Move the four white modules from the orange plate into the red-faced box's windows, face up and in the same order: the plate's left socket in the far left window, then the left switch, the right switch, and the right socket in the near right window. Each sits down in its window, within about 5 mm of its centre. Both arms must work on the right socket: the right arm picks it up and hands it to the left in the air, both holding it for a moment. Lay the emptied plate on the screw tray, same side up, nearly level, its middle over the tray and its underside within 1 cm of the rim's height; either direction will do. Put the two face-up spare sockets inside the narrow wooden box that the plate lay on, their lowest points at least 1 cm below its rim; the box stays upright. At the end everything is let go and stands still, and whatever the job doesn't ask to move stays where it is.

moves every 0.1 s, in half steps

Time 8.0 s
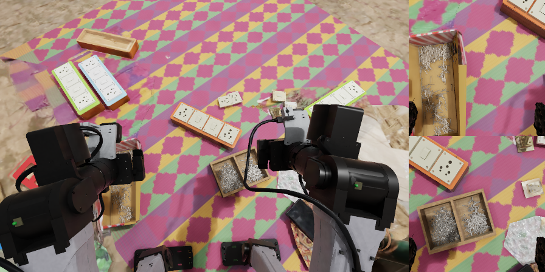C568 R547620296497588548600501506094 L453619287497588548600499507094

L497508516496494500491
L491514531492488499491
L487532569488474501494
L482540601486462503500
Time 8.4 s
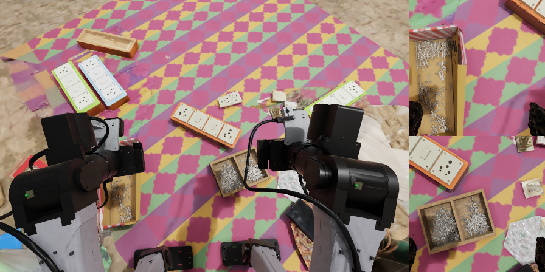C568 R547620296497588548600501506094 L452624292496592540599498513085

L487550635491444509500
L487556657497432516500
L503560665508422523500
L513560666519418528500
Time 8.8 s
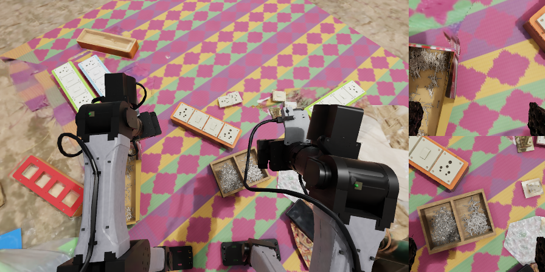C568 R547620296497588548600501506094 L454638316481594528592507538085

L529558657533416529500
L542556653543416532500
L559558642555418531500
L574560634563422532500
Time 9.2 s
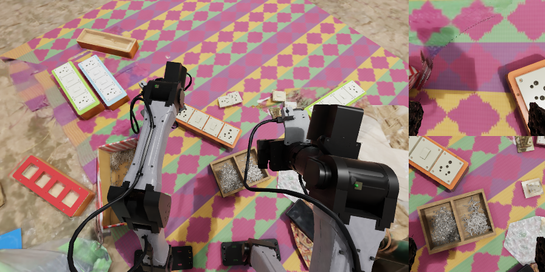C568 R547620296497588548600501506094 L464652339458586530573511568085

L580566608568430528500
L584568594570438527500
L556564564554452521500
L530558545539464516500
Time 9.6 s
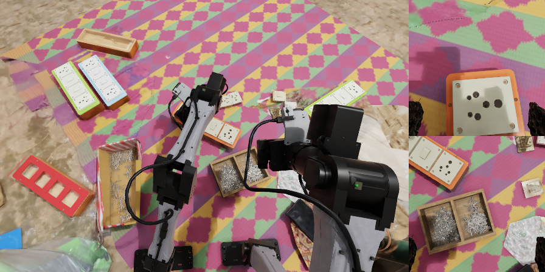C568 R547620296497588548600501506094 L480667352442572537554500584085

L500540522521476512500
L487526515511484509500
L485510511507490509500
L487502509505492509500
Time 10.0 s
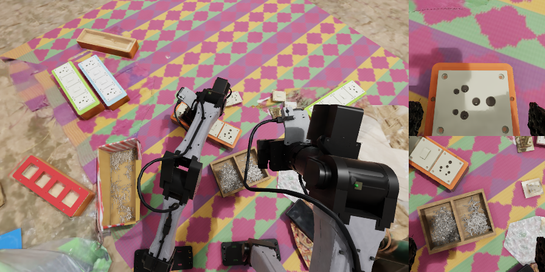C568 R547620296497588548600501506094 L481673353439570537549496587085

L487498507505494509500
L485498505503494510500
L484500500501496510500
L484498500501496510500
L486500501501496510500
L486500501501496510500
L486500501501496510500
L484500500501496510500
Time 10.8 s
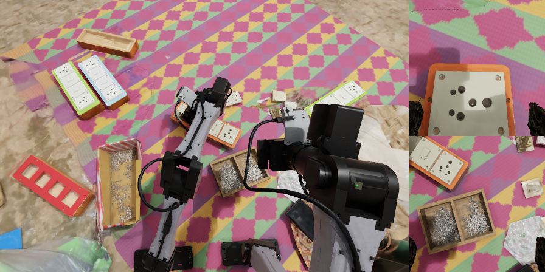C568 R547620296497588548600501506094 L481672354439570538548495587085

L486500501501496510500
L486502499499496508500
L488502499499498508500
L488504499499498508500
L488504499499498508500
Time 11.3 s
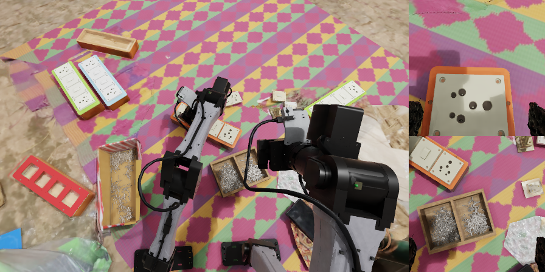C568 R547620296497588548600501506094 L480672354438569538548495588085

L490504499499498508500
L490504499497498508500
L490504497497498508500
L490504497497498506500
L490504499499498506500
L490504499499498506500
L490504497497498506500
L490504497497498506500
L490504497497498506500
L490504497497498506500
L484518499495496508500
L482530500493496507500
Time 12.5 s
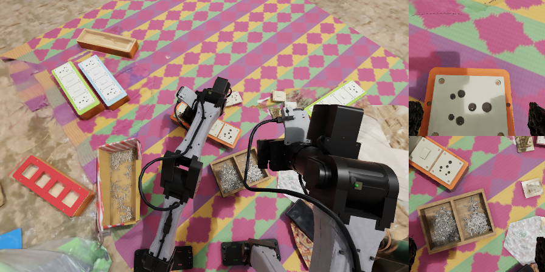C568 R547620296497588548600501506094 L480673355437568538548495588085

L484540500493496507500
L486538497491498507500
L492532497493498505500
L494530497493498505500
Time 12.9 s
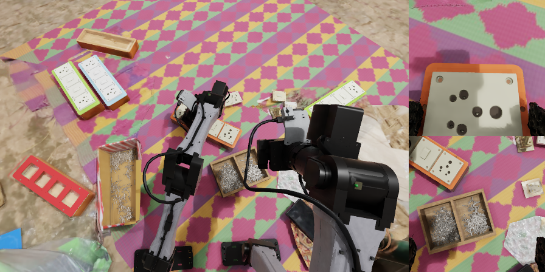C568 R547620296497588548600501506094 L478679354435568534547500588085

L494532495493498505500
L494534495491500505500
L495540491490500503500
L497548490488500503500
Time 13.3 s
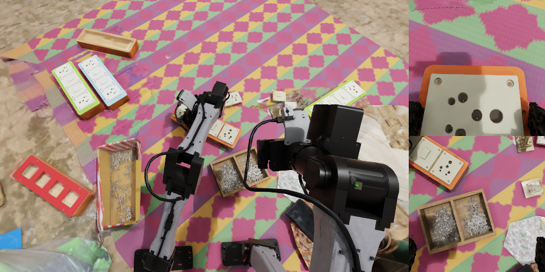C568 R547620296497588548600501506094 L478679355434566534546501589085

L497548490488500501460
L499546490488500501460
L499548488488500499460
L499548488488500499460
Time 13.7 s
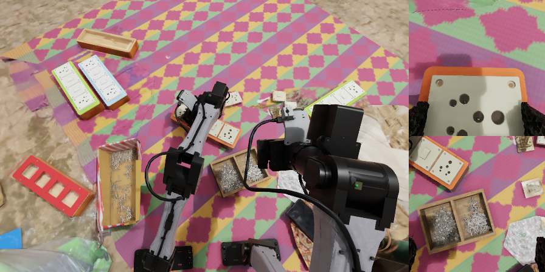C568 R547620296497588548600501506094 L478679355433566534546501589073

L499548488486500499460
L499548488486500499490
L499548488486500499490
L499548488488500499490
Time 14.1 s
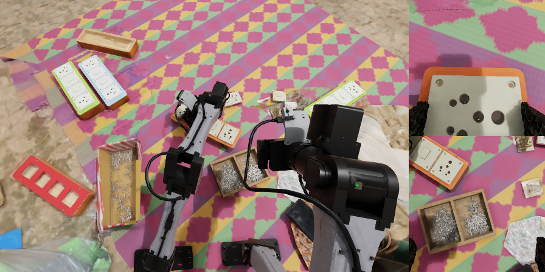C568 R547620296497588548600501506094 L477679355433566534546501589073

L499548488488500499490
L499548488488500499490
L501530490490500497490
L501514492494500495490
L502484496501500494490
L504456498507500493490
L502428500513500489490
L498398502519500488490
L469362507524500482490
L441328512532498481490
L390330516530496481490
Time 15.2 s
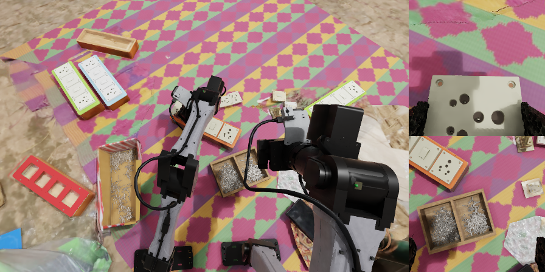C568 R547620296497588548600501506094 L472669355436568536544494589073

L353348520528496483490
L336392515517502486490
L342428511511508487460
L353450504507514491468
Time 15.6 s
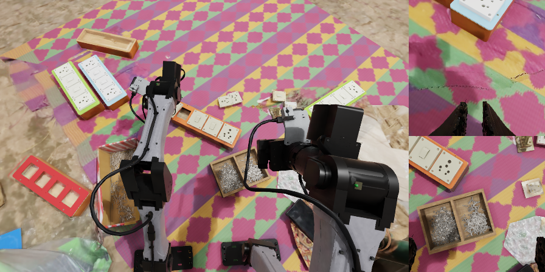C568 R547620296497588548600501506094 L441658355436569534536487593008

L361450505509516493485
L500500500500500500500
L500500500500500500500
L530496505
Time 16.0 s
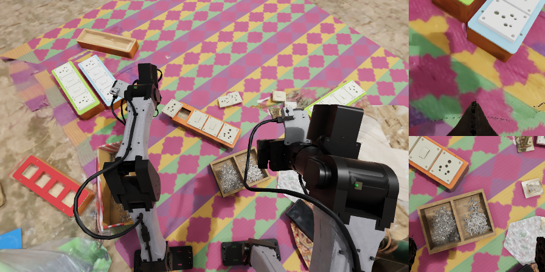C568 R547620296497588548600501506094 L430661353437571531534489593000

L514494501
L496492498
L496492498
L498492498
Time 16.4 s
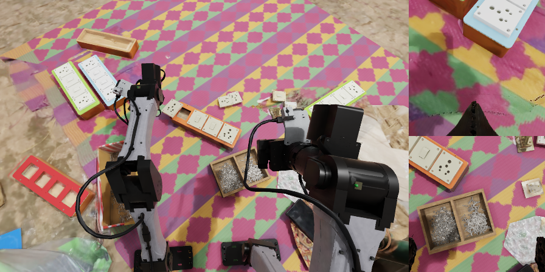C568 R547620296497588548600501506094 L431661354437571532535489593000

L500492498
L500492498
L500494498
L502498500
L504500500
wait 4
L504498502
L502496502
L502496502
L502496502
L502496504
L502494504
L502494504
L502494504
L502494504
L502494504
L502494504
L502494504
L502494504
L502494504
L502494504
L502494504
L502494504
L500494502
L500494502
L500494504
L500494504
L500494504
L518492506500504498540
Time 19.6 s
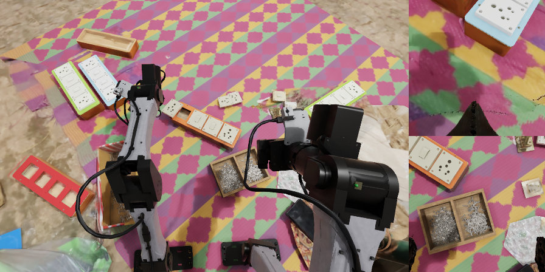C568 R547620296497588548600501506094 L431662353437571531535490593007

L533492509500508496540
L569490515497516492540
L609490518491526487540
L651498514484536482540
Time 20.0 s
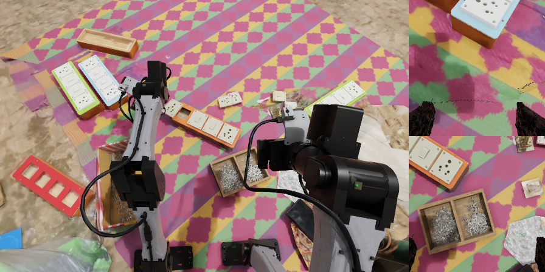C568 R547620296497588548600501506094 L440659357441572537540487591074

L675512500476542480524
L656532491474540481508
L629546490473534483500
L573550491477520488500
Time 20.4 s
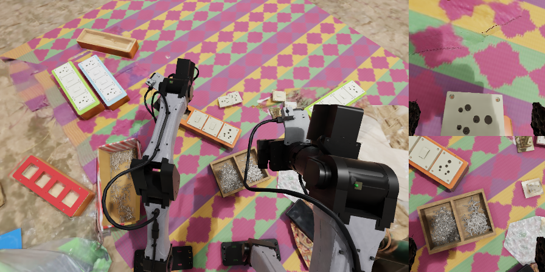C568 R547620296497588548600501506094 L464661359454579541556489582090

L535548495483510492500
L513534491486506495500
L507518491490504497500
L507508489492504497500
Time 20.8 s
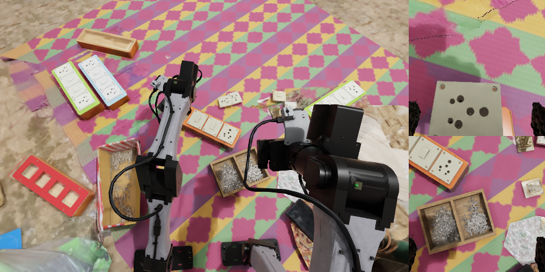C568 R547620296497588548600501506094 L466666360456581540557491582090

L505508488492504497500
L505508488492504497500
L505508488492504497500
L505508488492504497500
L505508488492504497500
L505508488492504497500
L503506490492502499500
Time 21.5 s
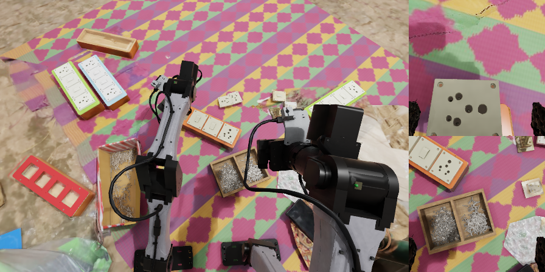C568 R547620296497588548600501506094 L467666360458582539558491581090

L501504492
L501502494
hold
hold
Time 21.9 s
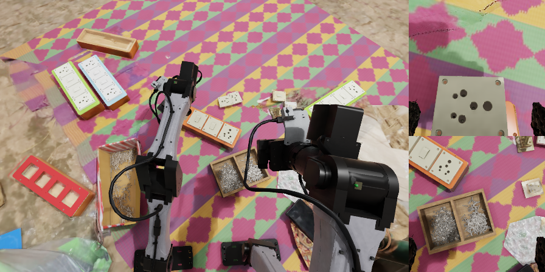C568 R547620296497588548600501506094 L466667359458583538558493581090

hold
hold
L500514502498500500500
L500530502494500501500
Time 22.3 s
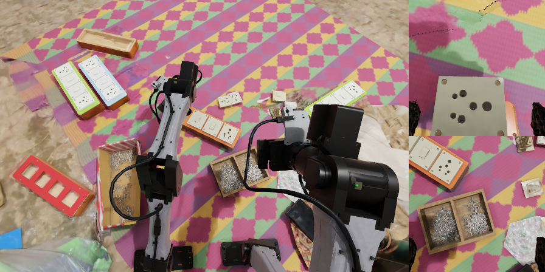C568 R547620296497588548600501506094 L466667359458583537558493581090

L500542500492500501500
L500548500490500501500
L500542498492500501500
L498534498494500501500
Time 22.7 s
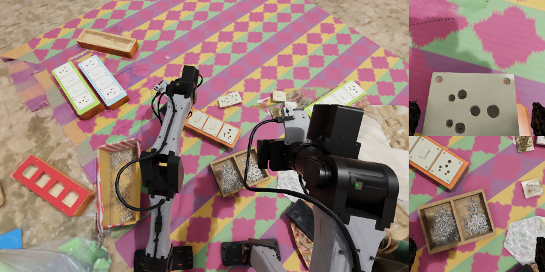C568 R547621296497588548600501506094 L467675359457584533559498581090

L498528498494500501500
L498530498494500501500
L498526498
L498516498
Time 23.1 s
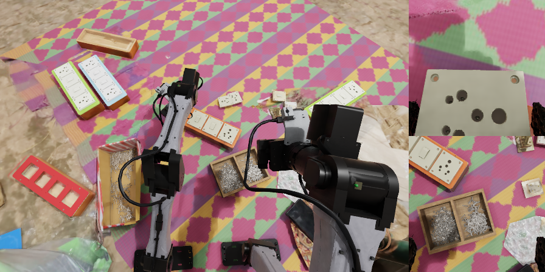C568 R547621296497588548600501506094 L467679358457585530559501581090

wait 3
L498496500
L498492500
L498490498502500500500
L498486500
L496486500
L496486498
L498486500
L500486500
L498488500
L498486500
L498486500
L498486500
L498486500
L498486500
L498486500
L498486500
L498486500
L500486500
L500488500
L500488500
L498488500
L498488500
L498488500
L498488500
L498488500
L500488500
L500488498
L500488498
L498488498
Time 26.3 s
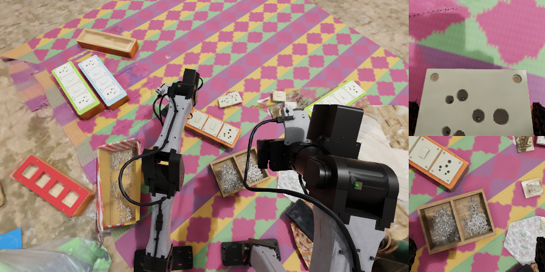C568 R547621296497588548600501506094 L466679358457585530559501581090

L498486500
L500486500
L500486500
L500484500
L498480502504498498500
L500474502506498499500
L500476502506500499500
L502478502
L500478502
L500474502
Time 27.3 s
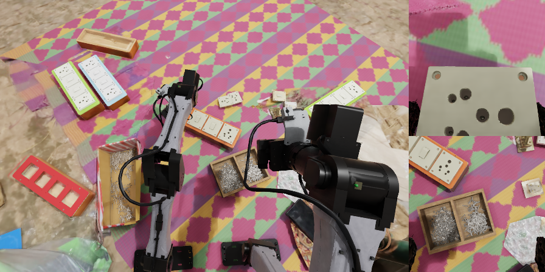C568 R547621296497588548600500506094 L466680357457585529559502581090

L500474504506500499500
L502474504506500499500
L502474504506500499500
L502474504506500499500
L502474504506500499500
L502474504506500499500
L502474504506500499500
L500474504506498499500
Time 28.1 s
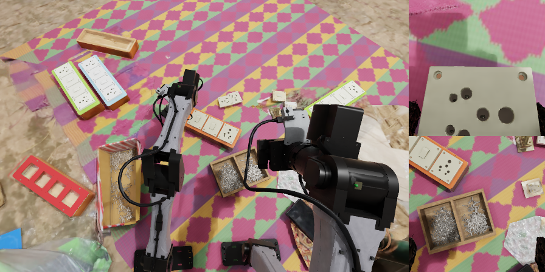C568 R547621296497588548600500506094 L466679357457585529559502581090

L502476504
L500484504
L499488506
L499490506
L501488506
L501490506
L501490506
L501490506
L499490506
L499490506
L499490506
L501490506
L501490506
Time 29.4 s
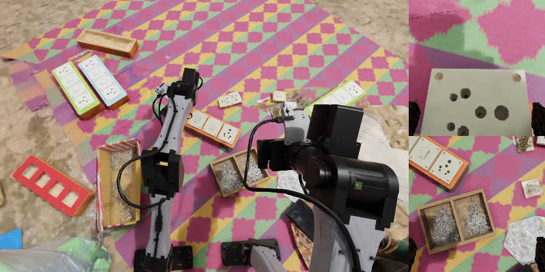C568 R547621296497588548600500506094 L466677358457585531559501581090

L502492504
L500496502
L500496502
L500496502
L500496502502500500460
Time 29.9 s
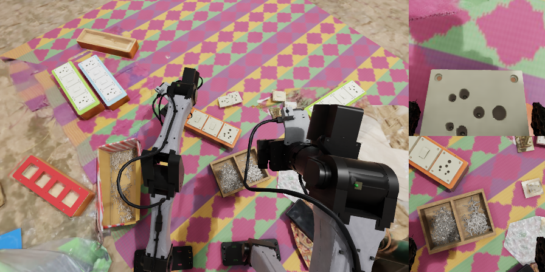C568 R547621296497588548600500506094 L466677358457585531559500581081

L500496502502500500460
L500498502502500500460
L500498500500500500460
L498500498500498500460
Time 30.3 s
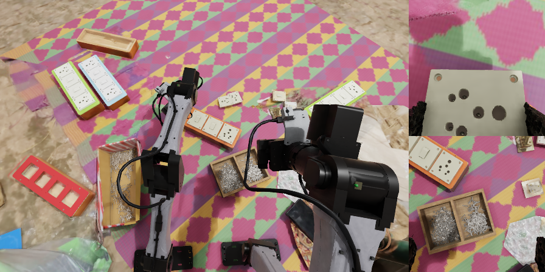C568 R547621296497588548600500506094 L467677358457585531559500581073

hold
L500482500504498500490
L500464502508498499490
L500436502514498497490
L498410504520498498490
L494396501522498496490
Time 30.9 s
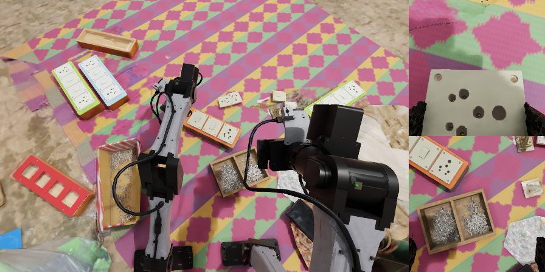C568 R547621296497588548600500506094 L467668359458583536559494581073

L490398499522498496490
L446418501518498498490
L405436503516496500490
L355464506512494501490
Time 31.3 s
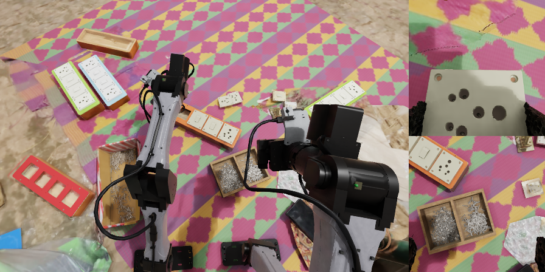C568 R547621296497588548600500506094 L459654357459581543557486581073

L328478512514494503490
L326488510514498503490
L336492509514502505490
L345486503515506507490
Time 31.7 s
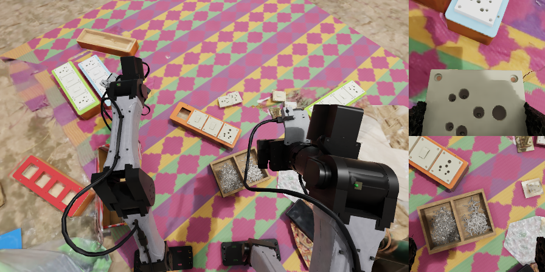C568 R547621296497588548600500506094 L428655353456580540551487585073

L348482498517508510490
L347478486519508512490
L345474481521506514490
L346472471520506518490
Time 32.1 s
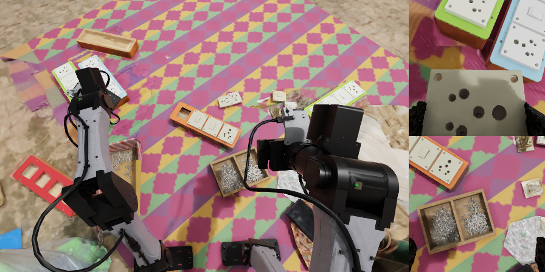C568 R547621296497588548600500506094 L401656345453579540550487586073

L348472468520508520490
L353472456518508522490
L354470450518508524490
L357468438515508528490
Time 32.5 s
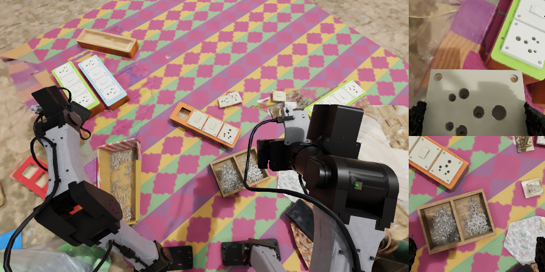C568 R547621296497588548600500506094 L377656332447575540549488587073

L362466433515508530490
L367464423513506531490
L371462420513506533490
L378468410511506533490
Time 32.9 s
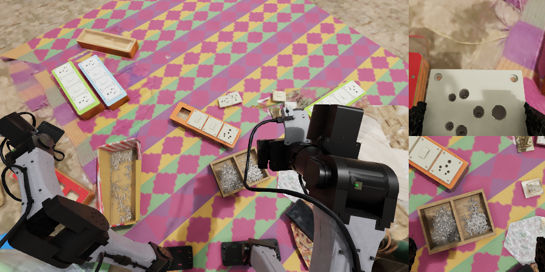C568 R547621296497588548600500506094 L356657313440571538547493588073

L382474405509508535490
L394492408505508531490
L405506417501508528490
L430518453502510522490
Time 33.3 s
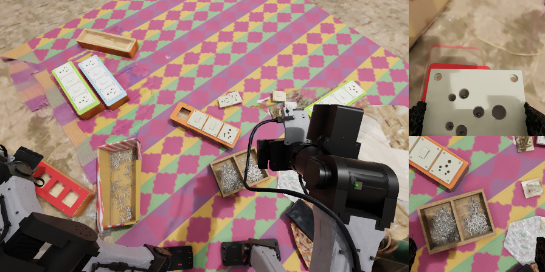C568 R547621296497588548600500506094 L341661292434568534545499589073

L449530485502512516490
L467536513503512510490
L477548528504510504490
L483550527502508502490
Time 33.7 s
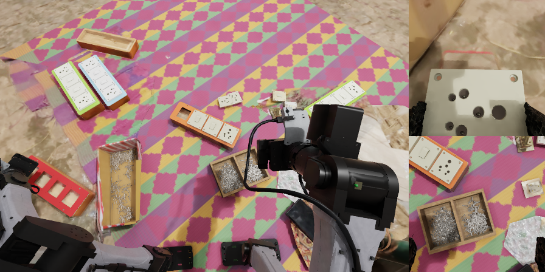C568 R547621296497588548600500506094 L337663289433566534547501588073

L484540523504506502490
L484524523506506505490
L484518523505506507490
L484518523505506507490
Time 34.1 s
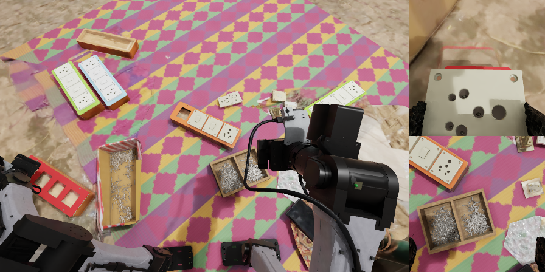C568 R547621296497588548600500506094 L337665290434567534547502588073

L484520523505506507490
L484520523507506507490
L484518523508504505490
L484520521508504505490
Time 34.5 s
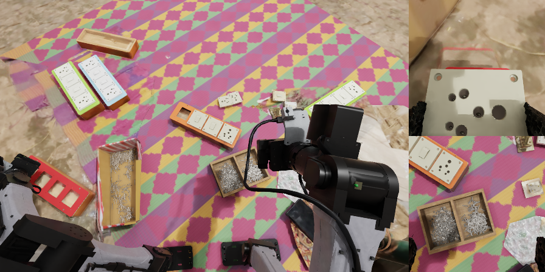C568 R547621296497588548600500506094 L337664290434567534548502588073

L486522521506504505490
L486522521506504505490
L486522521506504505490
L486522521506504505490
L486520521506504505490
L488518519506504505490
L491508515506504505490
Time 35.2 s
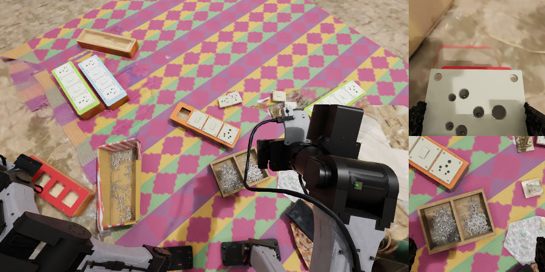C568 R547621296497588548600500506094 L337667291434567535548501588073

L491498515505504507490
L493498513506502505490
L493500511504502504490
L493502511504502504490
L493502511504502504490
L493502511504502504490
L493500511504502504490
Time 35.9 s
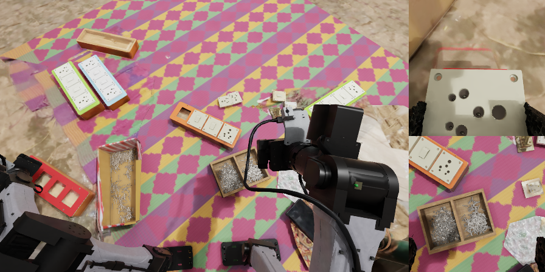C568 R547621296497588548600500506094 L336667291434566536548501588073

L493500511504502504490
L495502510
L495502510
L495502510
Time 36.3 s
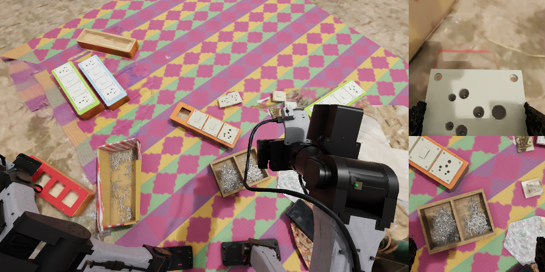C568 R547621296497588548600500506094 L336667291434566536548501588073

L497504510
L497502508
L497502508
L489504515
L480506520
L478522522500500500490
L478528520498500498490
L486522517
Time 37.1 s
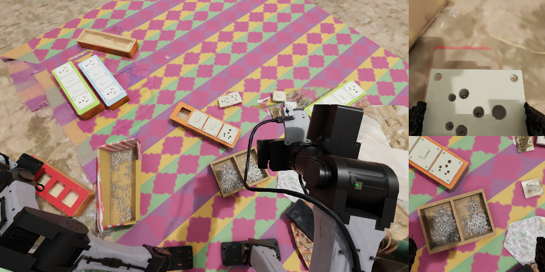C568 R547621296497588548600500506094 L334672292435567535548501588073

L491516513498500500490
L495504512
L493494511
L493490509
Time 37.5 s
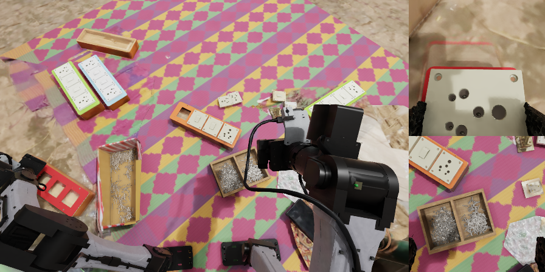C568 R547621296497588548600500506094 L334675293436569535548501587073

L493490509
L493492509
L493490509
L493490509
L493490509
L493492509
L493492509
L495494508
L496496504
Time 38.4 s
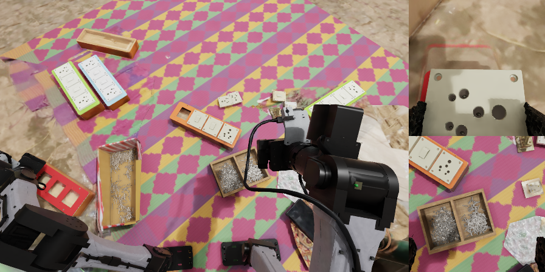C568 R547621296497588548600500506094 L334674294436568535549501587073

L496496504
L496496504
L496496504
L496496504
L496496504
L496496504
L498498502
hold
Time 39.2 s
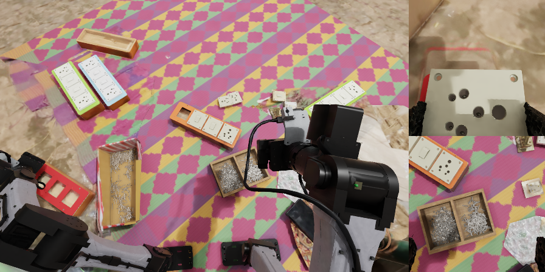C568 R547621296497588548600500506094 L333673294435567536549501587073

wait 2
L498508498498498498490
L498514496
L500524496496498496490
L503534494497498494490
L503538494497498494490
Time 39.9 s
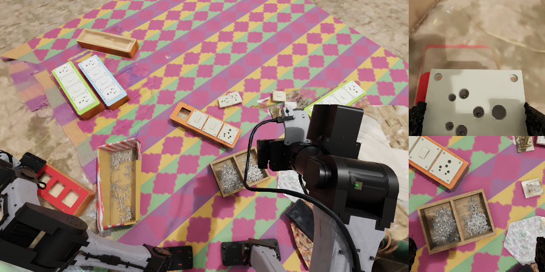C568 R547621296497588548600500506094 L333675295436568535549501587073

L505546492495498491490
L505556492493498489490
L509568491493498487490
L513574489491498485490
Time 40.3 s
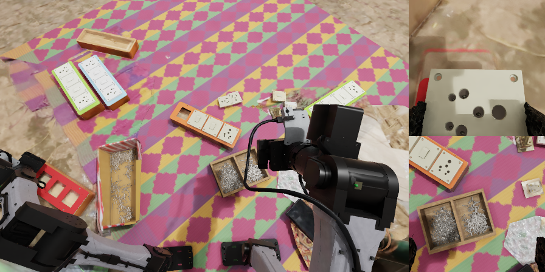C568 R547621296497588548600500506094 L332675295435567536549501587073

L517580486492498483490
L520578484490498483490
L522578484490498481490
L522578484490498481490
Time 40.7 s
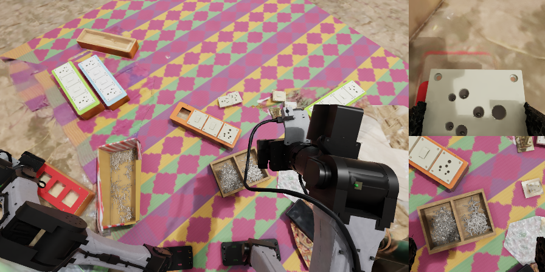C568 R547621296497588548600500506094 L331675296434566536549501587073

L522578482490498481490
L524578482490500481490
L524578482490500481490
L524578482490498481490
L524578482490498481490
L524564482492500483490
L524550484491500485490
L522526484495498489490
L519500486497498494490
L517476486498498498490
L517452486500498502490
L517456488
L515460487
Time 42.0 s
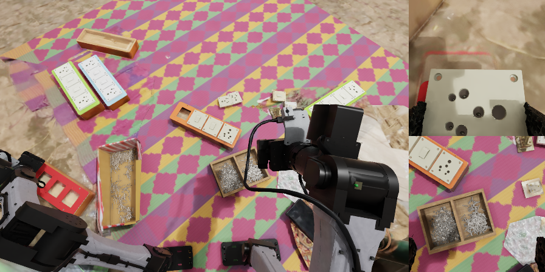C568 R547621296497588548600500506094 L331675295434566536549501587073

L513474489498498500490
L513488487
L513486489
L511484489
L511484489
L511484489
L511484489
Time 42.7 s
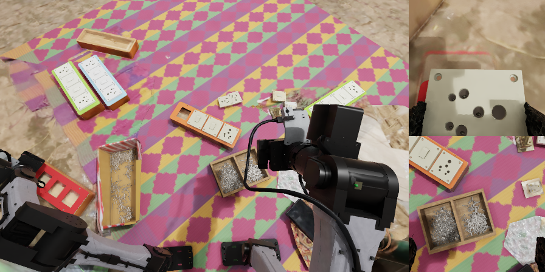C568 R547621296497588548600500506094 L331675295435567536549501587073

L511484489
L511482489
L507480493
L502482496
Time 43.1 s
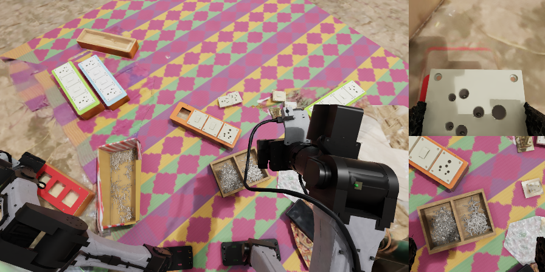C568 R547621296497588548600500506094 L333674294435567535549502587073

L502486498
L502490496
L502490498
L502490498
L502488498
L502488498
L502488498
L502488498
L502488498
L500490498
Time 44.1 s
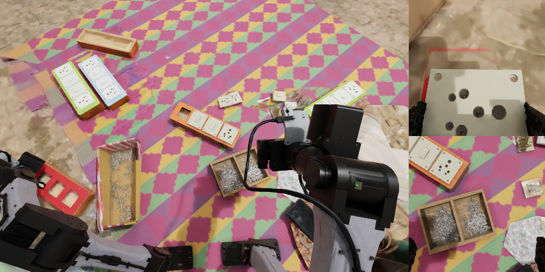C568 R547621296497588548600500506094 L333673294434567535548502588073

L500494498
hold
hold
hold
L502504498
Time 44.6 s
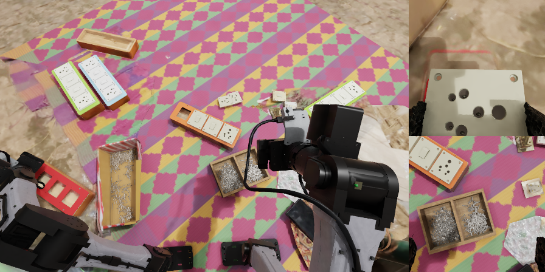C568 R547621296497588548600500506094 L333673294434567535548502588073

L504508496496500500490
L504508496
L502506498
hold
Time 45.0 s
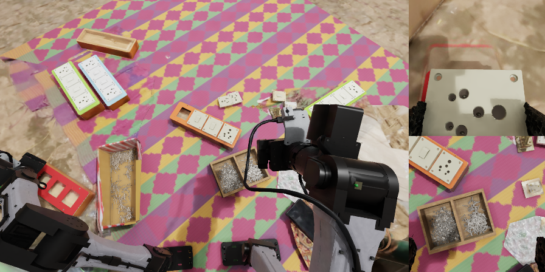C568 R547621296497588548600500506094 L334674294435568533548503588073

hold
L498496502
L498496502
L498496504
L498496502
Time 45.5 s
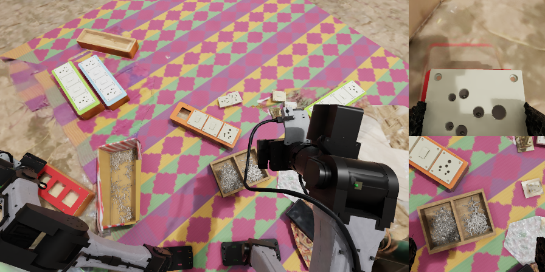C568 R547621296497588548600500506094 L334675294435568533548503588073

L498496502
L498496502
L496496502
L496496502
L496496502
L496496502
L496496502
L498496502
L498496502
L498496502
L498496502
L498496502
L496496502
L498496502
L498496502
L498496502
L496496502
L498496502
L498496502
L498502502500500498490
L498510502
L498520500498500496490
L498532500499500494490
L500542500497500492490
L500554500495500489490
L502564498495500489490
L502574498493500487490
L504582498493500485490
L504586496491500485490
L504580496493500485490
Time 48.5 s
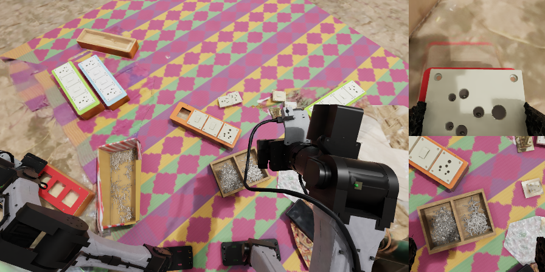C568 R547621296497588548600500506094 L334675294435568533548504587073

L504580496493500485490
L504580496493500485490
L504580496491500485490
L504580496491500485490
L504580496493500485490
L506580497491500485490
L506580497491500485490
L507580495491500485490
L506580497491500485490
L506580497493500485490
L506580497493500485490
L506580497491500485490
L506580497491500485490
L507580495491500485490
L507580495491500485490
L506580497493500485490
L506580497493500485490
L506580497491500485490
L506580497491500485490
L506580497491500485490
L506580497491500485490
L507580495491500485490
L509578495491500485490
L511578493491500485490
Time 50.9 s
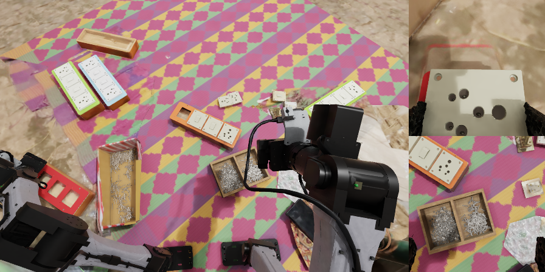C568 R547621296497588548600500506094 L333675294435568533548504587073

L511578493491500485490
L509564493493500487490
L509550495495500489490
L507526495497500494490
L506502497498500498490
L504476496502500502490
L502452498503500506490
L502456498503500506490
L502464498
L502486498500500500490
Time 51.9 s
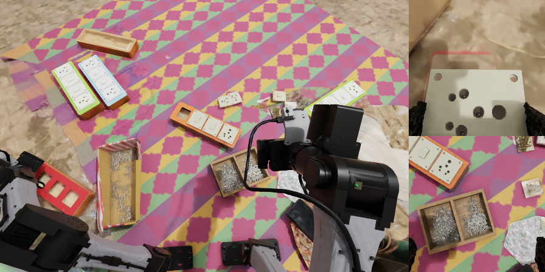C568 R547621296497588548600500506094 L333672294433566534548504588073

L504508496
L504508498
L504508498
L504508496
L504508496
L504508498
L504508498
L504508498
L504508498
L504508498
L504508496
L504508496
L502506498
hold
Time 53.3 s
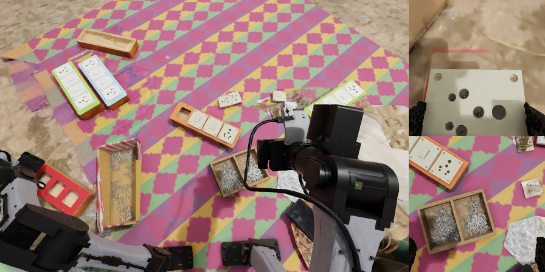C568 R547621296497588548600500506094 L333672294434567534548504587073

hold
L502510498498500498490
L502516498498500496490
L502528498497500494490
L502540498495500491490
L504554496495500489490
L504566496493500487490
L507578495491500485490
L507582495491500485490
L507574495491500487490
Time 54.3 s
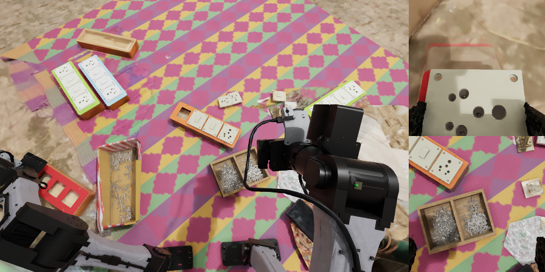C568 R547621296497588548600500506094 L333675294435568533548504587073

L509580495491500485490
L509578495491500485490
L509578495491500485490
L509578495491500485490
L509578495491500485490
L509578495491500485490
L509578495491500485490
L509578495491500485490
L509578495491500485490
L507564495493500487490
L507550495493500489490
L504526496497500494490
L504500498498500498490
L502476498500500502490
L500452500503500506490
L500456500
L500462500
L500478500500500502490
L500498498498500498490
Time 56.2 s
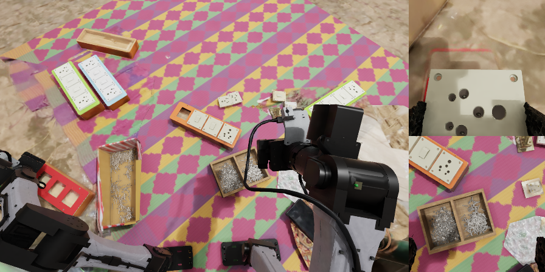C568 R547621296497588548600500506094 L333673294434567534548504588073

L500498498
hold
L500496500
L500496500
L500494500
L498494500
L498494500
L498494500
L498494500
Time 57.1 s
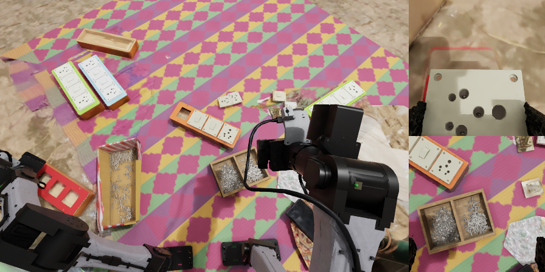C568 R547621296497588548600500506094 L333673294434567533548504587073

L498494500
L498494500
L496492502
L496492502
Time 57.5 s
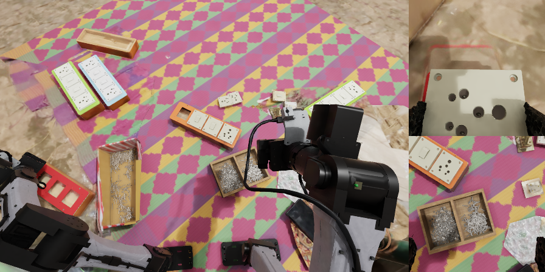C568 R547621296497588548600500506094 L334674294435568533548504587073

L496492502
L496494502
L496494502
L496494502
L496492502
L496492502
L496494502
L498496502
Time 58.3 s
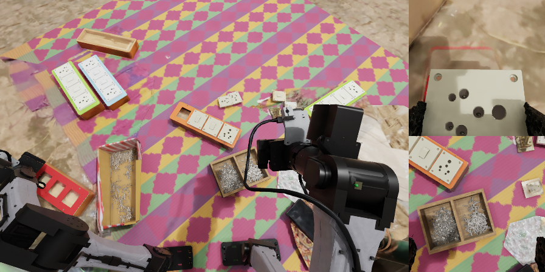C568 R547621296497588548600500506094 L333673294435568533548504587073

hold
hold
hold
hold
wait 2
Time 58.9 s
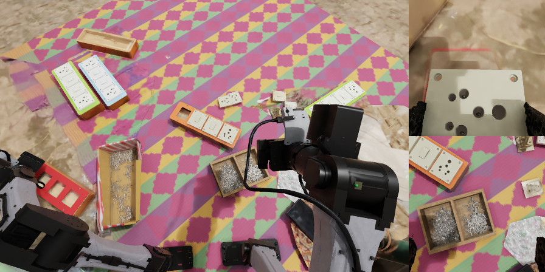C568 R547621296497588548600500506094 L333672294434568533548504587073

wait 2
L500510500
L500518500498500498490
L500528498
L502540498497500494490
L502554498495500491490
L504566498493500489490
L504576496493500489490
L506576497493500487490
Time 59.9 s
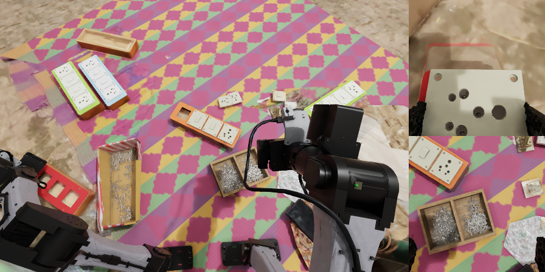C568 R547621296497588548600500506094 L333675294435569533548504587073

L507574495493500489490
L509580495491500487490
L511580493491500487490
L511580493491500487490
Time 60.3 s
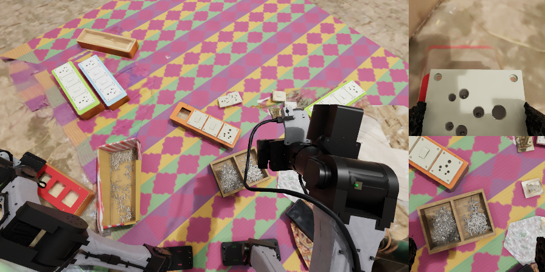C568 R547621296497588548600500506094 L332675294435568533548504587073

L513580491491500485490
L513580491491500485490
L515578491491500485490
L515580489491500485490
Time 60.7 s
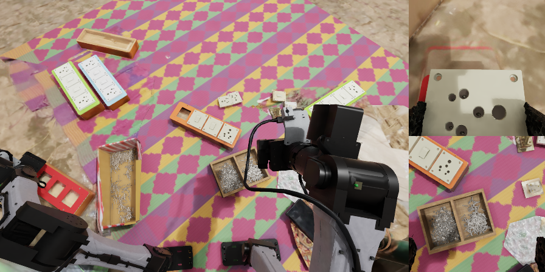C568 R547621296497588548600500506094 L332675295435568533548504587073

L515580489491500485490
L515580489491500485490
L515580491491500485490
L515580489491500485490
L517578490491500485490
L517578490491500485490
L515564489493500487490
L515550491493500489490
L513524491497500494490
L513500493498500498490
L511476493500500502490
L509452495503500506490
L509456495
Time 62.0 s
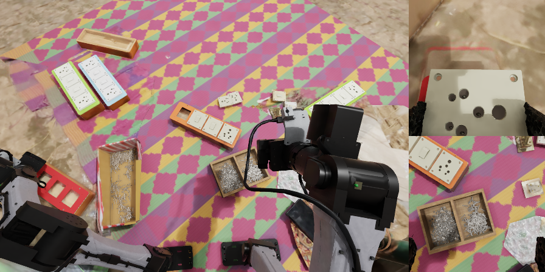C568 R547621296497588548600500506094 L332675295435568533548504587073

L509460495
L509472495502500502490
L509484495500500500490
L509484495
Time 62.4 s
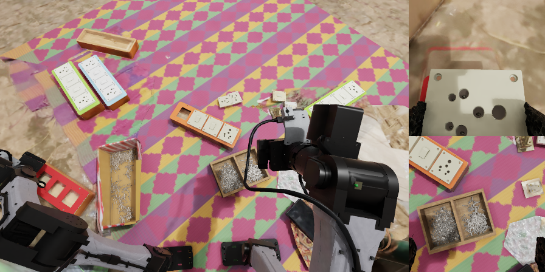C568 R547621296497588548600500506094 L332675294435568533548504587073

L506482497
L506480497
L504480496
L504480496
L504480496
L504480496
L504480496
L504480496
L504480496
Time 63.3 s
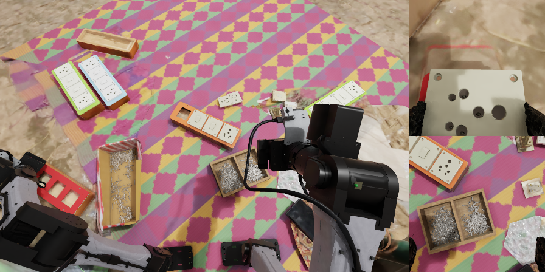C568 R547621296497588548600500506094 L333675294435569533548504587073

L504480496
L502480498
L500486500
L500496500
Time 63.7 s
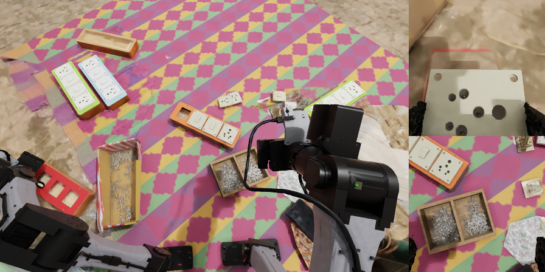C568 R547621296497588548600500506094 L333672294434568533548504587073

hold
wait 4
L501504492
L499504486498498500490
L499506486
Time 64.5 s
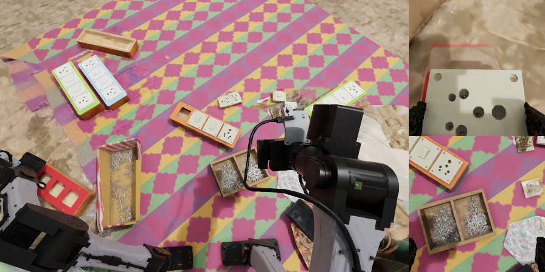C568 R547621296497588548600500506094 L334674293435569533549504587073

L495500487
L493496489
L491490493
L490490495
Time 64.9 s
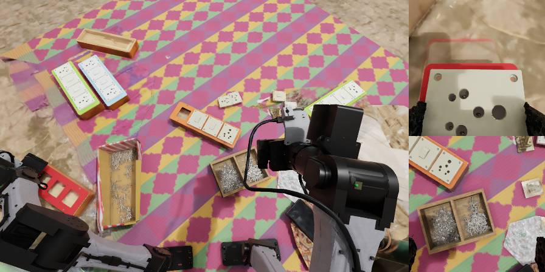C568 R547621296497588548600500506094 L335675293436570532549505587073

L490488495
L490488495
L490490495
L490490495
L490490495
L490490495
L490490495
L490490497
L490490497
L490490497
L490490499
L492490499
L492490497
L492490499
L492490499
L490490499
L492490499
L490490499
L490490499
L490490499
L492490499
L490490499
L488490497
L486490495502498502490
L486490495
L486490495
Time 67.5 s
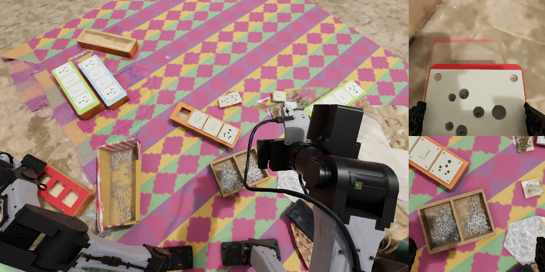C568 R547621296497588548600500506094 L334675292435569532548505588073

L488490499
L490490501
L490490503
L492490503
L490490503
L492490503
L492490503
L492490503
L492490503
L492490503
L492490503
L492490503
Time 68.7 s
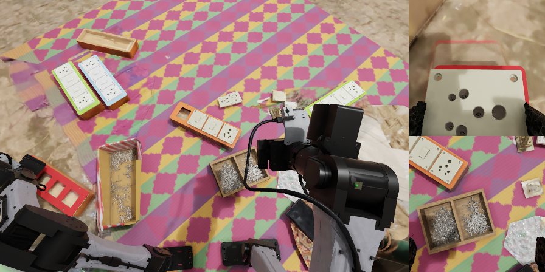C568 R547621296497588548600500506094 L333674292435569532548505588073

L494492503
hold
L500506502
L502506502
L500506500
L500506502
L502508502
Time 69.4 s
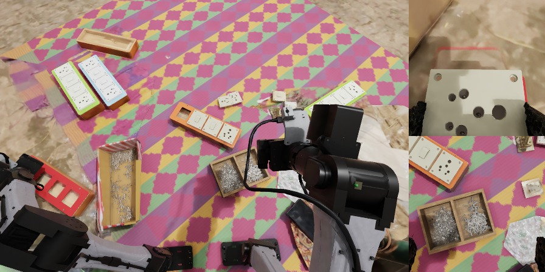C568 R547621296497588548600500506094 L332673292434568532548505588073

L502508500
L502510500
L502510500
L502510500
L504510500
L504510500
L504516500498500496490
L504524500
L504534500497500494490
L506544501495500491490
L506556499495500489490
L506568499493500487490
L508578499493500485490
L510588497492500483490
L512586497492500483490
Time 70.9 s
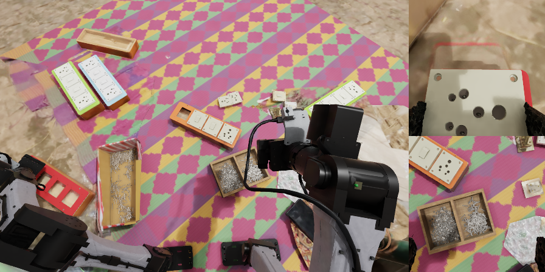C568 R547621296497588548600500506094 L332675292435569531548505588073

L512580497491500485490
L513580495491500485490
L515578495491500485490
L515578495491500485490
L515578495491500485490
L515580495491500485490
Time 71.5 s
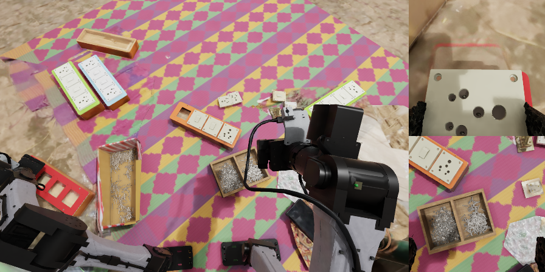C568 R547621296497588548600500506094 L332675292434569532548505588073

L515578495491500485490
L517578494492500483490
L519578492492500483490
L519578492492500483490
L521578492492500483490
L521578490490500483490
L521562492491500485490
L521546494493500487490
L520518496497500492490
L520492498498500496490
L520482498500500498490
L520472500
L520484498
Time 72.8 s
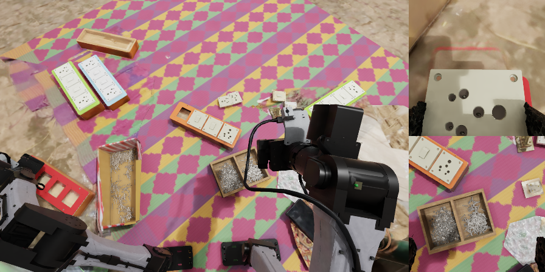C568 R547621296497588548600500506094 L331675292434568532547505588073

L518498496498500496490
L516502496
L516502496
L518502496
L516502496
L516502496
L516502496
L518502496
L518502496
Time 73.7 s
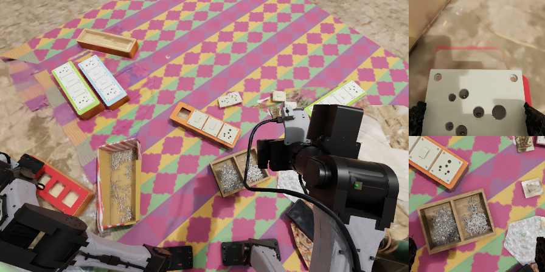C568 R547621296497588548600500506094 L331675292434568532547505588073

L516498496
L514496497
L514496497
L514496497
L514496497
L514496497
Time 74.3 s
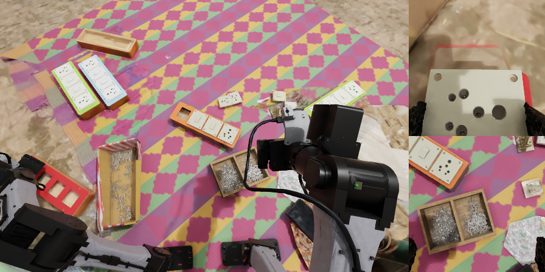C568 R547621296497588548600500506094 L332675292434568532548505588073

L512496497
L508496499
L506498501
L504500502
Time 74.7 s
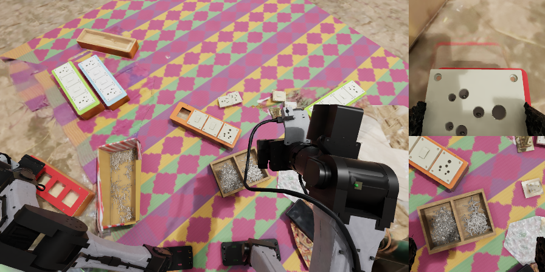C568 R547621296497588548600500506094 L333675291435569531548505588073

L504502502
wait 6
L502500504
L503500506
L501498506
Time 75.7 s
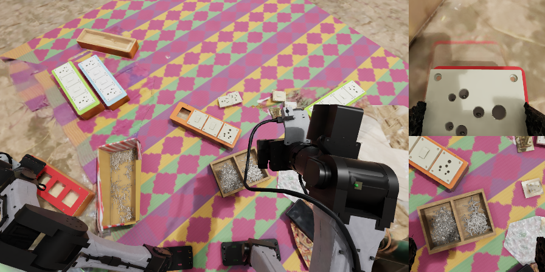C568 R547621296497588548600500506094 L334675292435569532548505588073

L502500504
hold
hold
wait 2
L498504500
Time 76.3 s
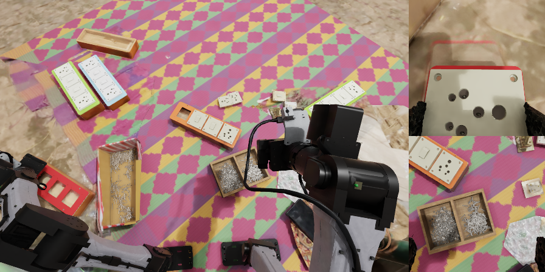C568 R547621296497588548600500506094 L334675292435569531548505588073

L500510500498500498490
L500518500
L500528500496500496490
L502536500497500494490
L502546500495500491490
L502554498495500491490
L504562498495500489490
L502566498493500489490
L504572498493500489490
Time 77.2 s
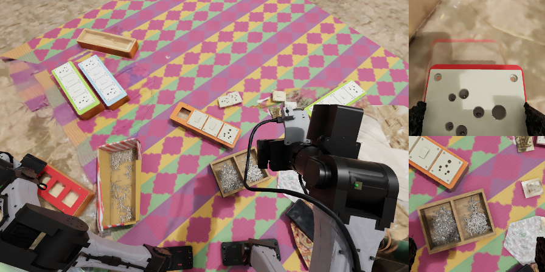C568 R547621296497588548600500506094 L334675292435570531548505588073

L504570498493500489490
L504568498493500489490
L504566498495500489490
L504564498495500489490
L504564498495500489490
L504564500495502489490
L504564498495502489490
L504564498493502489490
L504564500495502489490
L504564498495502489490
L504564498495502489490
L504564500495502489490
L504564500495502489490
L504564500495502489490
L504564500495502489490
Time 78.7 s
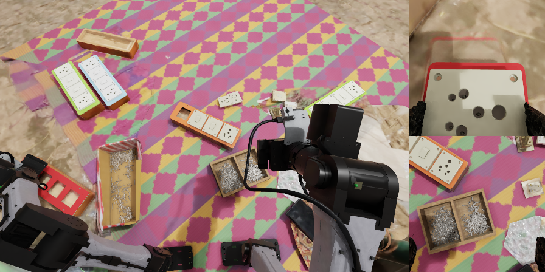C568 R547621296497588548600500506094 L334677292436570531547505588073

L504564498495502489490
L502554500495502491490
L504548500495502491490
L504546500495502491490
L502548498495502493490
L502546500495502493490
L502546500495502493490
L504546498495502491490
L504548498495502491490
L502548498495502491490
L502532500496502496490
L500516502498502498490
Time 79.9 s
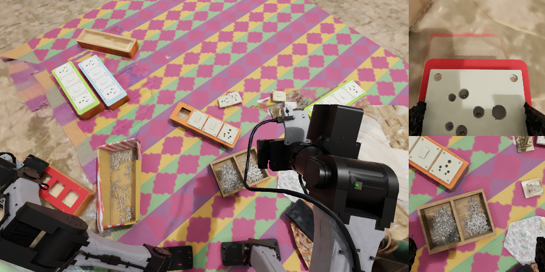C568 R547621296497588548600500506094 L334678292436571530547505588073

L500508502498502500514
L500502502500502500513
L498484502502502502512
L498468504503502506500
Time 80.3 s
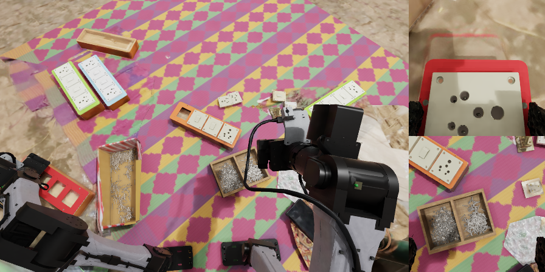C568 R547621296497588548600500506094 L334678292436571530547505588084

L498438504505502511500
L496410504509502515500
L510380523512502517500
L526356545516500518500
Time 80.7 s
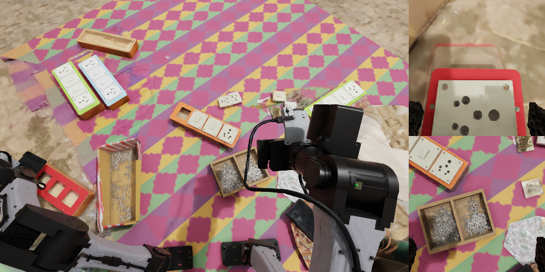C568 R547621296497588548600500506094 L334671293434567532547504588084

L560374586517500508500
L585402617516498498500
L606432629513496489500
L617454622512492483500
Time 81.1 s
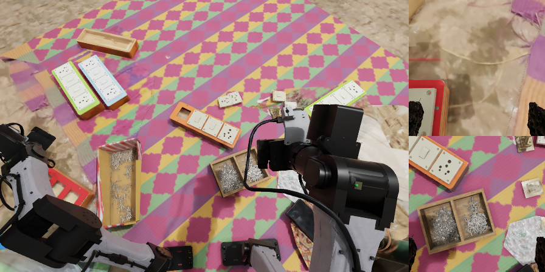C568 R547621296497588548600500506094 L346660312435565539550499586084

L621468602508486483500
L622476590506484482500
L627486578502482482500
L632492575502482482500
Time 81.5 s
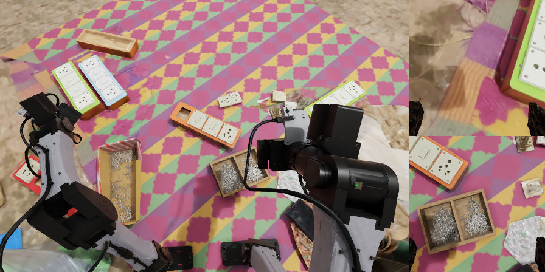C568 R547621296497588548600500506094 L372655334441568542550490586084

L637502565498482484500
L639514559496482484500
L644524548491482485500
L647524538489482489500
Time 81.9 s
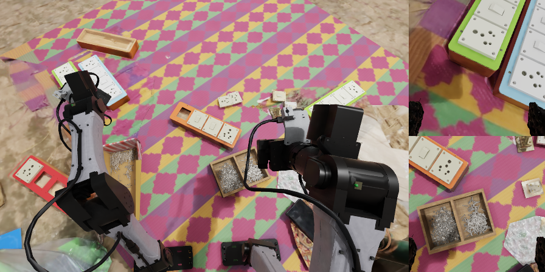C568 R547621296497588548600500506094 L398653348445572542547485587084

L648520526489482493500
L649516518490482495500
L650516506490482499500
L649516500490482501500
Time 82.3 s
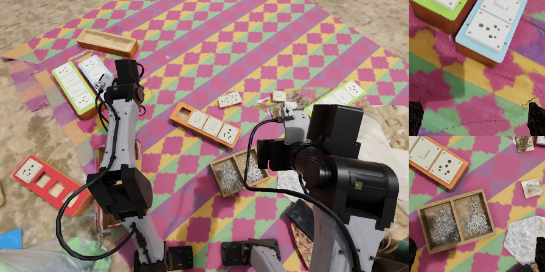C568 R547621296497588548600500506094 L427653355447574541545483588084

L650516488491484505500
L649516480491484507500
L648518468491486511500
L644518465493486513500
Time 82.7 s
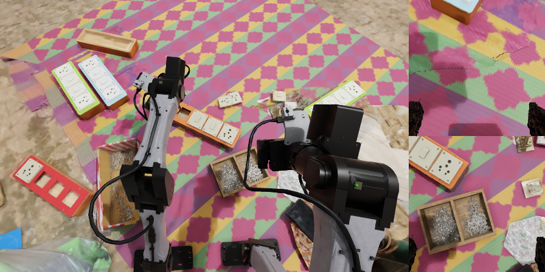C568 R547621296497588548600500506094 L457654356447573542545483588084

L641530453490488519500
L636540446490490523500
L622554439487492527500
L608562436487494531500
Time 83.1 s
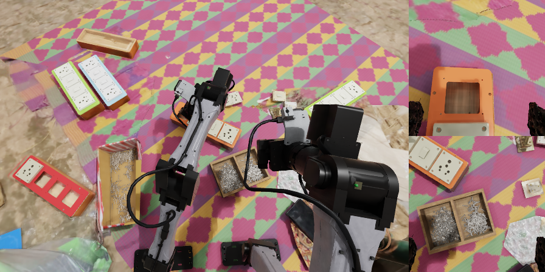C568 R547621296497588548600500506094 L486660352444571543548485587085

L567566450487494527500
L531564467488492521500
L496552484488492517500
L474542494491492513500
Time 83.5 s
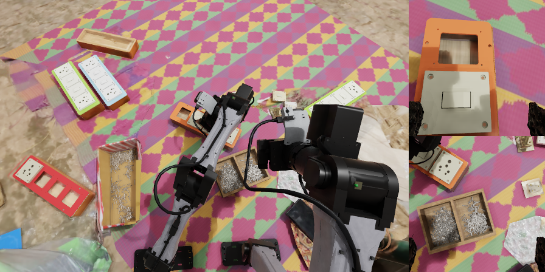C568 R547621296497588548600500506094 L498670348441570541549490587085

L469524491491494513500
L469514491491494513500
L471514491491496513500
L471514491491496513500
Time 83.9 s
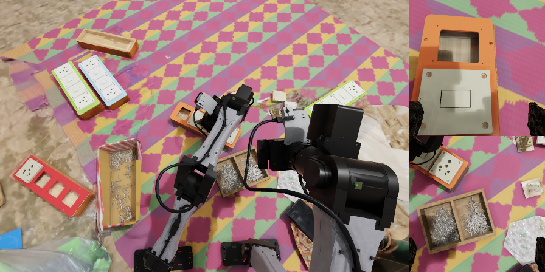C568 R547621296497588548600500506094 L498671348441570541548490587085

L469512491491496513500
L469510491491496513500
L469510491491496513500
L469512489491496513500
L469512491491496513500
L469512491491496513500
L469510489491496513500
L469510491491496513500
L469512491491496513500
L469510491491496513500
L469510489491496513500
L469512489491496513500
L469510491491496513500
L469510491491496513500
L469512489491496513500
L469512489491496513500
L469510489491496513500
L469512491491496513500
L469512489491496513500
L469510489491496513500
L469512489491496513500
L467514491491494513500
L463516490491494513500
L463518490491494513500
L465520491489494515500
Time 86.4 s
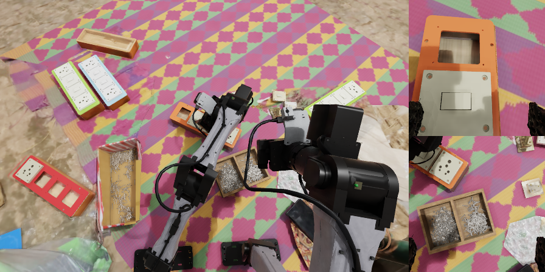C568 R547621296497588548600500506094 L497671348441570541547489587085

L467520489489494515500
L469520489491496515500
L469512487491496515500
L469510487491496515500
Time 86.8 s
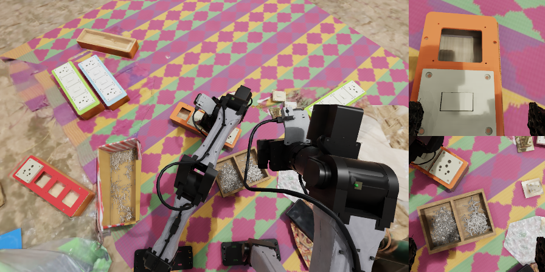C568 R547621296497588548600500506094 L497673348440570540547491588085

L469504489493496513500
L469504489493496513500
L469504489491496513500
L469504489493496513500
L471504489493496513500
L471504489493496513500
L471504489491496513500
L469504489491496513500
L469504489491496513500
L469506489491496513500
L469506489491496513500
L469506489491496513500
L469506489491496513500
L469506489491496513500
L473506489491498513500
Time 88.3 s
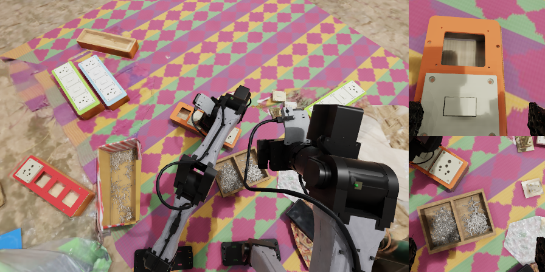C568 R547621296497588548600500506094 L495673348438569538546492588085

L481504490493498509500
L491500493495500506500
L496500496
L496500496
L496500496
L496500496
L496500496
L496500496
L496500496
L496500496
L496500496
L496500496
L496498496
L496498496
L496498496
L496498496
L496498496
L496498496
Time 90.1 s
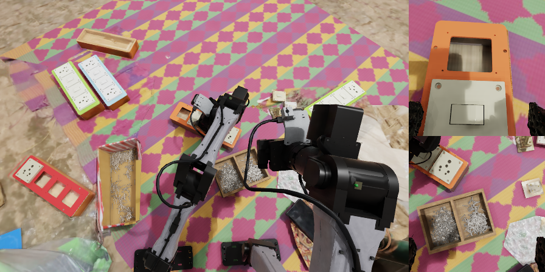C568 R547621296497588548600500506094 L493674347436568537546495589085

L498498496
hold
hold
hold
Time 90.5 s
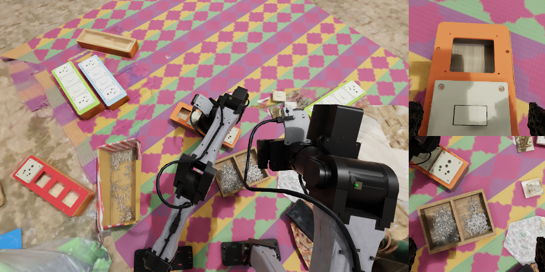C568 R547621296497588548600500506094 L493673347436568536546496589085

hold
L500512500498500502500
L500524498496500504500
L500534498494500503500
L500540496491500505500
L500538496492500503500
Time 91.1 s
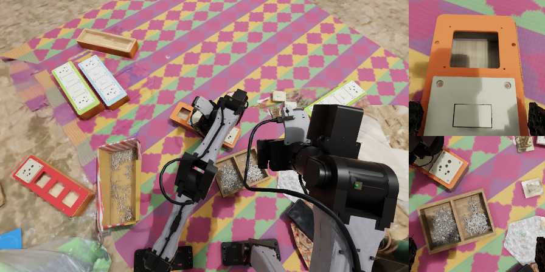C568 R547621296497588548600500506094 L493678347434567534546500589085

L500534496494500503500
L500528496494500503500
L501534494492500503500
L501542492490500503500
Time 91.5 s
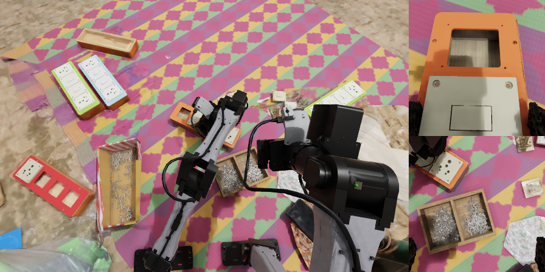C568 R547621296497588548600500506094 L492679347433566534546501589085

L499548488488500501500
L501548488488500501460
L501548486488500499460
L501548486488500499460
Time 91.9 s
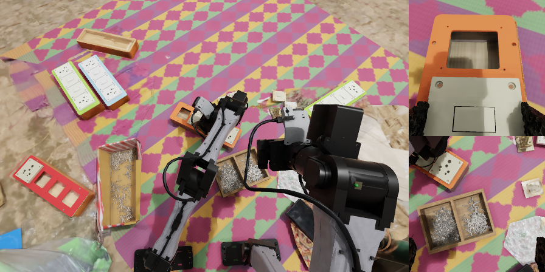C568 R547621296497588548600500506094 L492679347432565534546501589072

L501548486488500499460
L501548486488500499460
L501548486486500499490
L501548486486500497490
L501548486486500497490
L501548486486500497490
L501548486488500497490
L501548486488500497490
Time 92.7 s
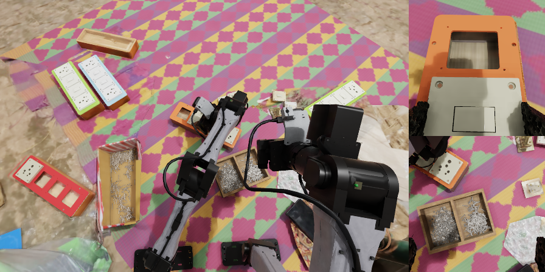C568 R547621296497588548600500506094 L492679347431564534546501589073

L501546486488500497490
L501548486486500495490
L501548486487500493490
L501548486487500493490
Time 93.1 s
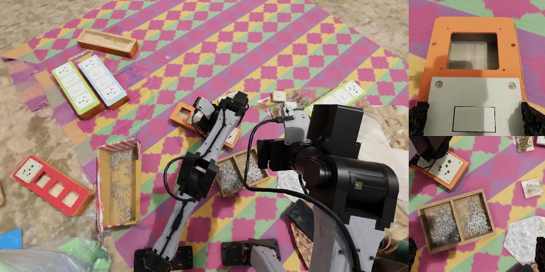C568 R547621296497588548600500506094 L492679347431563535546502589073

L503530488491500491490
L505512490493500489490
L507482495499500486490
L506454497506500482490
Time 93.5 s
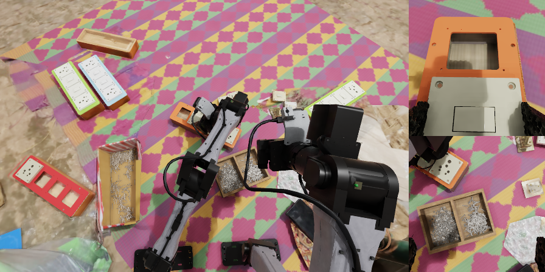C568 R547621296497588548600500506094 L492679347431563535546501589073

L504422498512500479490
L500392502518500476490
L466358517527498472490
L431334526531496471490
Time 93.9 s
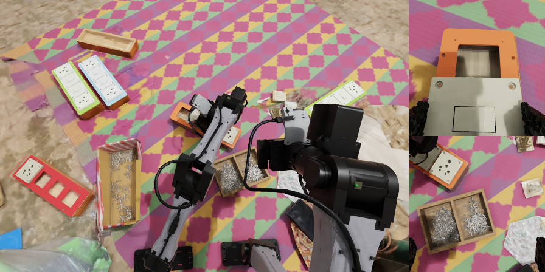C568 R547621296497588548600500506094 L489671347434567535545497589073

L384350535529496471490
L353376542525496472490
L342414537518500476490
L346438538518506478490
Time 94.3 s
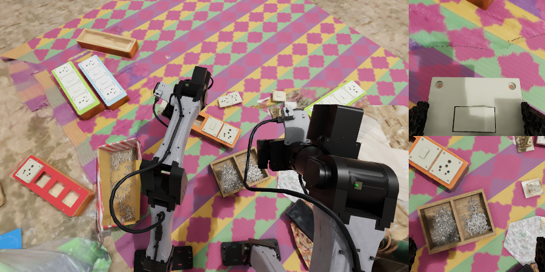C568 R547621296497588548600500506094 L460658349437571531535490593073

L355450529518512482490
L359444529524516484490
L357434523527518488490
L354426518531518493490
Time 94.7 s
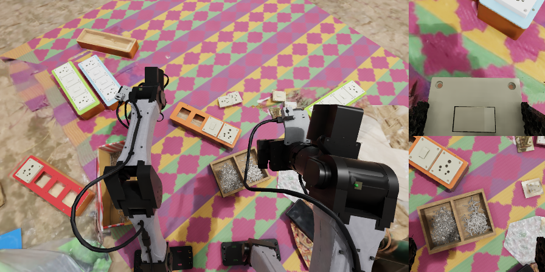C568 R547621296497588548600500506094 L432662346442577527533492594073

L353422506532520499490
L351422500534520503490
L354420488535522507490
L355416484537522514490
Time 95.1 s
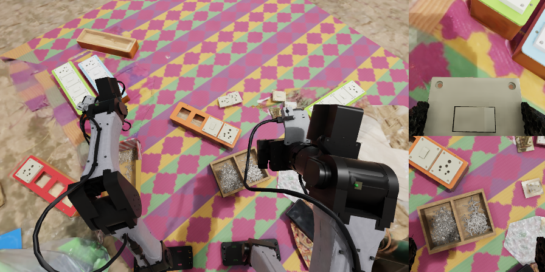C568 R547621296497588548600500506094 L404663336444578527533491594073

L358412473536524519490
L360406467538524524490
L366402455535526529490
L368398449535526533490
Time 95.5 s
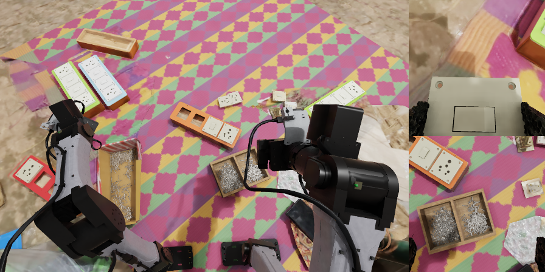C568 R547621296497588548600500506094 L380665320442576529535491593073

L373396440532526539490
L378394432530526545490
L387398421526526549490
L393400416523526552490
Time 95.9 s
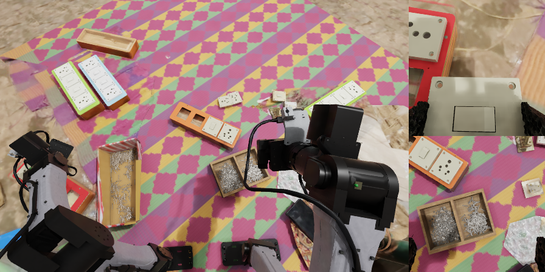C568 R547621296497588548600500506094 L361667299437572529537495593073

L405416419517526552490
L415430426513526551490
L435444464512526543490
L450452497513526535490
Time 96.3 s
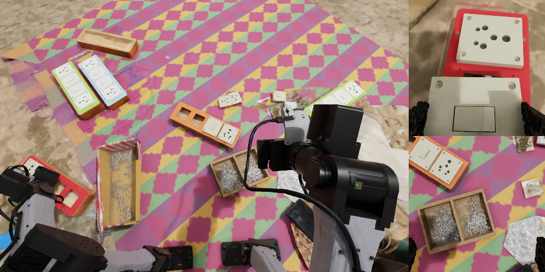C568 R547621296497588548600500506094 L350672279433569527539502592073

L461450528515524532490
L473462548516522524490
L482466544516518520490
L484456541518516520490
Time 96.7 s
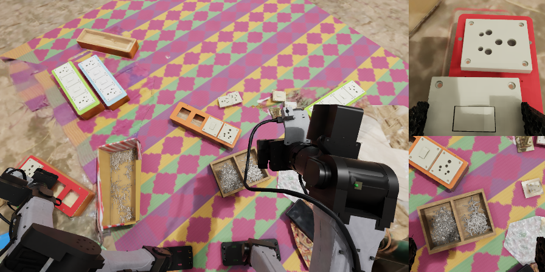C568 R547621296497588548600500506094 L349674279433568530543503590073

L484450539518514520490
L484450537518514520490
L486450537518512520490
L484450537518512520490
L486450537518512520490
L484450537518512520490
L485450535516512520490
L485450535516512520490
L485450535518512520490
L485450535518512520490
L487450535518512520490
L487450535516512520490
L487450535516512520490
L487450535516512520490
L487450535516512520490
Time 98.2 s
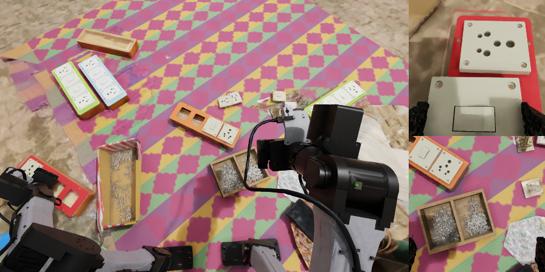C568 R547621296497588548600500506094 L348673280432567531544503590073

L487450535518512520490
L487452533516510518490
L487454527514508517490
L486456523513506515490
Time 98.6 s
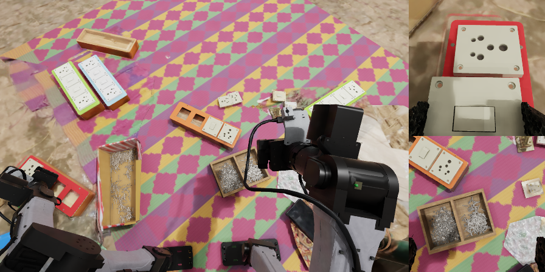C568 R547621296497588548600500506094 L348673281432566534546502589073

L486456523513506515490
L486456521513506515490
L486456521513506515490
L486456521511504515490
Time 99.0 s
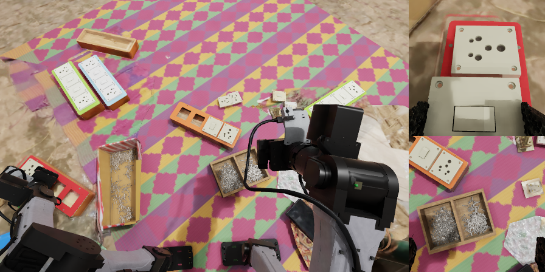C568 R547621296497588548600500506094 L349673281433566535547501589073

L484456519510504517490
L484456519510504517490
L486468523511506513490
L488478525509506511490
L488484525509506511490
L488486523507506511490
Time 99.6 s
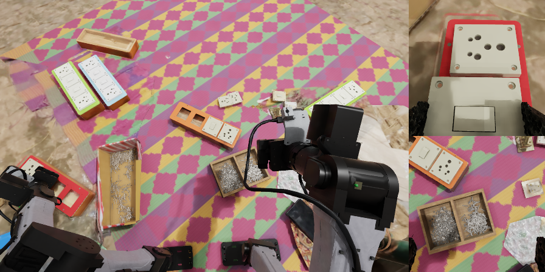C568 R547621296497588548600500506094 L348673282433566535547501588073

L488484523507506511490
L490484523507504509490
L490482523507504509490
L490484521507504509490
L490484521507504509490
L490482521507504509490
L490484521507504509490
L490484521507504509490
L492484521507504509490
L492484521507504509490
L492484521507504509490
L492484521507504509490
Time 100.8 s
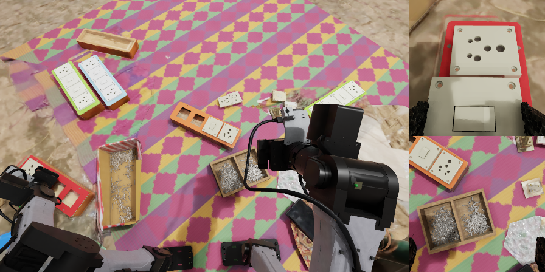C568 R547621296497588548600500506094 L348673282433565535547502588073

L492484521507504509490
L492484519507504507490
L492484517507504507490
L495484516507504507490
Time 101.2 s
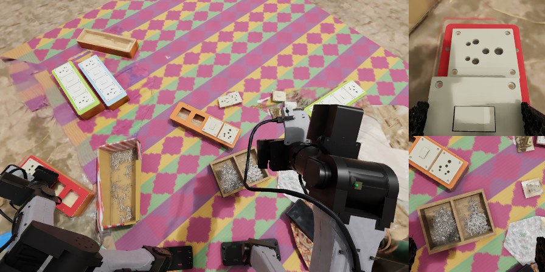C568 R547621296497588548600500506094 L348673283432564536548501588073

L495484516506504505490
L495484514506502505490
L495484514506502505490
L495484514506502505490
L497484514506502505490
L497484516506502505490
L497486514506502505490
L495486514506502505490
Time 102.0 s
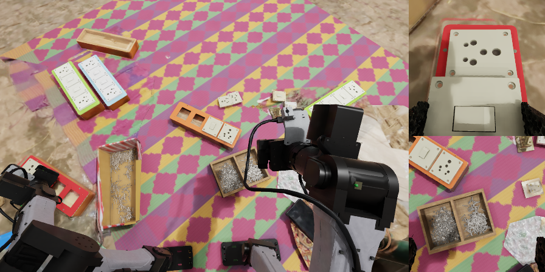C568 R547621296497588548600500506094 L348674283432564536548501588073

L495486512506502505490
L493482509506502505490
L493476509505502507490
L493476509505502507490
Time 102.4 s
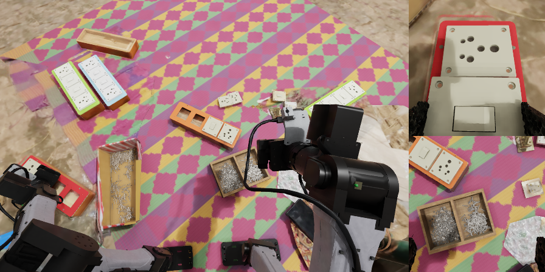C568 R547621296497588548600500506094 L348675284433564537549501587073

L491476507505500507490
L491476507505500507490
L493476507505500507490
L491476507505500507490
L491476507505500507490
L491474507505500507490
L493476507505500507490
L491474507505500507490
L491476507505500507490
L491476507505500507490
L491476507505500507490
L491476507505500507490
L491474507505500507490
L491476507505500507490
L493476507505500507490
L493478507505500507490
L493478507506500505490
L493478505506500505490
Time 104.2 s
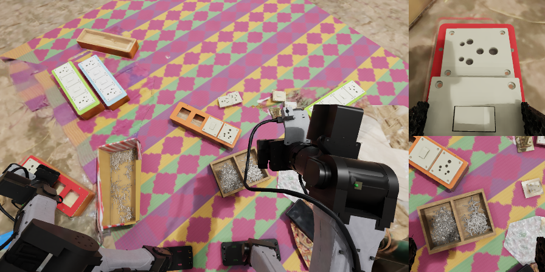C568 R547621296497588548600500506094 L348674284432564537549501587073

L493480505504500504490
L493480505504500504490
L494480503504500504490
L494480503504500504490
L494480503504500504490
L493480505504500504490
L493480505504500504490
L494480503
L494480503
L493480505
L494478503
L493478505
L493478505
L494478503
L494478503
L493478505
L493478505
L494478503
L493478505
L494480503
L494478503
L493478505
L493478505
L493478505
L493478505
L494478503
L496480504
L496484502
L498484502
L498484502
L498484502
L498484502
L498484502
L498486502
L498486502
L498486502
L498492502
L498498502502500500490
L498508502500500498490
L500518500
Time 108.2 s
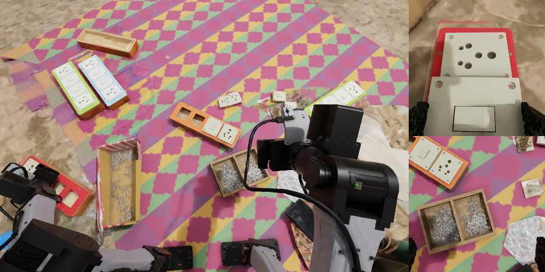C568 R547621296497588548600500506094 L347673285432563538549501587073

L500530500499498494490
L502542498497498492490
L504552498495500489490
L504558496493500489490
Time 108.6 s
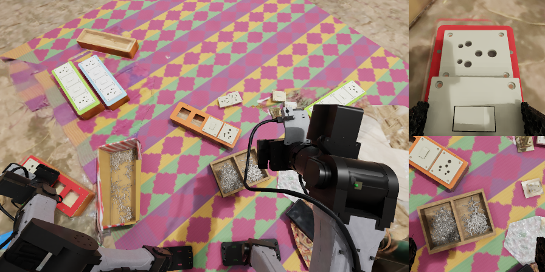C568 R547621296497588548600500506094 L348675285433564537549500587073

L504556496493500489490
L504552496495500489490
L504542498495500491490
L502536498497500494490
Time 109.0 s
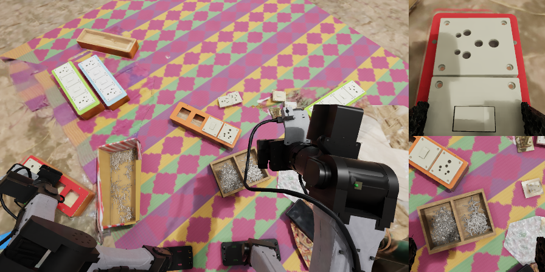C568 R547621296497588548600500506094 L348678285434566537549500587073

L502532496497500494490
L504532496497500494490
L504532496497500494490
L504532496497500494490
L504534496497500494490
L504532496497500494490
L504532496497500494490
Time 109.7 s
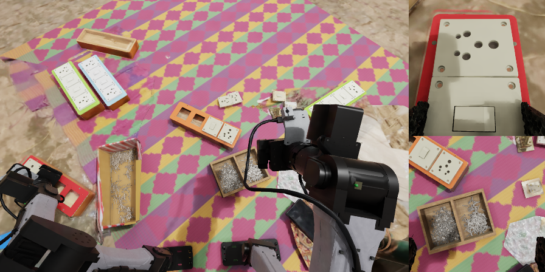C568 R547621296497588548600500506094 L347678285434565537549500587073

L505532494497500494490
L505532494495500493490
L506532497495500493490
L507532495497500494490
L505532494495500493490
L507532495495500493490
L507532495497500494490
L507532495497500494490
L505532494495500493490
L505532494495500493490
L506532497497500494490
L507532495495500493490
L507532495495500493490
L505532494495500493490
L505532494497498494490
L507532495497500494490
L504522496497500494490
L504512496498500496490
L502506496498500498514
L502502496498500498513
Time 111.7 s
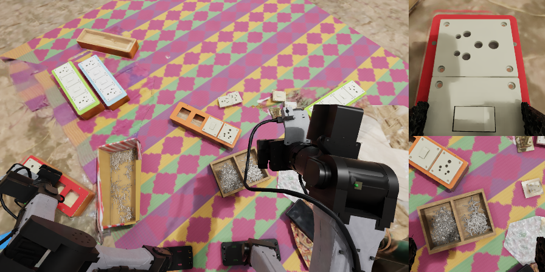C568 R547621296497588548600500506094 L347678285434565537549500587078

L502484498500500502512
L500466498504500504500
L500436498505498511500
L498408498508498517500
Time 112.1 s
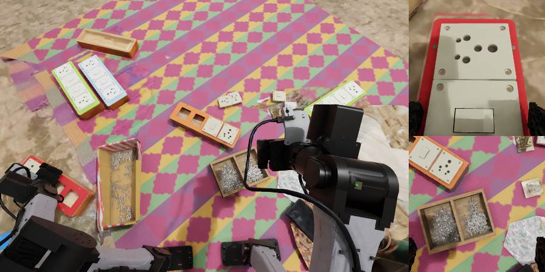C568 R547621296497588548600500506094 L347675285433564538549500587084

L512382523515498515500
L528374547517500512500
L558404592516500498500
L585442617512498483500
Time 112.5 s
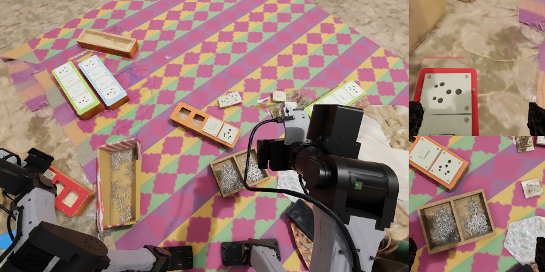C568 R547621296497588548600500506094 L351655298430553548553494584084

L609486623505496468500
L618514610500492462500
L620532592494486459500
L621548580488482459500
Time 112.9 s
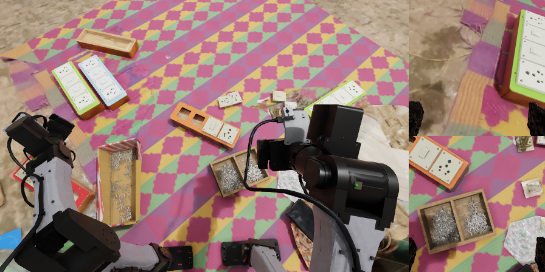C568 R547621296497588548600500506094 L372647324440555558557480579084

L630562570482482460500
L637570561477482462500
L642566546473480465500
L643560538473480469500
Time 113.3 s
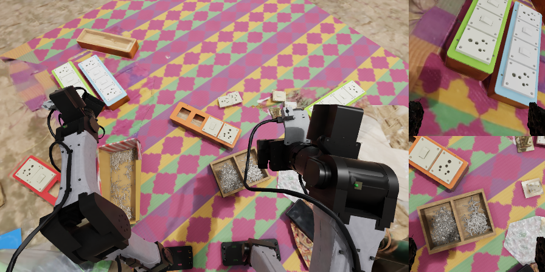C568 R547621296497588548600500506094 L397648342450564558555471579084

L646556524472480475500
L649558514470480479500
L651558500467478485500
L649556492467478489500
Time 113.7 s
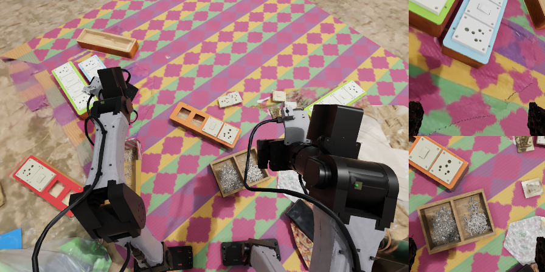C568 R547621296497588548600500506094 L426649354458571556551467579084

L651556476466480495500
L648552466468480499500
L645550453468480503500
L642548447469480507500
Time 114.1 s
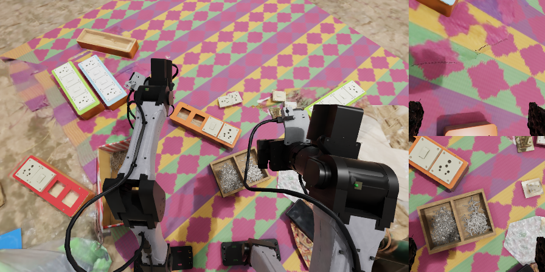C568 R547621296497588548600500506094 L457650357463576554549467581084

L637550433469480513500
L632552424468482519500
L625558411469484525500
L617564407471486531500
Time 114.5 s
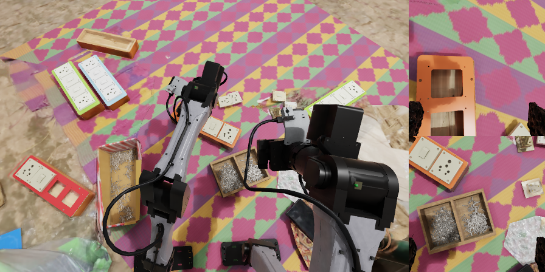C568 R547621296497588548600500506094 L489652352464578551549470581084

L602578401470486537500
L588584402472488544500
L546590418472488542500
L512588437474490538500
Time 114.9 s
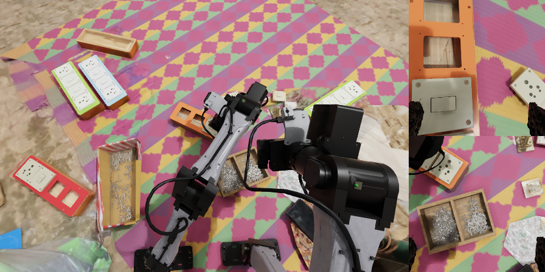C568 R547621296497588548600500506094 L513664342460579547552478582084

L472572459477490532500
L452558475479490530500
L446538481483492529500
L446530479483492529500
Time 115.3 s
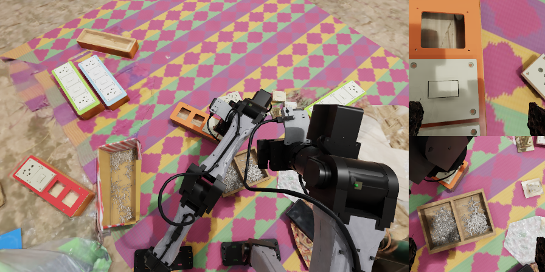C568 R547621296497588548600500506094 L516670341459580544551481584084

L444522475483494529500
L444522477483494529500
L444522475483494529500
L444522475483494529500
L444522475483494529500
L444522475483494529500
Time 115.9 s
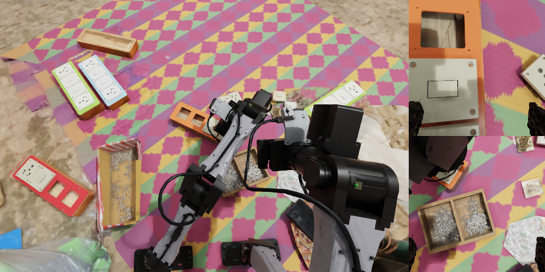C568 R547621296497588548600500506094 L516670341458580544551480584084

L444522475483494529500
L448520475483496527500
L452518475484496525500
L454516476484496525500
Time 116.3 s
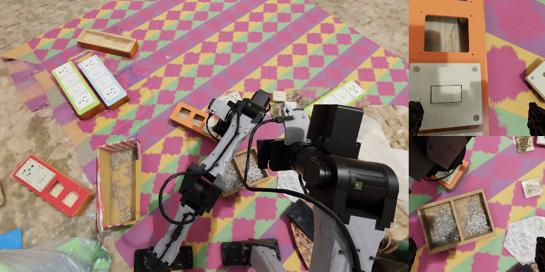C568 R547621296497588548600500506094 L514671341457579543550482584084

L456516476484496525500
L456516478486496523500
L456514478486498523500
L456512476486498523500
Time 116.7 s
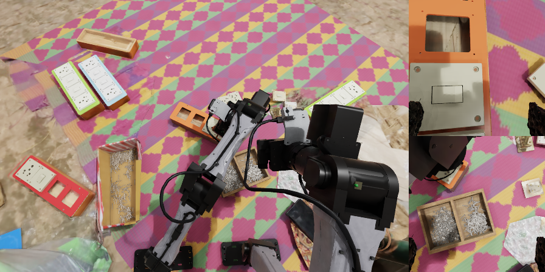C568 R547621296497588548600500506094 L514671341456579542550483585084

L456512476486498523500
L458512476486498523500
L458512476486498523500
L458512476486498523500
L458512476486498523500
L456512476486498523500
L460514476486498521500
L468512479486498517500
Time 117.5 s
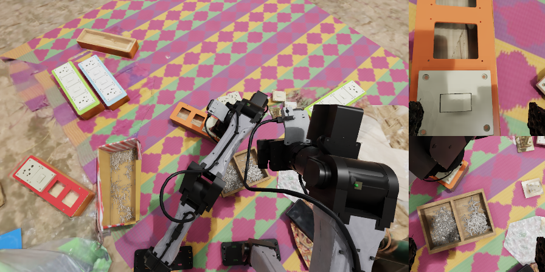C568 R547621296497588548600500506094 L512672341452578541550486585084

L477506484491498513500
L481506484491500511500
L483506486491500509500
L483506486491500509500
L483506486491500509500
L483510486491500509500
L485514489491500509500
L485516489491500509500
L483518488491500511500
L483518488491500511500
L483518488491500511500
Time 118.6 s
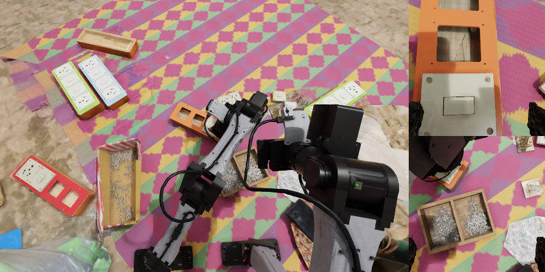C568 R547621296497588548600500506094 L511672340451577540550487585084

L485518489489500509500
L485518489489500509500
L485516489491500509500
L487506489493500507500
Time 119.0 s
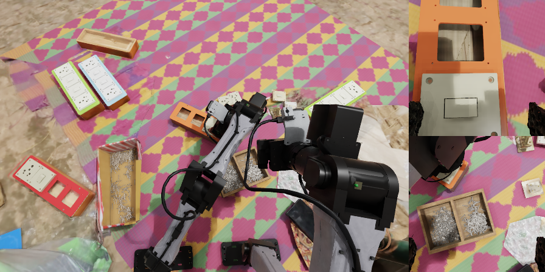C568 R547621296497588548600500506094 L510674340450577539550489586084

L489502489493500507500
L489502491493500505500
L489502491493500505500
L489502491493500505500
L489502491493500505500
L489502491493500505500
L491502491495500506500
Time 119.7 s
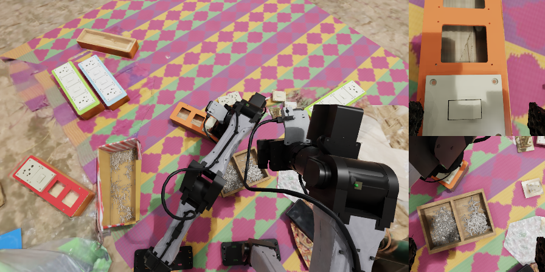C568 R547621296497588548600500506094 L509674339449577538550491586084

L495502493
L496500496
hold
L498500496
hold
L498502496
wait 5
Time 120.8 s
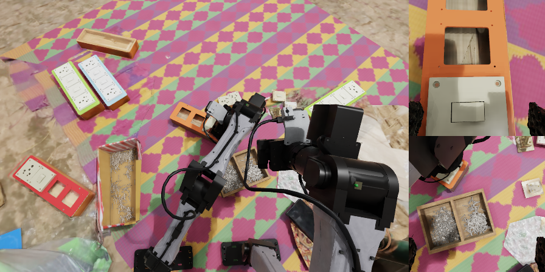C568 R547621296497588548600500506094 L509674339448577537550492586084

hold
hold
hold
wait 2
L500508498496500502500
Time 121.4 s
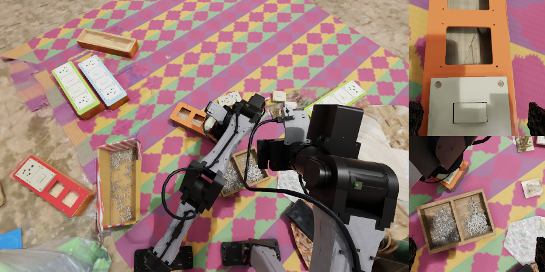C568 R547621296497588548600500506094 L509675339448577537550493586084

L500520498494500503500
L498530498494500503500
L500534500494500503500
L500530500496500502500
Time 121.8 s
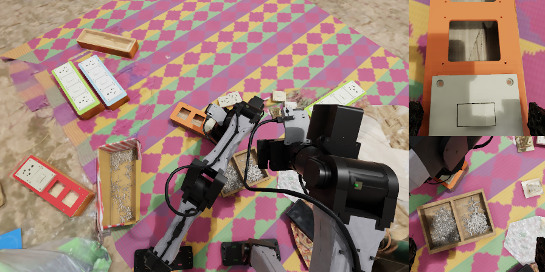C568 R547621296497588548600500506094 L508678338446577534550498586084

L502534500494502503500
L502534500494502503500
L502536500494500503500
L502542500494500501500
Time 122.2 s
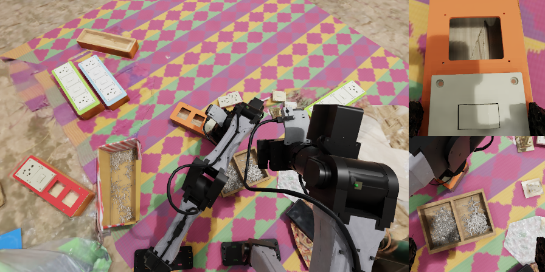C568 R547621296497588548600500506094 L508680338444576533551500586084

L502548498492500501500
L502548498492500499460
L502548498492500499460
L504546498492498497460
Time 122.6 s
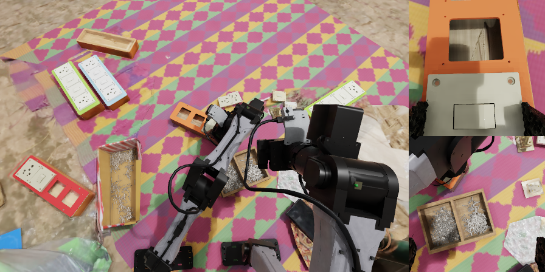C568 R547621296497588548600500506094 L508680338443575534551501586073

L504548498492498497460
L504546498492498497460
L504546498492498497490
L504546498492498495490
L504546498492498495490
L504546498492498495490
L504548498490498495490
L506530501495498493490
L506514503499498492490
L508486505503498488490
L509458507509498485490
L509430509516498479490
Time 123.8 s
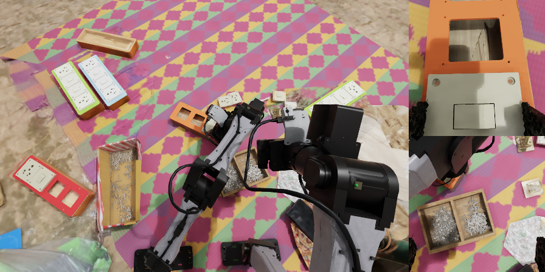C568 R547621296497588548600500506094 L508680338443575534551501586073

L507402511520498476490
L480366522525498470490
L453342534529496467490
L406354543525496468490
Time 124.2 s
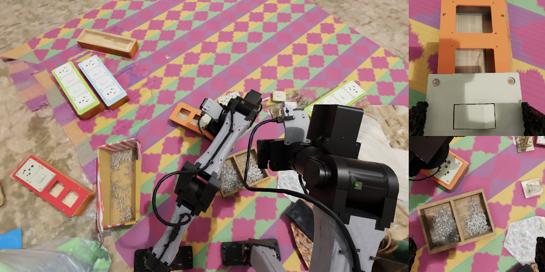C568 R547621296497588548600500506094 L502666339447576537549492587073

L375380550523498470490
L359418549517500473490
L359440549514504477490
L365452544514510479490
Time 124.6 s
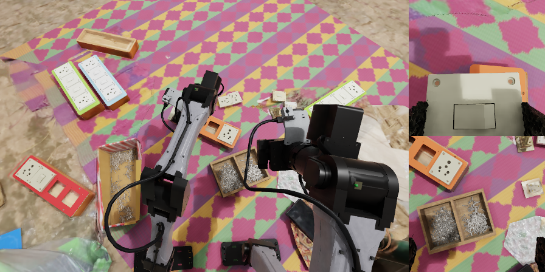C568 R547621296497588548600500506094 L472658342448579532541490591073

L370454540518514482490
L369450530520516482490
L365442527526516484490
L364440519529516489490
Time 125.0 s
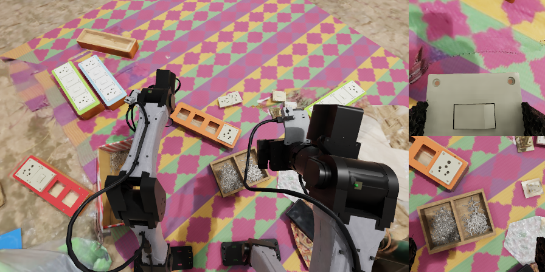C568 R547621296497588548600500506094 L445660339452583528540493592073

L364440513531518493490
L365438503532520497490
L365436499534520501490
R495508514502494502491 L366432489536520505490
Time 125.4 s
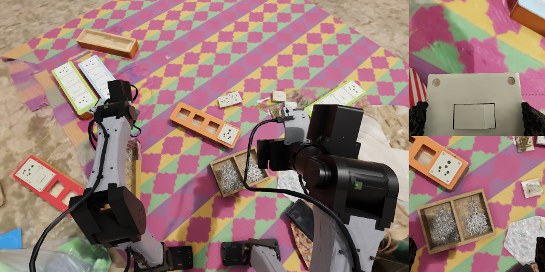C568 R547621296497588548600500506092 L419661330453584527539493592073

R491518527502486504491 L367428483535522509490
R478540558507468509495 L370426474537522516490
R467560589511452511500 L371424466536524519490
R457582614521436516500 L378422456536524525490
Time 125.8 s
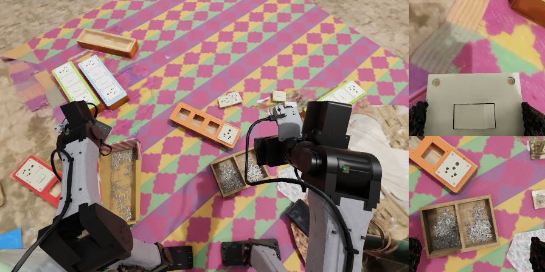C568 R543628302488588547598504519086 L397662315452583527540493591073

R449588632532424519500 L378418452535524529490
R446586625544416520500 L385416443535524535490
R444578621554412521500 L387414437532524539490
R444576603564412522500 L396418428528524543490
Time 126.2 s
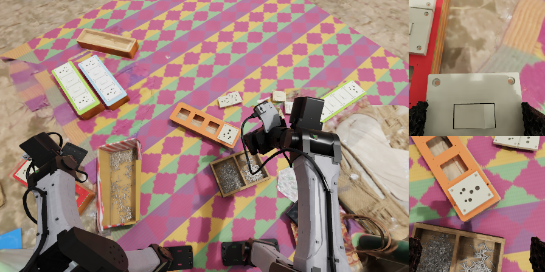C568 R536645316462580547584510553086 L379664294447580528541496591073

R443576589570414523500 L399420424526526549490
R446586563570418525500 L412440429520526546490
R447590549572422527500 L421454438516526544490
R461582534554440523500 L436464478515526536490
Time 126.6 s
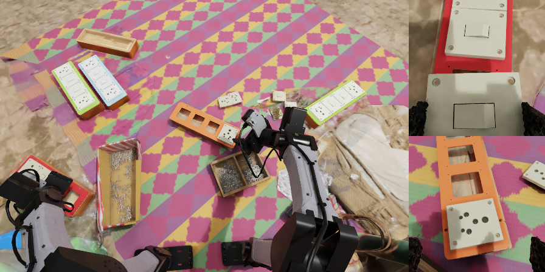C568 R529663323436563545559503580086 L369669272442578526543502590073

R469572527538458520500 L447470511515526528490
R480544520523476512500 L454464540518522524490
R487534513511486509500 L463476551518520520490
R489520505505490509500 L469470549520516518490
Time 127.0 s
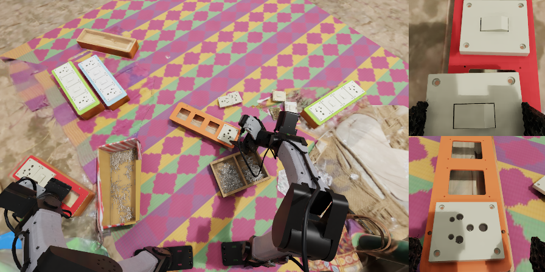C568 R527671326430556543550496586086 L366673270443578526547505588073

R488514499501492510500 L469456547522514518490
R488506497501494510500 L472446546522514520490
R488502497501494510500 L472446546522514520490
R488502497501494510500 L472446546522514520490
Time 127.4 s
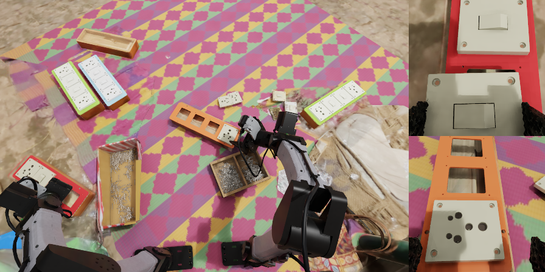C568 R527672326429556543550496587086 L366674270443578526548505588073

R488502495501494510500 L472446546522512520490
R488502495501494510500 L472446546522512520490
R488504495501494510500 L472446546522512520490
R488504495501494510500 L470446543522512520490
R488504495499494510500 L470446543522512520490
R489504493499494510500 L470446543522512520490
R489504493499494510500 L472446544522512520490
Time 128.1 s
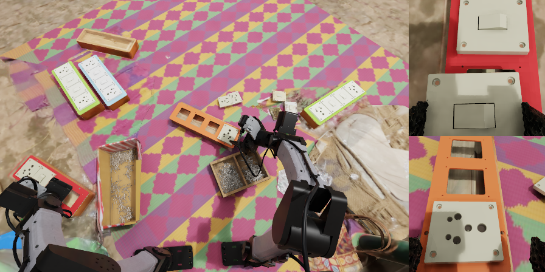C568 R527672326429556543549495587086 L366674270443578527548505587073

R489504493499494510500 L472448546524512520490
R488504495499494510500 L472450542522510518490
R489506493499496510500 L474452538520510518490
R490506495497496508500 L477454536519508516490
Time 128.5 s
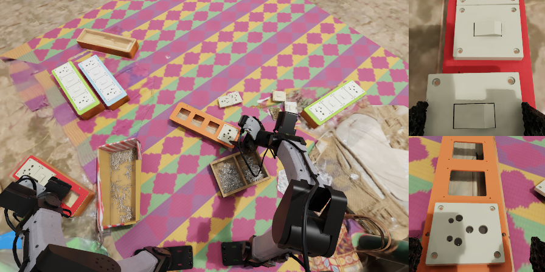C568 R527672326428555543549495587086 L365673271442576529549504587073

R492506495497496506500 L477454536519508516490
R492506495497496506500 L477454534519508516490
R492506495497496506500 L475454534519508516490
R493504493497498508500 L475454534519508516490
R492504495497498508500 L477454534519508516490
R492504495497498508500 L477454534519508516490
R492504495497498506500 L477454536519508516490
R492504495497498506500 L477454534519508516490
R492504495497498506500 L477454534519508516490
R494504495497498506500 L477468536517508514490
R494504495497498506500 L478480538515510511490
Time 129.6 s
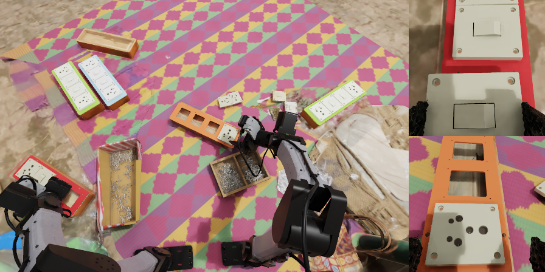C568 R526672326428554543548495587086 L365674272443577529549504587073

R494506495497498506500 L478486538515508509490
R494506495497498506500 L477484536515508509490
R494506495497498506500 L477482536515508509490
R494506495497498506500 L479482536515508511490
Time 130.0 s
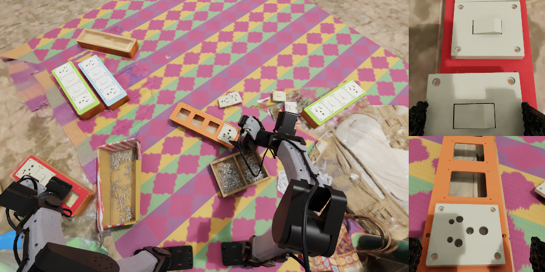C568 R526672326428554543548495587086 L365674272443577529549504587073

R494506495497498506500 L479482534515508511490
R496506496 L479482534515508509490
R496504496 L479482534515508509490
R498502496 L481482534513508509490
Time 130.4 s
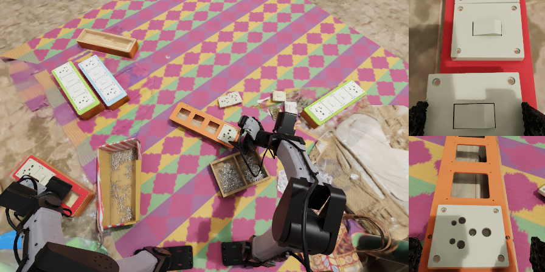C568 R526672326426553542548497588086 L365674272443577529549504587073

L481482534513508509490
L481482532515508509490
L481482532515508509490
R500512498496500502500 L481482534515508509490
R500522498494500501500 L481482534515508509490
R500530496490500501500 L483484535513508509490
R500532496490500501500 L481484534513508509490
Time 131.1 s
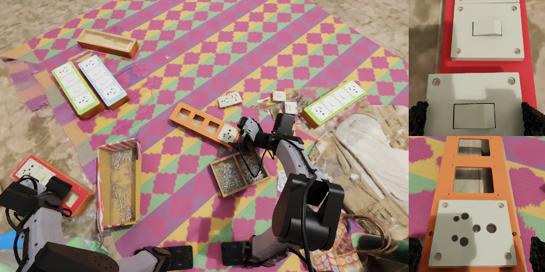C568 R525675325426553540548500588086 L365674272443577529549504587073

R500528496492500501500 L481484534513508509490
R500526496492500501500 L481484534513508509490
R500524496492500501500 L481484534513508509490
R500522496494500501500 L481484534515508509490
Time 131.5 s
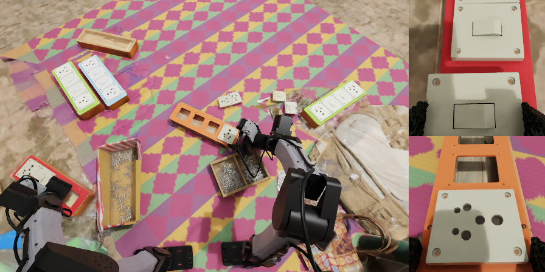C568 R525679324425554538547505588086 L365674272443577529549504587073

R500520496494500501500 L481484534513508509490
R501526494492500499500 L483484535513508509490
R501526494490502499460 L483484535513508509490
R501526494490502497460 L483484535513508509490
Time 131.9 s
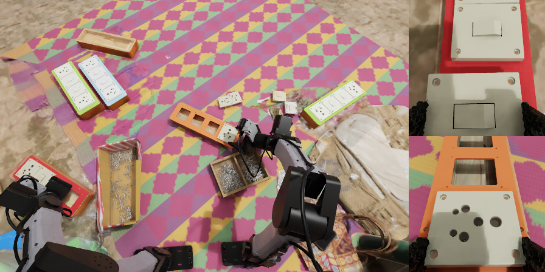C568 R525679325424552538547503588072 L365674272443577529549504587073

R501526490488502497460 L483484535513508509490
R503526490488502497460 L483484535513508509490
R503526490488502497460 L483484535513508509490
R503526490488502497490 L483484535513508509490
R503526490488502497490 L483484535513508509490
R503526490488502497490 L483484535513508509490
R501526490488502497490 L483484535513508509490
R501524490488502497490 L483484535513508509490
R501524490488502497490 L483484535513508509490
R503526490486502497490 L483484535513508509490
R503526490488502497490 L483484535513508509490
R503524490488502497490 L483484535513508509490
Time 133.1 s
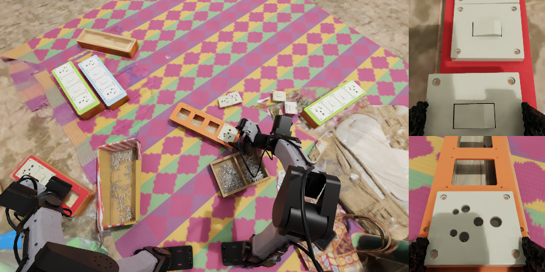C568 R525679325423551538547503588072 L365674272443576529549504587073

R501524490488502495490 L483484535513508509490
R501524490488502495490 L483484535513508509490
R503524490488502495490 L483484535513508509490
R505524490488502495490 L483484535513508509490
R503524490488502495490 L483484535513508509490
R503524490488502495490 L483484535513508509490
R503524490488502495490 L483484535513508509490
R503524490488502495490 L483484535513508509490
R503524490488502495490 L483484535513508509490
R505524490488502495490 L483484535513508509490
R505524490488504495490 L483484535513508509490
R505524492488504495490 L483484535513508507490
R505524490488502495490 L483484535513508507490
R505524492488502495490 L483484535513508509490
R505524492488504495490 L483484535513508509490
R505524492488504495490 L483484535513508507490
R505524492488504495490 L483484535513508507490
R505524492488504495490 L483484535513508509490
R505524492488504495490 L483484535513508509490
R505524492488504495490 L483484535513508507490
R505524492488504495490 L483484535513508507490
R505524492488504495490 L483484535513508507490
R505524492488504495490 L483484535513508507490
R505524492488504495490 L483484535513508507490
R505524492488504495490 L483484535513508507490
R505524492488504495490 L483484535513508507490
R505524492488504495490 L483484535515508507490
R505524492488504495490 L483484535515508507490
R505524492488504495490 L483484535513508507490
R505524492488504495490 L483484535513508507490
R505524492488504495490 L483484535515508507490
R505524492488504495490 L483484535515508507490
R505524492488504495490 L483484535513508507490
R505524492488504495490 L483484535513508507490
R505524492488504495490 L483484535515508507490
R505524492488504495490 L483484535515508507490
R505524490488504495490 L483484535513508507490
R505524492488504495490 L483484535515508507490
R505524492488504495490 L483484535515508507490
R505524492488504495490 L483484535515508507490
R505524492488504495490 L483484533513508507490
R505524492488504495490 L483484533513508507490
R505524492488504495490 L483484535515508507490
R505524492488504495490 L483484535515508507490
R505524490488504495490 L483484535513508507490
R505524492488504495490 L483484535513508507490
R505524492488504495490 L483484533515508507490
R505524492488504495490 L483482533515508507490
R505524490488504495490 L483480533513508507490
R505524492488504495490 L483482533513508507490
R505524492488504495490 L483480533515508507490
R505524490488504495490 L483480533515508507490
R505524492488504495490 L483482533513508507490
R505524492488504495490 L483482533513508507490
R505524492488504495490 L483480533515508507490
R505524490488504495490 L483482533515508507490
R505524492488504495490 L483480533515508507490
R505524492488504495490 L483482533513508507490
R505524492488504495490 L483482533513508507490
R505524492488504495490 L483482533515508507490
R505524490488504495490 L483482533515508507490
R505524490488504495490 L483482533513508507490
R505524492488504495490 L483480533513508507490
R505524492488504495490 L483480533515508507490
R505524492488504495490 L483482533515508507490
R505524490488504495490 L483482533513508507490
R505524492488504495490 L483482533513508507490
R505524492488504495490 L483482533513508507490
R505524490488504495490 L483482533513508507490
R505524490488504495490 L483482533513508507490
R505524492488504495490 L485482529513508507490
R505524492488504495490 L488482523511506507490
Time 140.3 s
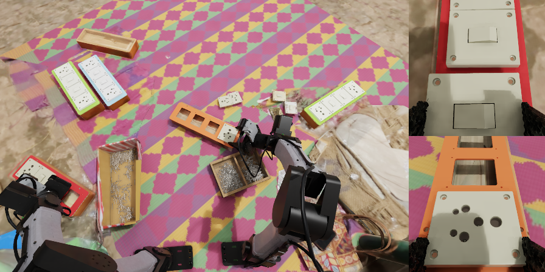C568 R525679325423551538547504588072 L364674274443575532551502586073

R505524492488504495490 L490482519509504507490
R507524493488504495490 L490482517509504507490
R505524492488504495490 L490482517509504507490
R505524492488504495490 L492482517507504507490
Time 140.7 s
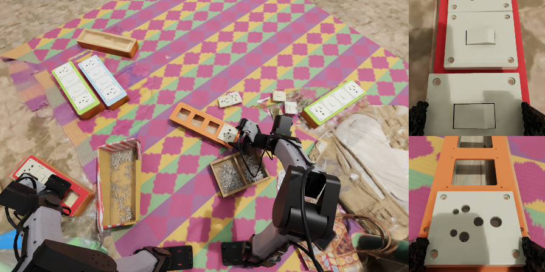C568 R525679325423551538547504588072 L364674274442575533551502586073

R505524492488504495490 L493482515508504505490
R505524490488504495490 L493482515508502505490
R505524492488504495490 L493482515508502505490
R505524492488504495490 L493482515508504505490
R505524490488504495490 L493482515508504505490
R505524490488504495490 L493482515508502505490
R505524492488504495490 L493482515508502505490
R505524492488504495490 L493482515508502505490
R505524492488504495490 L493482515508504505490
R505524492488504495490 L493482515508504505490
R505524492488504495490 L493482515508504505490
R505524492488504495490 L493482515508502505490
R505524492488504495490 L493482515508502505490
R505524492488504495490 L493482513507502507490
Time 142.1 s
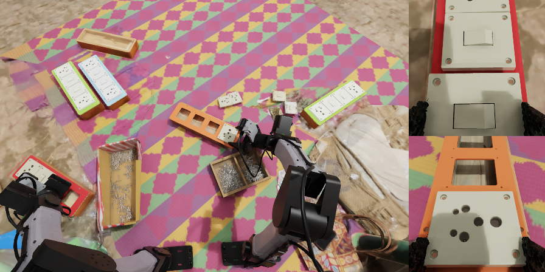C568 R525679325423551538547504588072 L364675275443575534552501586073

R505524492488504495490 L493482511505502507490
R505524490488504495490 L491478511505500507490
R505524492488504495490 L491476509505500509490
R505524492488504495490 L491476509505500509490
R505524492488504495490 L491476509505500509490
R505524492488504495490 L491476509505500509490
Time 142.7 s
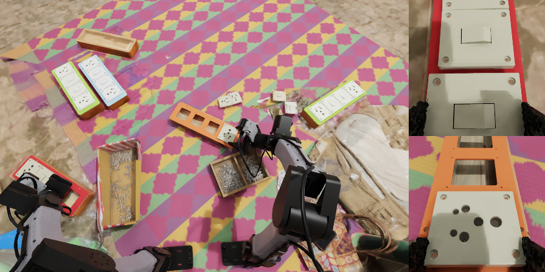C568 R525679325423551538546504588072 L364675275444575534552500585073

R505524492488504495490 L491476509505500509490
R505524492488504495490 L491476509505500509490
R505524490488504495490 L493480507503500506490
R505524490488504495490 L496484504
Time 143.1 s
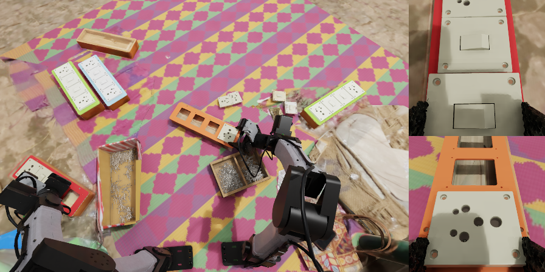C568 R525679325423551538546504588072 L363674276442574535552500585073

R505524492488504495490 L496484502
R505524492488504495490 L496484502
R505524490488504495490 L496484502
R505524490488504495490 L496484502
R505524492488504495490 L498490502
R505524492488504495490 L498496502502500500490
R505524490488504495490 L498506502500500498490
R505524492488504495490 L500516500498500496490
R505524492488504495490 L500524500497500494490
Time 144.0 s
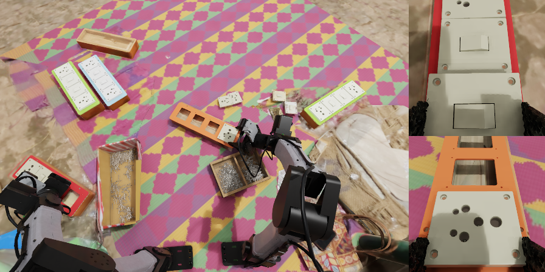C568 R525679325423551538546504588072 L363674276442574535552500585073

R505524492488504495490 L502534498497500492490
R505524490488504495490 L502538498495500491490
R505524492488504495490 L504538498495500491490
R505524492488504495490 L504534496497500492490
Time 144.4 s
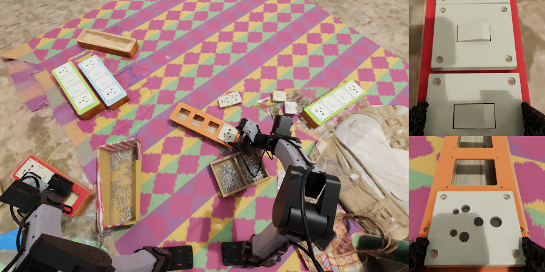C568 R525679325423551538546504588072 L363678276445576534552500585073

R505524492488504495490 L504530498497500494490
R505524492488504495490 L502526498497500494490
R505524492488504495490 L504524496497500494490
R505524492488504495490 L506524497497500494490
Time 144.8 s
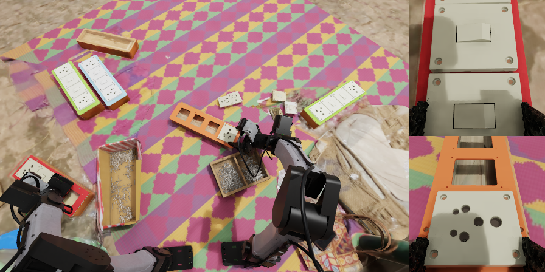C568 R525679325423551538546504588072 L363679276445576534552500585073

R505524490488504495490 L507524495497500494490
R505522492488504495490 L507524495497500494490
R505524492488504495490 L507524495497500494490
R505524492488504495490 L507524495497500494490
R505524492488504495490 L507524495497500494490
R505524492488504495490 L509524495497500494490
R505524492488504495490 L509524495497500492490
R505524492488504495490 L511524495497500492490
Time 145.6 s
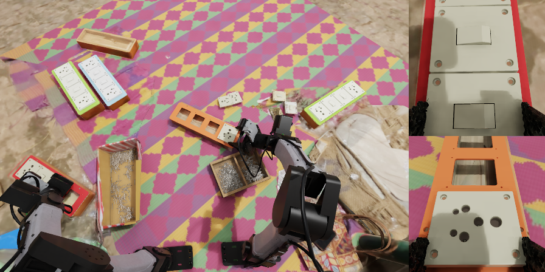C568 R525679325423551538546504588072 L362679277444575534552500585073

R505524492488504495490 L511522493495500491490
R505524492488504495490 L511522493495500491490
R505524492488504495490 L511524493495500491490
R505524492488504495490 L513524493495500491490
R505524490488504495490 L513524491495500491490
R505524492488504495490 L513524493495500491490
R507506495495504493490 L513524491495500491490
R506490497499504492490 L513524491495500491490
R508462501507504491490 L513522493495500491490
R508434503515504489490 L513522493495500491490
R504404504523502486490 L511514493497500494490
R497374508531500487490 L511506493498500496490
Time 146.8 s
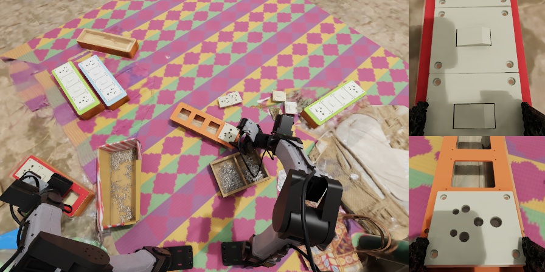C568 R526676325426554540548500588072 L362679277444575534552500585073

R465344511537488487490 L511502493498500496514
R432330514539476488490 L511498493498500498513
R384342513529460489490 L509480495500500502512
R355360504519450488490 L507462495504498504500
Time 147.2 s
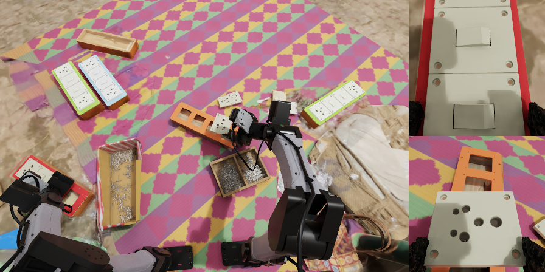C568 R514658327423553536535487593072 L362679277444575535553500585085

R339398483505444488490 L504432496507498511500
R335438464491442489490 L504402496510500519500
R343480441479442486490 L514364503518498522500
R348492425475442484490 L525346510522498520500
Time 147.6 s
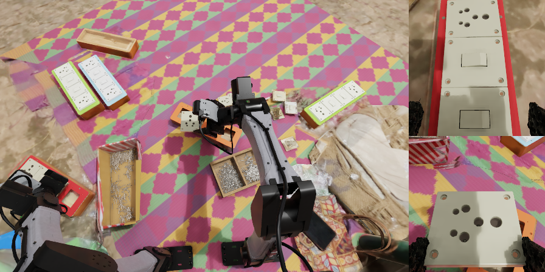C568 R486651324419558509502489599072 L361666277438568538552500585085

R358486406477442484490 L561346536532496503510
R365478397481442484490 L591352559542496484509
R391486403483450486490 L627380576544492458505
R412496415485458487490 L651408577544490436500
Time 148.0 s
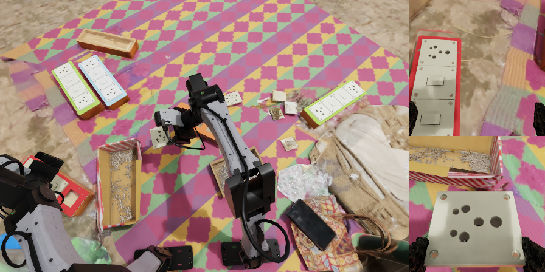C568 R462652310426564479471499596072 L373643289440561552552481583093

R446500439489472491490 L671448564534484417500
R466496459493482493490 L680476549525480404500
R488484477498490498490 L684496527512472397500
R497474490 L688502512502468396500
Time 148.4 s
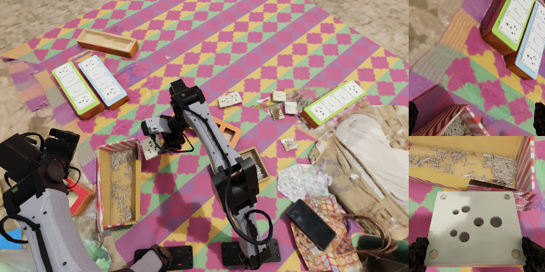C568 R456656304432566468462506592073 L397637303465572560534450580094

R501470492 L687506494490464397500
R501470494 L687512479478460397500
R498470496 L682518463465456400500
R498470496504498504490 L677524450453454403500
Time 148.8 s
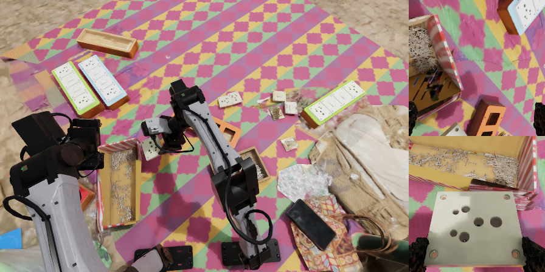C568 R457656303432566467462506592073 L423636307493584554500446584094

R498470496504498504490 L667530437442452412500
R498470496504498504490 L655530428433452421500
R498472496 L618536437438458438500
R498472498 L585540448442464452500
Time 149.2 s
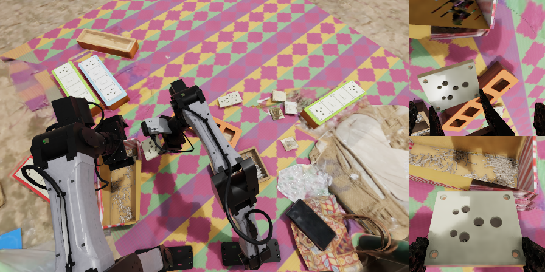C568 R457656303432566467462506592073 L443641305515592535470470591094

R498472498504500504490 L546542458453474467500
R498472498 L525538466464484479500
R498472496 L515522465475490488500
R498472496 L513508465481494492500
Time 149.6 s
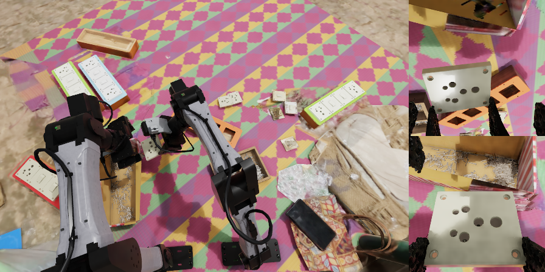C568 R457656303432566467462506592073 L445647305521594526461483591094

R498472496 L514500463485496493500
R498472496 L514500463485496493500
R498472496 L514500463485498493500
R498472496 L514500463484498495500
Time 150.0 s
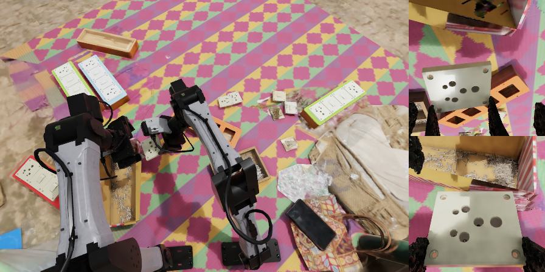C568 R457656303432566467462506592073 L445647305521594526460484590094

R498472496 L514500463484498495500
R498472498 L514500463484498495500
R498474498 L514500463484498495500
R498474496 L514500463484498495500
R498474496 L514500463484498495500
R498474496 L511500465484498495500
R498474498 L511498471488498497500
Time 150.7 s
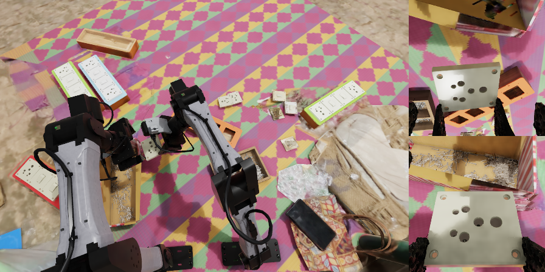C568 R457656303432566467462506592073 L446647303522595523459488591094

R498474498 L508498479492500497500
R498474498 L506498482494500497500
R498474498 L505498484
R498474496 L505498484
R498474498 L505498484
R498474498 L505498484
R498474498 L505498484
R498474498 L505498486
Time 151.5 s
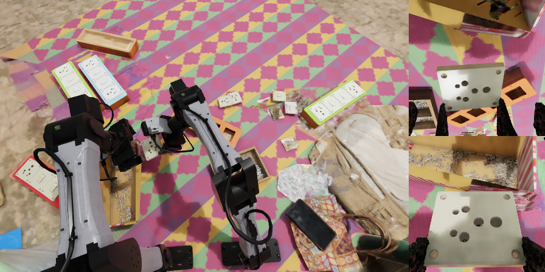C568 R457656303432566467462506592073 L446647302523595522459489591094

R498474498 L505498484
R500476496 L503498486
R500480496 L503498488
R500482496 L503498490
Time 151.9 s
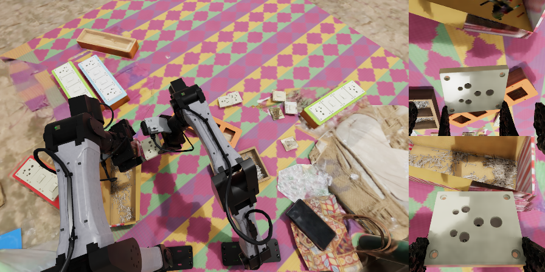C568 R457655303432566468462506592073 L447647302523595521459490591094

R500482496 L503498490
R500482496 L503498490
R500482498 L511500495500502500500
R498482496 L516504500502502500500
R500482496 L516520503498502500500
R500482498 L511536507494502497500
R498482498 L503536508494500497500
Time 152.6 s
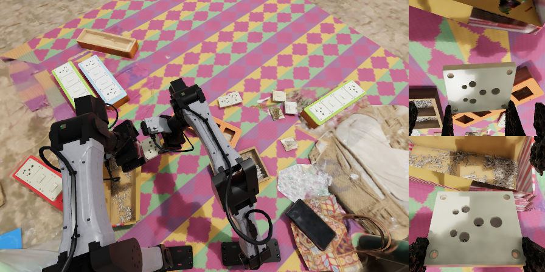C568 R457655303432566468462506592073 L449649301524595519460492591094

R498482498 L499536512494500497500
R500482498 L499532510
R500484498 L501526508
R500484498 L501520506
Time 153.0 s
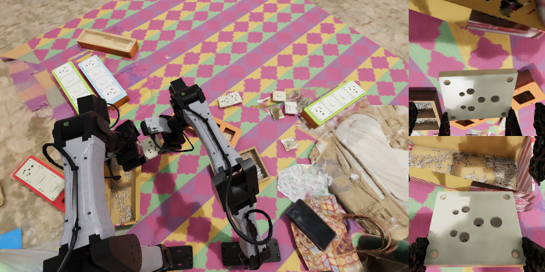C568 R457655303432566468462506592073 L449651302525595517460494591094

R498484498 L501518506
R500484498 L501518506
R500484498 L501518506
R498484496 L501518506
R498484496 L501518506
R498484498 L502516504
R500484498 L500512504
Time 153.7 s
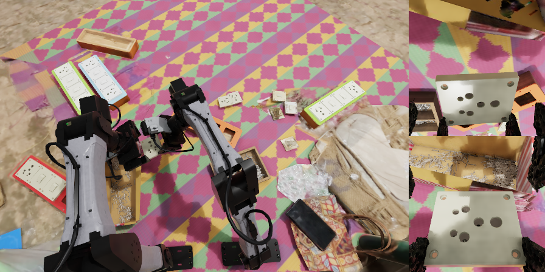C568 R457655303432566468462506592073 L449653303525595517460494592094

R498484498 L500506502
R500484498
R498484498
R500484498
R500484498
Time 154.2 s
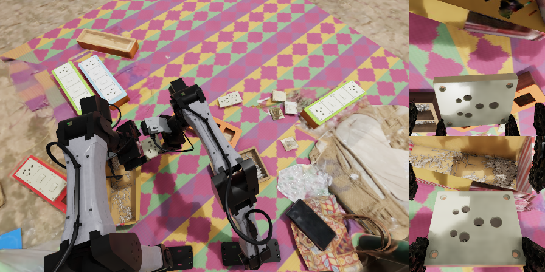C568 R457655303432566468462506592073 L449653303525595517460494592094

R498484498
R500484498
R498484496
R498484498
R500484498
R498484498
R500484498
R500484498
R500484498
R498484496
R498484496 L500508500498500500500
R500484498 L500516502494500499500
R500484498 L500526504490500497500
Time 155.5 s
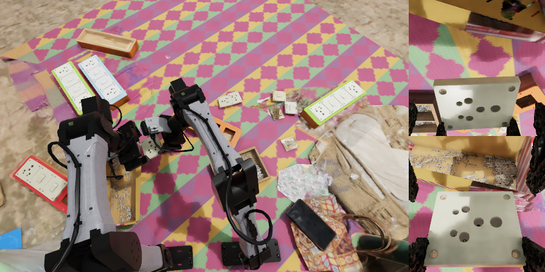C568 R457655303432566468462506592073 L449654303526595516460496592094

R498484498 L498534504488500497500
R498484496 L498532504490500497500
R500484498 L498524502492500497500
R500484498 L498514502
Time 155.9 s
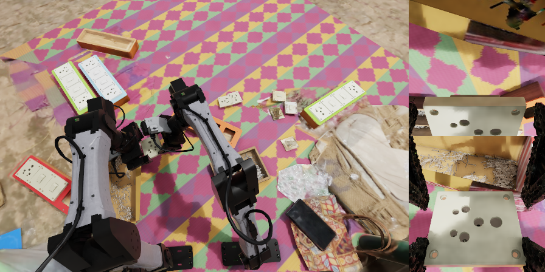C568 R457655303432566468462506592073 L449659303527596511460501592094

R500484498 L498508500
R498484496 L498504500
R498484496
R498486498
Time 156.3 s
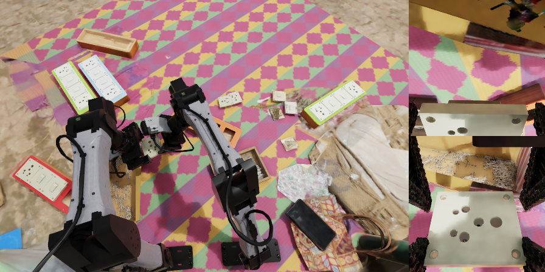C568 R457654303432566468462505592073 L449660304527596510460502592094

R500488498
R498490498
R498490498
R498490498
R498490498
R500490498
R498490498
R498490498
R498490498
R498490498
R498490498
R498490498
R498492498
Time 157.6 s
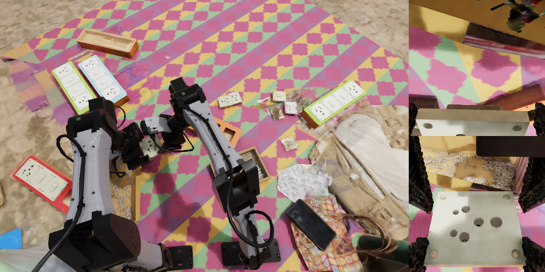C568 R457653303432566468462505592073 L449660304528596510460502592094

R498494498
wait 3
L498490498502500502500
L498482498504500502500
L498480498506498503500
L496476498506498503500
L498478498506500503500
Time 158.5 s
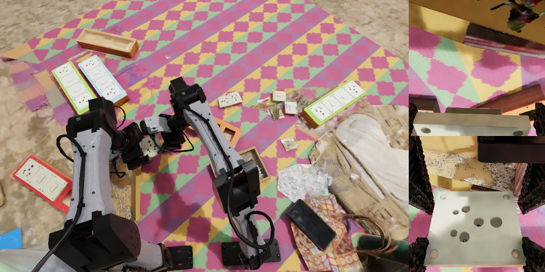C568 R457653303431566469462504592073 L449660304528596510460502592094

L498480498506500503500
L500480498506500503500
L500480498506500503500
L500480498506500503500
L498480498506500503500
L498480498506500503500
L500480498506500503500
L500480498506500503500
L500480498506500503500
L498480498506500503500
L498480498506500503500
L500482498
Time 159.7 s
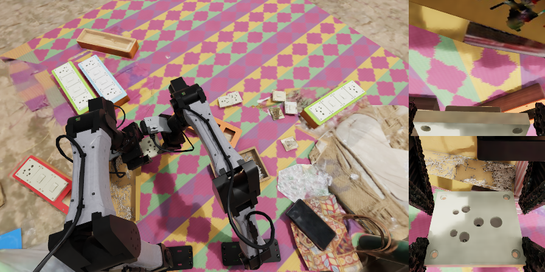C568 R457653303431565468462504592073 L449660304527596510460502592094

L500484500
L500484500
L498484500
L498484500
L498484500
L500484500
L500484500
L500486498
L498488498
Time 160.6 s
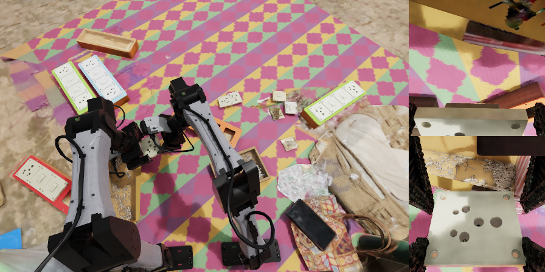C568 R457653303431565468462504592073 L449659304527596511460501592094

L498488498
L500490498
L500490498
L500490498
L498490498
L498486498
L498480498506500503500
L498482498
L498486498
L498490498
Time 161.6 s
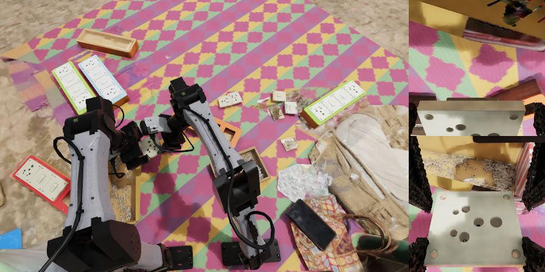C568 R457653303431565468462504592073 L449658304527596513460499592094

L498494498
L498494498
L498494498
L498494498
L498494498
L498496498
hold
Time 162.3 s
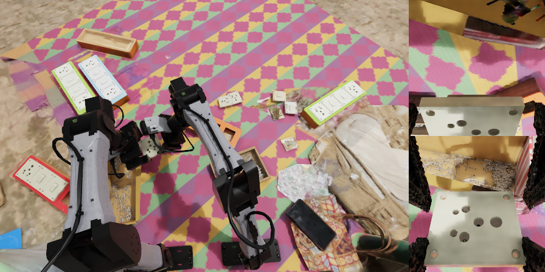C568 R457653303431565468462504592073 L449657304526596513460498592094

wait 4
L500506500496500500500
L500510500
L500508500
L500508500
L500508500
L500508500
L500508500
L500508500
L500506500
L500506500
L500506500
L500506500
L500506500
L500506500496500500460
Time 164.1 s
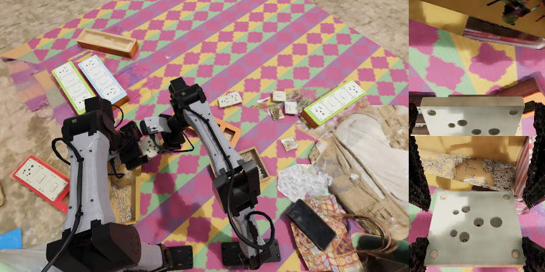C568 R457653303431565468462504592073 L449657303526596513460498592084

L500504500498500500460
L500502500500500500460
L498500502500500500460
L500500502500500500460
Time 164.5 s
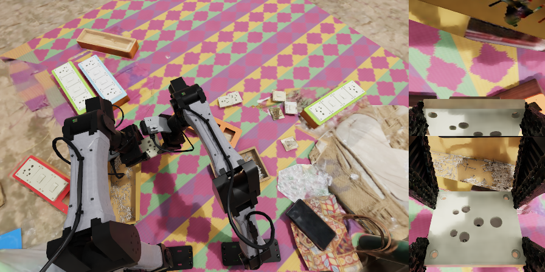C568 R457653303431565468462504592073 L449657303527596513460499592073

L500500502500500500460
hold
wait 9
R502500500500500500518
R500500500500500500518
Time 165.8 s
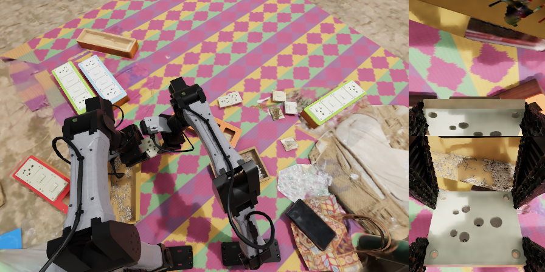C568 R457653303431565468462505592081 L449658303527596512460500592073

R500502500500500500517
hold
R512494505 L500496500
R519488508 L500496500
R537478516 L484486499506504505490
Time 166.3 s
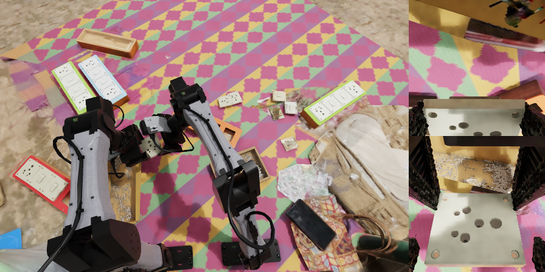C568 R457652303431565469461503592090 L449658303527596512460500592073

R550470521 L468476497511510509490
R554486523491510489500 L427464489518522520490
R547516516478522478500 L395454480521532528490
R541548514465538463500 L359460465519546538490
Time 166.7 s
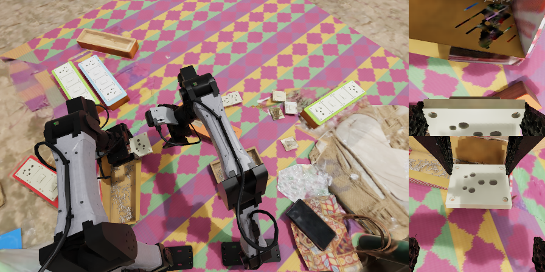C568 R462643307429566475466500594090 L437654304522596519467489594073

R544558522460554452500 L340466451512558545490
R551560531459568444500 L331482434502566546490
R555554539463576442500 L333498422492572543490
R558544550471582445468 L340512409482576539490
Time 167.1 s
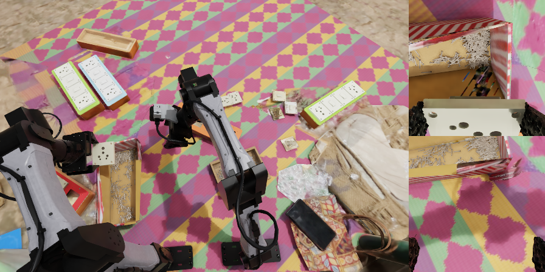C568 R466650310438575478495524597083 L410649296506598520493480598073

R559536554475588447468 L347514399477578536490
R563532558479592450483 L356520388473578530490
R566528563482594452500 L363526381470578523490
R568530565486598456500 L382548382467572509490
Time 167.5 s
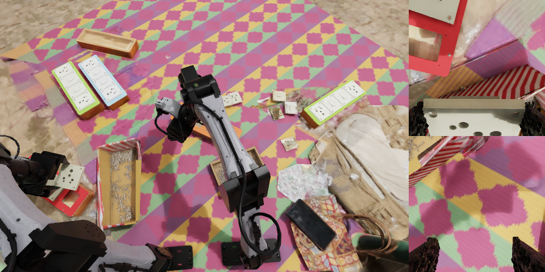C568 R471653316449585489537533587058 L386652280498599510524491597073

R570530567488600459500 L402566390466566499490
R572530569492602461500 L434574432474552494490
R571526573495602463500 L457570466485540493490
R574526571497604466500 L475552492492526495490
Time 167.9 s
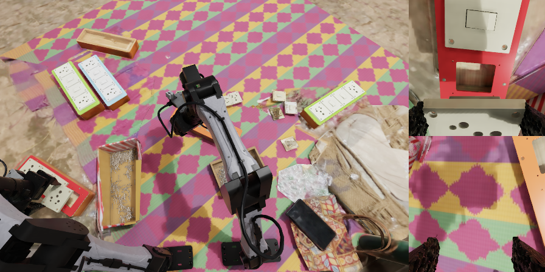C568 R478657323461592501575531559058 L375665269504600499543499590073

R576526571501604468500 L481538508498518498490
R578528570503606470500 L483520508500512502490
R580526570507606472500 L483510508501508506490
R580524572510608475500 L485504507501506506490
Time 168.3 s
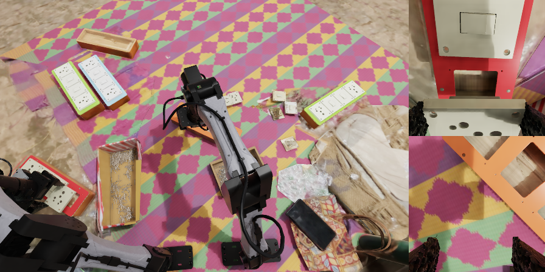C568 R486662330475596510596523519058 L375669269507600497547499588073

R582524572514608475500 L485502507501504506490
R580526572516606477500 L487502505501504506490
R580532570516602477500 L487502505501504506490
R568544563514584477500 L489504505501504506490
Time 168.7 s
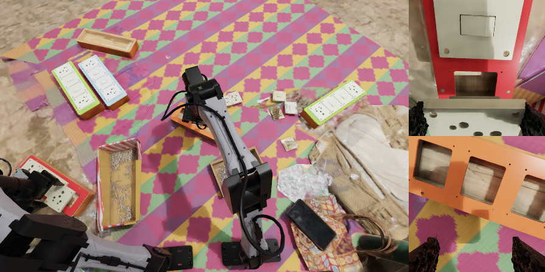C568 R494665336489597520596516476058 L375668269506600497548499588073

R557562554508568477500 L489504505501504506490
R544574542502546478500 L489504505501504506490
R537586536496530478500 L492504503502504504490
R531578531496520480500 L492502503
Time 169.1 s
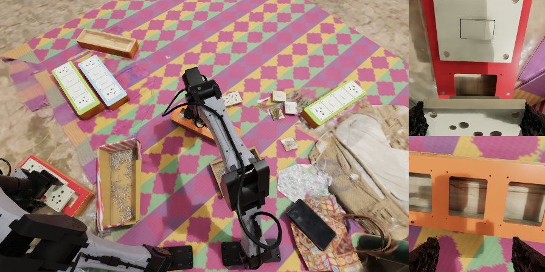C568 R497669339496598521590513458058 L374668270505600498548499588073

R529560529500514480500 L494502501
R529542529504512482500 L496502502
R529536529506510482500 L494502501
R530536527504510482500 L496502502
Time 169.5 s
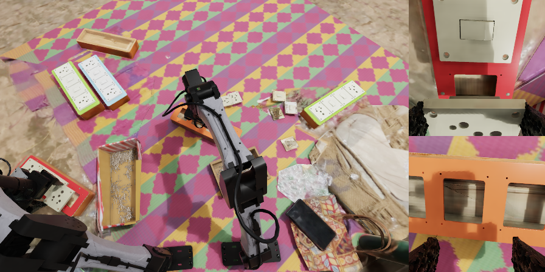C568 R497671339496598520589512457058 L374668270505600498548499588073

R530536525504510482500 L496502502
R530536525504510482500 L494502501
R530536525504508482500 L494502501
R530536525504508482500 L494502501
R530536525504508482500 L496502502
R530536525504508482500 L494502501
R530536525504508482500 L496502502
R526536521501508484500 L496502502
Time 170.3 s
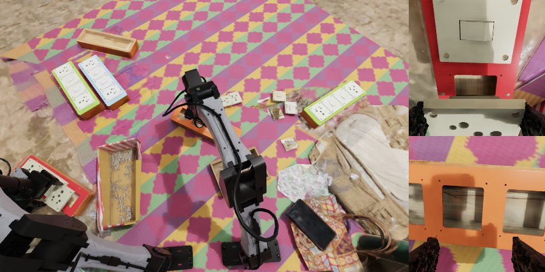C568 R498673341499598522589510456058 L374668270505600498549499587073

R523530514499506486500 L496502502
R519514510501506490500 L496502502
R515500509503504494500 L496502502
R513496509505504494500 L496502500
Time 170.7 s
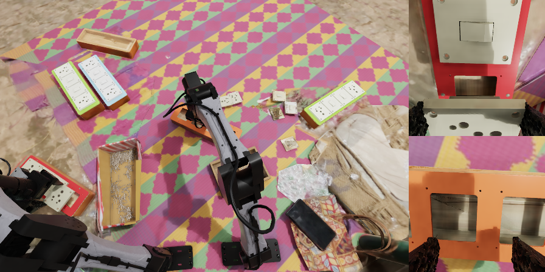C568 R499676341502598520589507455058 L374668270505600498549499587073

R513496507504504496500
R513496507502504496500
R514498505502504496500
R514498503503504494500
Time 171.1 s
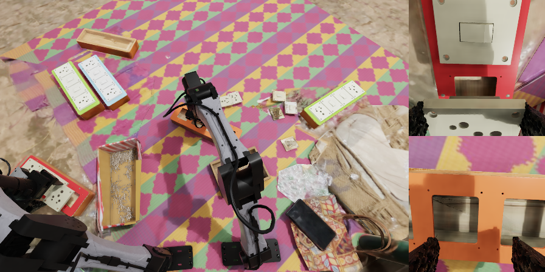C568 R499676342502598521589508455058 L374668270505600498549499587073

R514498503503504494500
R514498503
R514498503
R512498503
R512498503
R518508506499502494500 L506518497496500498490
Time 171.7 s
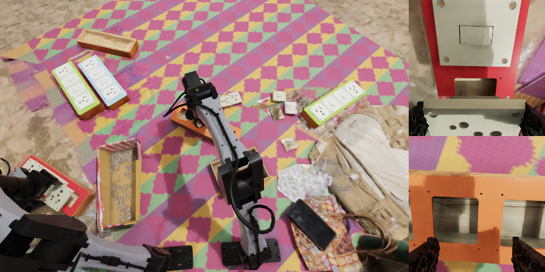C568 R499676342503598522589508454058 L373669270504600499549499587073

R522518506497504494500 L509534495495498493490
R527532509495504493500 L509538495495498491490
R529540511493504491500 L504534498495498493490
R525544508491504491500 L500526500496498496490
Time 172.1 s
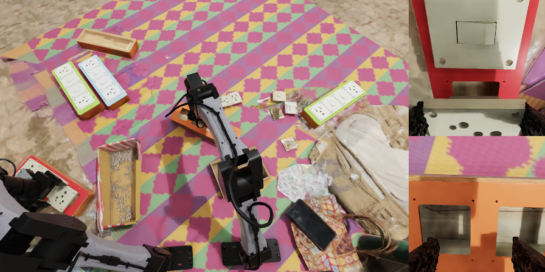C568 R501681342504598518588505453058 L374673270507600497549499587073

R520544504491502491500 L502520498
R514534503493500493500 L502514498
R514526501495500493500 L504510498
R514518503497500494460 L504508498
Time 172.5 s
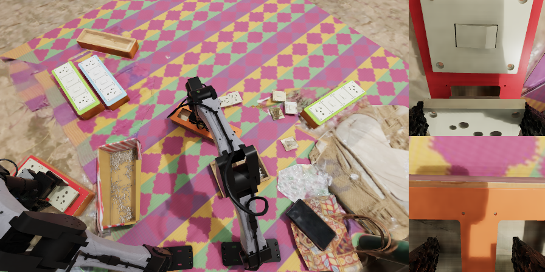C568 R502687342506599514588501452049 L374674270507600497549499587073

R514518503497500494460 L504508498
R514516503497500494461 L504508498
R512514503497500494477 L504508498
R514514503497500494477 L504508498
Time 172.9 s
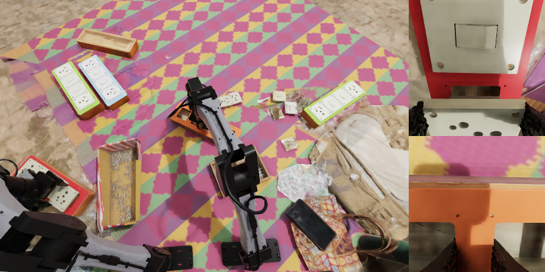C568 R502688342506599513588501452024 L374674270507600497549499587073

R514514501497500494477 L504508498
R514514501497500494490 L504506498
R514514501497500494490 L502504498
R514514501497500494490
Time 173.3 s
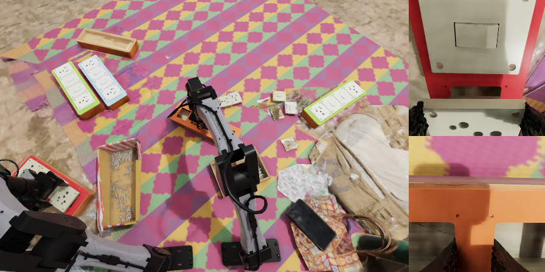C568 R502688342507599513588500452024 L374675270508600496549499587073

R514514501497500494490
R512514501497500494490
R512514501
R512514499
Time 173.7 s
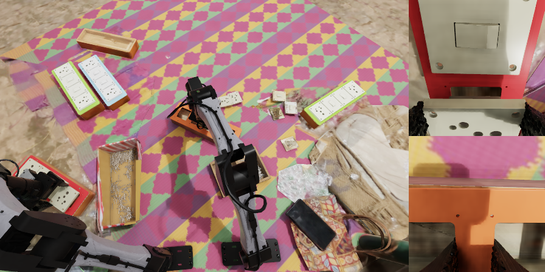C568 R502688342507599513588500453024 L374675269508600496549499587073

R512514499
R512514499
R512514499
R512498501502502496490 L502506500498500498490
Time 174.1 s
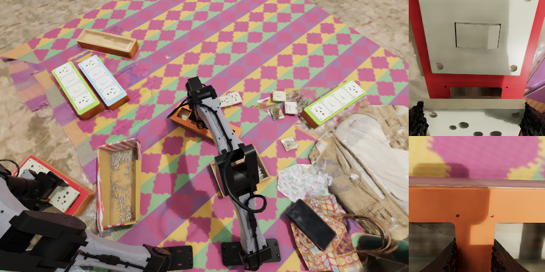C568 R502688342507599513588500453024 L374675269508600496549500587073

R510482503506502499490 L504512500498500496490
R510454505510502499490 L504520500497500494490
R509428509516502501490 L504522500497502494490
R520404500520494504490 L506526499497502492490
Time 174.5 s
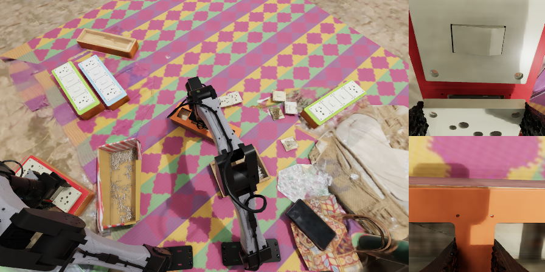C568 R502688342507599513588500453024 L375679269511599494549500587073

R533382493524488504490 L506526499497502492490
R568382460522468504490 L506526499497502492490
R593392434518450504490 L506526499497502492490
R601416405516436503490 L506524499497502492490
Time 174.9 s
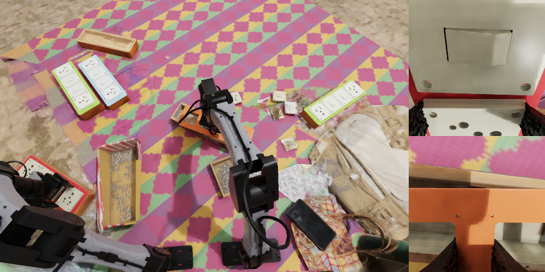C568 R515679333506599515593499464024 L375682269514599493549500587073

R594436394516426505490 L506530499495502491490
R571452384522420506490 L506530499495502491490
R555456381529418507490 L506528499497502492490
R541470381535418507490 L506528499497502492490
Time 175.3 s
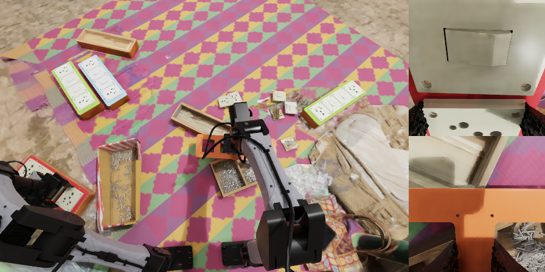C568 R529677312502599515600499490024 L375682269514599492549500587073

R533480387538420506490 L506528499497502492490
R516508419528434505490 L506528499497502492490
R503530448514446503490 L506528499497502492490
R491538485504464502490 L506530499497502492490
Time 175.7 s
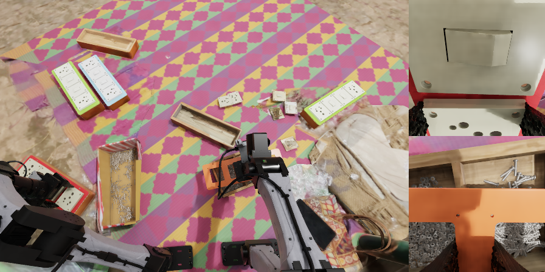C568 R536681292497598520598499521024 L375682269514599492549500587073

R490538499496478502490 L506530499497502492490
R487532505494486503490 L506528499497502492490
R488532501491490505490 L506528499497502492490
R488522499493492505490 L506528499497502492490
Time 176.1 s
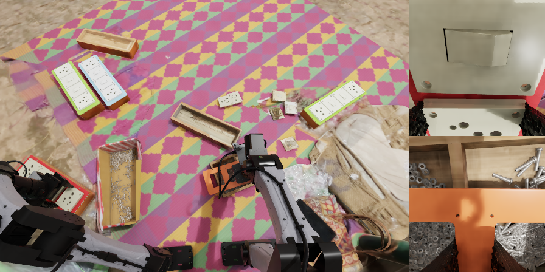C568 R536689291497599512596500526024 L375682269514599492549500587073

R488518497495494506490 L506528499497502494490
R488514497497494506490 L506528499497502494490
R488518495495496506490 L506530499497502494490
R488518495495496506490 L506530499497502492490
R488516495495494506490 L506528499497502492490
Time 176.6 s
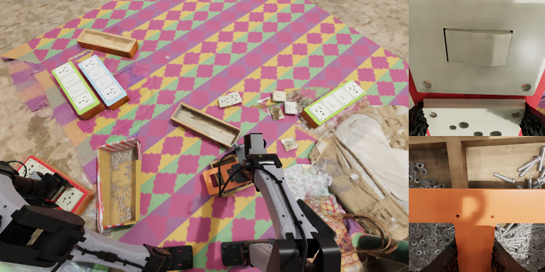C568 R536689291497599511596500527024 L375682269514599492549500587073

R488516495495494506490 L506528499497502494490
R488516495495496506490 L506528499497502494490
R488516495497496506490 L506530499497502494490
R488516495497496506490 L506530499497502494490
R488516495497496506490 L506530499497502494490
R488516495497496506490 L506530499497502494490
R488510497499494506490 L506520501498502496490
R488504499501494506490 L504508500500502498490
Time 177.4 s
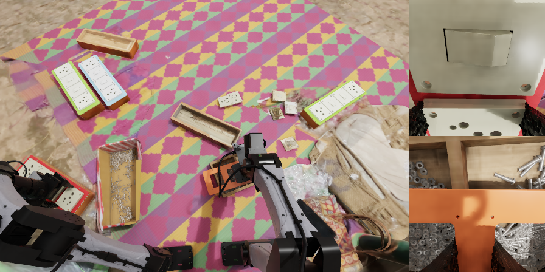C568 R536689291497599511596500527024 L375682269514599492549500587073

R488502501503496506525 L502504500500502498514
R488498501505494507525 L502500500500502500513
R487482507512494505522 L502486502504502504512
R487464509518494506500 L502474500505502507500
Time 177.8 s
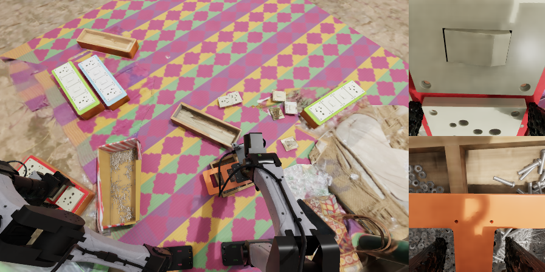C568 R536690291497599511596500527048 L375682269514599492549500587084

R487438513529496507500 L502444500509502515500
R488410517541496508500 L502414502512502521500
R487392527546496506500 L498380502517502530500
R487392531546496506500 L493356505523502536500
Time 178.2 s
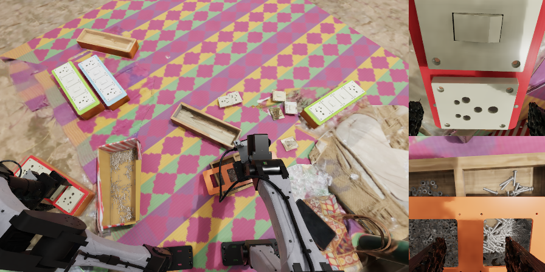C568 R536679294496596527596496527048 L375673269508600496549500587084

R485416575530498503537 L496360504521502536500
R483428621520500500537 L498376504519502532500
R481448659512502497519 L500406502514502523500
R479474661505504494500 L498426504512502519500
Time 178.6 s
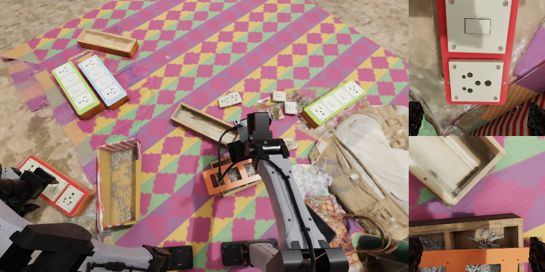C568 R535671315497594535596493526084 L375660269496600503549500587084

R475484654507508495500 L498440504509502515500
R473480654511510495500 L500446502509502515500
R470476652515510495500 L500448502509502513500
R468478652517510494500 L502450502507502513500
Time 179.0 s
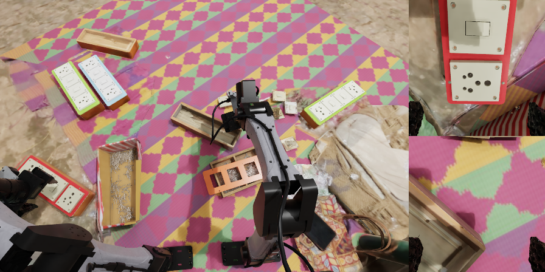C568 R532672340501592538597489523084 L375658269495600503549500587084

R464488643519512494500 L502452502507502513500
R461500637517512494500 L500454502507502513500
R466516607515510495500 L502454502507502513500
R472528584510510497500 L502454502507502513500
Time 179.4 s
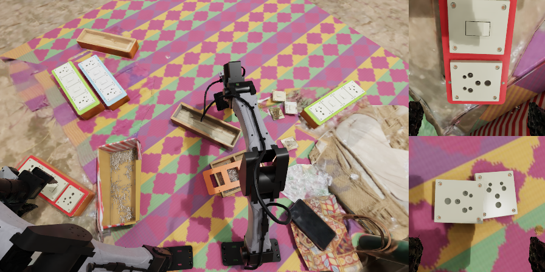C568 R526676367507588547597484517084 L375658269495600503549500587084

R484528541504506498500 L502454502507502511500
R490516525504504500500 L502454502507502511500
R491498509 L500454502507502511500
R489482511508502501500 L502454502507502511500
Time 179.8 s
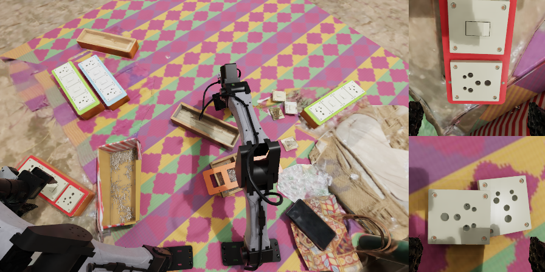C568 R526683370508589545597483516084 L375658269494600503549500587084

R489476511508502501500 L502454502507502511500
R489476511508502503500 L502456502507502511500
R489476511508502503500 L502456502507502511500
R487478511508500503500 L502456502507502511500
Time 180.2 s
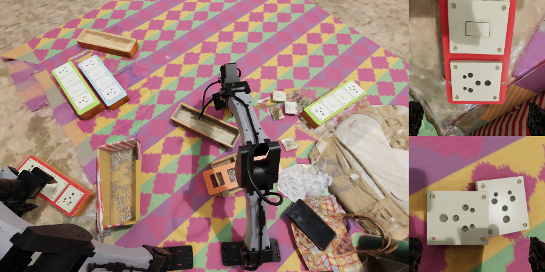C568 R526682370509589545597483515084 L374658269494600503549500587084

R487480509508500503500 L502456502507502511500
R487480509508500503500 L502454502507502511500
R487480509508500503500 L502458502507502511500
R487480509508500503500 L500468502505502509500
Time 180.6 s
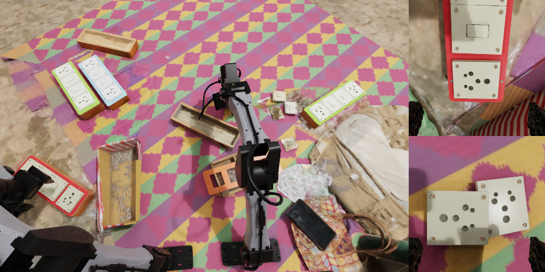C568 R526682370509589545597483515084 L374654269491599505549500587084

R487480509508500503500 L502482502
R487480509508500503500 L500490502
R489482507506500501500 L500490502
R493482505 L500490502
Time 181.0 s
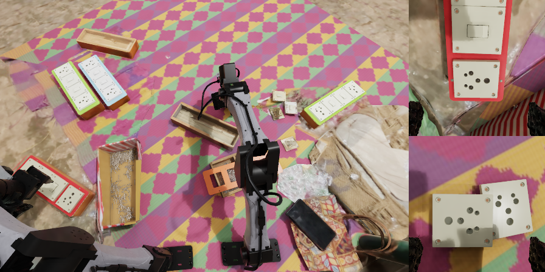C568 R525682370508588546597483515084 L375654269490599506549500587084

R497484506 L500490502
R499484506 L500490502
R501484506 L500490502
R501482506 L500490502
R499484506 L500490502
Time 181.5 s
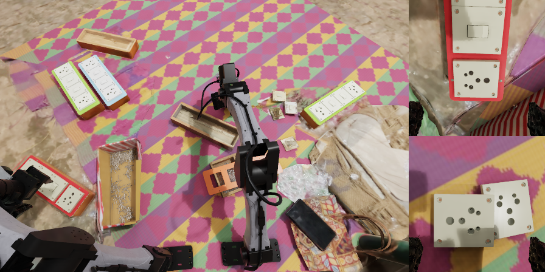C568 R525682370508588546597483515084 L375653269490599506549500587084

R499484506 L500494502
R501484506 L500496502
R499484506
R499484506
R499482506
R501484506
R497492514
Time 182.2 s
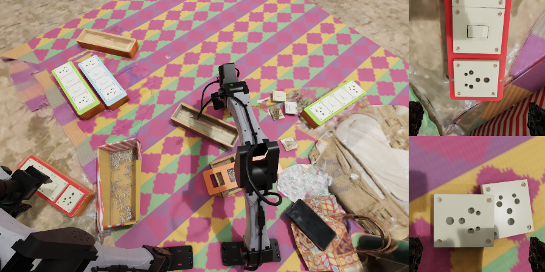C568 R525682371508588546597483515084 L375652269489599506549500587084

R492502521
R489516527
R488534523
R488544517498500500500
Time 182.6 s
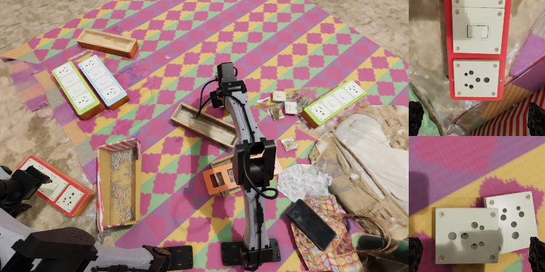C568 R523685374508588547597483515084 L375652269489599506549500587084

R491542513498500500500
R495532512498500500500
R497528510498500500500
R497524508
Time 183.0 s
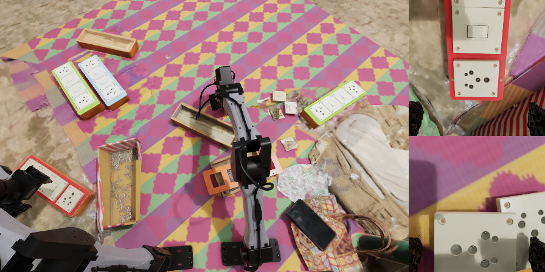C568 R523691374508589545597483515084 L375652269489599506549500587084

R500526502496500500500
R500524502496500500460
R500524500496500500460
R494526495496498502460
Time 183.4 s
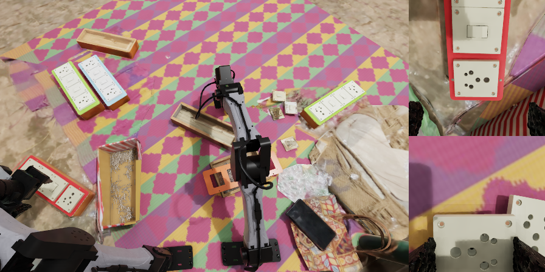C568 R524690376511588546597481514058 L375652269489599506549500587084

R493532491492498503460
R493530491494498503460
R493528491494498503460
R493530491494498503490
R493528491493498505490
R493528491493498505490
R493528491494498503490
R493530491494498503490
R493528491494498503490
R493530491494498503490
R493530491493498505490
R493528491494498503490
R493528491494498503490
R493528491494498503490
R493528491493498505490
R493530491493498505490
R493528491494498503490
R495528491494498503490
R495528491494498503490
R495528491494498503490
R495528491494498503490
R495528491494498503490
R494510495496498504490
R494494497500498504490
R492466501506498505490
R492438503510498505490
R492408503515498507490
R489380505521500508490
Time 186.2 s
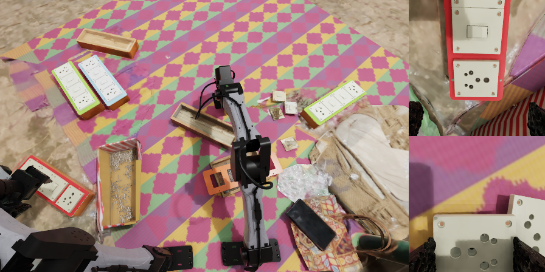C568 R524690375511588546597481514058 L375652269489599506549500587084

R468350479522514518490
R448322455526528525490
R422330414521550532490
R410354385515566538490
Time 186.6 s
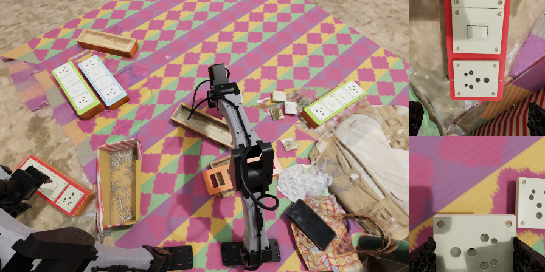C568 R514677368507587549600492500058 L375652269489599506549500587084

R423400360507578535490
R448438348499586532490
R477468377498582524490
R492478413502574516490
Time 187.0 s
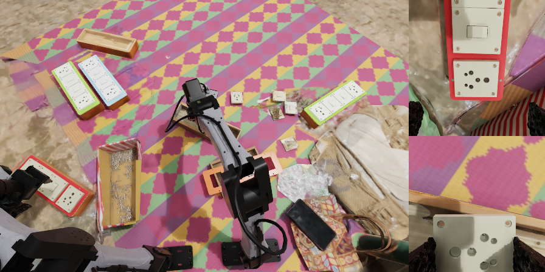C568 R501676347509591541594505467058 L375652269489599506549500587084

R508478461507552509490
R517476486510534501490
R522460500510520497490
R522456502511512495490
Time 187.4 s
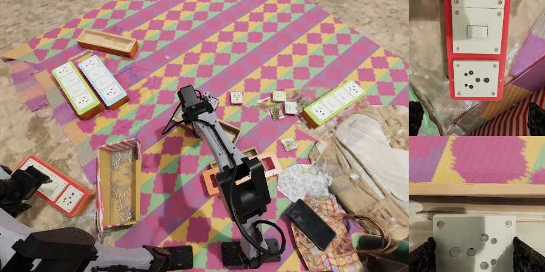C568 R501679343513591539588508453058 L375652269489599506549500587084

R520454502511508495490
R518454502511506495490
R518456502509506495490
R518456502509504495490
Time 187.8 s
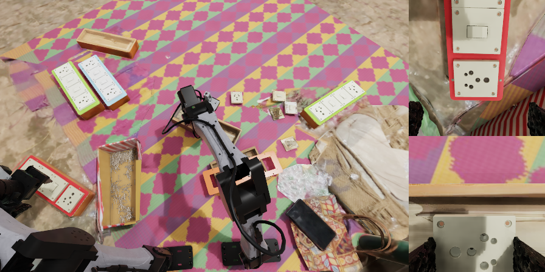C568 R501679343513591539587508451058 L375652269489599506549500587084

R518454502509504495490
R518454502509504495490
R518454502509504493490
R518454502509504493490
R518456502509504493490
R518454502509504495490
R518454502509502495490
R518456502509502495490
R518456502509502495490
R518456502509502495490
R518456502509502495490
R518456502509502495490
R516456501509502495490
R512458501509502495490
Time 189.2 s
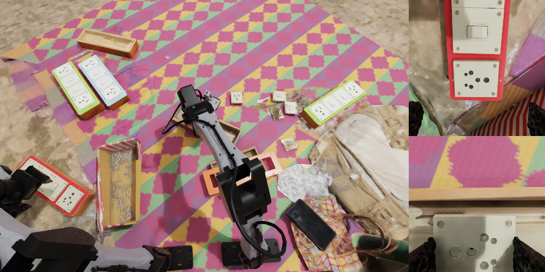C568 R502677344515590541586508450058 L375652269489599506549500587084

R508466499506502497490
R506476497
R506482497
R506482497
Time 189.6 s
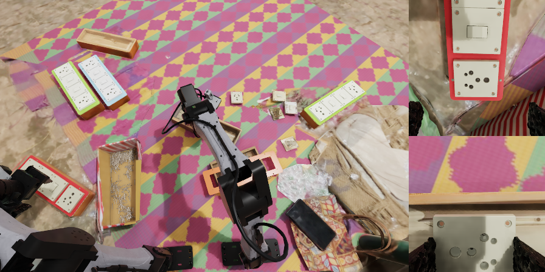C568 R503676344516589542586508450058 L375652269489599506549500587084

R506482497
R508496497498500498490
R513510495494500495490
R513526493491500493490
R513544489487498493490
R515562487483498490490
R517578486479498488490
R518592484475500488490
R518602482473500487490
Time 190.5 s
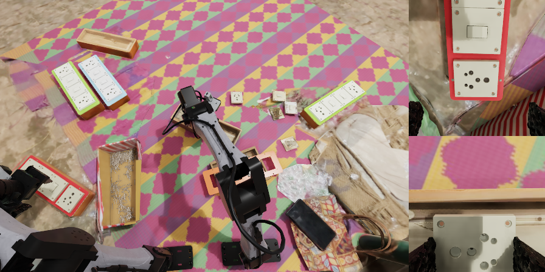C568 R503681343518591538586504450058 L375652269489599506549500587084

R518596482475500488490
R518586484477500488490
R515566485483500490490
R515552489485500493490
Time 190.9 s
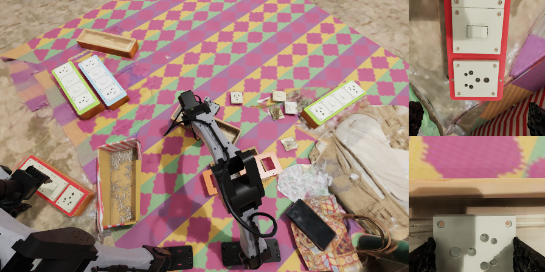C568 R504689342520592533587499450058 L375652269489599506549500587084

R515540491489500493490
R513538491489500493490
R513538491489500493490
R513538491488498495490
R513538491488500495490
R513538491488498495490
R513538489488498495490
R513538489488498495490
R513538489488500495490
R513538489488500495490
R513538489488500495490
R513538489488500495490
R513538489488500495490
R513538489488500495490
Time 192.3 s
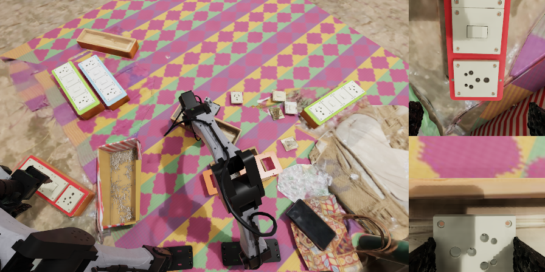C568 R504689342520592533586499450058 L375652269489599506549500587084

R511536491488500495490
R509532493490498495490
R509532493490498495490
R509522495492498495490
R506510497496500498490
R506504497496500498517
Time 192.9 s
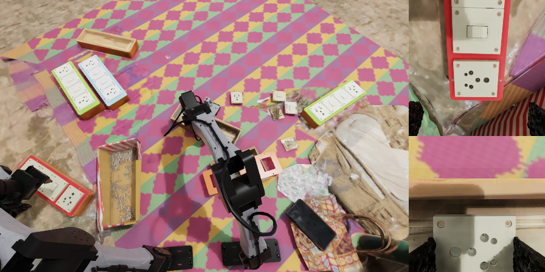C568 R504689342521592533587498450058 L375652269489599506549500587084

R506500499498500498517
R504482500502500500516
R502464502506500503500
R497436506512498505500
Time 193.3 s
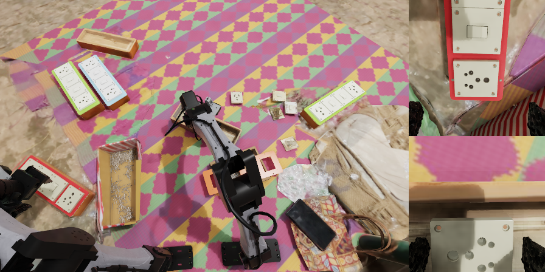C568 R505689342521592532586498450074 L375652269489599506549500587084

R497408508517498508500
R502380524525490512500
R508356541531482517500
R531374581531458517500
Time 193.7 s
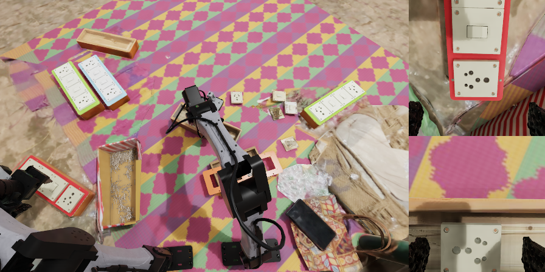C568 R508680345518591539588503453074 L375652269489599506549500587084

R545404617529434517500
R557430644533416511500
R558446656540404506500
R555478646541398496500
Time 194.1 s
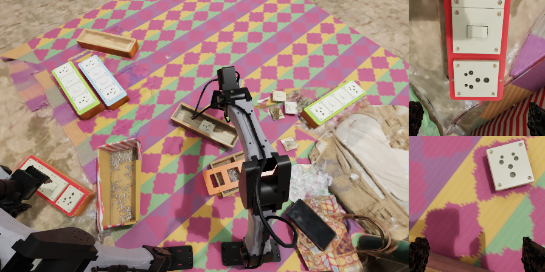C568 R524672363503586551598508481074 L375652269489599506549500587084

R552500635543394490500
R540514612539406488500
R529512597539420488500
R497500572533444493500
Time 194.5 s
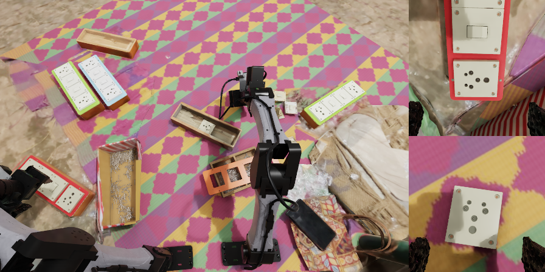C568 R538682374490583554599502516074 L375652269489599506549500587084

R473492552524462498500
R458474542522474504500
R458462538522480506500
R458458536521484508500
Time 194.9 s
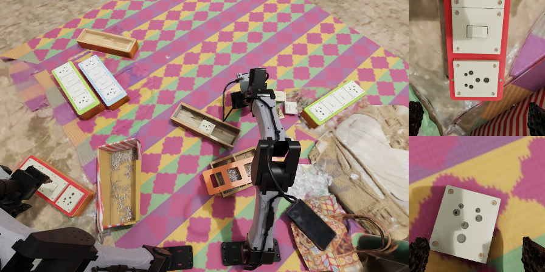C568 R539685376488583555597499524074 L375652269489599506549500587084

R461460534519486510500
R461460534519486510500
R461462532519486510500
R461462532519486510500
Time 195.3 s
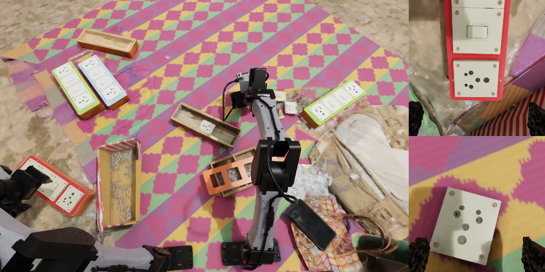C568 R539685376487582555597498525074 L375652269489599506549500587084

R461462532517488510500
R463464531517488510500
R463464531517488510500
R463464529517488510500
R463466529517488510500
R463466529517488510500
R463466529517488510500
R461466528515488509500
R461466528515488509500
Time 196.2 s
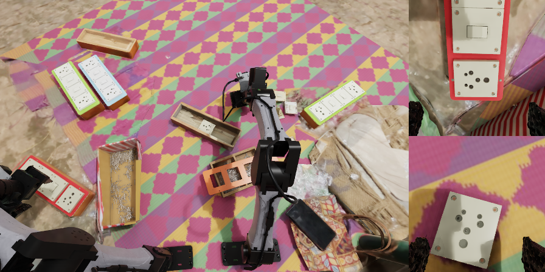C568 R538684377486581556597499526074 L375652269489599506549500587084

R465468527515488507500
R472474523513490507500
R474476522511492507500
R476478520511492507500
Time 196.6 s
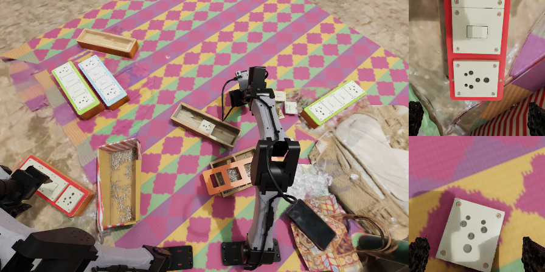C568 R537683378485580557596499527074 L375652269489599506549500587084

R476478520511492507500
R476478520511492507500
R476478520511492507500
R476478518511492507500
R478480516510494505500
R481484514508494505500
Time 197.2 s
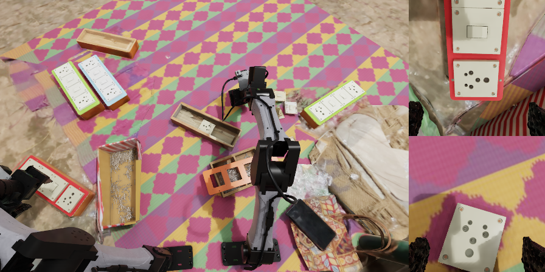C568 R536682379484579559596499528074 L375652269489599506549500587084

R483484512508494505500
R483484512508494505500
R483484512508494505500
R485484513506494503500
R485474513508500503500
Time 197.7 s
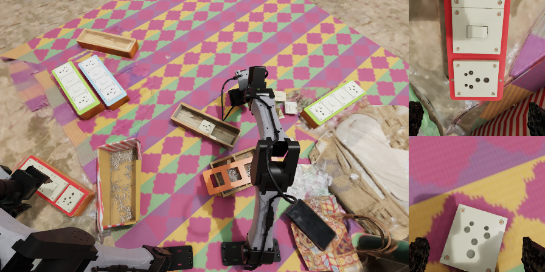C568 R536682379483579559596500528074 L375652269489599506549500587084

R487464515508504505500
R489462513506518505500
R495460514503534506500
R499472510500544504500
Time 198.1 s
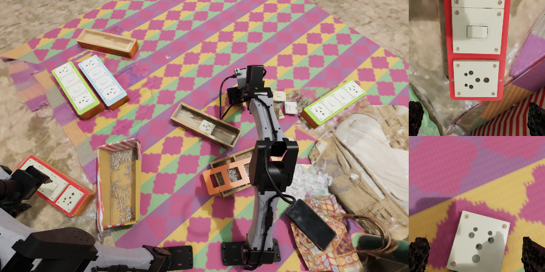C568 R534680380485578560598501522074 L375652269489599506549500587084

R505480509498548504500
R510494503496540504500
R512508499494532501500
R513514495492522501500
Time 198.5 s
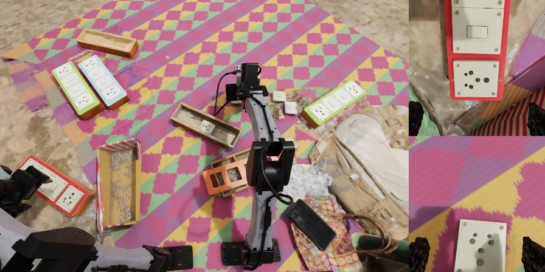C568 R535679381494579562600503507074 L375652269489599506549500587084

R508512497494514499500
R504506496496510500500
R504498498496508500500
R502498498498508500500
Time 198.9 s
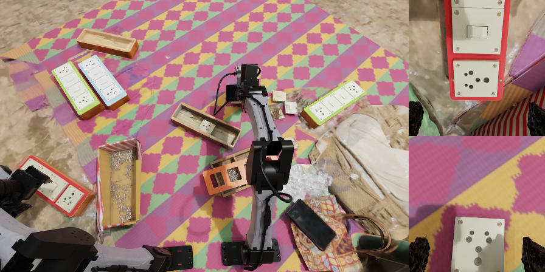C568 R536680381495579560600503504074 L375652269489599506549500587084

R502498498498506500500
R502500498498506498500
R502500498498506498500
R504512502496506498500
R503524506496506500500
R503538510494506499500
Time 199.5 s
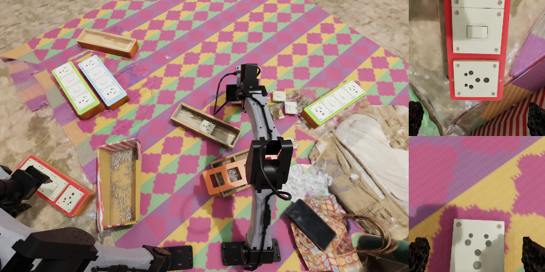C568 R536682382495580560600503504074 L375652269489599506549500587084

R505546511492508499500
R505546511492508499500
R506544505492508499500
R504544496490506499500
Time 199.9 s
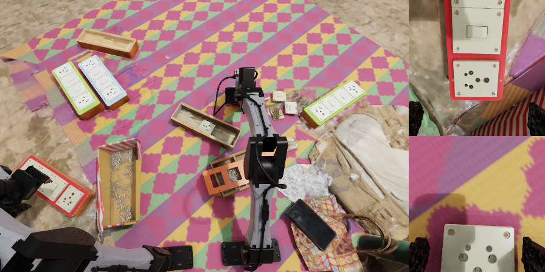C568 R536691383496582557600503503074 L375652269489599506549500587084

R505542492490506499500
R505540492490506499500
R505546490490506499500
R505546488490506499460
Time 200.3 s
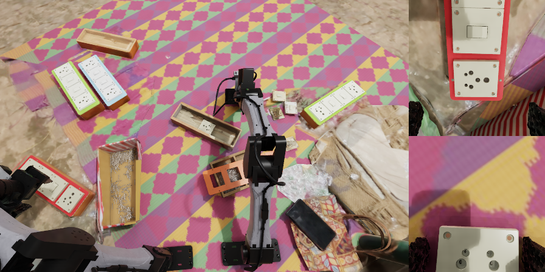C568 R536693384496582557600503503065 L375652269489599506549500587084

R505546486488506499460
R503546484488506499460
R501544484488504501460
R501544484488504501460
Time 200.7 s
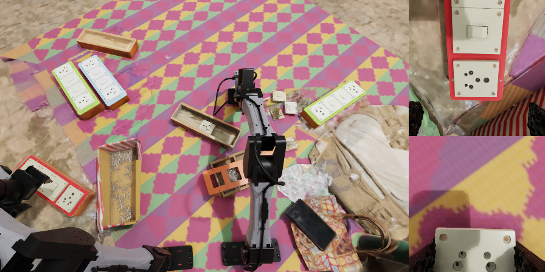C568 R536693384497582557600502503051 L375652269489599506549500587084

R501544484488504501460
R501544484488504501490
R501544484488504501490
R501544484488504501490
R502544482488504501490
R502544482488504501490
R501526486490504501490
R501510488494504499490
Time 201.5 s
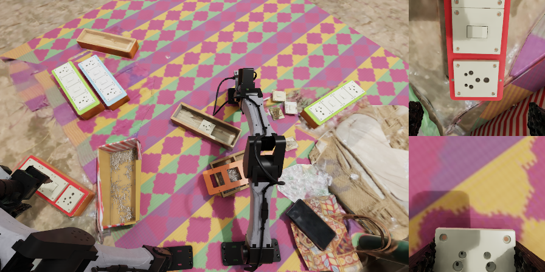C568 R536693384497582557600502502051 L375652269489599506549500587084

R501482492500504500490
R501454494504504500490
R500424496508504501490
R500396498514504501490
R488354479518512504490
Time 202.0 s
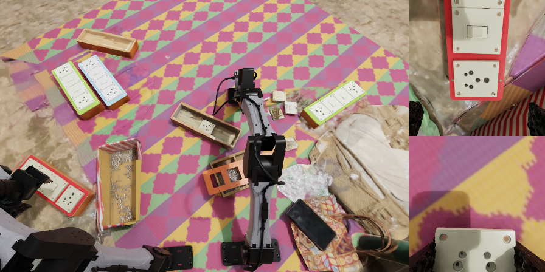C568 R536693384497582557600503501051 L375652269489599506549500587084

R477314462519518508490
R459304420515532511490
R444310388513542515490
R446358352503552514490
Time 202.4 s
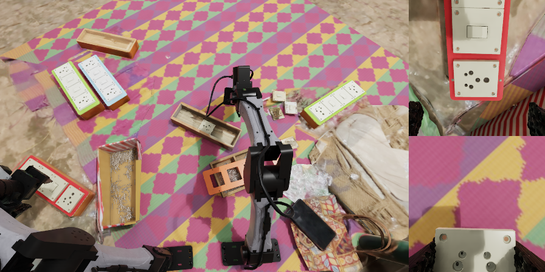C568 R529676370500583556599508489051 L375652269489599506549500587084

R457400337497556514490
R480442333493560511490
R498462333491562507490
R510478374498554502490
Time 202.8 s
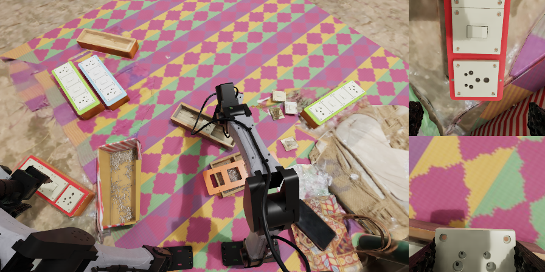C568 R523676344508589545593509465051 L375652269489599506549500587084

R510488415502546500490
R512490463506532499490
R513488491508522497490
R512474505512512497490
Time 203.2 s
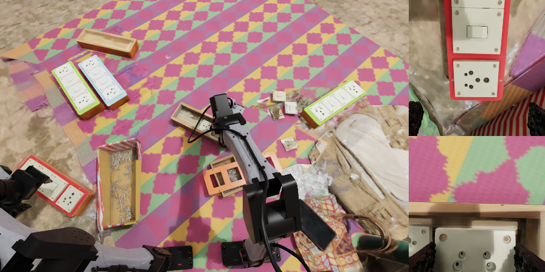C568 R524680336514591540588507452051 L375652269489599506549500587084

R510472505512508497490
R508472505510506497490
R508472505511506495490
R508472505511504495490
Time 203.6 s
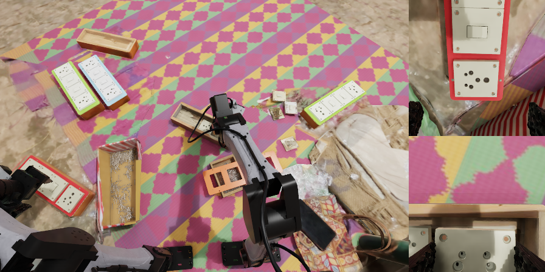C568 R524680336515591540587508451051 L375652269489599506549500587084

R508472505511504495490
R508472505510504497490
R508472505510504497490
R506472505510504497490
R506472505510504497490
R506472505510502497490
R506472505510502497490
R506472505510502497490
R506472505510502497490
R506472505510502497490
R506472505510502497490
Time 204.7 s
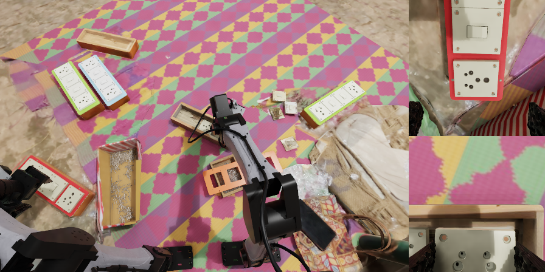C568 R525680336516590540587507450051 L375652269489599506549500587084

R503472506510502497490
R501470506510502499490
R499470506508502501490
R500472504508500501490
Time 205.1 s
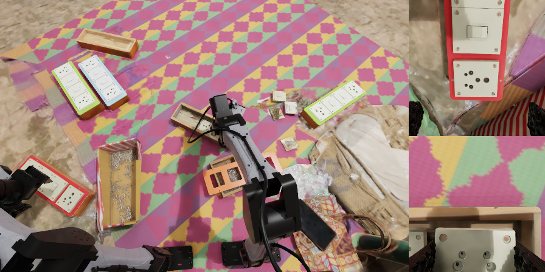C568 R525680336517590541586506450051 L375652269489599506549500587084

R500472504508500501490
R500472504508500501490
R500472504508500501490
R500472504508500501490
R500474504508500501490
R500480504506500501490
R498490502
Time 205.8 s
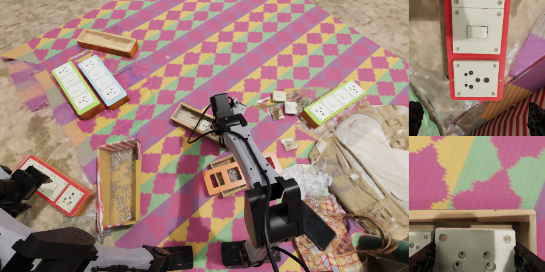C568 R525676337517588544586508450051 L375652269489599506549500587084

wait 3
R496514500496500500490
R494526501494500499490
R492544501490500499490
R492560501486502497490
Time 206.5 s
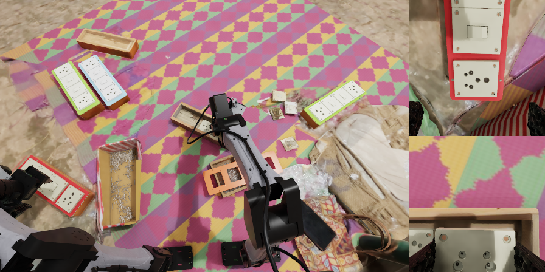C568 R524676337517588544587508451051 L375652269489599506549500587084

R492576499482502496490
R494588497480502496490
R496582498480502496490
R500576496482502496490
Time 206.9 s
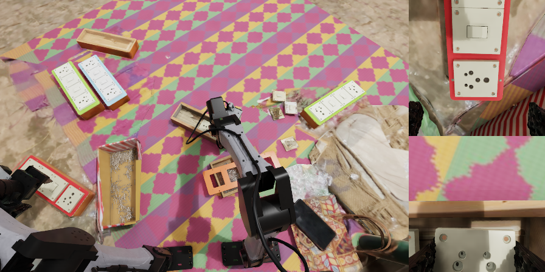C568 R524686335519591536587502450051 L375652269489599506549500587084

R500572496482502496490
R500568496484502497490
R500554498486502497490
R498540500490500499490
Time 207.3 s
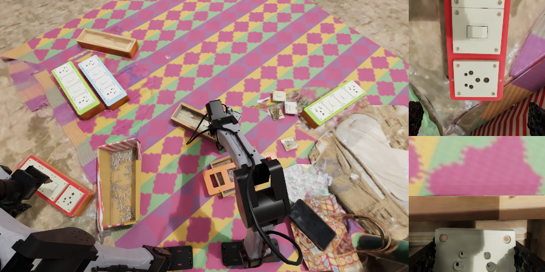C568 R524692334520593532586498450051 L375652269489599506549500587084

R498530502492500499490
R498532502492500499490
R498530502492500499490
R498530502492500499490
R498530502492500499490
R498532502492500499490
R498532502492500499490
R498530500494500499490
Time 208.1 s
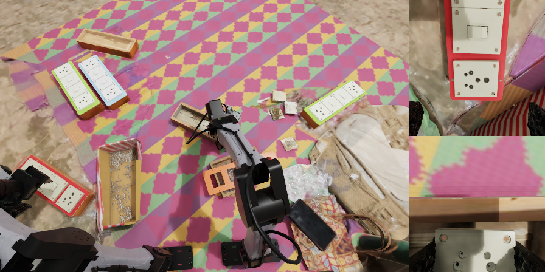C568 R524692334520593531586498450051 L375652269489599506549500587084

R500530500494500499490
R500530500494500499490
R498520502496500500490
R498510504498500500490
R497506506500500502517
R497500508502500502517
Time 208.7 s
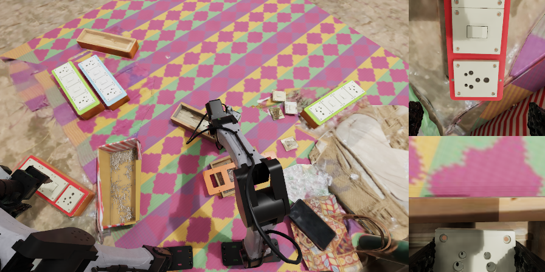C568 R524692335520593532586498450059 L375652269489599506549500587084

R497486508504500502516
R497474508506500503500
R497444508514500505500
R495414512521500508500
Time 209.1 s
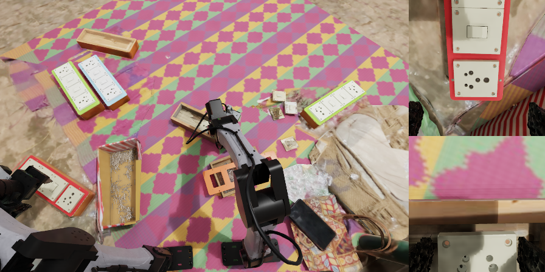C568 R524690335520592534586500450067 L375652269489599506549500587084

R495382514529500509500
R495370512531500511500
R497384508527500509500
R498402504523500508500
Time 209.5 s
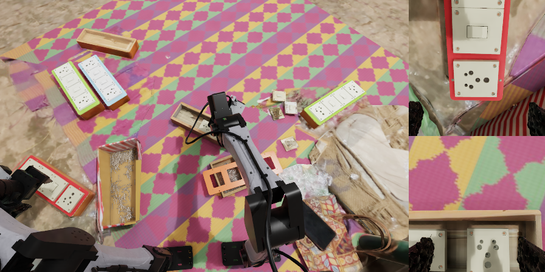C568 R523671338515586548586512451067 L375652269489599506549500587084

R498428502518500506500
R498442502514500505500
R500462502510500505500
R500472502506500503500
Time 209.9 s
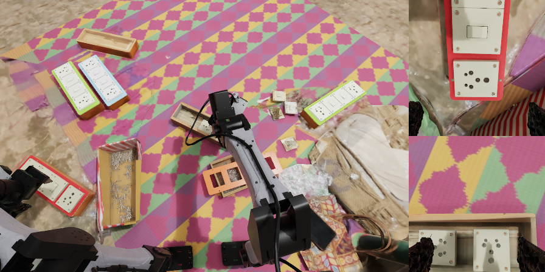C568 R523665338514584553586516451067 L375652269489599506549500587084

R498478502
R500478502
R500478502
R500478502
R498478502
R500478502
R500478502
R500478502
R500478502
R500478502
R498482502
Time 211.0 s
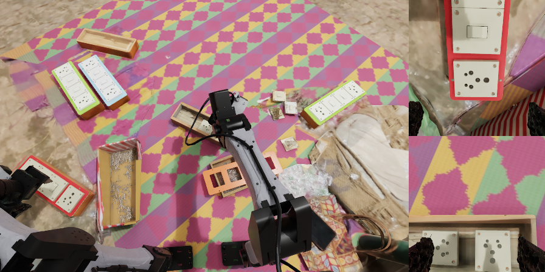C568 R523663339514583554586517452067 L375652269489599506549500587084

R500490500
hold
R500504496
R500506496
R500504496
R500506496
R500506496
R500504496
R500506496
R500504498
R500504496
R500504496
R500506496
R500506496
R500506496 L485512509502500504500
R500506496 L472522517505498511500
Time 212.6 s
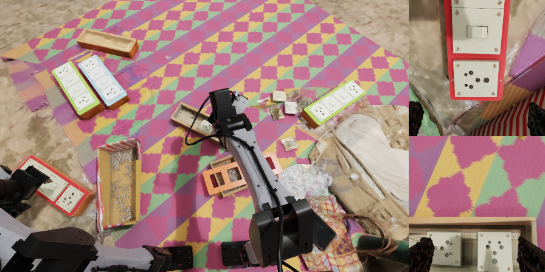C568 R523661339513582555586518452067 L374652269489599507549500587084

R500506496 L447550531510498519500
R500506496 L423576545514498525500
R500506496 L423590545510498521500
R500506496 L428594541509498515500
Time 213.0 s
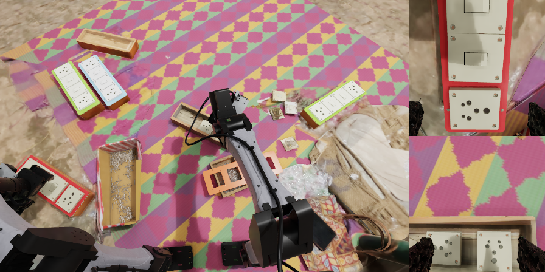C568 R523662339514582555586518452067 L367661274481598511549499587084

R500504498 L445590531501498506500
L466592519496498496500
L481568510496498496500
L487546505
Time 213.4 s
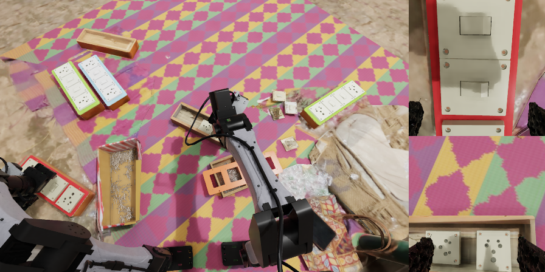C568 R523662339514583555586518452067 L363669276481597512549499587084

L490532503
L494532503
L494532501
L496532502
L496532502
L496532502
L496532502
L496532502
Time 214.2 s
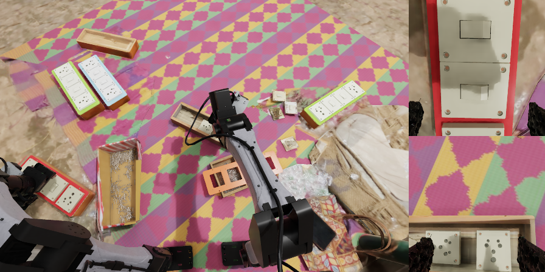C568 R523662339514583555586518452067 L362669277480597512549499587084

L496534502
L496532500
L498528500
L498518500
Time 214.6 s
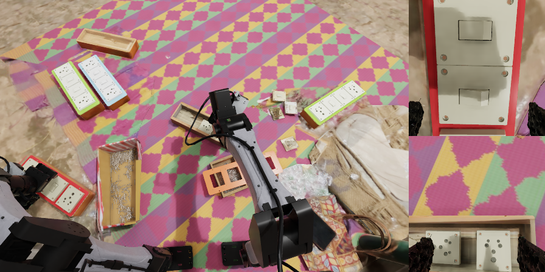C568 R523662339514583555586518452067 L362671277481597512549499587084

L498514498
L500514498
L500514498
L500514498
L500514498
L500514498
L500514498
L500512498
L498510498
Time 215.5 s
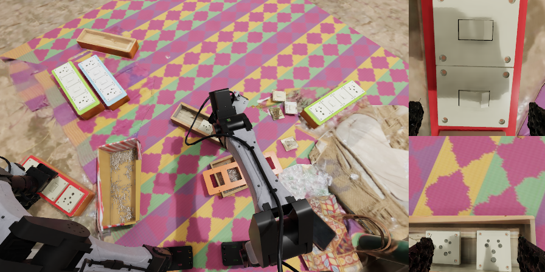C568 R523662339514583555586518452067 L362673277481598511549499587084

L498506500
hold
hold
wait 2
L498512500498500498500
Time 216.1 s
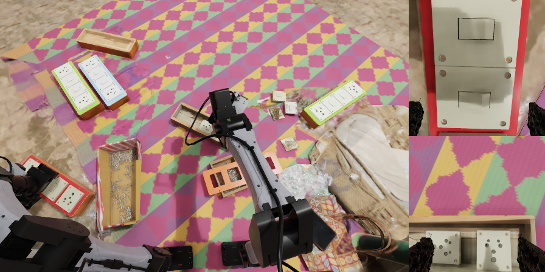C568 R523662339514583555586518452067 L362674277482598511549500587084

L496524500496500496500
L498532500497500494500
L498532500497500494500
L498526500496500496500
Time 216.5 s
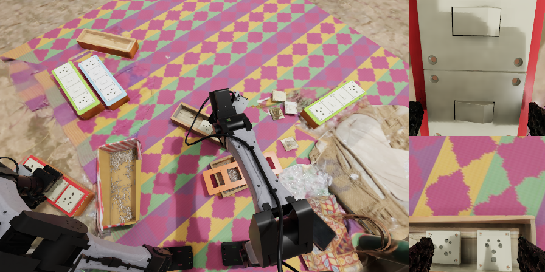C568 R523662339513583555586518452067 L363680276486599508549500587084

L498522500496500496500
L498520500
L500526500497500494500
L500532498497500494500
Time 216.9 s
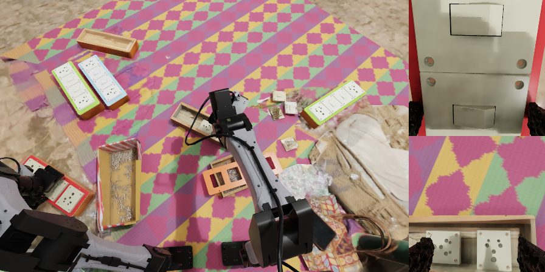C568 R523662339513583555586518452067 L363681276487599507549500587084

L502538498495500491500
L502538498497500492460
L502538498497500492460
L506536497495500491460
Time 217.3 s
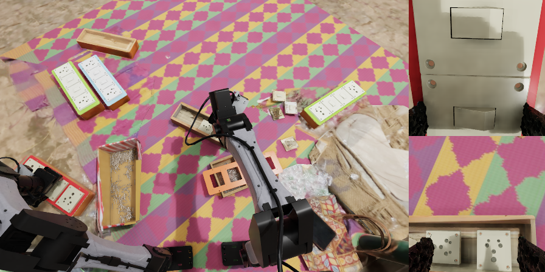C568 R523662339513583555586518452067 L362681276486599507549500587072

L506534497497500492460
L506534497497500492460
L506534497497500492490
L506534497497500492490
L507534495497500492490
L506534497497500492490
L506534497497500492490
L504520496499500494490
L502506498500500498490
L504492498500500500490
L504478496502500502490
L504482496
L504484496
L504486496
L504484496
L504484496
L504484496
L504484496
L504484496
L504486496
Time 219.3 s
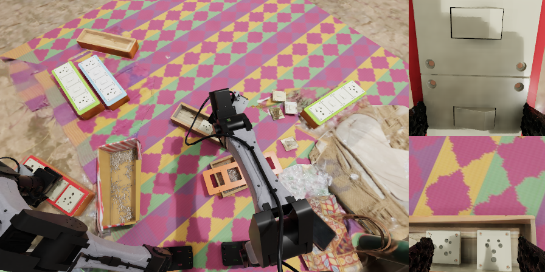C568 R523662339513583555586518452067 L362681276486599507549500587072

L504486496
L504486496
L504486496
L504486496
L504486496
L504486496
L504486496
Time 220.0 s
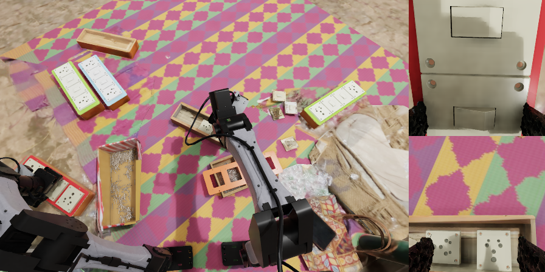C568 R523662339513583555586518452067 L362681276486599508549500587072

L502486498
L500488500
L500490500
L500494500
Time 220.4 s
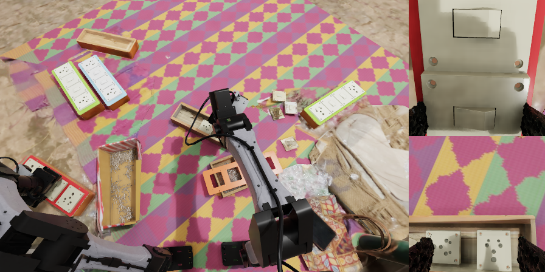C568 R523662339513583555586518452067 L362679276485598508549500587072

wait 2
L504496498
L506496497
L508496497
L506498497
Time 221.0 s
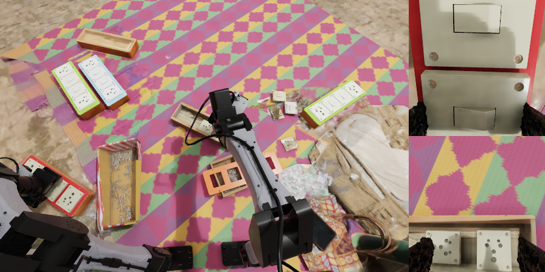C568 R523662339513583555586518452067 L363679276485599508549500587072

L504500498
hold
hold
hold
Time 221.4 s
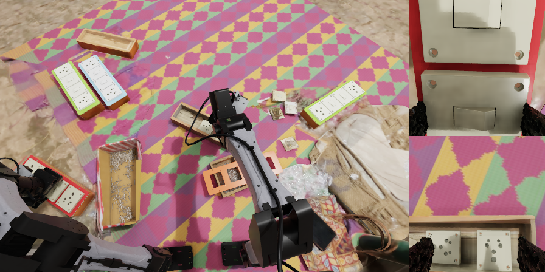C568 R523662339513583555586518452067 L364679276485599508549500587072

hold
L500504500500500498490
L500512500498500496490
L502518500499500494490
L502526500497500494490
L502530498497500492490
L502534498497500492490
L502534498497500492490
L502534498497500492490
L502534498497500492490
L502534498497500492490
L502532498497500492490
L502524498497500494490
L500518500
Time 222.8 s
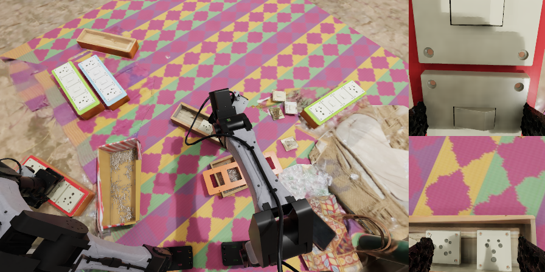C568 R523662339513583555586518452067 L364681276487599507549500587072

L500518500
L500518498
L500518498
L500518500
L500518500
L500518500
L500518500
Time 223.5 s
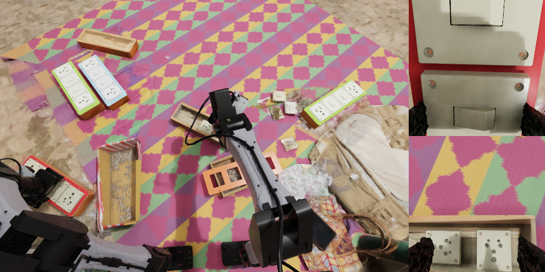C568 R523662339513583555586518452067 L364681276487599507549500587072

L500518500
L500518500
L502518498
L502518500
L500510500500500498490
L498502500500500500490
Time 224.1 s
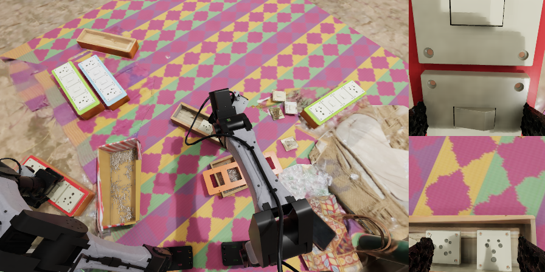C568 R523662339513583555586518452067 L364681276488599507549500587072

L498498500502500502514
L498494500502500502513
L498480500503500506512
L500464500505500509500
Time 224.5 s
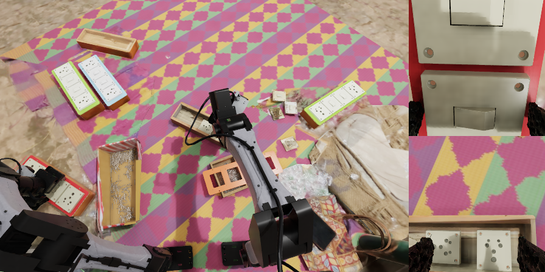C568 R523662339513583555586518452067 L364681276488599506549500587084

L498430500508500517500
L500396500514500523500
L500358500519500532500
L498332500523500538500
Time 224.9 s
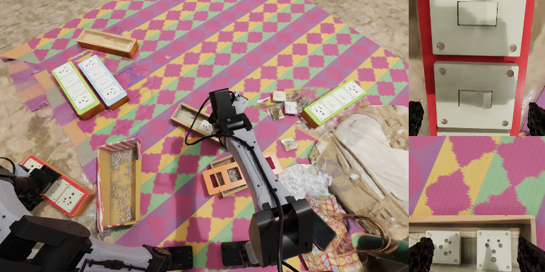C568 R523662339513583555586518452067 L364671275481598510549500587084

L500336500521500536500
L502354498519500534500
L502388498514500525500
L502406498512500521500
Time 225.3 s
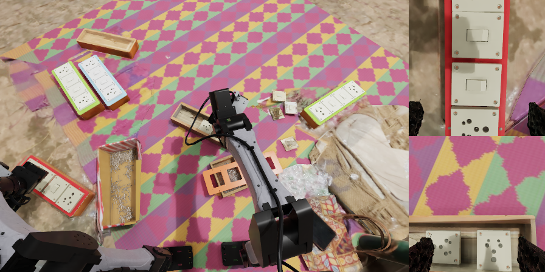C568 R523662339513583555586518452067 L364656275470594516548500587084

L500424498510500517500
L502434500509500515500
L500436500509500515500
L500436500509500515500
L500436500509500515500
L500436500509500515500
L500436500509500515500
L500436500509500515500
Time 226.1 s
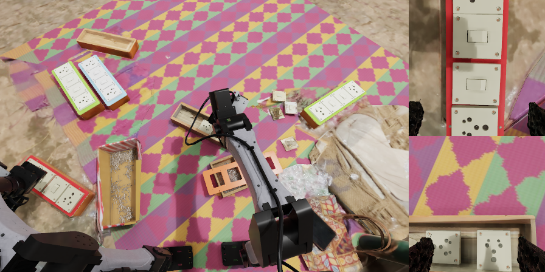C568 R523662339513583555586518452067 L364655275469594517548500587084

L500438500509500515500
L500442500509500515500
L500460500505500511500
L498478500503500506500
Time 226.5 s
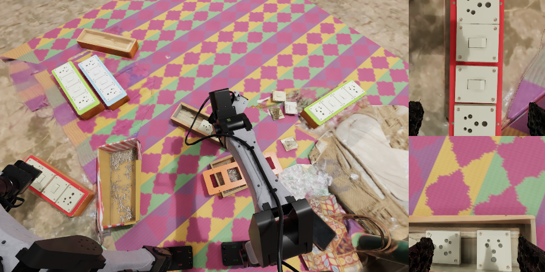C568 R523662339513583555586518452067 L364649275465592519548500587084

L498488502
L498488502
L498488502
L498488502
L498488502
L498488502
L498488502
L498488502
L498490502
L498492502
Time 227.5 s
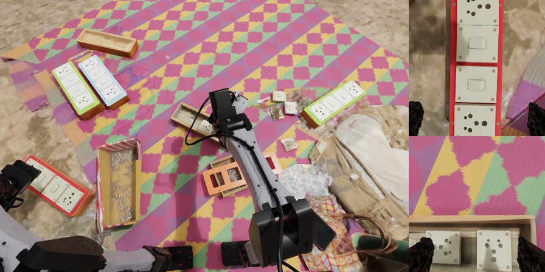C568 R523662339513583555586518452067 L364647275464591520548500587084

L496496502
L496498502
L496498502
L496498502
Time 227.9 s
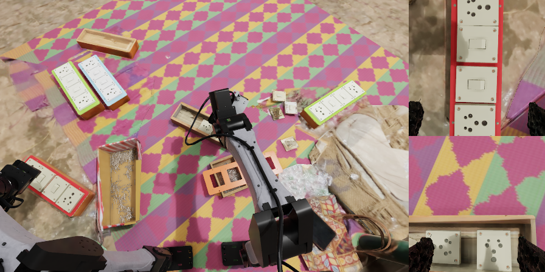C568 R523662339513583555586518452067 L364647275464591520548500587084

L496498502
L496500502
L496498502
L496500502
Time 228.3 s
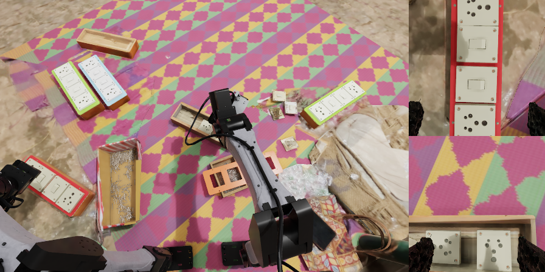C568 R523662339513583555586518452067 L364647275464591520548500587084

L496498502
L496500502
L496500502
L496500502
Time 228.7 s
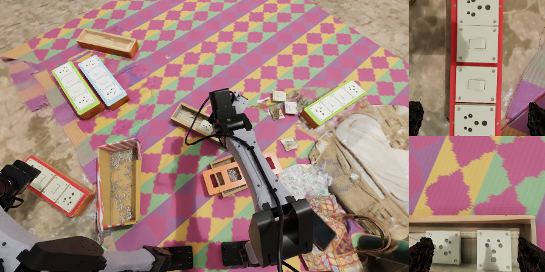C568 R523662339513583555586518452067 L364647275464591520548500587084

L496500502
L496500502
done
